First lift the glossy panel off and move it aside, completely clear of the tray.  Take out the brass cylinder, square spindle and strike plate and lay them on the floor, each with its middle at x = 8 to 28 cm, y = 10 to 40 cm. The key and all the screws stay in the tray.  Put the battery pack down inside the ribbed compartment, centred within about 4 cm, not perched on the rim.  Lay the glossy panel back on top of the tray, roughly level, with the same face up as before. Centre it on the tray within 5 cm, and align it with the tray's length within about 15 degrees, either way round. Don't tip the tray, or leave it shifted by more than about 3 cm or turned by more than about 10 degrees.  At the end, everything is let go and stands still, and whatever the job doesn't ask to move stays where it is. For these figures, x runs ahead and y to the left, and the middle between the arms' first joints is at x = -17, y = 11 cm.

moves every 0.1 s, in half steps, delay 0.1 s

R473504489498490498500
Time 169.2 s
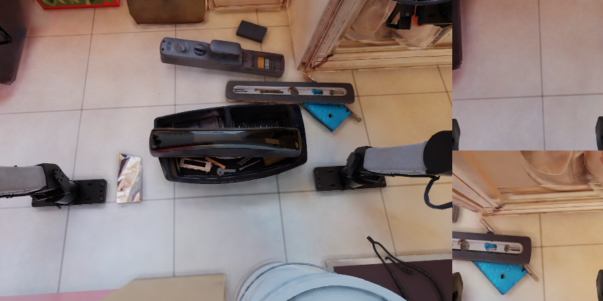C573 R599605357499588547600500502098 L375606346497589545600502504098

R446508479494480495500
R423514468493470493500
R420514458491468491500
R430516455491474491500
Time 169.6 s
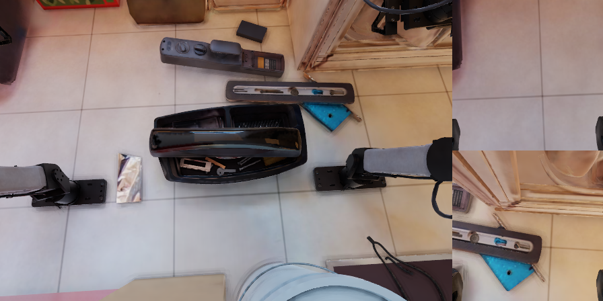C573 R588606355494589545598498518098 L375606346497589545600502504098

R432516455489474491500
R432518455489474491500
R434518457489476491500
R434520455489476489500
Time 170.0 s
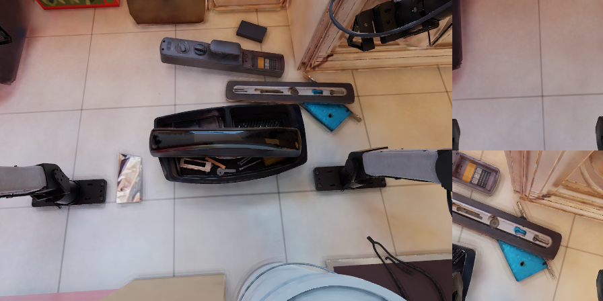C573 R574608350489591540593495536098 L375606346497589545600502504098

R436520455489476489500
R440520458489478489500
R440524460487478487500
R438530462487476487500
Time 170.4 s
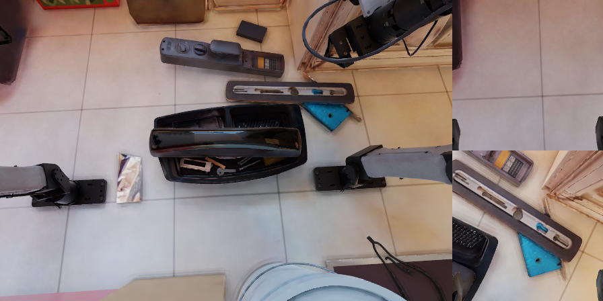C573 R562609343486593535585493552098 L375606346497589545600502504098

R441530464487478487500
R441530464489476487500
R441532462489476487500
R443532462489476487500
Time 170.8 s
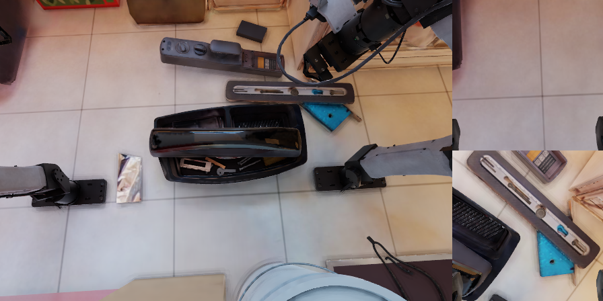C573 R551612339485594529576492565098 L375606346497589545600502504098

R443534462489474485500
R441536462491474485500
R443534464491474487500
R441536464493474487500
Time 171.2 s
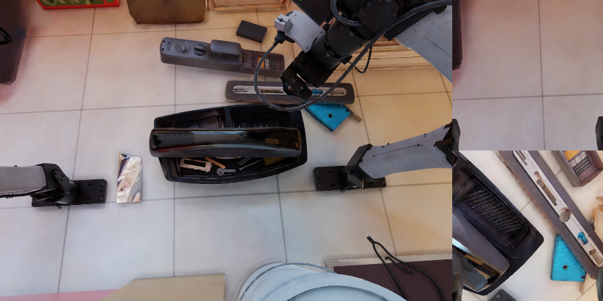C573 R540617332486597521563492577098 L375606346497589545600502504098

R439536464493472489500
R439536464493472491500
R437538464493470491500
R436538461493468491500
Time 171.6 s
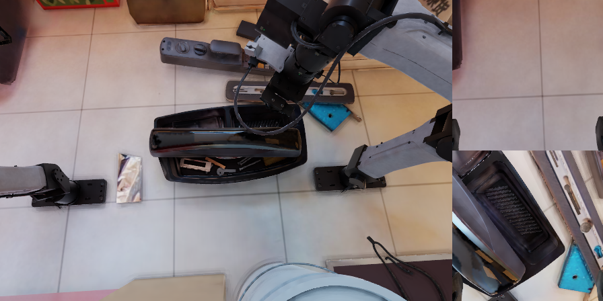C573 R530623326488598516550492586098 L375606346497589545600502504098

R436538459491468491500
R434538457491466493500
R432536457490466495500
R434534455490466495500
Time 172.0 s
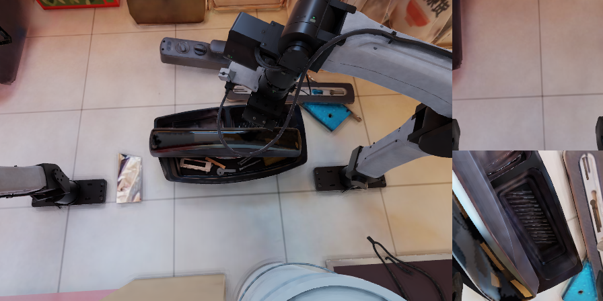C573 R519630319492599510533493594098 L375606346497589545600502504098

R436534455490466495500
R442532458490468495500
R449528463490470495500
R457522468492474495500
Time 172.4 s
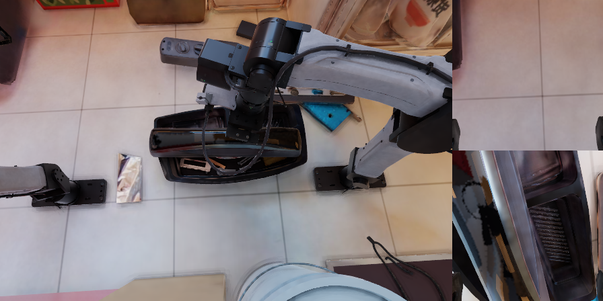C573 R510635314493600506520495598098 L375606346497589545600502504098

R470516475494480495500
R478512478494484495500
R482512480494486495500
R482512480494486495500
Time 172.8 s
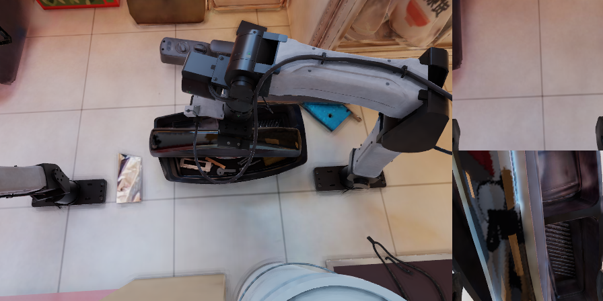C573 R505638311494600504511497599098 L375606346497589545600502504098

R486514480494488495500
R486512480494488495500
R488510481494488495500
R486510480494488495500
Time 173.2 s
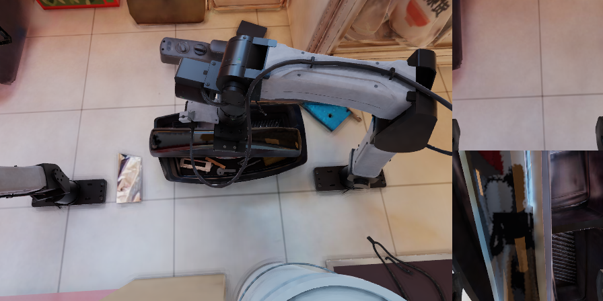C573 R502639310495600503507498600098 L375606346497589545600502504098

R490510483494490495500
R495508485494492495500
R499506490494494495500
R501504490494496495500
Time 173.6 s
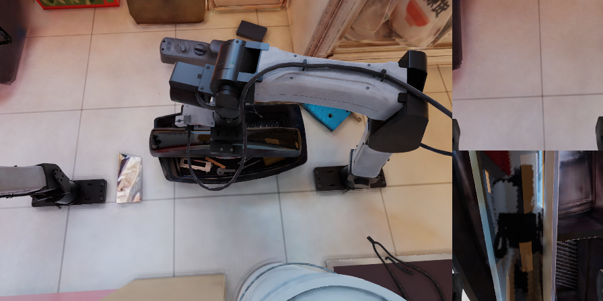C573 R500640309495600502504498600098 L375606346497589545600502504098

R501504490494496495500
R503504490496496496500
R503506490496496496500
R503506492496496496500
R503506490496496496500
R503506490496496496500
R503506490496496496500
R505506490496496496500
R505506490496496496500
R505506492496498496500
R505506492496498496500
R505506492496498496500
R505506492496498496500
R503506492496498496500
R503506492496498496500
R503504494
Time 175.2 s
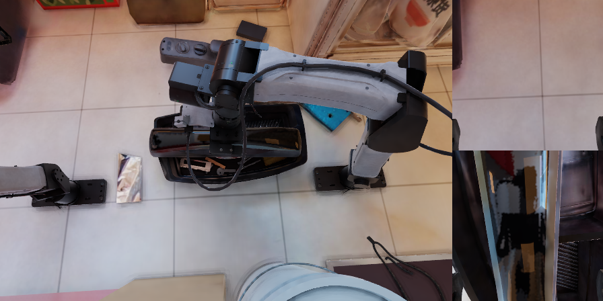C573 R500640308495600501503499600098 L375606346497589545600502504098

R503502494
R503502494
R502502496
R502502496
R502502496
R502502496
R502508496
R502514496
R502520496
R504524496
R504526496
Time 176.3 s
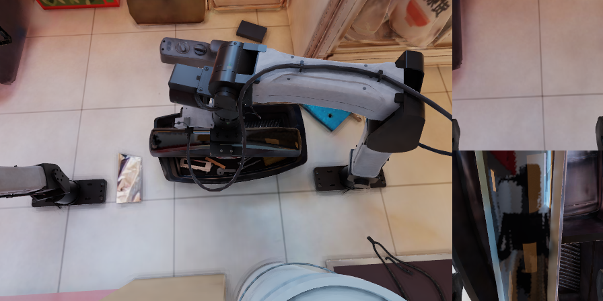C573 R500642308496600500502500600098 L375606346497589545600502504098

R502524496
R502524498
R502522498
R502520498
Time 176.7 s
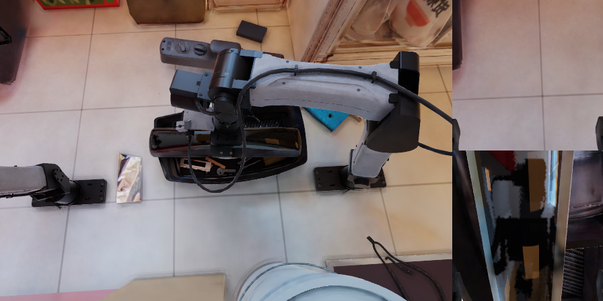C573 R500645308497600500502500600098 L375606346497589545600502504098

R502518498
R502518498
R502518498
R502514498
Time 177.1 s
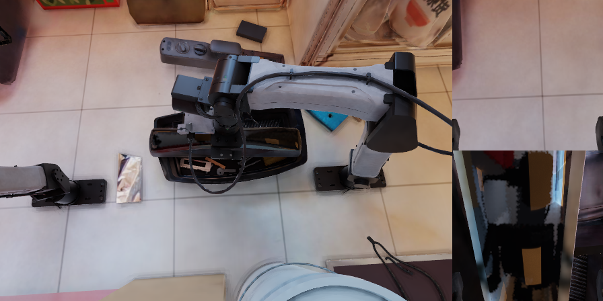C573 R500649308497600500502500600098 L375606346497589545600502504098

R500512498
R500512498
R502516498
R504516498
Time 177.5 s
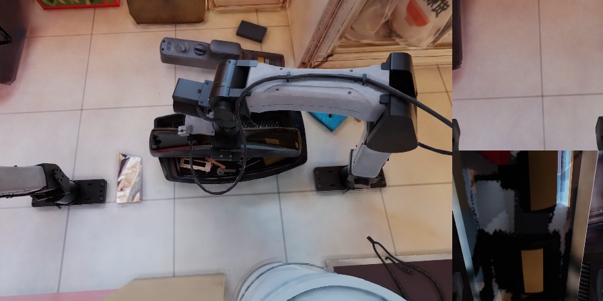C573 R500652308497600500502500600098 L375606346497589545600502504098

R502516498
R502516498
R500516498
R502516498
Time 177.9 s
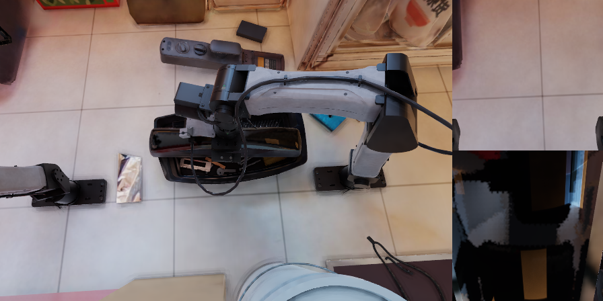C573 R501655308497600500502500600098 L375606346497589545600502504098

R502516498
R502518498
R502518498
R502518498
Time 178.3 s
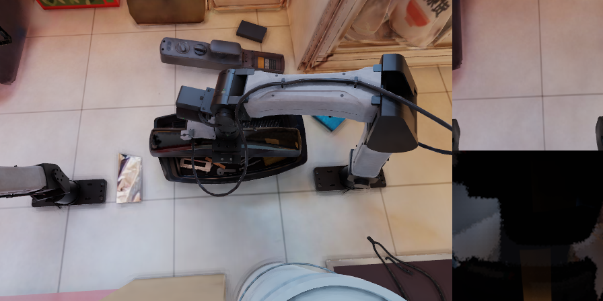C573 R501658308497600500502500600098 L375606346497589545600502504098

R502518498
R502514498
R502514498
R502518498
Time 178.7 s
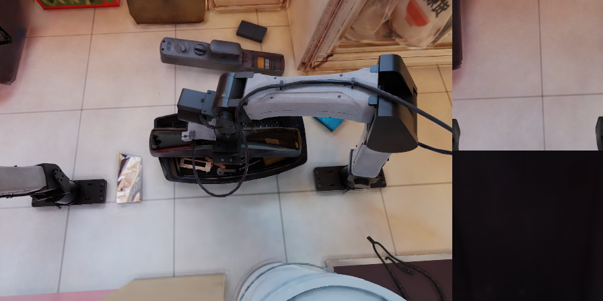C573 R501659308496600500502500600098 L375606346497589545600502504098

R504524496
R504526496
R500500500
R500500500500500500500
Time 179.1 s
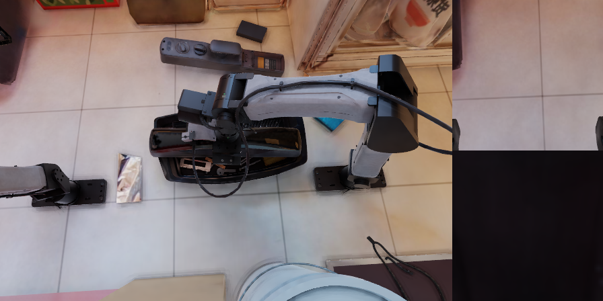C573 R500660308496600501502500600098 L375606346497589545600502504098

hold
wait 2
R500500500500500500460
R500500500500500500460
R500500500500500500474
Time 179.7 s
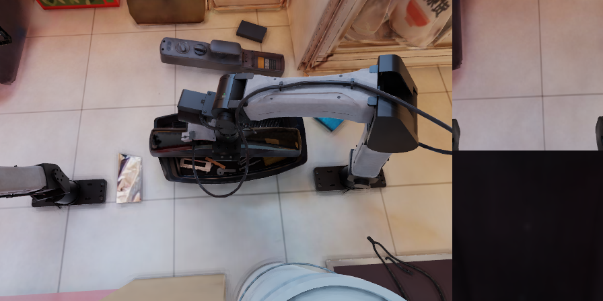C573 R500660308496600501502499600078 L375606346497589545600502504098

R500500498498500500481
R500500498498500500481
R500500498498500500481
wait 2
R498470498
R498440498498498502490
R498440498
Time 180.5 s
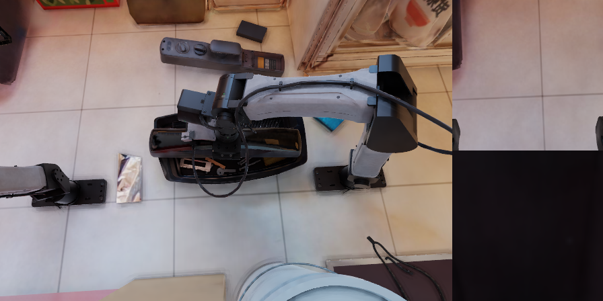C573 R500660308496600500502500600075 L375606346497589545600502504098

R502412496500496504490
R507386493503494506490
R505360488503492508490
R502362464503490512490
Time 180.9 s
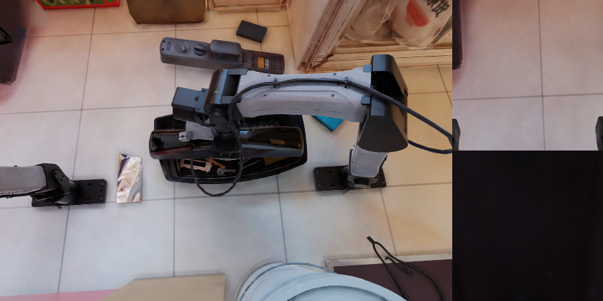C573 R501655306502600497500503600075 L375606346497589545600502504098

R500374440502490516490
R508394422502492516490
R517412411501494514490 L515506493498506502460
R519414411500498516490 L530512485498514504460
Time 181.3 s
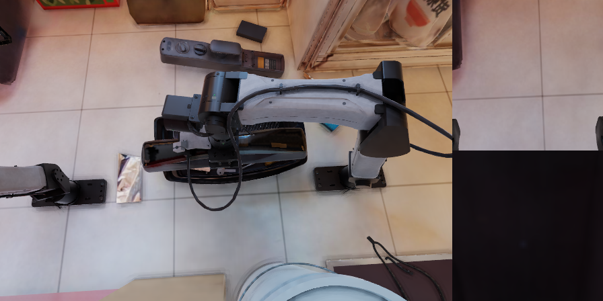C573 R500649295504600497491503600075 L375606346496589545600502504080

R517416415500502520490 L540518478496520504460
R512418445502506522490 L532508481500516504463
R516418445500506524490 L538508480499520506472
R516418439500506524490 L549514475499526506490
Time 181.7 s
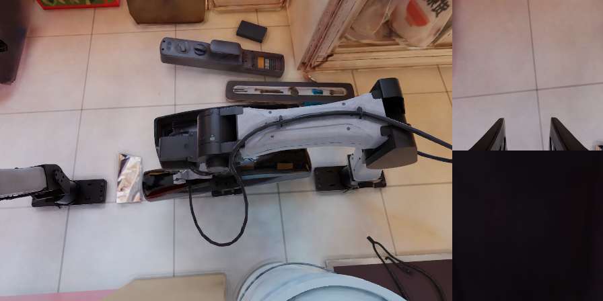C573 R501649283506600497488504599075 L380609343499590543600503497028

R517418427499506526490 L563522468497532508500
R512416445499504526490 L543514476499524506500
R510418441499504528490 L542510478499522506500
R510418439497504528490 L547516477499524506500
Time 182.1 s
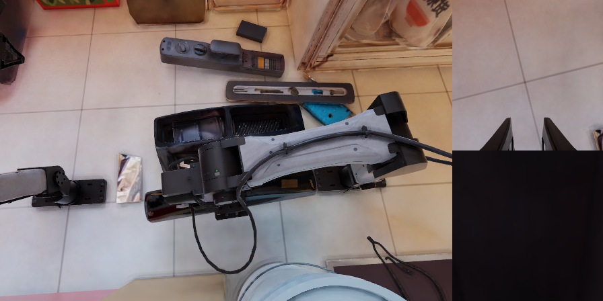C573 R503650272507600497486504599075 L388612339503591540598505483023

R509422431497506528490 L561524470497532508500
R507420450497506528490 L542514478499522506500
R505440450493504525490 L540512478499522506500
R503460454491506525490 L547516477497524506500
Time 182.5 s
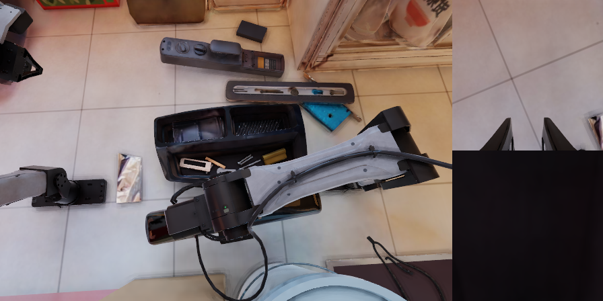C573 R505650259505600497483504598075 L397615335506593537594507468023

R503474452492506523490 L559524470495528508500
R498492464489506525490 L562524466497528506500
R489500471485504525490 L558524468497526506500
R482512482481506526490 L558524468497526506500
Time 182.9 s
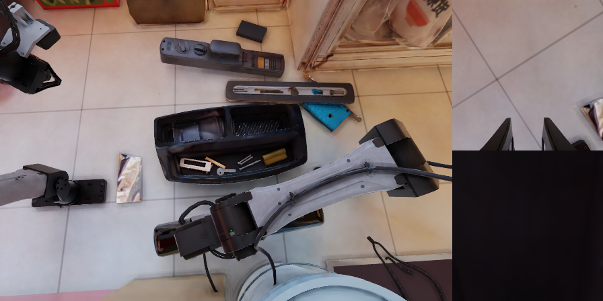C573 R508659254507600497483504599075 L406620330509594533587509451023

R475482489483506526490 L538514482500516504500
R467482491483506528490 L542516480500516504500
R461484490481506528490 L553520475497520506500
R463490490481506528490 L557524472495524506500
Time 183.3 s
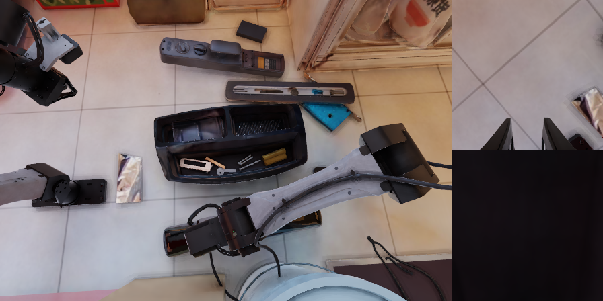C573 R510670253506600493484508598075 L416623325511595529578511438023

R467486493483504524490 L563528470493526505500
R467480491486504521490 L563532470493526505500
R467472487486502521490 L561530472495524506500
R469478485488502519490 L563530470495526506500
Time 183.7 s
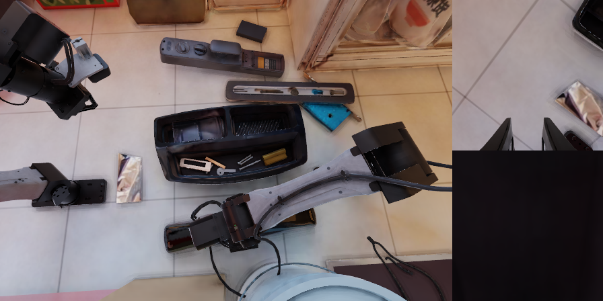C573 R510675254504600491485509598075 L425627320512596524566510426023

R471486487488502515490 L565530470495526508500
R473486485488502515490 L561528474495524506500
R475492485489502513490 L563532472495526508500
R477498488491500513490 L565532470495528506500
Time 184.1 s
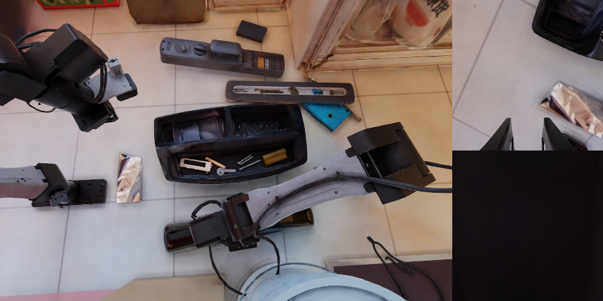C573 R509677254503599490486510598075 L436632315512598518551510415023

R477504490491502511490 L561530470495526506500
R477502488491500511490 L563530468493528505500
R477502488493500511490 L568528467493532505500
R477502488493500511490 L565524468493530505500
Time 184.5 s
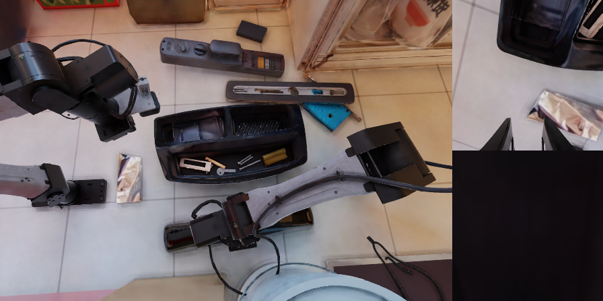C573 R509677254503599490486511598075 L445637311510598514539509408023

R477502490493502511524 L574520467494534503500
R477502490493502511524 L580516466494536501500
R479502492493502511519 L574514467494534499500
R492484503500502504500 L574520463492536501500
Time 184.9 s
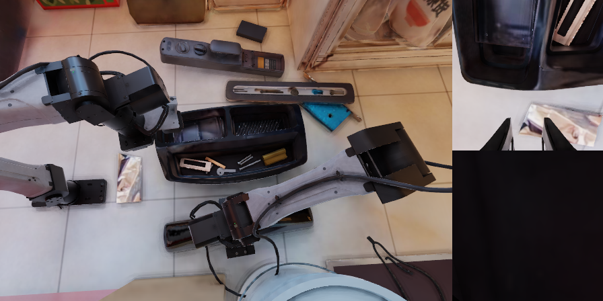C573 R506677252498599486485514598097 L457643305507599509520507402023

R501464512504502500500 L572524463490538501500
R503456514 L568522465490534501500
R502430516508502501500 L562532466492534501500
R504410522510502501500 L558538466492532501500
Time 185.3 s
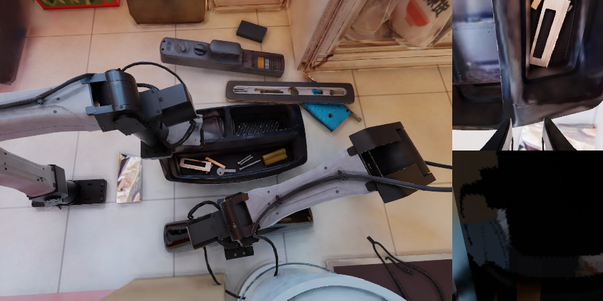C573 R506674252500599486485514598097 L466648301505600504504504400023

R506400525512502501500 L556540467492530501500
R513398529512502501500 L551552471492522499500
R526408537516502500500 L545562474494514497500
R536412540518502498500 L543572476496508498500
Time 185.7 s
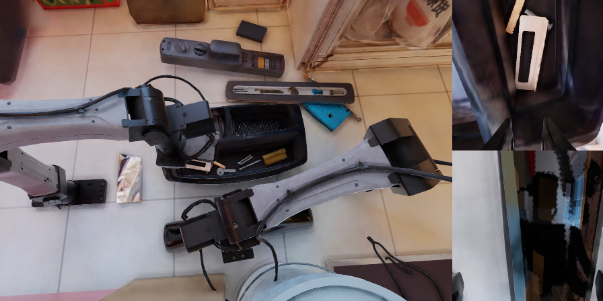C573 R505663252499599487485513598097 L472655298504600502494502400023

R530432537516500498500 L528562479496506500500
R543444536516502500500 L520558482
R555458538514502499500 L514548485
R562466538514502499500 L512546485
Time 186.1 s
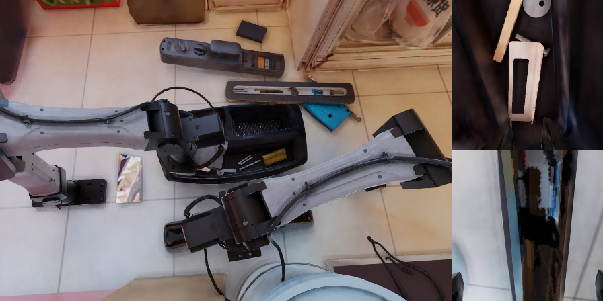C573 R508654255500600491485509599097 L476664296505600502491502400023

R561470536514502499500 L508544485
R547478529514502501500 L505536486
R540484526512502501500 L501524486
R534488525512502501500 L499516488
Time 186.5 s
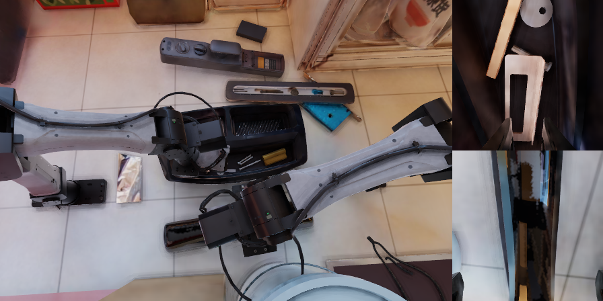C573 R515651258501600494485506599097 L478669296506600502490502400023

R532488525512504501500 L497512488
R530488523512504501500 L495512487496500504500
R530488521510504501500 L493512487495500506500
R530488521510504501500 L493512485495500506500
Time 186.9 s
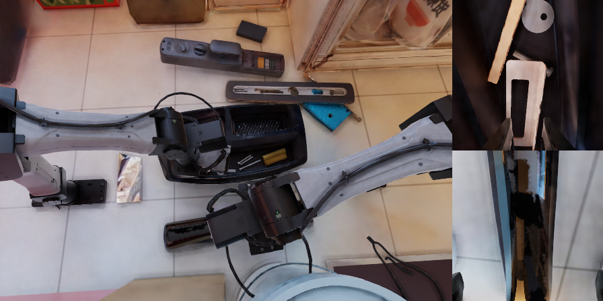C573 R519650259501600495485505599097 L479670296507600502490503401023

R528488523510504503500 L491512485495500506500
R522488520510502503500 L491512487495500506500
R518490520510502503500 L491512487495498506500
R512490517508502503500 L491510487495498506500
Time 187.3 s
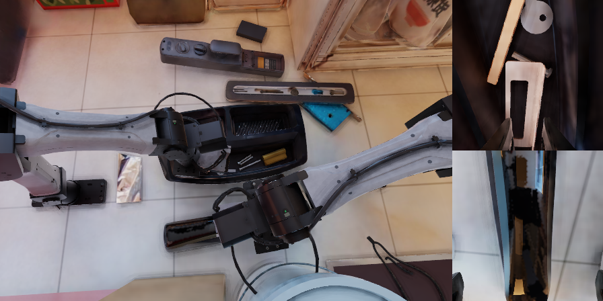C573 R521650260501600496485504599097 L479670296507600502490503401023

R512492517508504503500 L491510487495498506500
R512492517508504503500 L491510487495500506500
R512492517508504503500 L491510487495500506500
R513490515508502503500 L491512487495500506500
R511490515508502503500 L491510487495500506500
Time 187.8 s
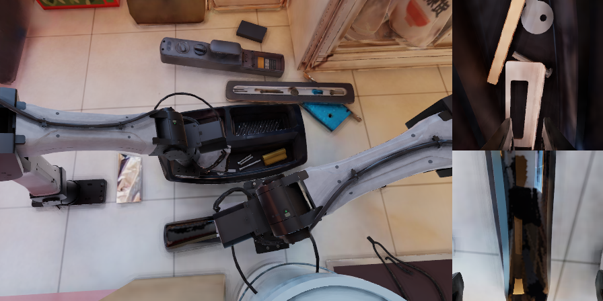C573 R521650260501600496485504599097 L479670296507600502491503400023

R509492513508502503500 L491510487495500506500
R507494513506502501500 L491510487495500506500
R507496511506502501500 L491510487495500506500
R507496511506502501500 L491510487495500506500
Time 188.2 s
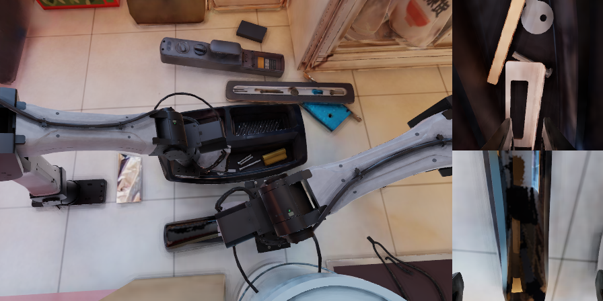C573 R522649260501600497485503599097 L479670296507600502491503400023

R507496511506502501500 L491510489495500506500
R507496511506502501500 L491510491495500506500
R507496511506502501500 L492506495
R507494511 L494504497
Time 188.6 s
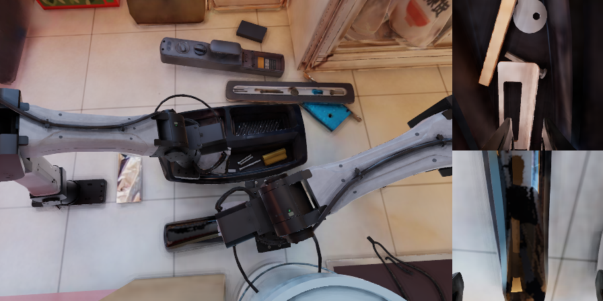C573 R522649261501600497485503599097 L478671295506600501490501400023

R505496511 L494502497
R505496509 L496502498
R503496506 L494502497
R503496506 L496502498
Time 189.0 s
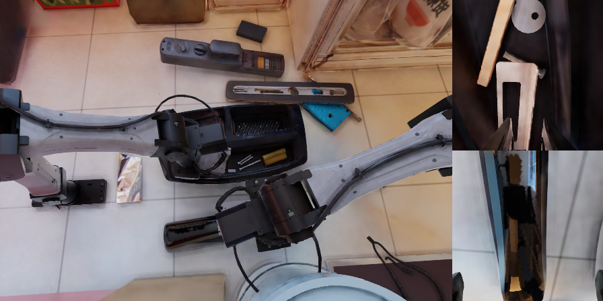C573 R522649261501600499485501599097 L478671294506600500490501400023

R503496506 L496502498
R503496506 L496502498
R503496506 L496500498
R504496504 L496500498
R504496504
R504498502
hold
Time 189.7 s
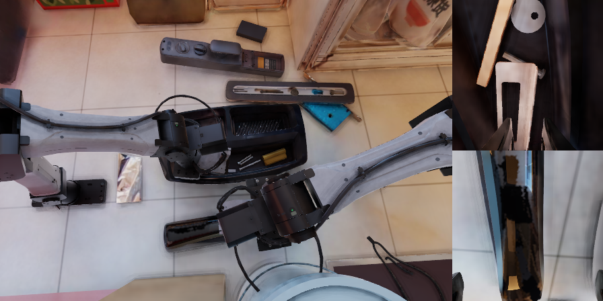C573 R522649262500600500486500599097 L478671294506600500490501400023

hold
hold
hold
hold
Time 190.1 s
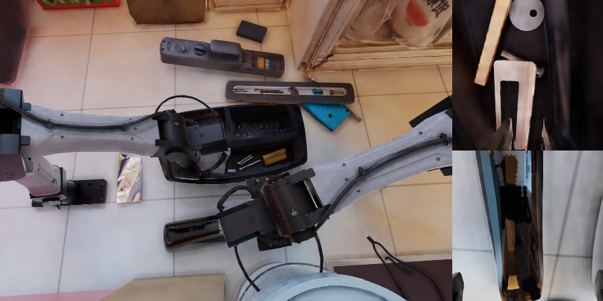C573 R522649262501600500486500599097 L478671294505600500490500400023

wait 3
L500504502
L500510502
L498516502
L494522499
L496520500
L498520502
L502518502
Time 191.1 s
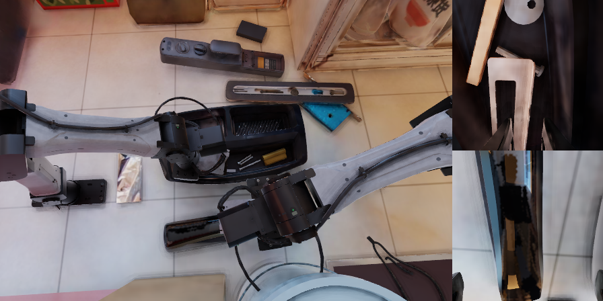C573 R522649262501600500486500599097 L477674294504600499490500400023

L500522502
L500524502
L500524502
L502524502
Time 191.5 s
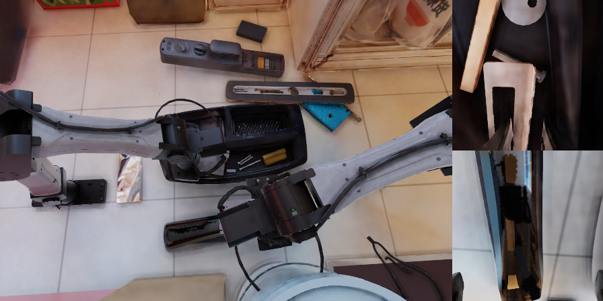C573 R522649262501600500486500599097 L477676294504600499490500400023

L502524502
L502524502
L502526502
L500500500
L500500500500500500500
L500500500
hold
L500500500500500500478
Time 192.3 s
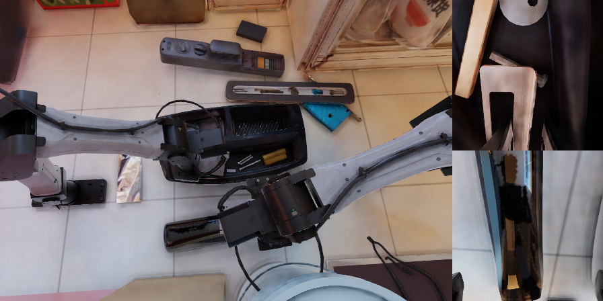C573 R522649262501600500486500599097 L477677294504600499490500400023

L500500500500500500478
L500500500500500500490
L498500500500500500490
L498500500500500500490
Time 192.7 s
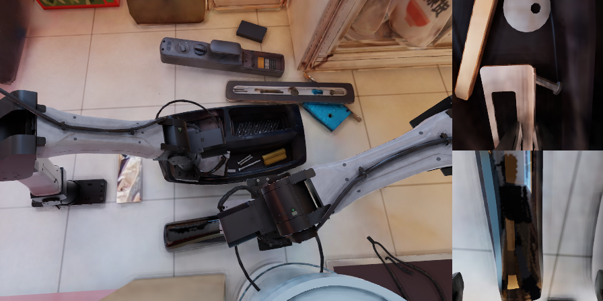C573 R522649262501600500486500599097 L477677294505600500490500400011

L498468500
L498438500500496500490
L498394502
L502358504500492496490
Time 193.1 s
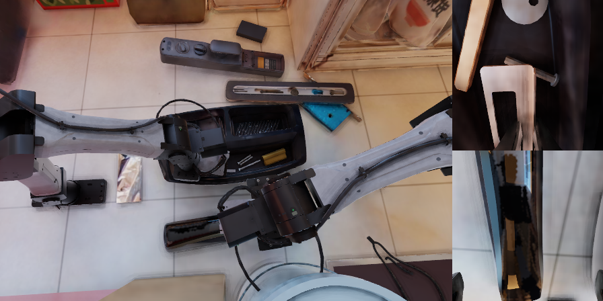C573 R522649262501600500486500599097 L477675294502600499491499400011

L475354530501492494490
L444368555500490496490
L419416570500490502490
L416452578500494504490
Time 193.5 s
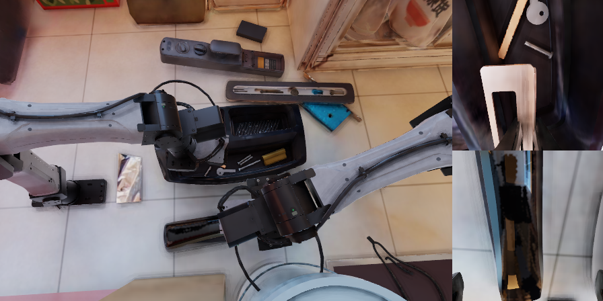C573 R522649262501600500486500599097 L474655300505600499498499400011

L427474571502500502490
L447486545
L449486545502506498490
L446486553502504496490
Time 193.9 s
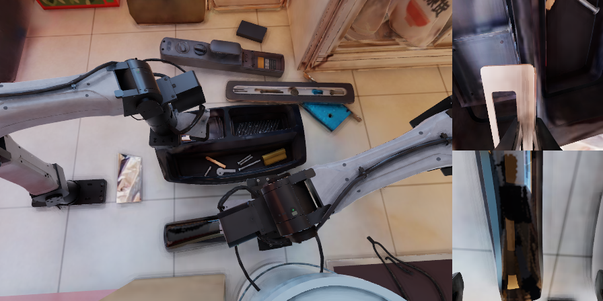C573 R522649262501600500486500599097 L465653309502600499501499400011

L437484566503502494490
L450484553503502494490
L455484550505506494490
L451484551503506494490
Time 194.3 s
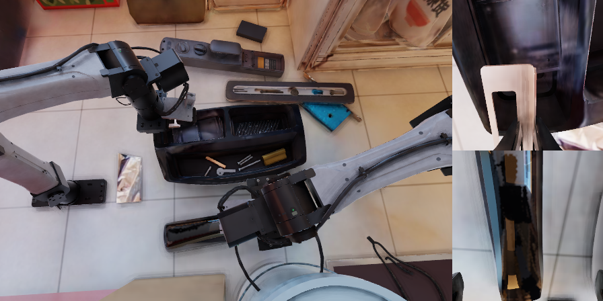C573 R522649262501600500486500599097 L457653318502600499505498400011

L440486560502504496490
L451484549505504494490
L453486546504506496490
L449486547504506496490
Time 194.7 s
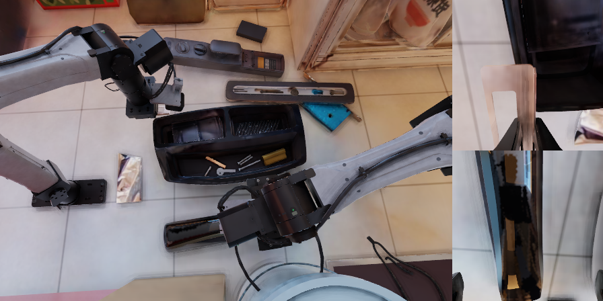C573 R522649262501600500486500599097 L450653327503600498507498400011

L440486562504504496490
L449486549504504496490
L455500546502506496490
L457512548502506496490
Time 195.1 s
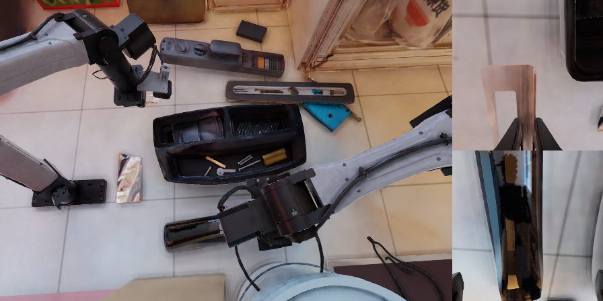C573 R522649262501600500486500599097 L442653335503600499509498400011

L452526558502504496490
L454552554
L468574539502508498490
L481580528502510498490
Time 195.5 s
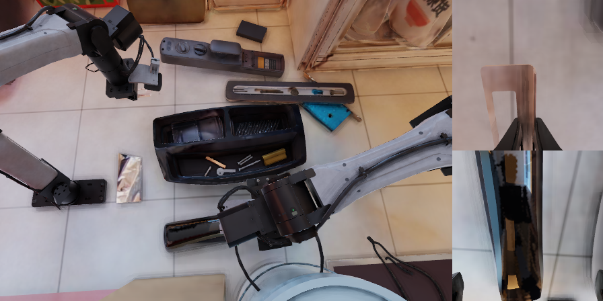C573 R522649262501600500486500599097 L435658342503600498510498401011

L490558523504508496490
L495546526507506495490
L496540524509504495490
L494540520507504495490
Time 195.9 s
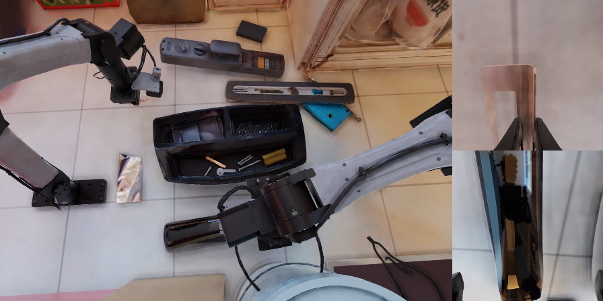C573 R522649262501600500486500599097 L433668344503600497507497400011

L492538517504504496490
L492530517504502496490
L494522516504502496490
L495518510
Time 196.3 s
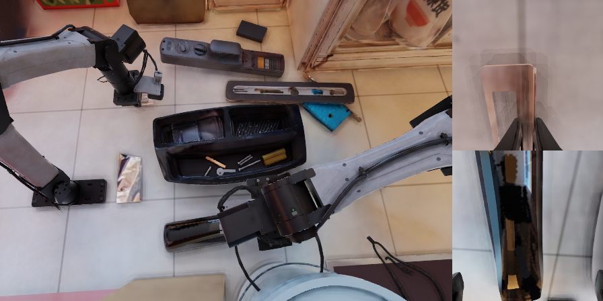C573 R522649262501600500486500599097 L432674345503600498507498400011

L495518508
L493520505
L494522503
L494520503
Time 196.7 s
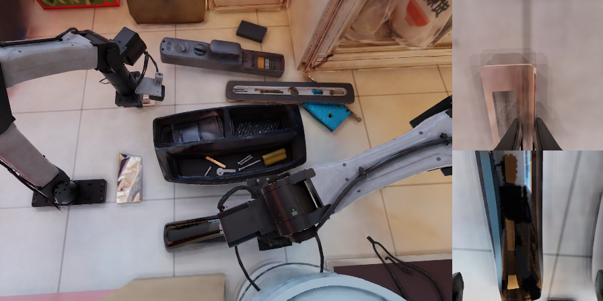C573 R522649262501600500486500599097 L432676346504600499507498400011

L494512503
L495506506
L493504505500502498514
L494504503500502498512
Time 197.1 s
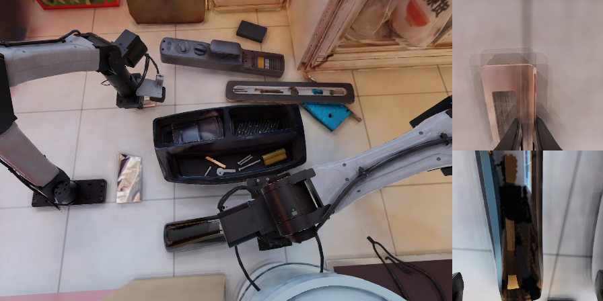C573 R522649262501600500486500599097 L432678346504600499507499400012

L494504503500502498510
L494502503
L494502501
L494504501
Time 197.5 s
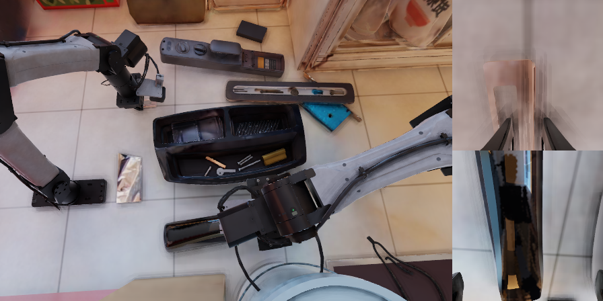C573 R523649262501600500486500599097 L432678346504600499507499400022

L494502501
L494502501
L494504501
L494504501
L494502501
L494502501
L494502501
L494504501
L494502501
L494504501
L494504499
L494502499
L494502499
L494502497
L494502499
L496502500
L496502500
L496502500
L496502500
L496502500
L496502498
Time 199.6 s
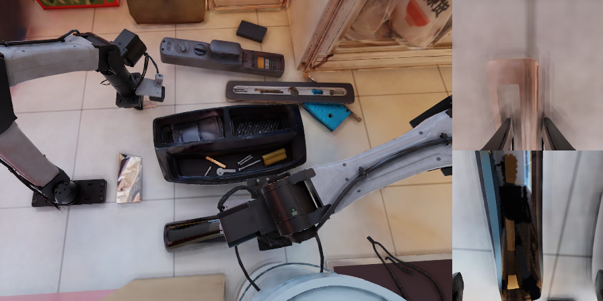C573 R523649262501600500486500599097 L432678346504600499507499400022

L496502498
hold
hold
hold
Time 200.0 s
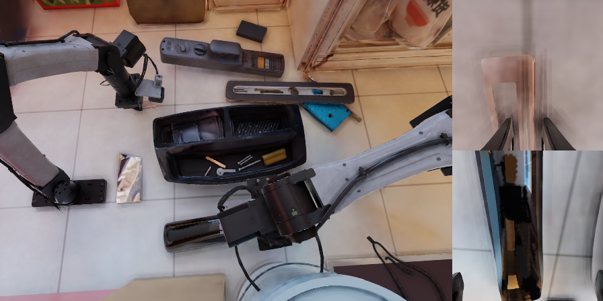C573 R523649262501600500486500599097 L431678346504600498506498400022

hold
L500464498
L500430496502500502500
L507384491
L513346489508498501500
L540350464510498503500
L563376430505496507500
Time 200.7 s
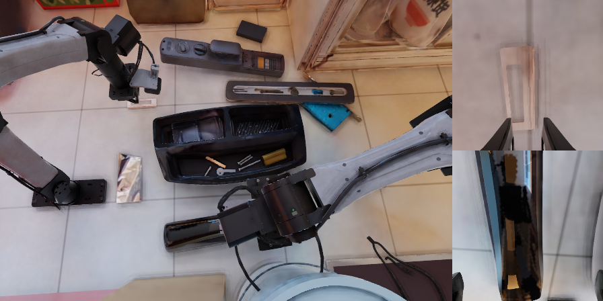C573 R523649262501600500486500599097 L434661346506600503506502400022

L571428415499496510500
L562462422499490510500
L554478439501486508500
L542480462505486507500
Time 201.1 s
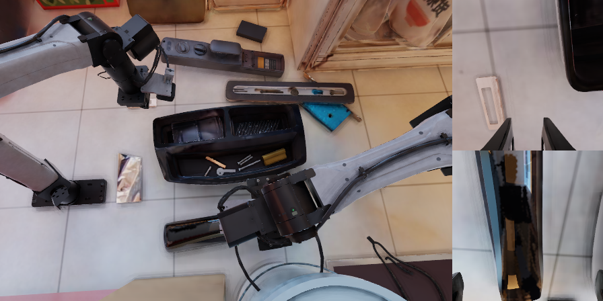C573 R523649262501600500486500599097 L447654333503600500502500400022

L552480467508488505500
L558484466508488505500
L569490457508490505500
L554492465506490505500
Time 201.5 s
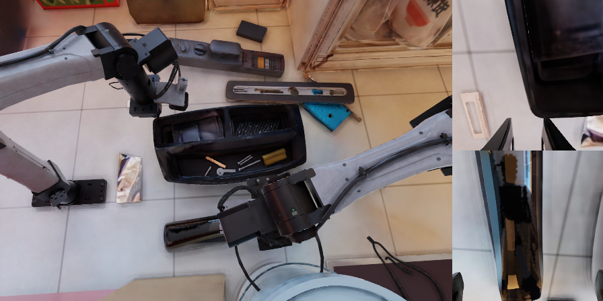C573 R523649262501600500486500599097 L454652327503600502503502400022

L554492465506488505500
L558490466508488505500
L568490459508488503500
L558490464508492503500
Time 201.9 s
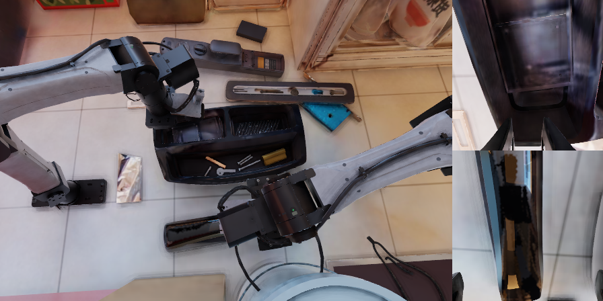C573 R523649262501600500486500599097 L464653320501600502504502400022

L556490465508490503500
L558490464508490505500
L568490459508490503500
L554492461508492503500
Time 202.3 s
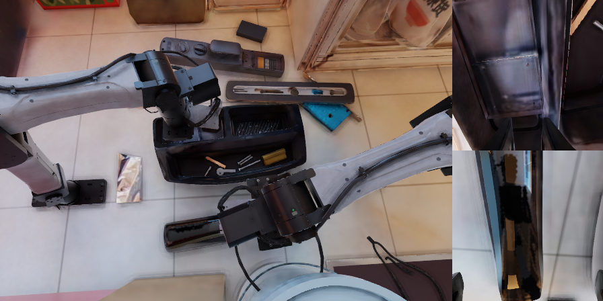C573 R523649262501600500486500599097 L474652313501600503505503400022

L552498461508490505500
L554502461508490505500
L567506456508490505500
L550504463508492503500
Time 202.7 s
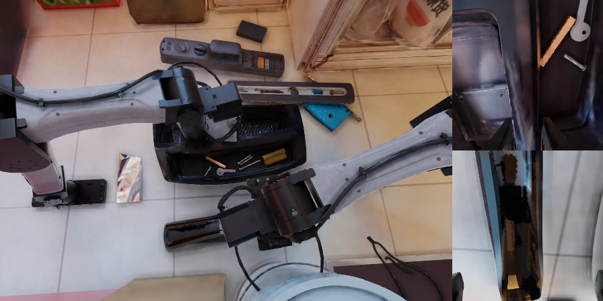C573 R523649262501600500486500599097 L486654304500600504505504400022

L533528475508492503500
L517544488508492503500
L519558494508492503500
L519564496508494503500
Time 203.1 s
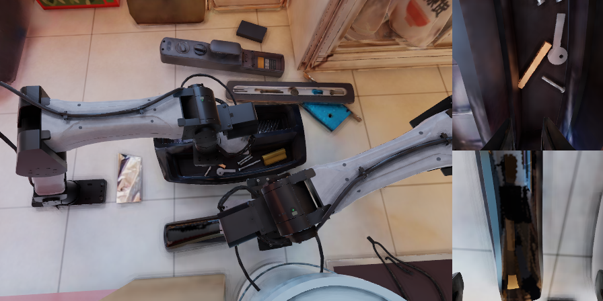C573 R523649262501600500486500599097 L489657300499600504507504400022

L519548496508496501500
L514536497508496499500
L512530501508496499500
L508530503508496499500
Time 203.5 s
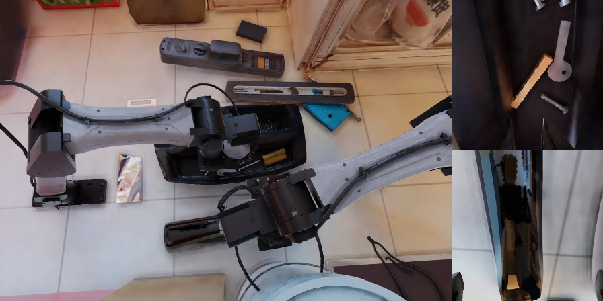C573 R523649262501600500486500599097 L491665299498600504508504400022

L506530503508498501500
L504528502508498501500
L506526503508498501500
L504526500508498501500
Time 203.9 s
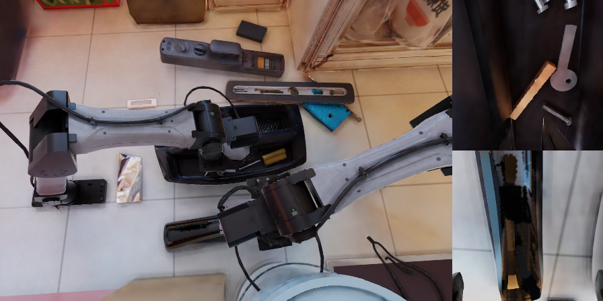C573 R523649262501600500486500599097 L491669299498600504508504400022

L504526500506498501500
L504520500506498503500
L504514500506498503500
L504510500506498503500
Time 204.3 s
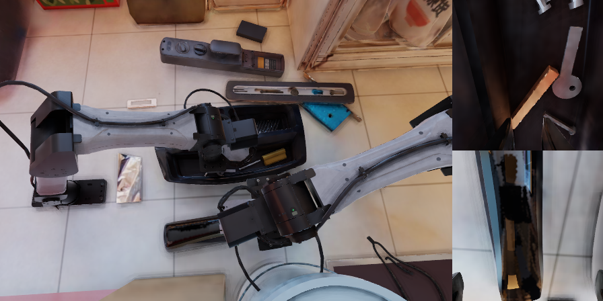C573 R523649262501600500486500599097 L491672299498600504508504400022

L506504501506498501500
L504504500506498501500
L504504500506498501500
L504504500506498501500
L502504500506498503500
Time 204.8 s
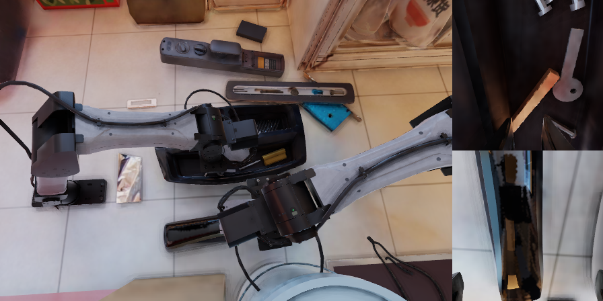C573 R523649262501600500486500599097 L491672299498600504508504400022

L502504500506498503500
L502504500506498503500
L502504500506498503500
L502504500506498501500
L502504500506498503500
L502504500506498503500
L502504500506498503500
L502504500506498503500
L502504500506498503500
L502504500506498501500
L504504500506498501500
L502504500506498503500
L502502500506498503500
L502502500506498503500
L502502500506498503500
L504502500506498501500
L504502500506498501500
L504504500506498501500
L500508500506498503506
L498514498506498503506
L496520498506500503500
L494522495506500503500
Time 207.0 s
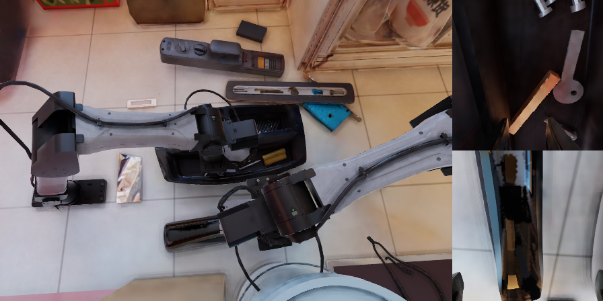C573 R523649262501600500486500599097 L491673299498600504508504400028

L498522498506500501500
L502520498506500501500
L506520499508500501500
L506520499508500501500
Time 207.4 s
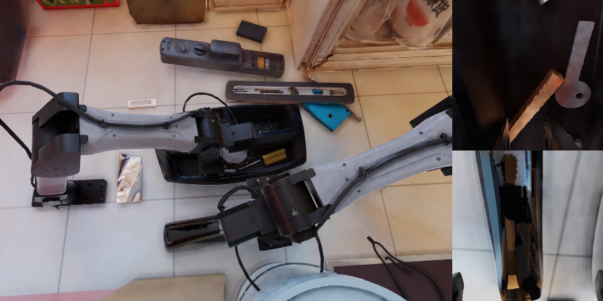C573 R523649262501600500486500599097 L490676299498600504508504400028

L504526498506500501500
L500528500506498503500
L502528500506498503500
L500500500500500500500
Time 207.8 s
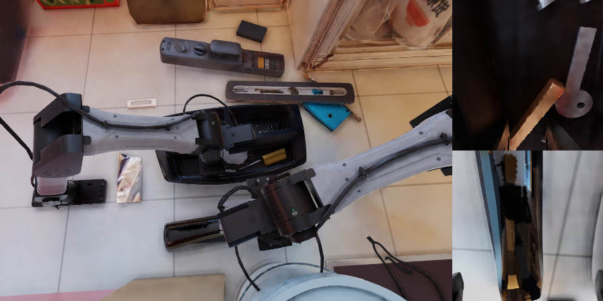C573 R523649262501600500486500599097 L490677299498600504508504400028

hold
L500500500
L500498498
hold
L500498498502500500472
L500498498502500500472
L500498500502500500489
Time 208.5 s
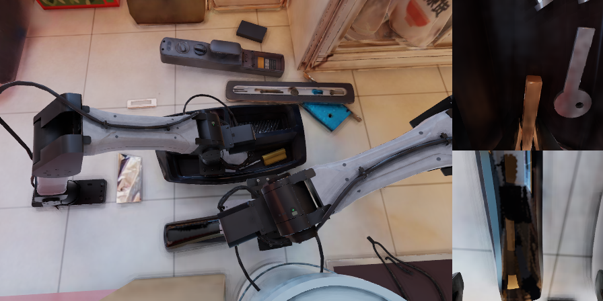C573 R523649262501600500486500599097 L490677299499600504508504400009

L500498500502500500494
L500496500502500500494
L500498500502500500494
R500500500500500500460 L500466500
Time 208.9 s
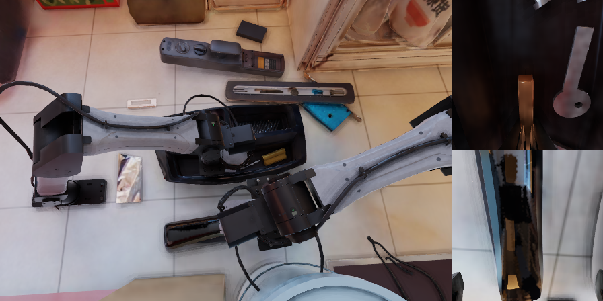C573 R523649262501600500486500599097 L490677299499600504508504400007

R500500500500500500460 L500438502
R500500500500500500461 L504432502
R500500500500500500482 L506410505
R500500500500500500490 L499396506
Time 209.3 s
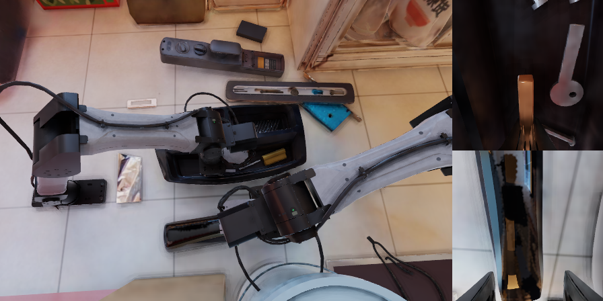C573 R523649262501600500486500599042 L490673298497600503507503400007

L495380508
L495394508505502494494
L477408528
L457424546
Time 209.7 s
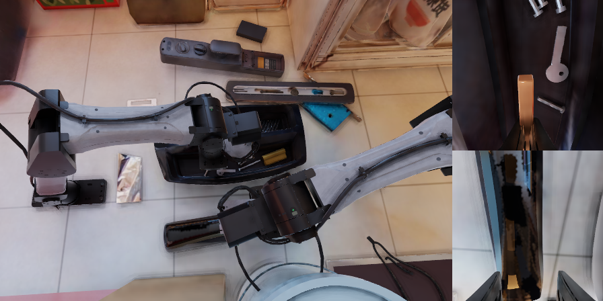C573 R523649262501600500486500599042 L491661299499600503507503400007

L447428563
L444438573
L441452570504504498494
L439468568504506498494
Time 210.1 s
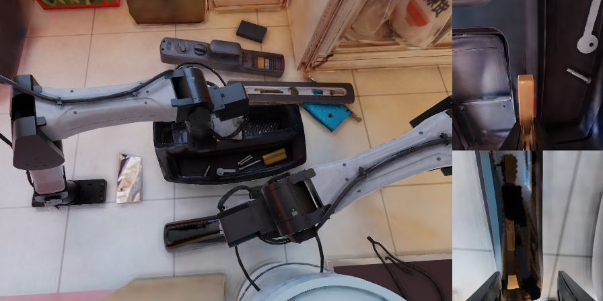C573 R523649262501600500486500599042 L483654311499600503509503400007

L453478548504506500494
L457480548504506498494
L458478554504508496494
L449476563507508495494
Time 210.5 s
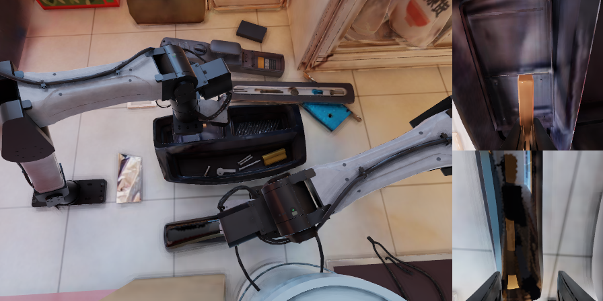C573 R523649262501600500486500599042 L476655318496600502509502400007

L460474556507506495494
R504502517 L462474557507506495494
R509502533500496502500 L462476559507506495494
R513504550 L453478566507506495494
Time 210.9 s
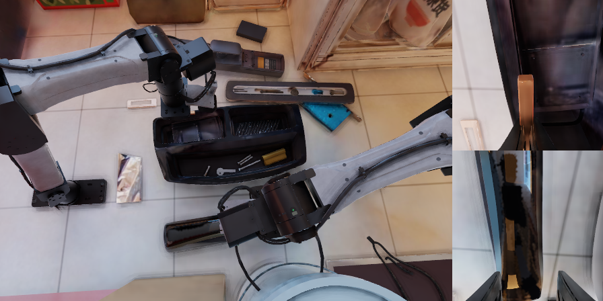C573 R523649262501600500485500599042 L468654328497600501508502400007

R508500543500494504500 L460478554507504495494
R507500551500492504500 L463486553507506495494
R510502561502488504500 L465494553507508495494
R514506580502488502500 L458504562506508497494
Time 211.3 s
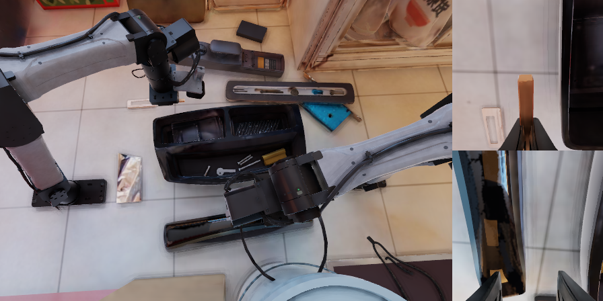C573 R526650270501600500484500599042 L460655337497600501509501400007

R510502561502488502500 L467498551506506497494
R508502561502486504500 L476520540506506497494
R512504565504484504500 L485546529506506497494
R518506578504486502500 L485568527506506499494
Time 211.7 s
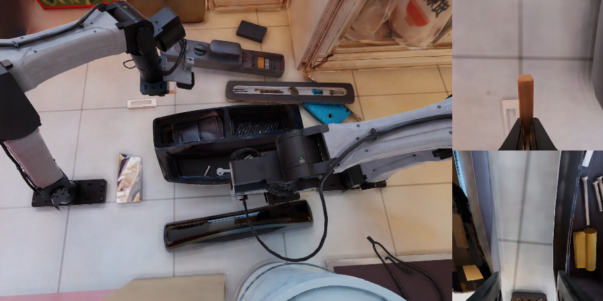C573 R528650280501600501482500598042 L454658345498600501508502400007

R512502561504488502500 L493550527506504497494
R510512561502484502500 L501548530508502497494
R513522568502482502500 L505554529506502497494
R517528576502482502500 L502564522
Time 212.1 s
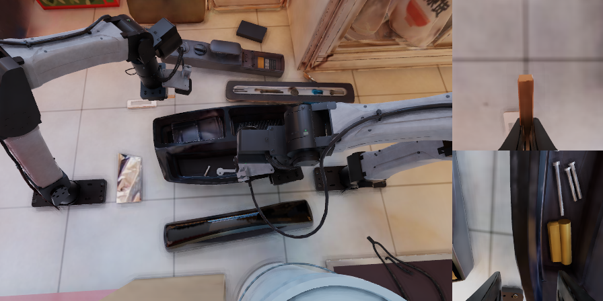C573 R531651291501600502478498598042 L451667347498600502506502400007

R510542559502484504500 L500556518
R498552536501486506500 L503540514
R494558521501488506500 L507524513506502497494
R488550519501492506500 L507518511506502499494
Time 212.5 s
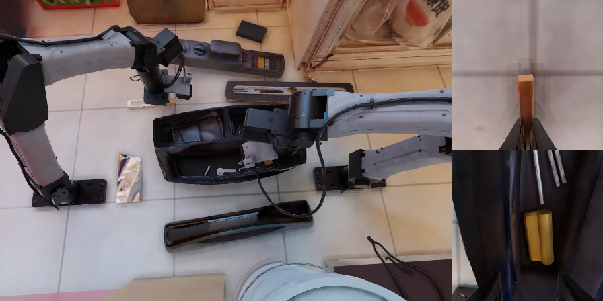C573 R535658299502600502474499597042 L451675348498600502506502400007

R486538517501496506500 L503516508
R486534515 L503510506
R489532511 L501508506
R493532509 L500506504
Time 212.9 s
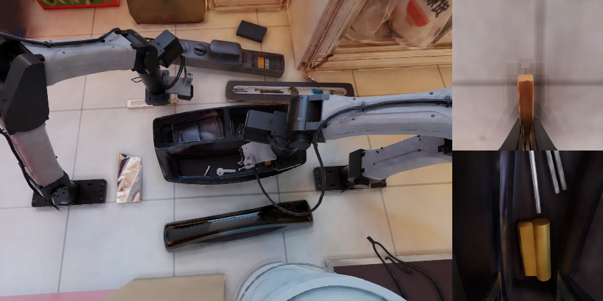C573 R534664300499600502472498596042 L451677349499600503506503400007

R495530508 L500506502
R495528508 L498506502
R497528508 L498506502
R497528508 L498506502
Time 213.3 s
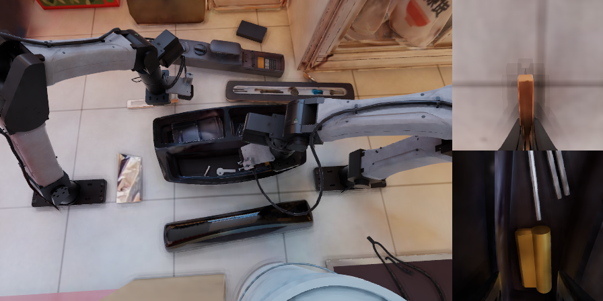C573 R533667301499600503472497596042 L451677349500600504506504400007

R499524508 L498506502
R497516508 L498504502500500502515
R497512506 L498504502500500502515
R499510506 L500502502502500502512
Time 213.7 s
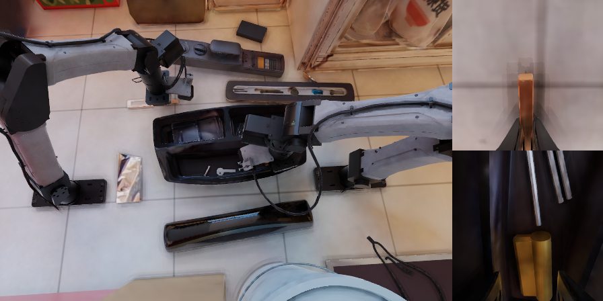C573 R533669301498600503472497596042 L451677349499600503505503400014

R501510506
R501510506
R502510504
R504510504
R504510504
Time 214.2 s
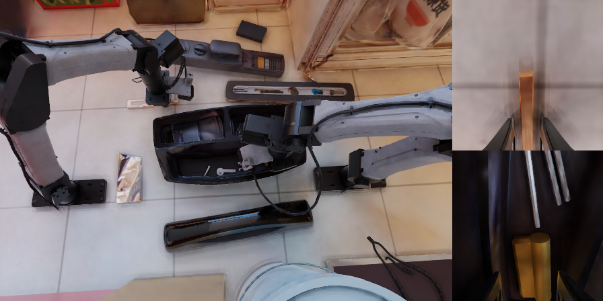C573 R533669301498600503472497596042 L451678349499600503505503400020

R502510504
R503510506
R504510504
R504510504
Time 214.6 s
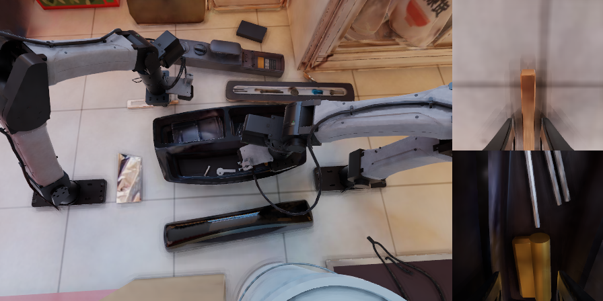C573 R533669301498600503472497596042 L451678349498600504505504400020

R504510504
R504510504
R504510504
R502508504
R502504504
hold
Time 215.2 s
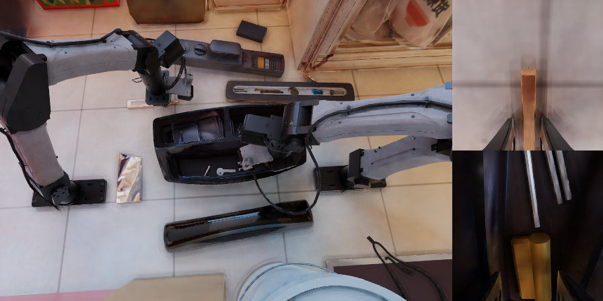C573 R533670301499600502472497596042 L451678349498600504505504400020

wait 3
R500506502
R500512500
R502518500
R502520500
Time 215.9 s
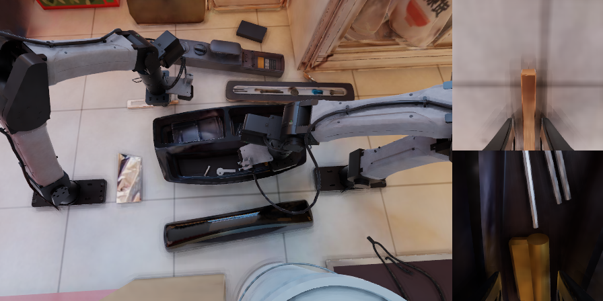C573 R533671301499600502472497596042 L451678349498600504505504400020

R500518502
R498518502
R498520502
R498520500
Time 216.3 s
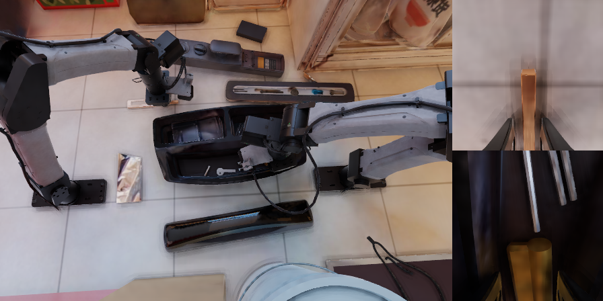C573 R534674302499600503472497596041 L451678349498600504505504400020

R498520498
R498520496
R501522494
R503522494
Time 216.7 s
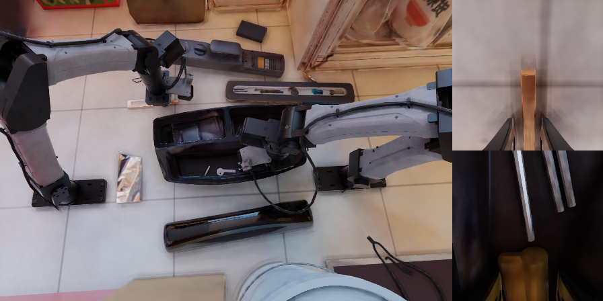C573 R533677303499600504472496596041 L451678349498600504505504400020

R503522492
R505524492
R500500500500500500500
hold
R500498500
R498496498
R498494498
R496496498
R496496498500500502474
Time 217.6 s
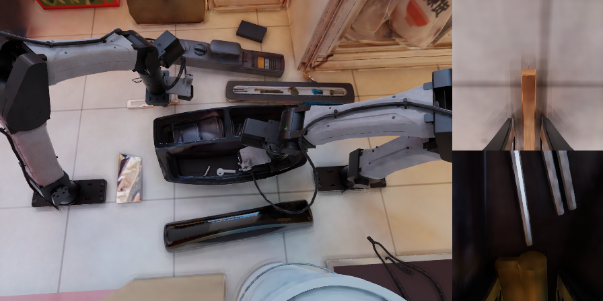C573 R533678303499600504471495596041 L451678349498600504506504400020

R496496500500500502474
R496496500500500502484
R496496500500500502484
R496496500500500502484
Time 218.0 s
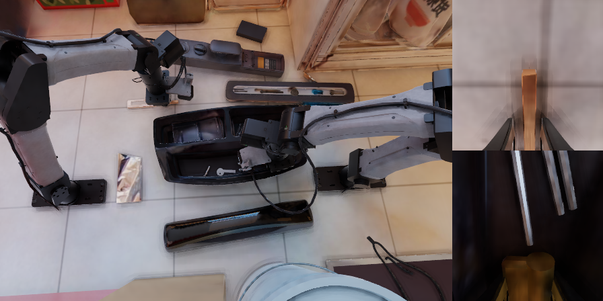C573 R533678303499600504471496596032 L451678349498600504506504400020

R496462500500506504490 L496468500500490496500
R496428500501512506490 L494436499501482492500
R494382501501520510490 L488392499504472484500
R487348505503528514490 L482354496506462479500
R467362529503534514490 L459340490509456475540
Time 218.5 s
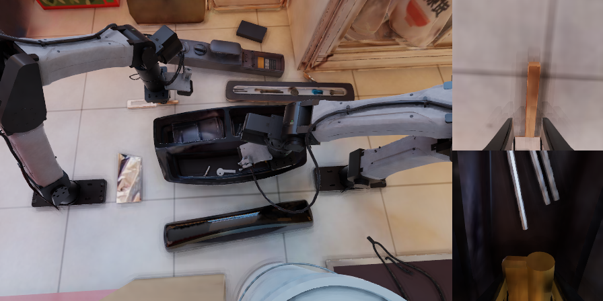C573 R532668303496600505475494597032 L451671350501600505514505401020

R453390552501538510490 L440350478508452477540
R447440565500534504490 L423392466502456480540
R443474563500528502490 L416428457497462486539
R442492557500522502490 L414458453495468487529
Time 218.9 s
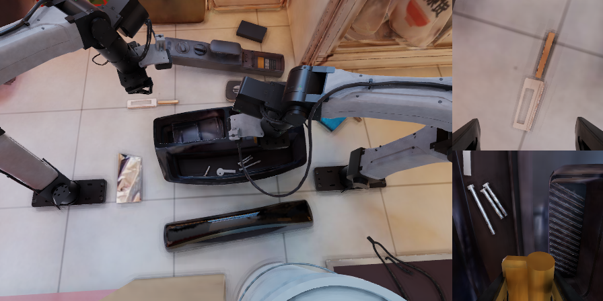C573 R522652313490599508494492599032 L441647349512598514539509408087

R452490541501516506490 L438476462495478491511
R443484547503516510490 L439472466499480490500
R437482552505516513490 L439468468501480488500
R421482562505520513490 L423466462501476486500
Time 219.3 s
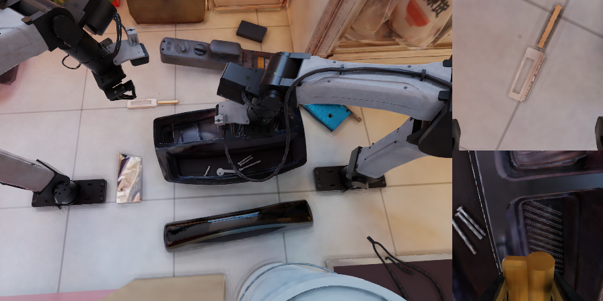C573 R516653319491599508501492600032 L431643345514598515550506414097

R435486552505516513490 L439470466501482488500
R435484552505516513490 L443470466501482488500
R434484556505518513490 L441474464499482488500
R423482565505520513490 L428472461499478488500
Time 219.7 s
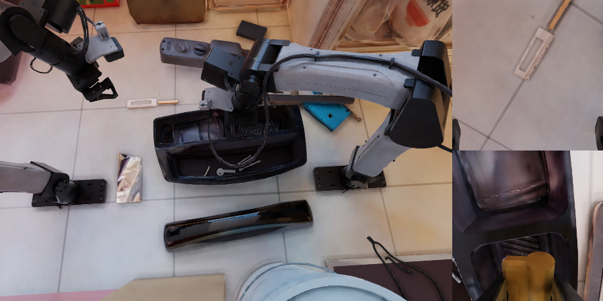C573 R506653328489599509508491599032 L421637342518596519561505421097

R439484552503518510490 L443476464501484490500
R441486550503518510490 L457478466501490490500
R440484552503518510490 L463486468499494492500
R428484561503520512490 L459488470499492492500
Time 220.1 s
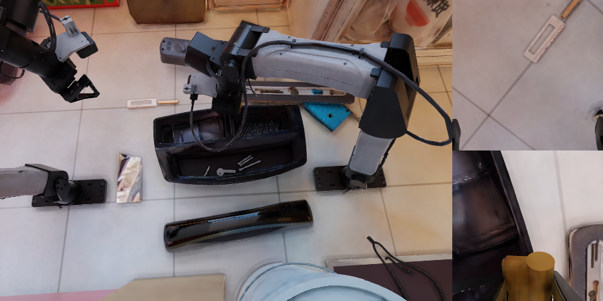C573 R498653335486598511515491598032 L412633339519595523569503428097

R443486551503516510490 L469490473501496494500
R447498547503518508490 L486494477
R447506547501518506490 L498500480498506496500
R434514558503520508490 L502504484498506496500
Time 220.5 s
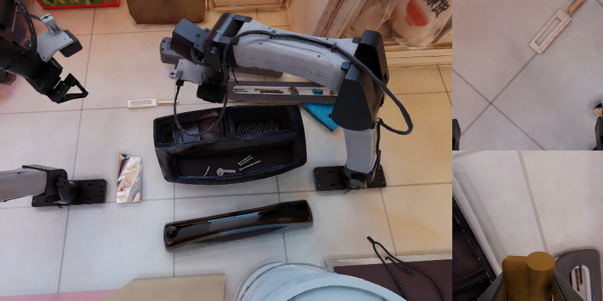C573 R489654343484598513522491597032 L407631337520595524573502432097

R449510547503518508490 L499504486
R466528535500514502490 L501504488
R473542525498510496490 L501504490
R467556529497506494490 L501504490
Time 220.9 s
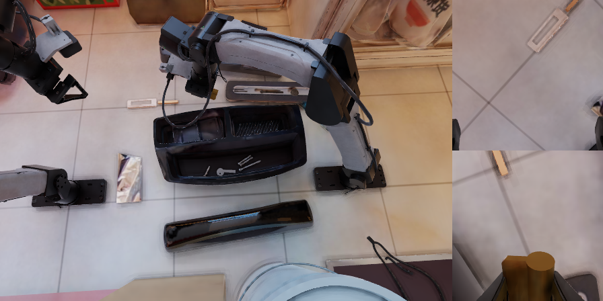C573 R482660349485598513528491596032 L407631337521595523573501431097

R474550523496506496490 L501504490
R484546517496504496490 L501504490
R489532511498504498490 L501504490
R485522513500504500490 L499502490
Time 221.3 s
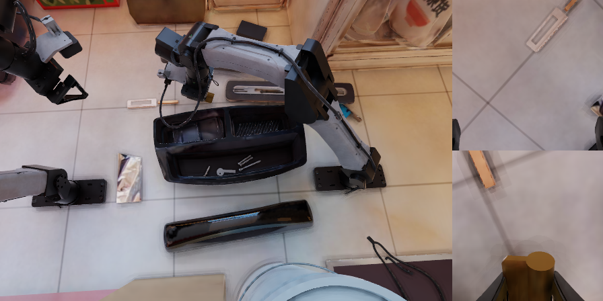C573 R479671352491599510529493595032 L408631336522595522572500431097

R483520512 L499498494
R485518511500502500490
R487512509
R485508509
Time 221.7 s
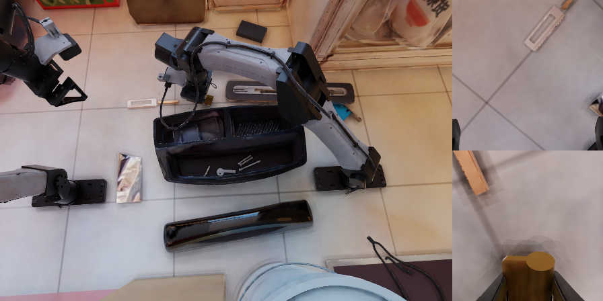C573 R478676353492599509529493596032 L407631335522595523571500430097

R489506507
R489508507
R489512507
R489516507
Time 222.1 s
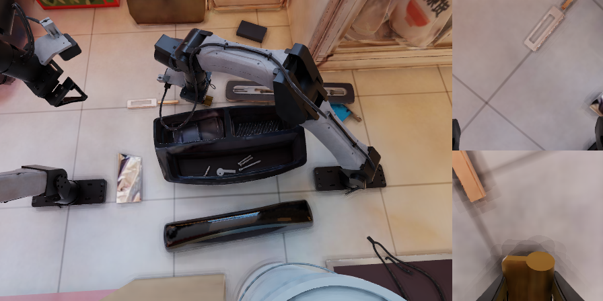C573 R478677353492599509529493596032 L407631335522595523571500430097

R493514505
R494512503
R494512503500502502519
R494512503500502502519
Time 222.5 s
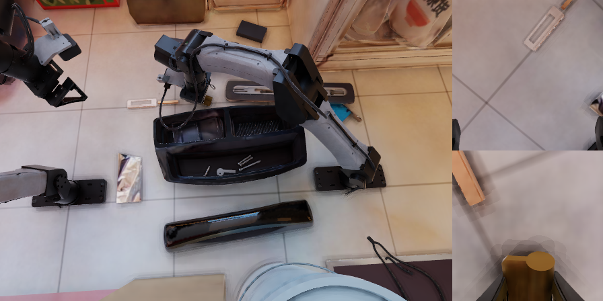C573 R478677353492599510529493596034 L407631335523595523571500430097

R494512503500502502515
R496512504
R498512502
R498512500
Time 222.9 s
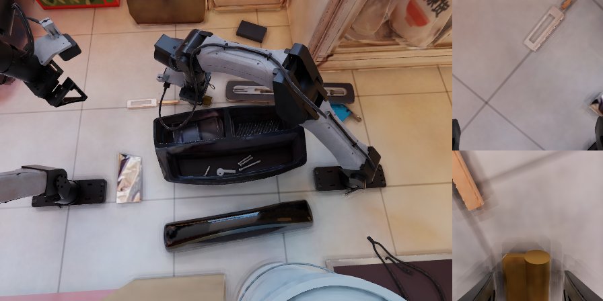C573 R477677354491599510529493595049 L407631335523595523571500430097

R498512500
R498510500
R498510498
R500512498
R500510498
R500510498
R500510498
R498508500
R500508498
R498508500
R500508498
R500508498
R500508498
R500508500
R498508498
R498508498
R498508498
R498508500
R498508498
R498506500
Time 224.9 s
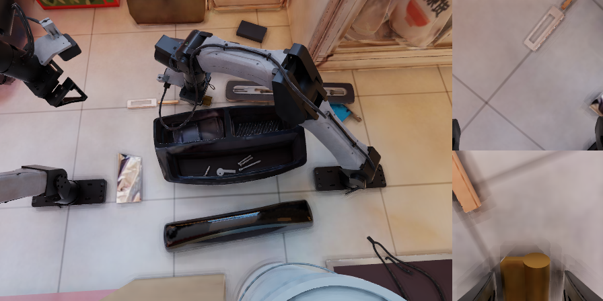C573 R477678354491599510529493595049 L407631335523595523571500430097

R498506500
R504472496502504502500
R509440495502504504500
R525396494505506509522
R539352496507506513522
R532358499509506515513
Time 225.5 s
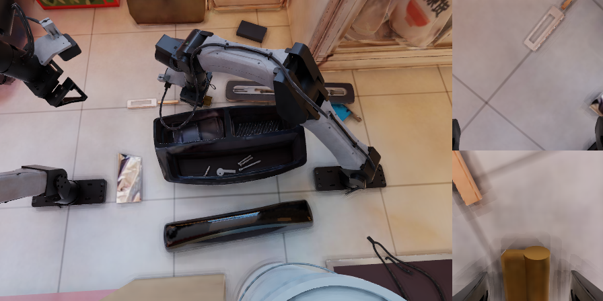C573 R479676353492599510530493595065 L407631335523595523571500430097

R543350512510506519500
R560366518508508517500
R577398530507506509500
R576414544509504509500
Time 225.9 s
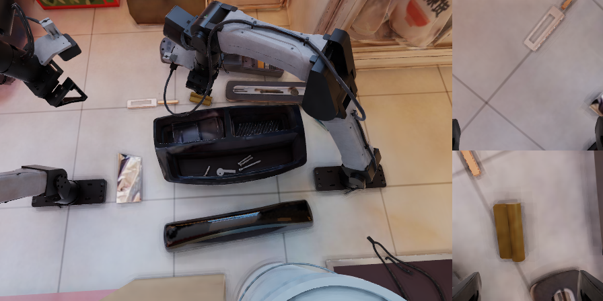C573 R487657356486598514535491593071 L407631335523595523571500430097

R572432547509502507500
R549450531508498505500
R545458537508498505500
R546458543509496507500
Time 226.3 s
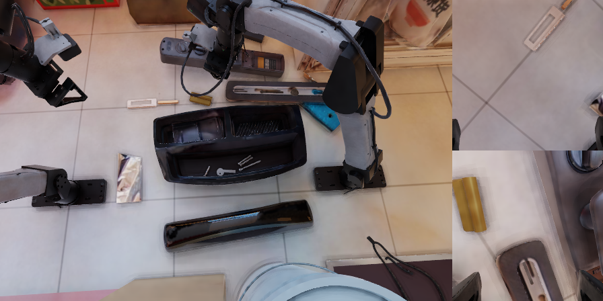C573 R499651364486598517539490592071 L407631335523595523571500430097

R557458552511498507500
R548454547511498509500
R541452550513498509500
R537456552513496509500
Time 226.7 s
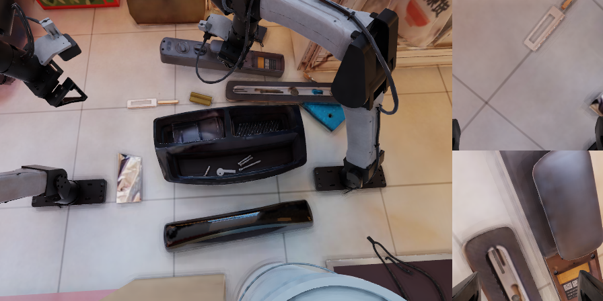C573 R509650373487597519541488590071 L407631335523595523571500430097

R544460559513496507500
R535462548513496509500
R533464556513496507500
R528468559513496507500
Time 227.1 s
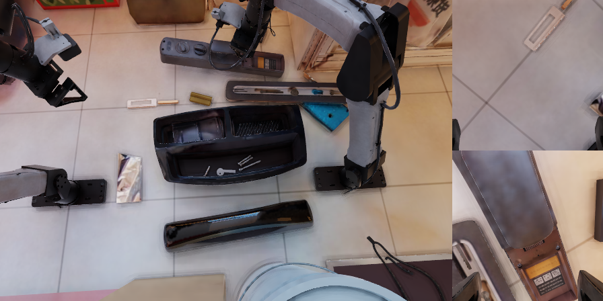C573 R516650381488597522542485589071 L407631335523595523571500430097

R529470571513496507500
R520474562513496507500
R515490568512496505500
R511504569510494501500
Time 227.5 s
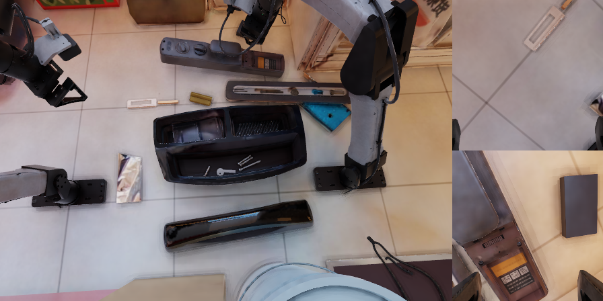C573 R522647391487595527544481588071 L407631335523595523571500430098

R512508584510494501500
R511502567510496501500
R516512562508496501500
R514520560506496501500
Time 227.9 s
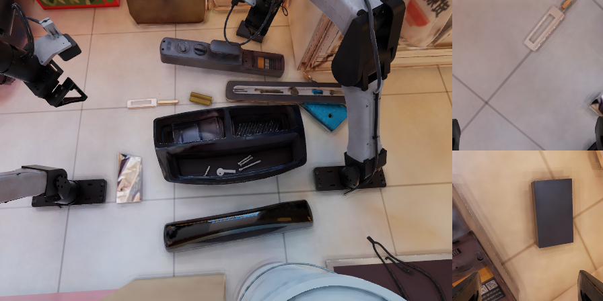C573 R525651402488595529543479588071 L407631335523595523571500430098

R508526565508496501500
R508540559502496502500
R506544541498494502500
R499538530496494504500
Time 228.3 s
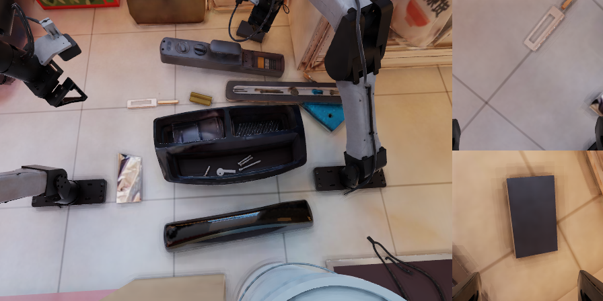C573 R529659411490595529543478587071 L407631335523595523571500430098

R492524517498492504500
R489516513498494504500
R491512507498494504500
R491512507497494506500
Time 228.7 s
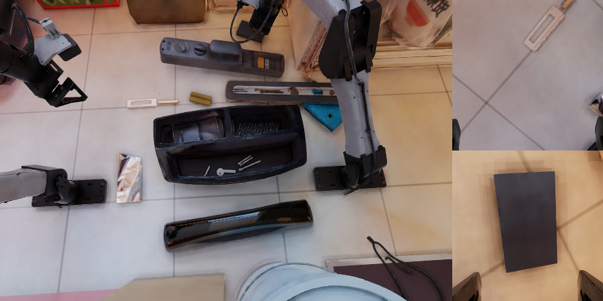C573 R529664414489596527542480589071 L407631335523595523571500430098

R496514504496496504500
R495514506498496504500
R493512505
R494512503498496504500
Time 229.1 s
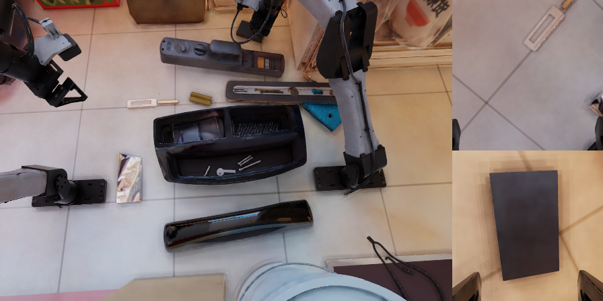C573 R530667414490596525541481589071 L407631335523595523571500430098

R491510505497496506500
R492510503498496504500
R492502503
R492492503
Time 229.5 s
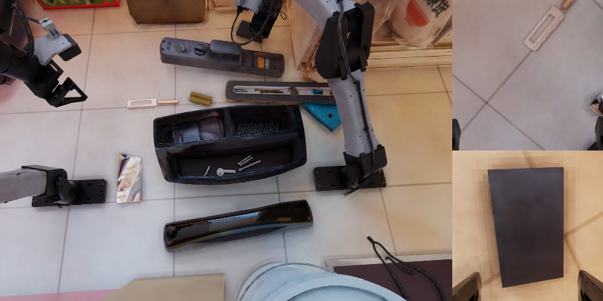C573 R530670414490597523541483590071 L407631335523595523571500430098

R492488503
R492490501
R492494499
R492496499
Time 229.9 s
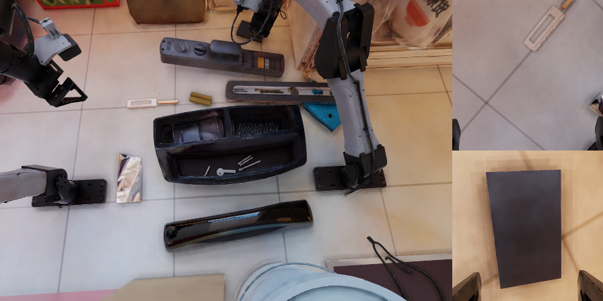C573 R530669415489596524540482590071 L407631335523595523571500430098

R492494499
R492496499
R494496499
R492496499
R492496499
R492496499
R492496499
R492496499
R494496499
R496496498
R498498498
hold
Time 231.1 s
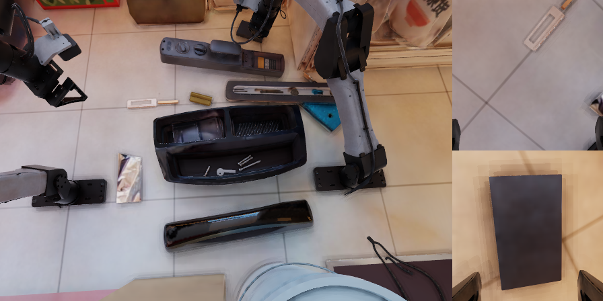C573 R529669415488596524540483590071 L407631335523595523571500430098

hold
R500504500498500502500
R500510500
R502514502496500504500
R504518504
R504520504494500503500
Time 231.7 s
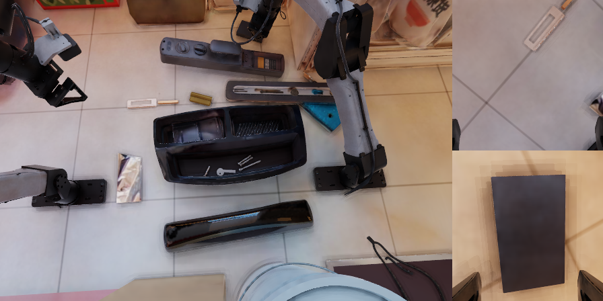C573 R529670415487596523540484590071 L407631335523595523571500430098

R504518504
R500516504
R500514500
R498516500
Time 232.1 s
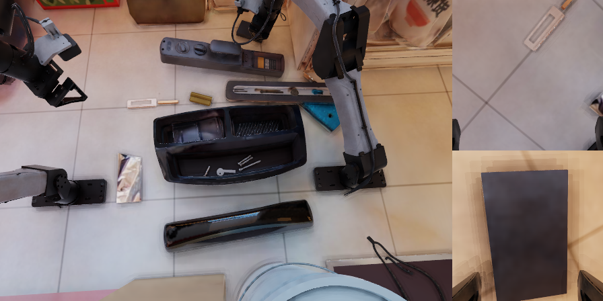C573 R529673416486597521540487591071 L407631335523595523571500430098

R498520500
R498526502
R498528502
R498528504
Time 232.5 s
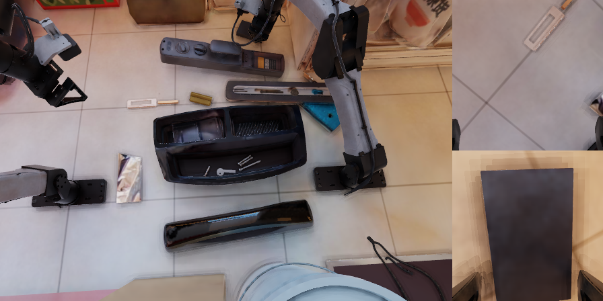C573 R529675416486597520540487591071 L407631335523595523571500430098

R498528502
R498530502
R498530502
R498530504
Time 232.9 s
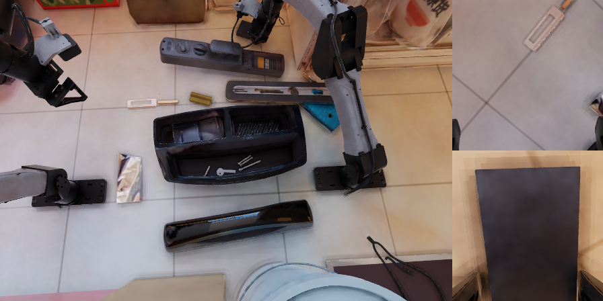C573 R529677416486597520540487591071 L407631335523595523571500430098

R498536502
R498540500
R500540498
R500500500500500500500
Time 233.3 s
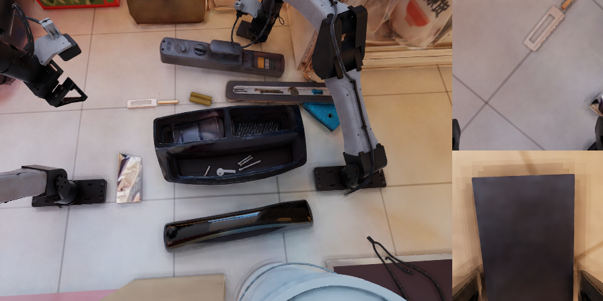C573 R529677417484596522540487590071 L407631335523595523571500430098

R500500500
hold
hold
hold
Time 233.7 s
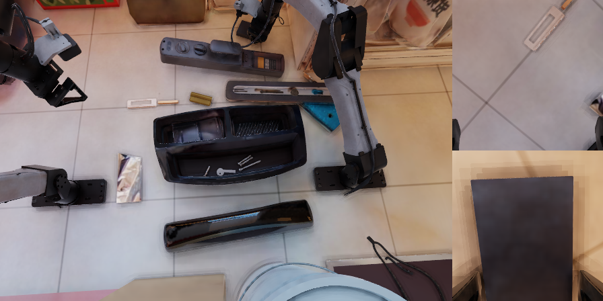C573 R528677417484596522540487590071 L407631335523595523571500430098

hold
R500504500500500500464
R500506500500500500464
R500506500500500500477
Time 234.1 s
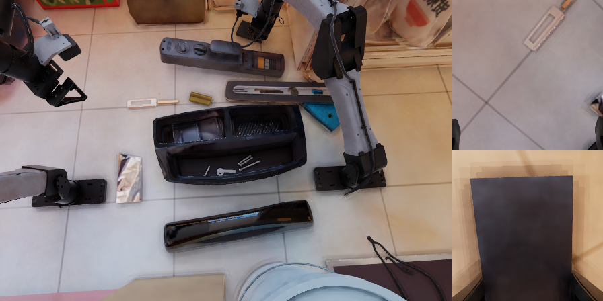C573 R529677417484596521540487590058 L407631335523595523571500430098

R500506500500500500477
R503478492502500500477
R506450482504502498490
R508426477506502499490
R509404473508502497490
R508406485510502499490
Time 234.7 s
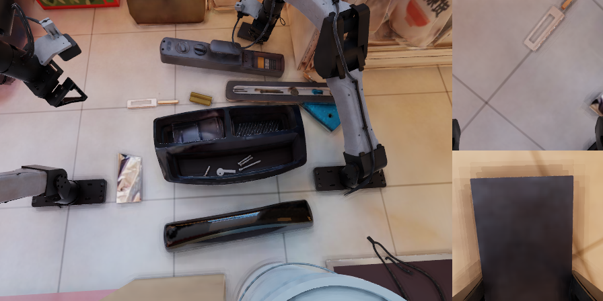C573 R530677415485597519540488591058 L407631335523595523571500430098

R502410498514502501490
R496422504516502504490
R495432506514502503490
R495436506514502503490
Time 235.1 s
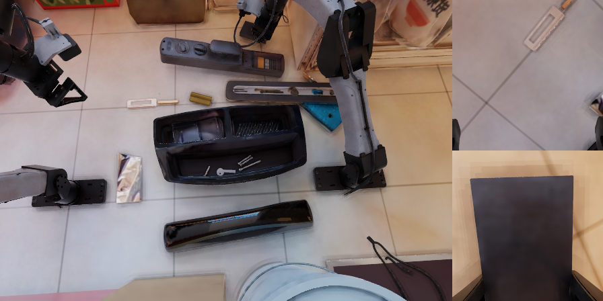C573 R531674413487597518540488591058 L407631335523595523571500430098

R493432507516502504490
R493432509516502504490
R493432509516502504490
R491432509516502504490
R491432509516502506490
R491432509516502506490
R491432509516502506490
R491432509516502506490
R491432509516502506490
R491432509516502506490
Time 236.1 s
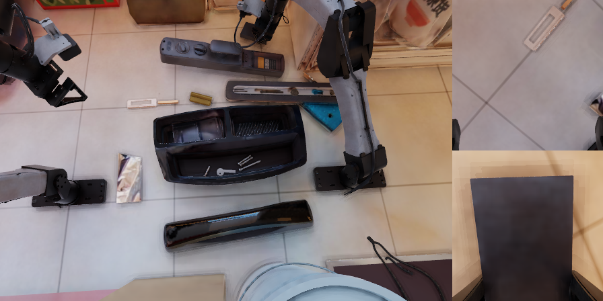C573 R532674412488598518540488591058 L407631335523595523571500430098

R491434511516502506490
R491446511514500505490
R491468507508500503490
R496490504
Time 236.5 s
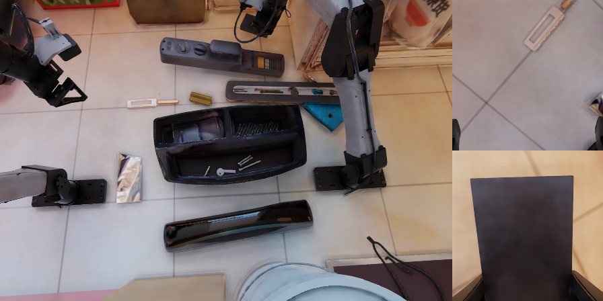C573 R531666413486596524541484590058 L407631335523595523571500430098

R496498504
R496498504
R496498504
R496498504
R496498504
R496498504
hold
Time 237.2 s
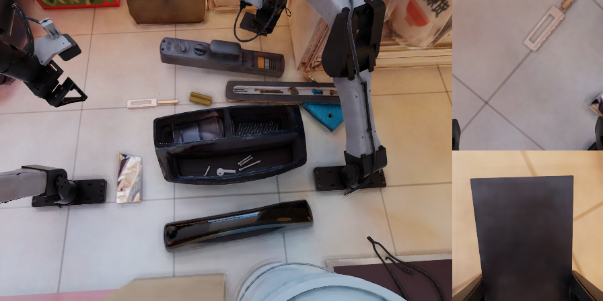C573 R531665414485596525541483590058 L407631335523595523571500430098

R500506500
R502510498
R502510498
R497478490502500498490
R494448481504502496490
R488410459511500493490
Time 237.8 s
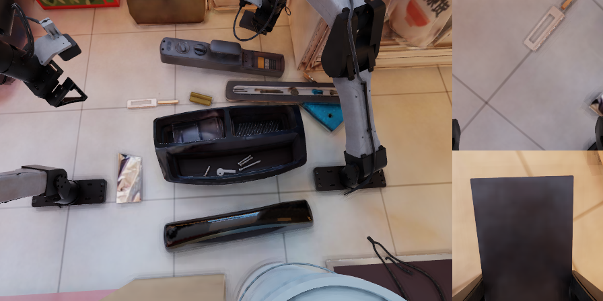C573 R530664413486596525541482589058 L407631335523595523571500430098

R484372440517500494490
R485376424511494493490
R490404415501488492490
R499452411487484489490
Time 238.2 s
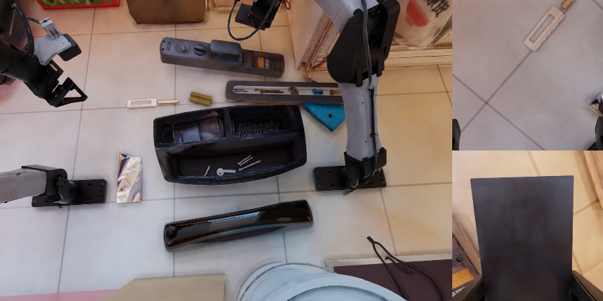C573 R526647405487594531538476589058 L407631335523595523571500430098

R511496431483488486490
R514514423480486484490
R511510415481482486490
R506494402483478488490
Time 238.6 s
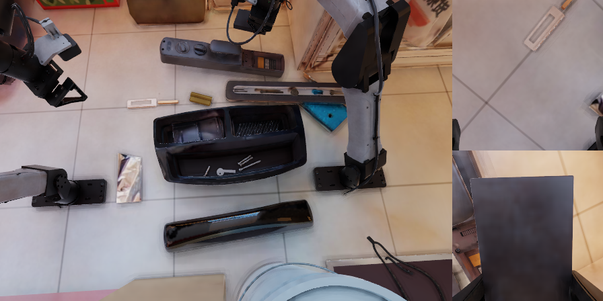C573 R525645394490597523531481593058 L407631335523595523571500430098

R502484424489480493490
R504482424491482491490
R508494420491484489490
R510504402487484485490
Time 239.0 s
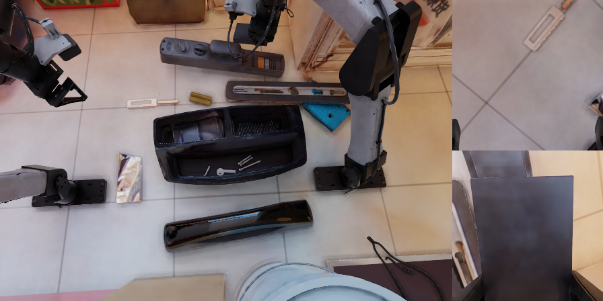C573 R524642382492598518523484596058 L407631335523595523571500430098

R510502423489486487490
R510498425491488487490
R514500423491488485490
R519506407490488483490
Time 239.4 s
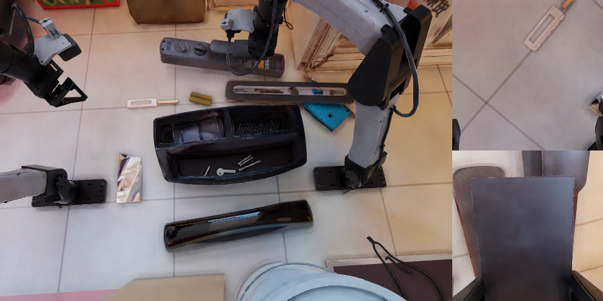C573 R523642370495599513514488598058 L407631335523595523571500430098

R514504425491490485490
R516502423489490485490
R520504422490492483490
R523508408488490481490
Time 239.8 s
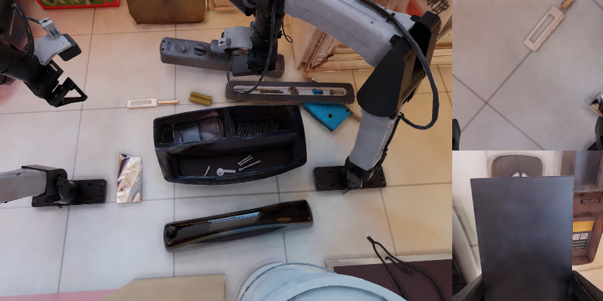C573 R522642358500600510507490599058 L407631335523595523571500430098

R522506422490492483490
R522504422490492483490
R524504420490492481490
R527508406488490479490
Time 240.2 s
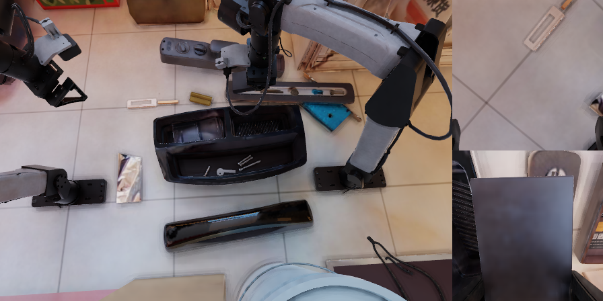C573 R522642346505600507500493600058 L407631335523595523571500430098

R526506420488492481490
R529516431488494479490
R528524440488496479490
R530530441488496479490
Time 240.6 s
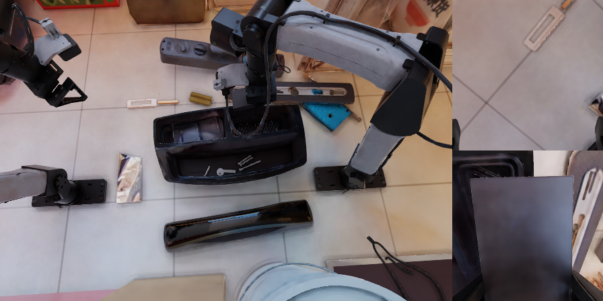C573 R522643335510599504494497600058 L407631335523595523571500430098

R528528444490494479490
R526518462492498483490
R526518477493500485490
R528522485495502485490
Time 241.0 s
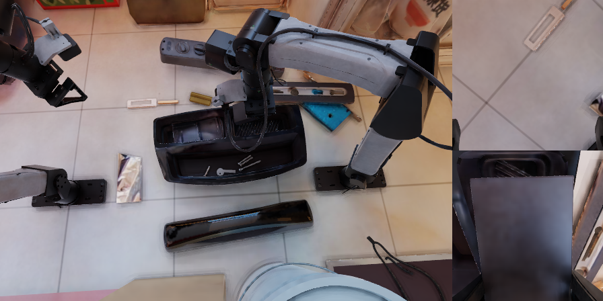C573 R522647329515599502490500600058 L407631335523595523571500430098

R528526483493502485490
R524528484495500485490
R519526488495500487490
R519528488495500487490
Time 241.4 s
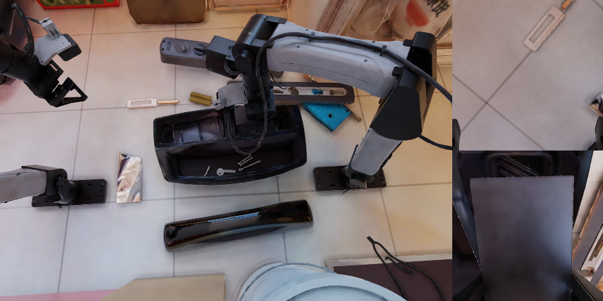C573 R523649327517599501491501600058 L407631335523595523571500430098

R521530488495500485490
R521528490495500485490
R521524490495500485490
R521520492495500487490
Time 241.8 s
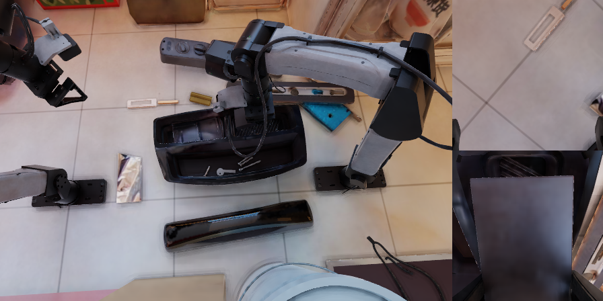C573 R523651327517598501492501600058 L407631335523595523571500430098

R523520492495498485490
R523520492495498485490
R523518492495498485490
R523518492495498485490
R523518492495498485490
R523518492495498485490
R523518492495498485490
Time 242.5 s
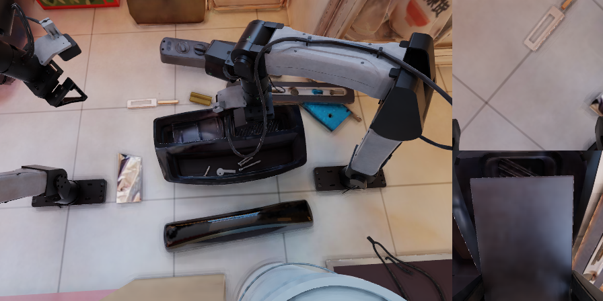C573 R523651327518598501492500600058 L407631335523595523571500430098

R521516492495500487490
R517512494495500489490
R513508495495500491490
R511504495497500494490
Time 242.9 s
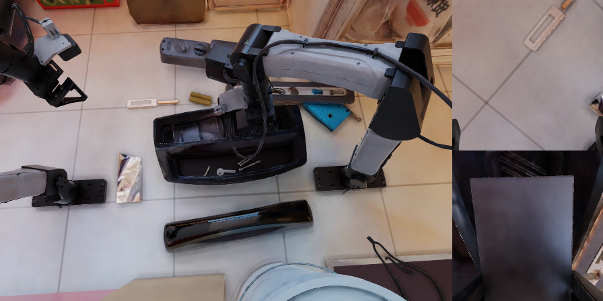C573 R524652326520598501491501600058 L407631335523595523571500430098

R511504495497500494490
R511502495497500494490
R511502495497500494490
R511502495497500494490
R511502495497500494490
R508502497497500494490
R508502497
R504502498
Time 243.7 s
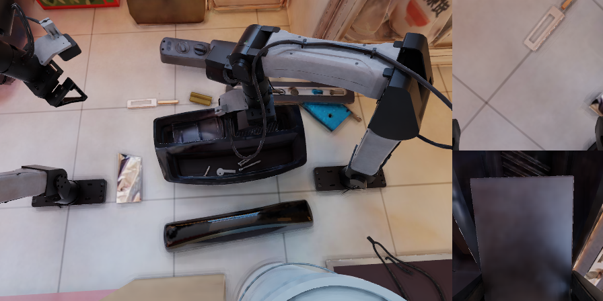C573 R525653326522597500491502600058 L407631335523595523571500430098

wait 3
R502506500
R502510500
R502516500
R502522500
R498524502502502502490
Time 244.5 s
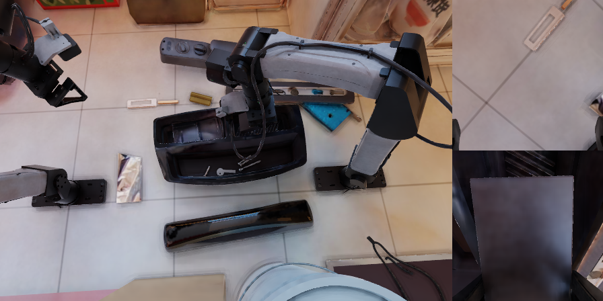C573 R527654325525597498492504600058 L407631335523595523571500430098

R494524503
R491524505
R491522505504502504490
R491524505
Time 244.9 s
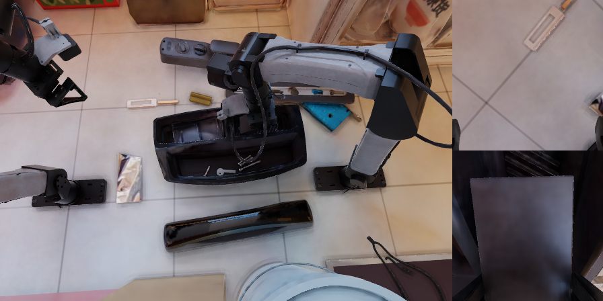C573 R527657325525597498492504600058 L407631335523595523571500430098

R491520505
R492522503
R492522503
R494524503
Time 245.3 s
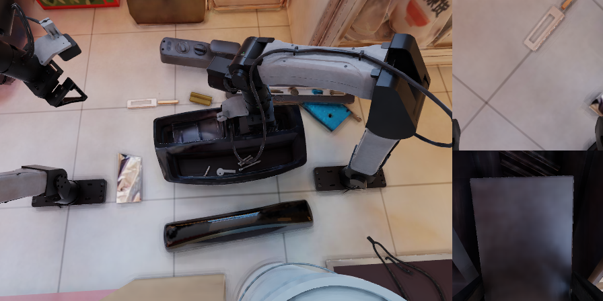C573 R527660325525597499492503600058 L407631335523595523571500430098

R492524503
R492524503
R492524503
R492524503
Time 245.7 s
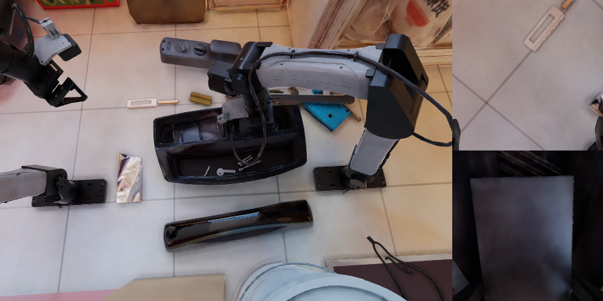C573 R527663325525597499492503600058 L407631335523595523571500430098

R492524503
R492518503
R492518503
R492520503
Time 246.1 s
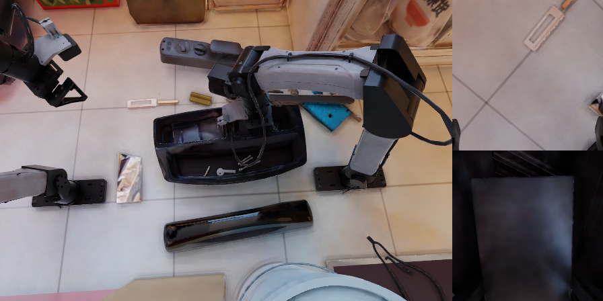C573 R527665325525597499492503600058 L407631335523595523571500430098

R494522503
R494524503
R494528503
R500500500500500500490
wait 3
R500500500500500500514
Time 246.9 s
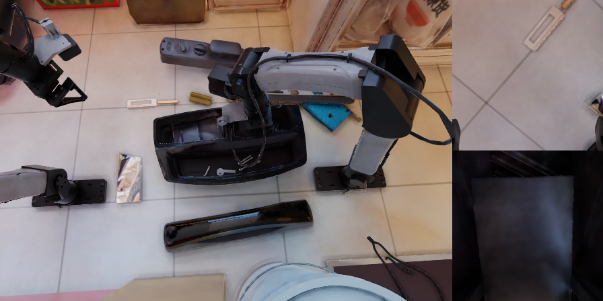C573 R527666325524597499492503600058 L407631335523595523571500430098

R500500500500500500506
R500500500500500500505
hold
hold
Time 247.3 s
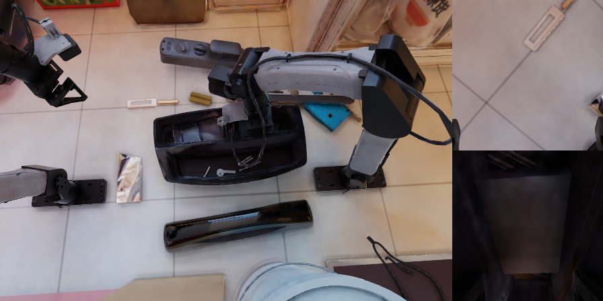C573 R527666326525597500492502600063 L407631335523595523571500430098

hold
R492472497500500504500
R486442499499500506500
R477402490499500512500
R470376481500498516500
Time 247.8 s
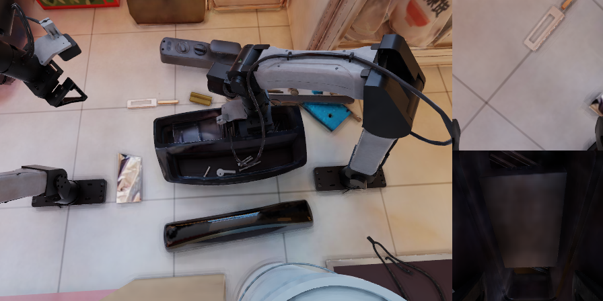C573 R526663326524597500492502600063 L407631335523595523571500430098

R477396447496498516535
R484422422493498513535
R491452407491500509519
R487472406489502509500
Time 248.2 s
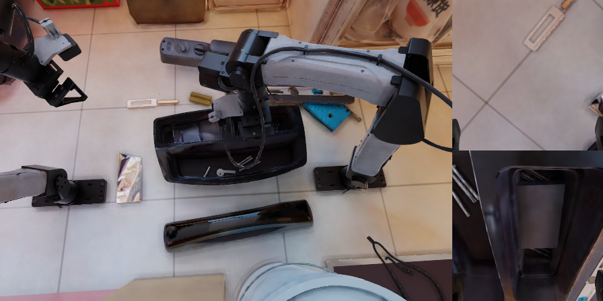C573 R520648317518598500487502599097 L407631335523595523571500430098

R483480408491504513500
R483484408490506515500
R488488435495506514500
R482490436495506514500
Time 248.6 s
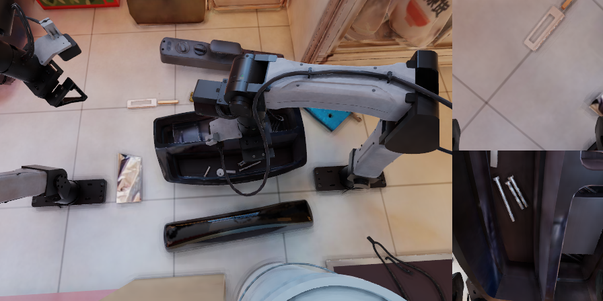C573 R519647304516599497485506599097 L407631335523595523571500430098

R477492431494506516500
R472492417492504517500
R478490436492506517500
R476488437492506517500
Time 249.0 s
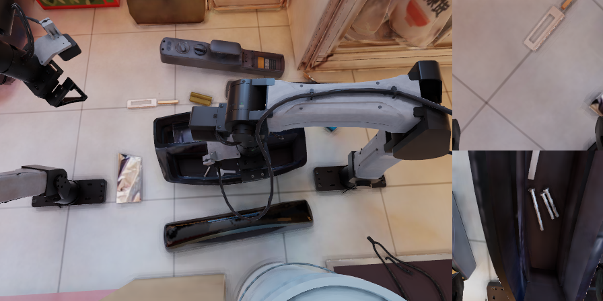C573 R517647293514599495484507598097 L407631335523595523571500430098

R475488433492508517500
R470490417492504519500
R475490433492504517500
R474490435492506517500
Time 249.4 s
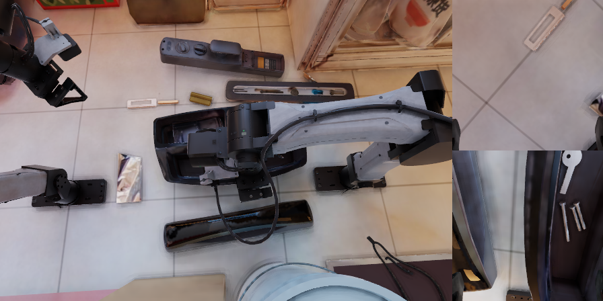C573 R515647280510599493482509598097 L407631335523595523571500430098

R471488431490506517500
R468488416490506519500
R471488433490504517500
R466502438490506517500
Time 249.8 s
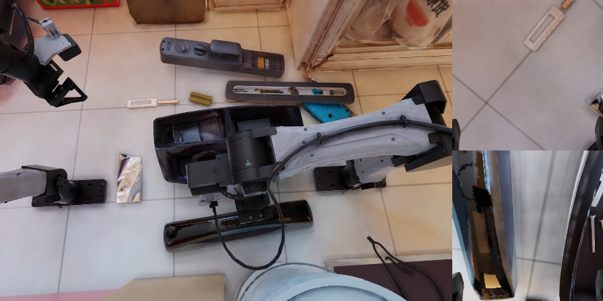C573 R514647270508599491482511598097 L407631335523595523571500430098

R465512444490506517500
R464520442492506517500
R470524443493502513500
R474522459493504511500
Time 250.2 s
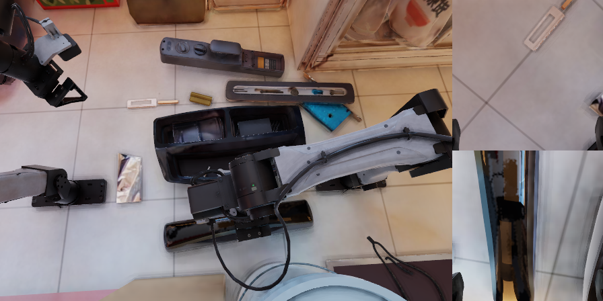C573 R511649262502599489482511598097 L407631335523595523571500430098

R476526476493504509500
R480528484493504507500
R481528486495504506500
R480524484495502508500
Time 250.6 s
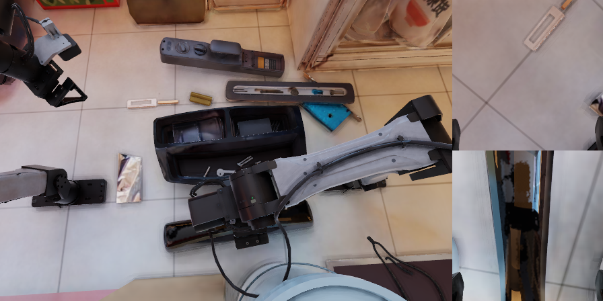C573 R511652260501599488483512598097 L407631335523595523571500430098

R481524484495502506500
R483524486495502506500
R483524486495502506500
R485522488495502506500
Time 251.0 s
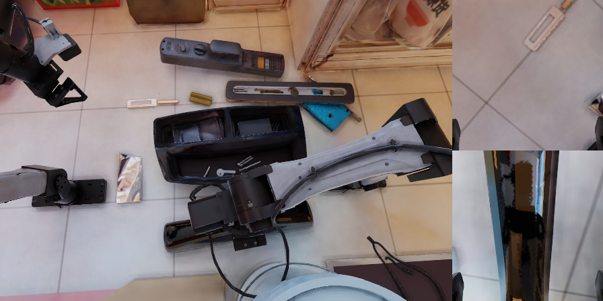C573 R510655259501599488483512598097 L407631335523595523571500430098

R485516488495500506500
R485510490495500506500
R485508490495500506500
R487506491495500506500
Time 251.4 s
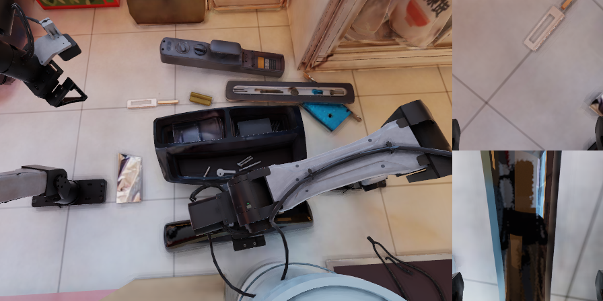C573 R510656259501599488483512598097 L407631335523595523571500430098

R487506491495500506500
R489506491495500506500
R489506491495500506500
R489506491496500504500
R489504491495500506500
R489504491495500506500
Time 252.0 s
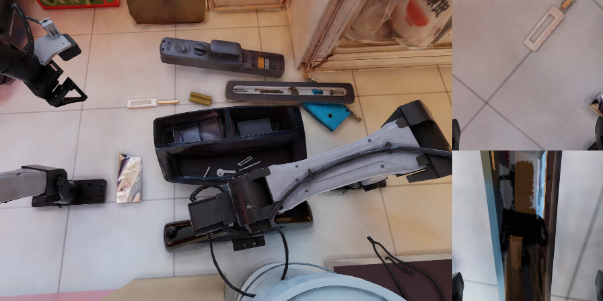C573 R510657259501599488483512598097 L407631335523595523571500430098

R489504491495500506500
R489504491495500506500
R489504491495500506500
R491502493
R492500495
R494500497
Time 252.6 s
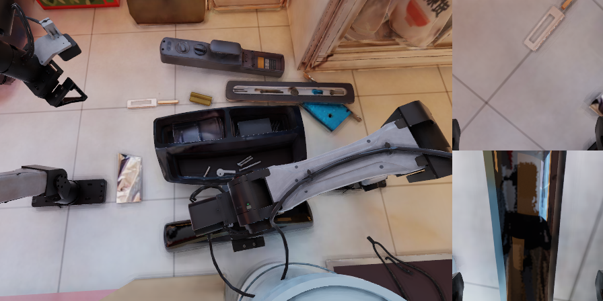C573 R509657258500599486483513598097 L407631335523595523571500430098

hold
hold
hold
hold
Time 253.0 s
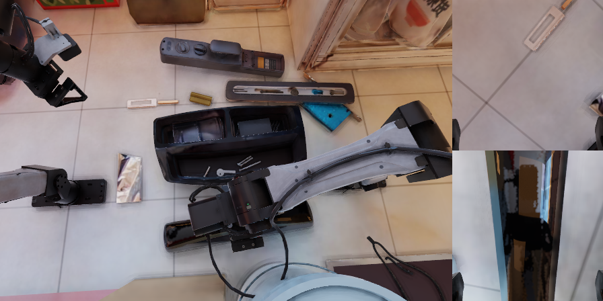C573 R509657258499599486483514598097 L407631335523595523571500430098

R500506500
R500512498
R500516498
R498516496
R496518496
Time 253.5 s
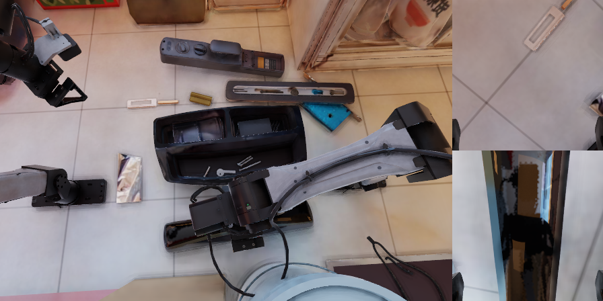C573 R509659258499599486483514598097 L407631335523595523571500430098

R496520496
R498522498
R498522498
R498522496
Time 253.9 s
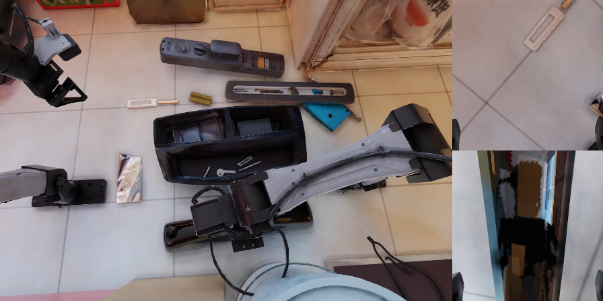C573 R509662257499599486483514598097 L407631335523595523571500430098

R496522496
R496522496
R496522496
R496522496
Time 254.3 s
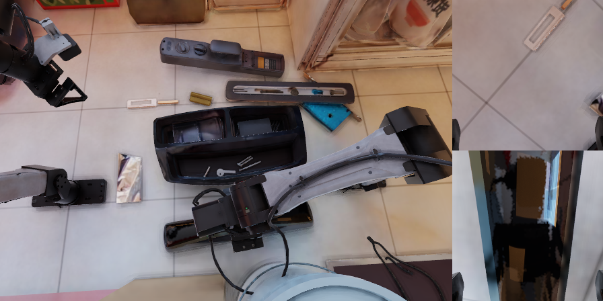C573 R509665257499599486483514598097 L407631335523595523571500430098

R496518498
R496518498
R496518498
R498520498
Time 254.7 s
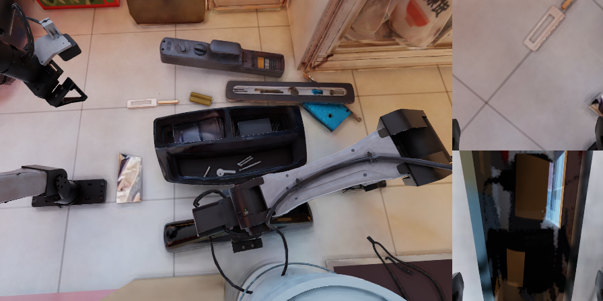C573 R509667257499599486483514598097 L407631335523595523571500430098

R498522496
R496522496
R496522496
R496524498
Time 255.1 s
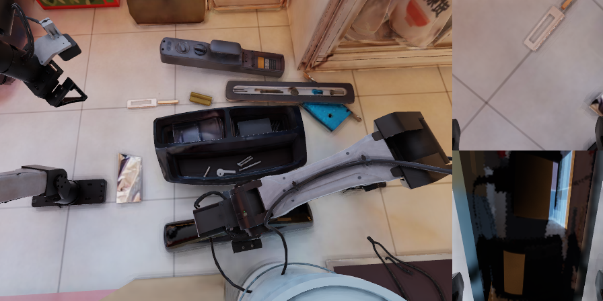C573 R509670256499599486483514598097 L407631335523595523571500430098

R496522496
R496522496
R496522496
R498522498
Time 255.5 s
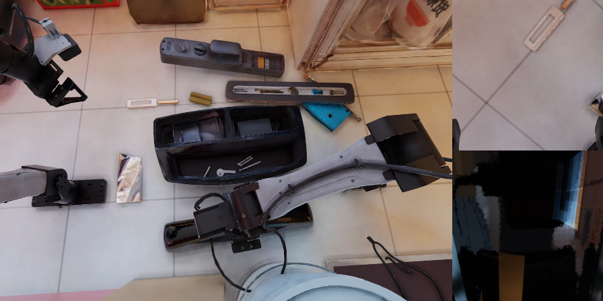C573 R509673256499599486483514598097 L407631335523595523571500430098

R498524498
R496522496
R496518496
R496518496
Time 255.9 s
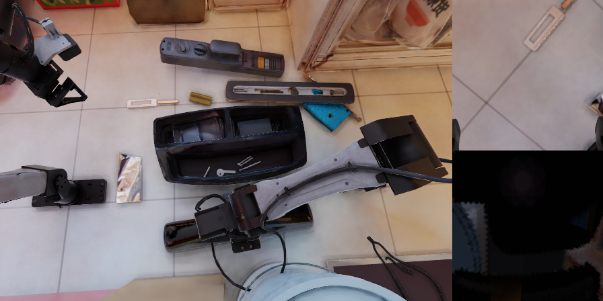C573 R509676255499599486483514598097 L407631335523595523571500430098

R496520498
R498522498
R498524498
R500500500
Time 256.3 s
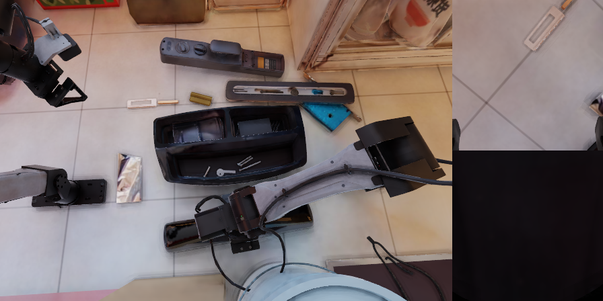C573 R509677255498599486483514598097 L407631335523595523571500430098

hold
R500498500
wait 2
R498498500500500500460
R498496500500500500460
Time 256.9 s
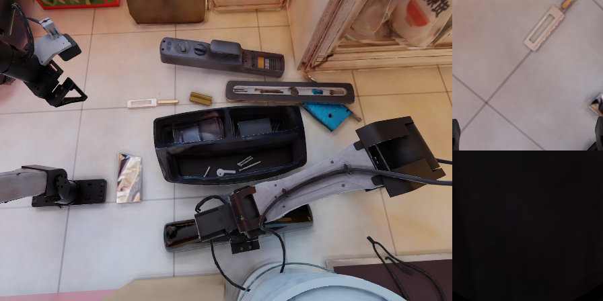C573 R509677255498599486483514598089 L407631335523595523571500430098

R498498500500500502475
R498498502500500502481
R498498502500500502481
R500498502502500500481
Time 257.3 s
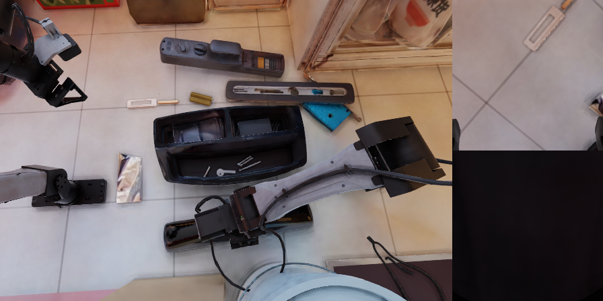C573 R509677255499599485483514598074 L407631335523595523571500430098

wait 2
R500464502504500500490
R498432502506502503490
R496384502510504505490
R494338501511504507490
R488348497507502511490
R480326500504504519490
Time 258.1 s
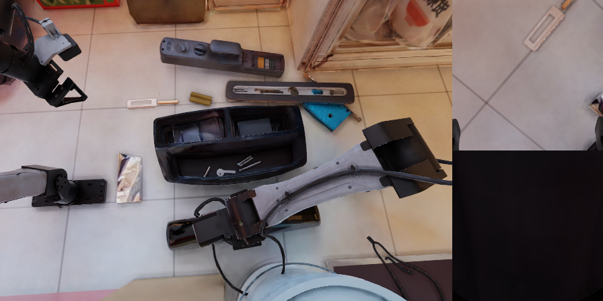C573 R511669255506600493485508599074 L407631335523595523571500430098

R480356502502504522490
R483326506504504522490
R485350507502504524490
R486338539502502524490
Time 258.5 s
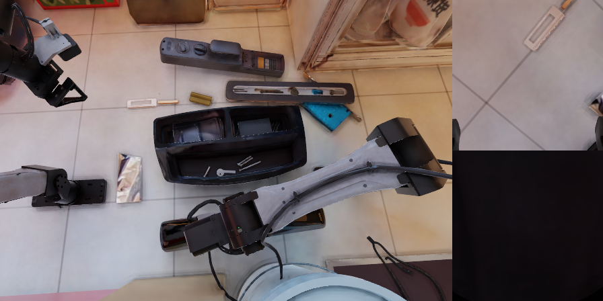C573 R510660255505600496486505599074 L407631335523595523571500430098

R485336573502502524490
R491354569502502524490
R492372558502502524490
R496394560501498526490
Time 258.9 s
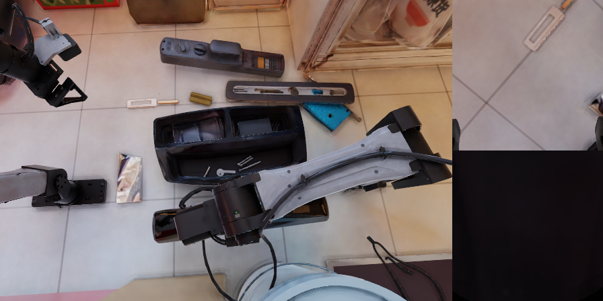C573 R507649264504600499490501599074 L407631335523595523571500430098

R497404570498494524490
R491406586495494526490
R490406581497496528490
R493410586499496528490
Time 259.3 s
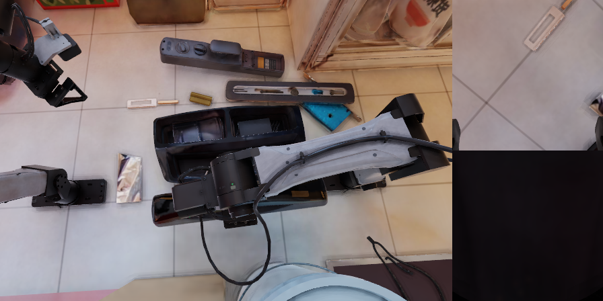C573 R507648273505600498490503599074 L407631335523595523571500430098

R496414582499492526490
R497418586499490526490
R499420570500492524490
R498422576502494524490
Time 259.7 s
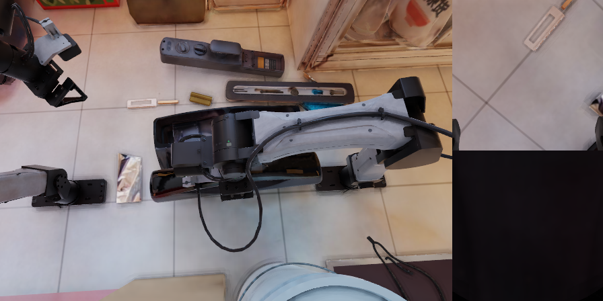C573 R506648284504600498490503599074 L407631335523595523571500430098

R496424580502492524490
R495426588504492524490
R495426574504492524490
R492452563504494524490
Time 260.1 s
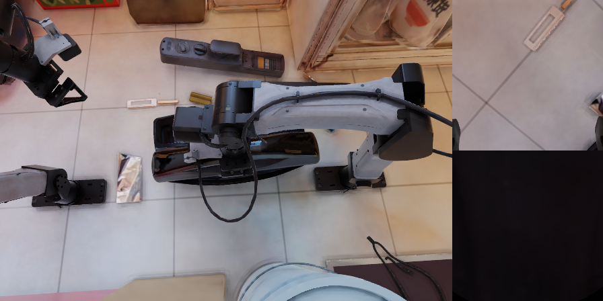C573 R506648296504600497490504599074 L407631335523595523571500430098

R487478551506492523490
R484492543506490523490
R485498529504492520490
R480492522506494521490
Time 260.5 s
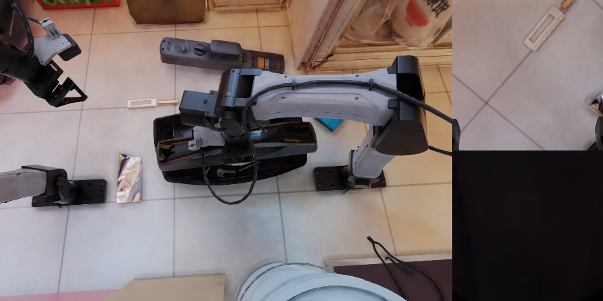C573 R508654303505600497488504599074 L407631335523595523571500430098

R476478518506496523490
R477478514506498521490
R485480513504498517490
R489482511505498515490
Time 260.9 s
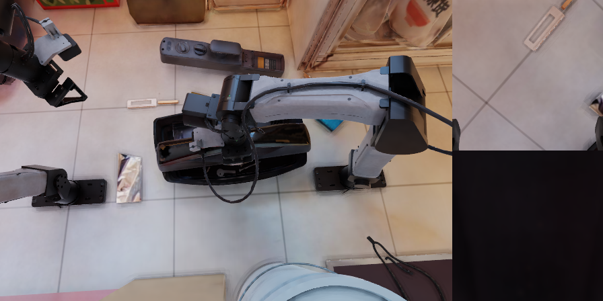C573 R505658304500600497487503599075 L407631335523595523571500430098

R493474511503498512490
R495478510503498510490
R495484510503498510490
R497490510503498508490
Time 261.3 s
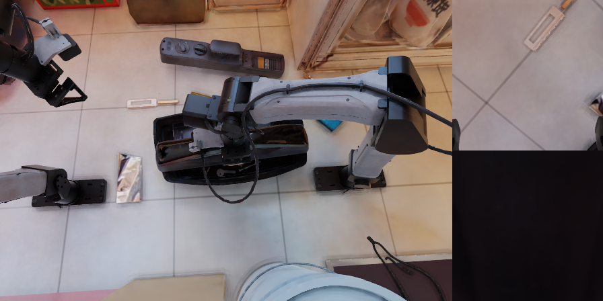C573 R505659304500600498487502599074 L407631335523595523571500430098

R497496510503498508490
R497500510503500506490
R499502510501500506490
R499500510
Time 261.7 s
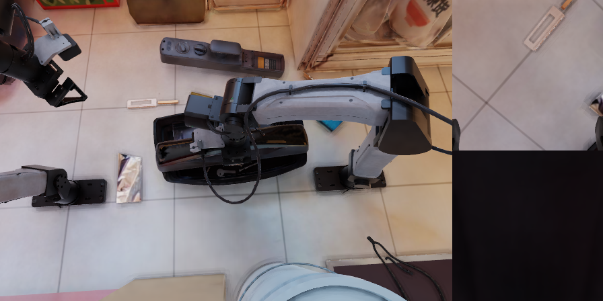C573 R505659304498600498487501599074 L407631335523595523571500430098

R499500510
R499500510502500502524
R499500510502500502524
R499500510502500502520
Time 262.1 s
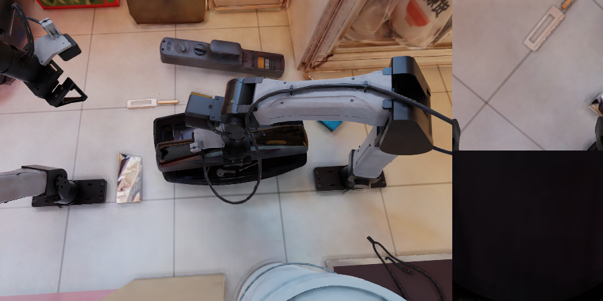C573 R505659304497600498487501599087 L407631335523595523571500430098

R501498510
R501498508
R503498508
R501496508
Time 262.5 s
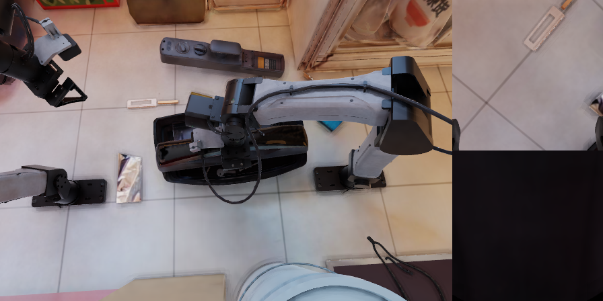C573 R504660304496600499487501599097 L407631335523595523571500430098

R501496508
R501496508
R501496508
R501496508
R501496506
R502496504
R502496502
R502496502
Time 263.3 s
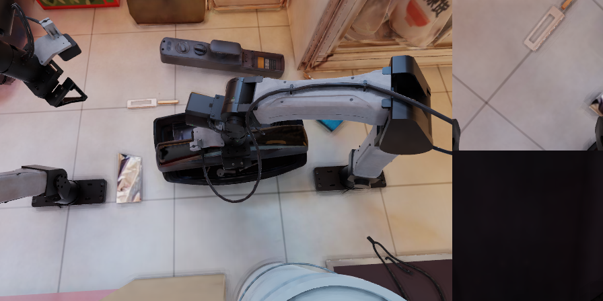C573 R504660305496600499487501599097 L407631335523595523571500430098

R502496502
R500496502
R500496502
R500496502
R500496502
R500496502
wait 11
R500464500500506502500
R500432500500510504500
R498388500499518506500
R502362498499526506500
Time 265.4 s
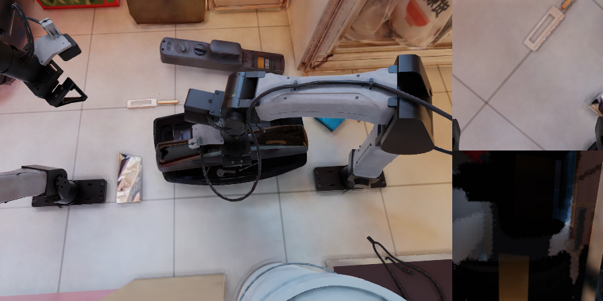C573 R503651306493600499489500599097 L407631335523595523571500430098

R531364507500532502500
R563378516498536498500
R592422527497532492500
R599454534495528491500
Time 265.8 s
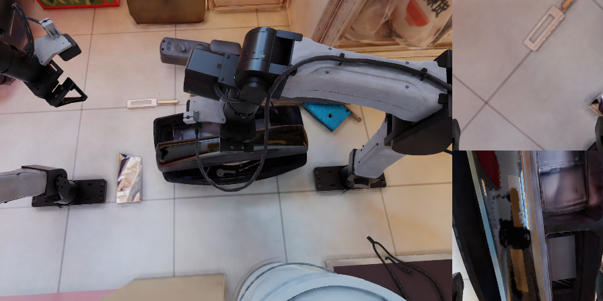C573 R507629309486599502503499600097 L407631335523595523571500430098

R595478534497524492500
R570496521497516492500
R562498522497514494500
R558498524496512496500
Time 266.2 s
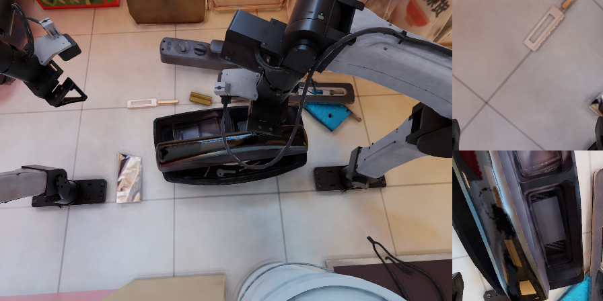C573 R519623314487599503514499599097 L407631335523595523571500430098

R560498528496512498500
R554496523498508500500
R537500512496504498500
R527504507496502498500
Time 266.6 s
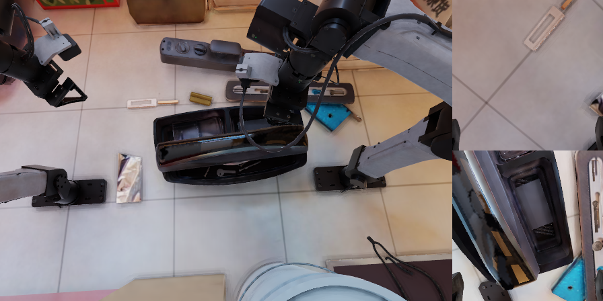C573 R528621319486599505522498597097 L407631335523595523571500430098

R521508506494502497500
R521508506494502497500
R518506504
R514506501494500499500
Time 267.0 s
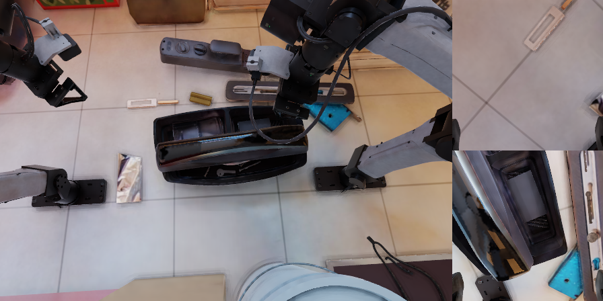C573 R532620322486599505525498597097 L407631335523595523571500430098

R514508501
R514508501494502499500
R514508501
R506510499
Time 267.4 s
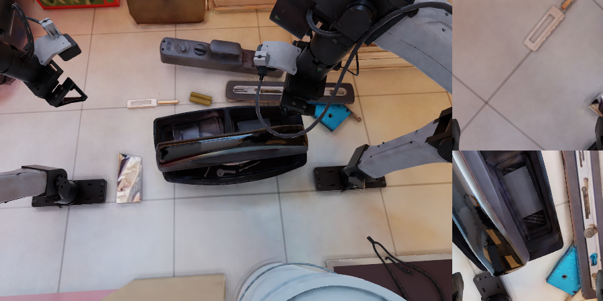C573 R535619323486599505526498597097 L407631335523595523571500430098

R502510496
R499512494
R497512494
R496512496
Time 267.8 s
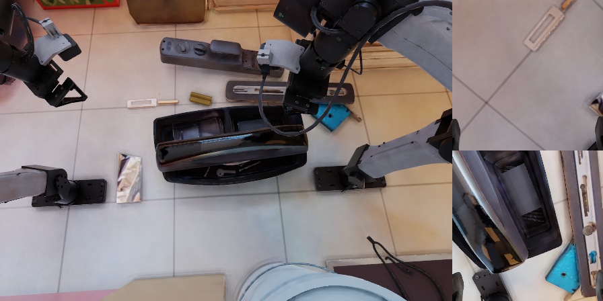C573 R536619323486599505526499597097 L407631335523595523571500430098

R496512496
R496512496
R496512496
R496512496
R496510496
R496508498
R496506500
R498506500
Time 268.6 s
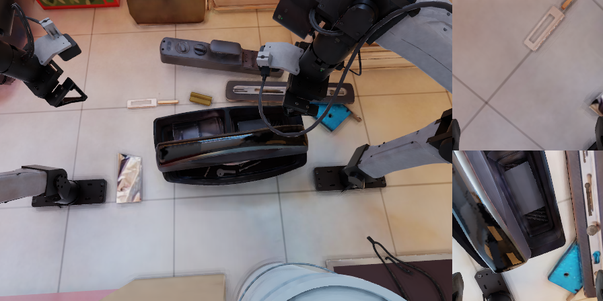C573 R536619322486599503526500597097 L407631335523595523571500430098

R498506500
R498504500
R498504502
R498504502
R498504502
R498504502
R498504500
R498504500
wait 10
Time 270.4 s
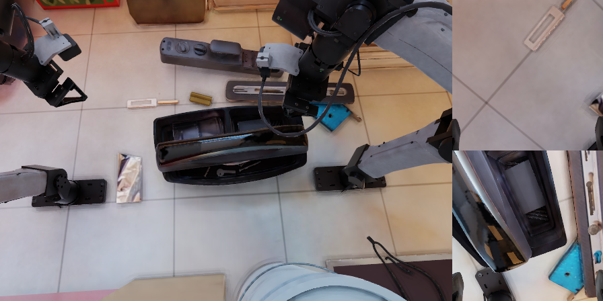C573 R536620322487599503526501597097 L407631335523595523571500430098

hold
hold
hold
hold
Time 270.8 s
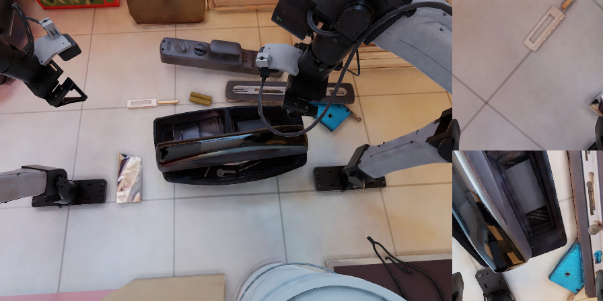C573 R536620322487599503526501597097 L407631335523595523571500430098

done
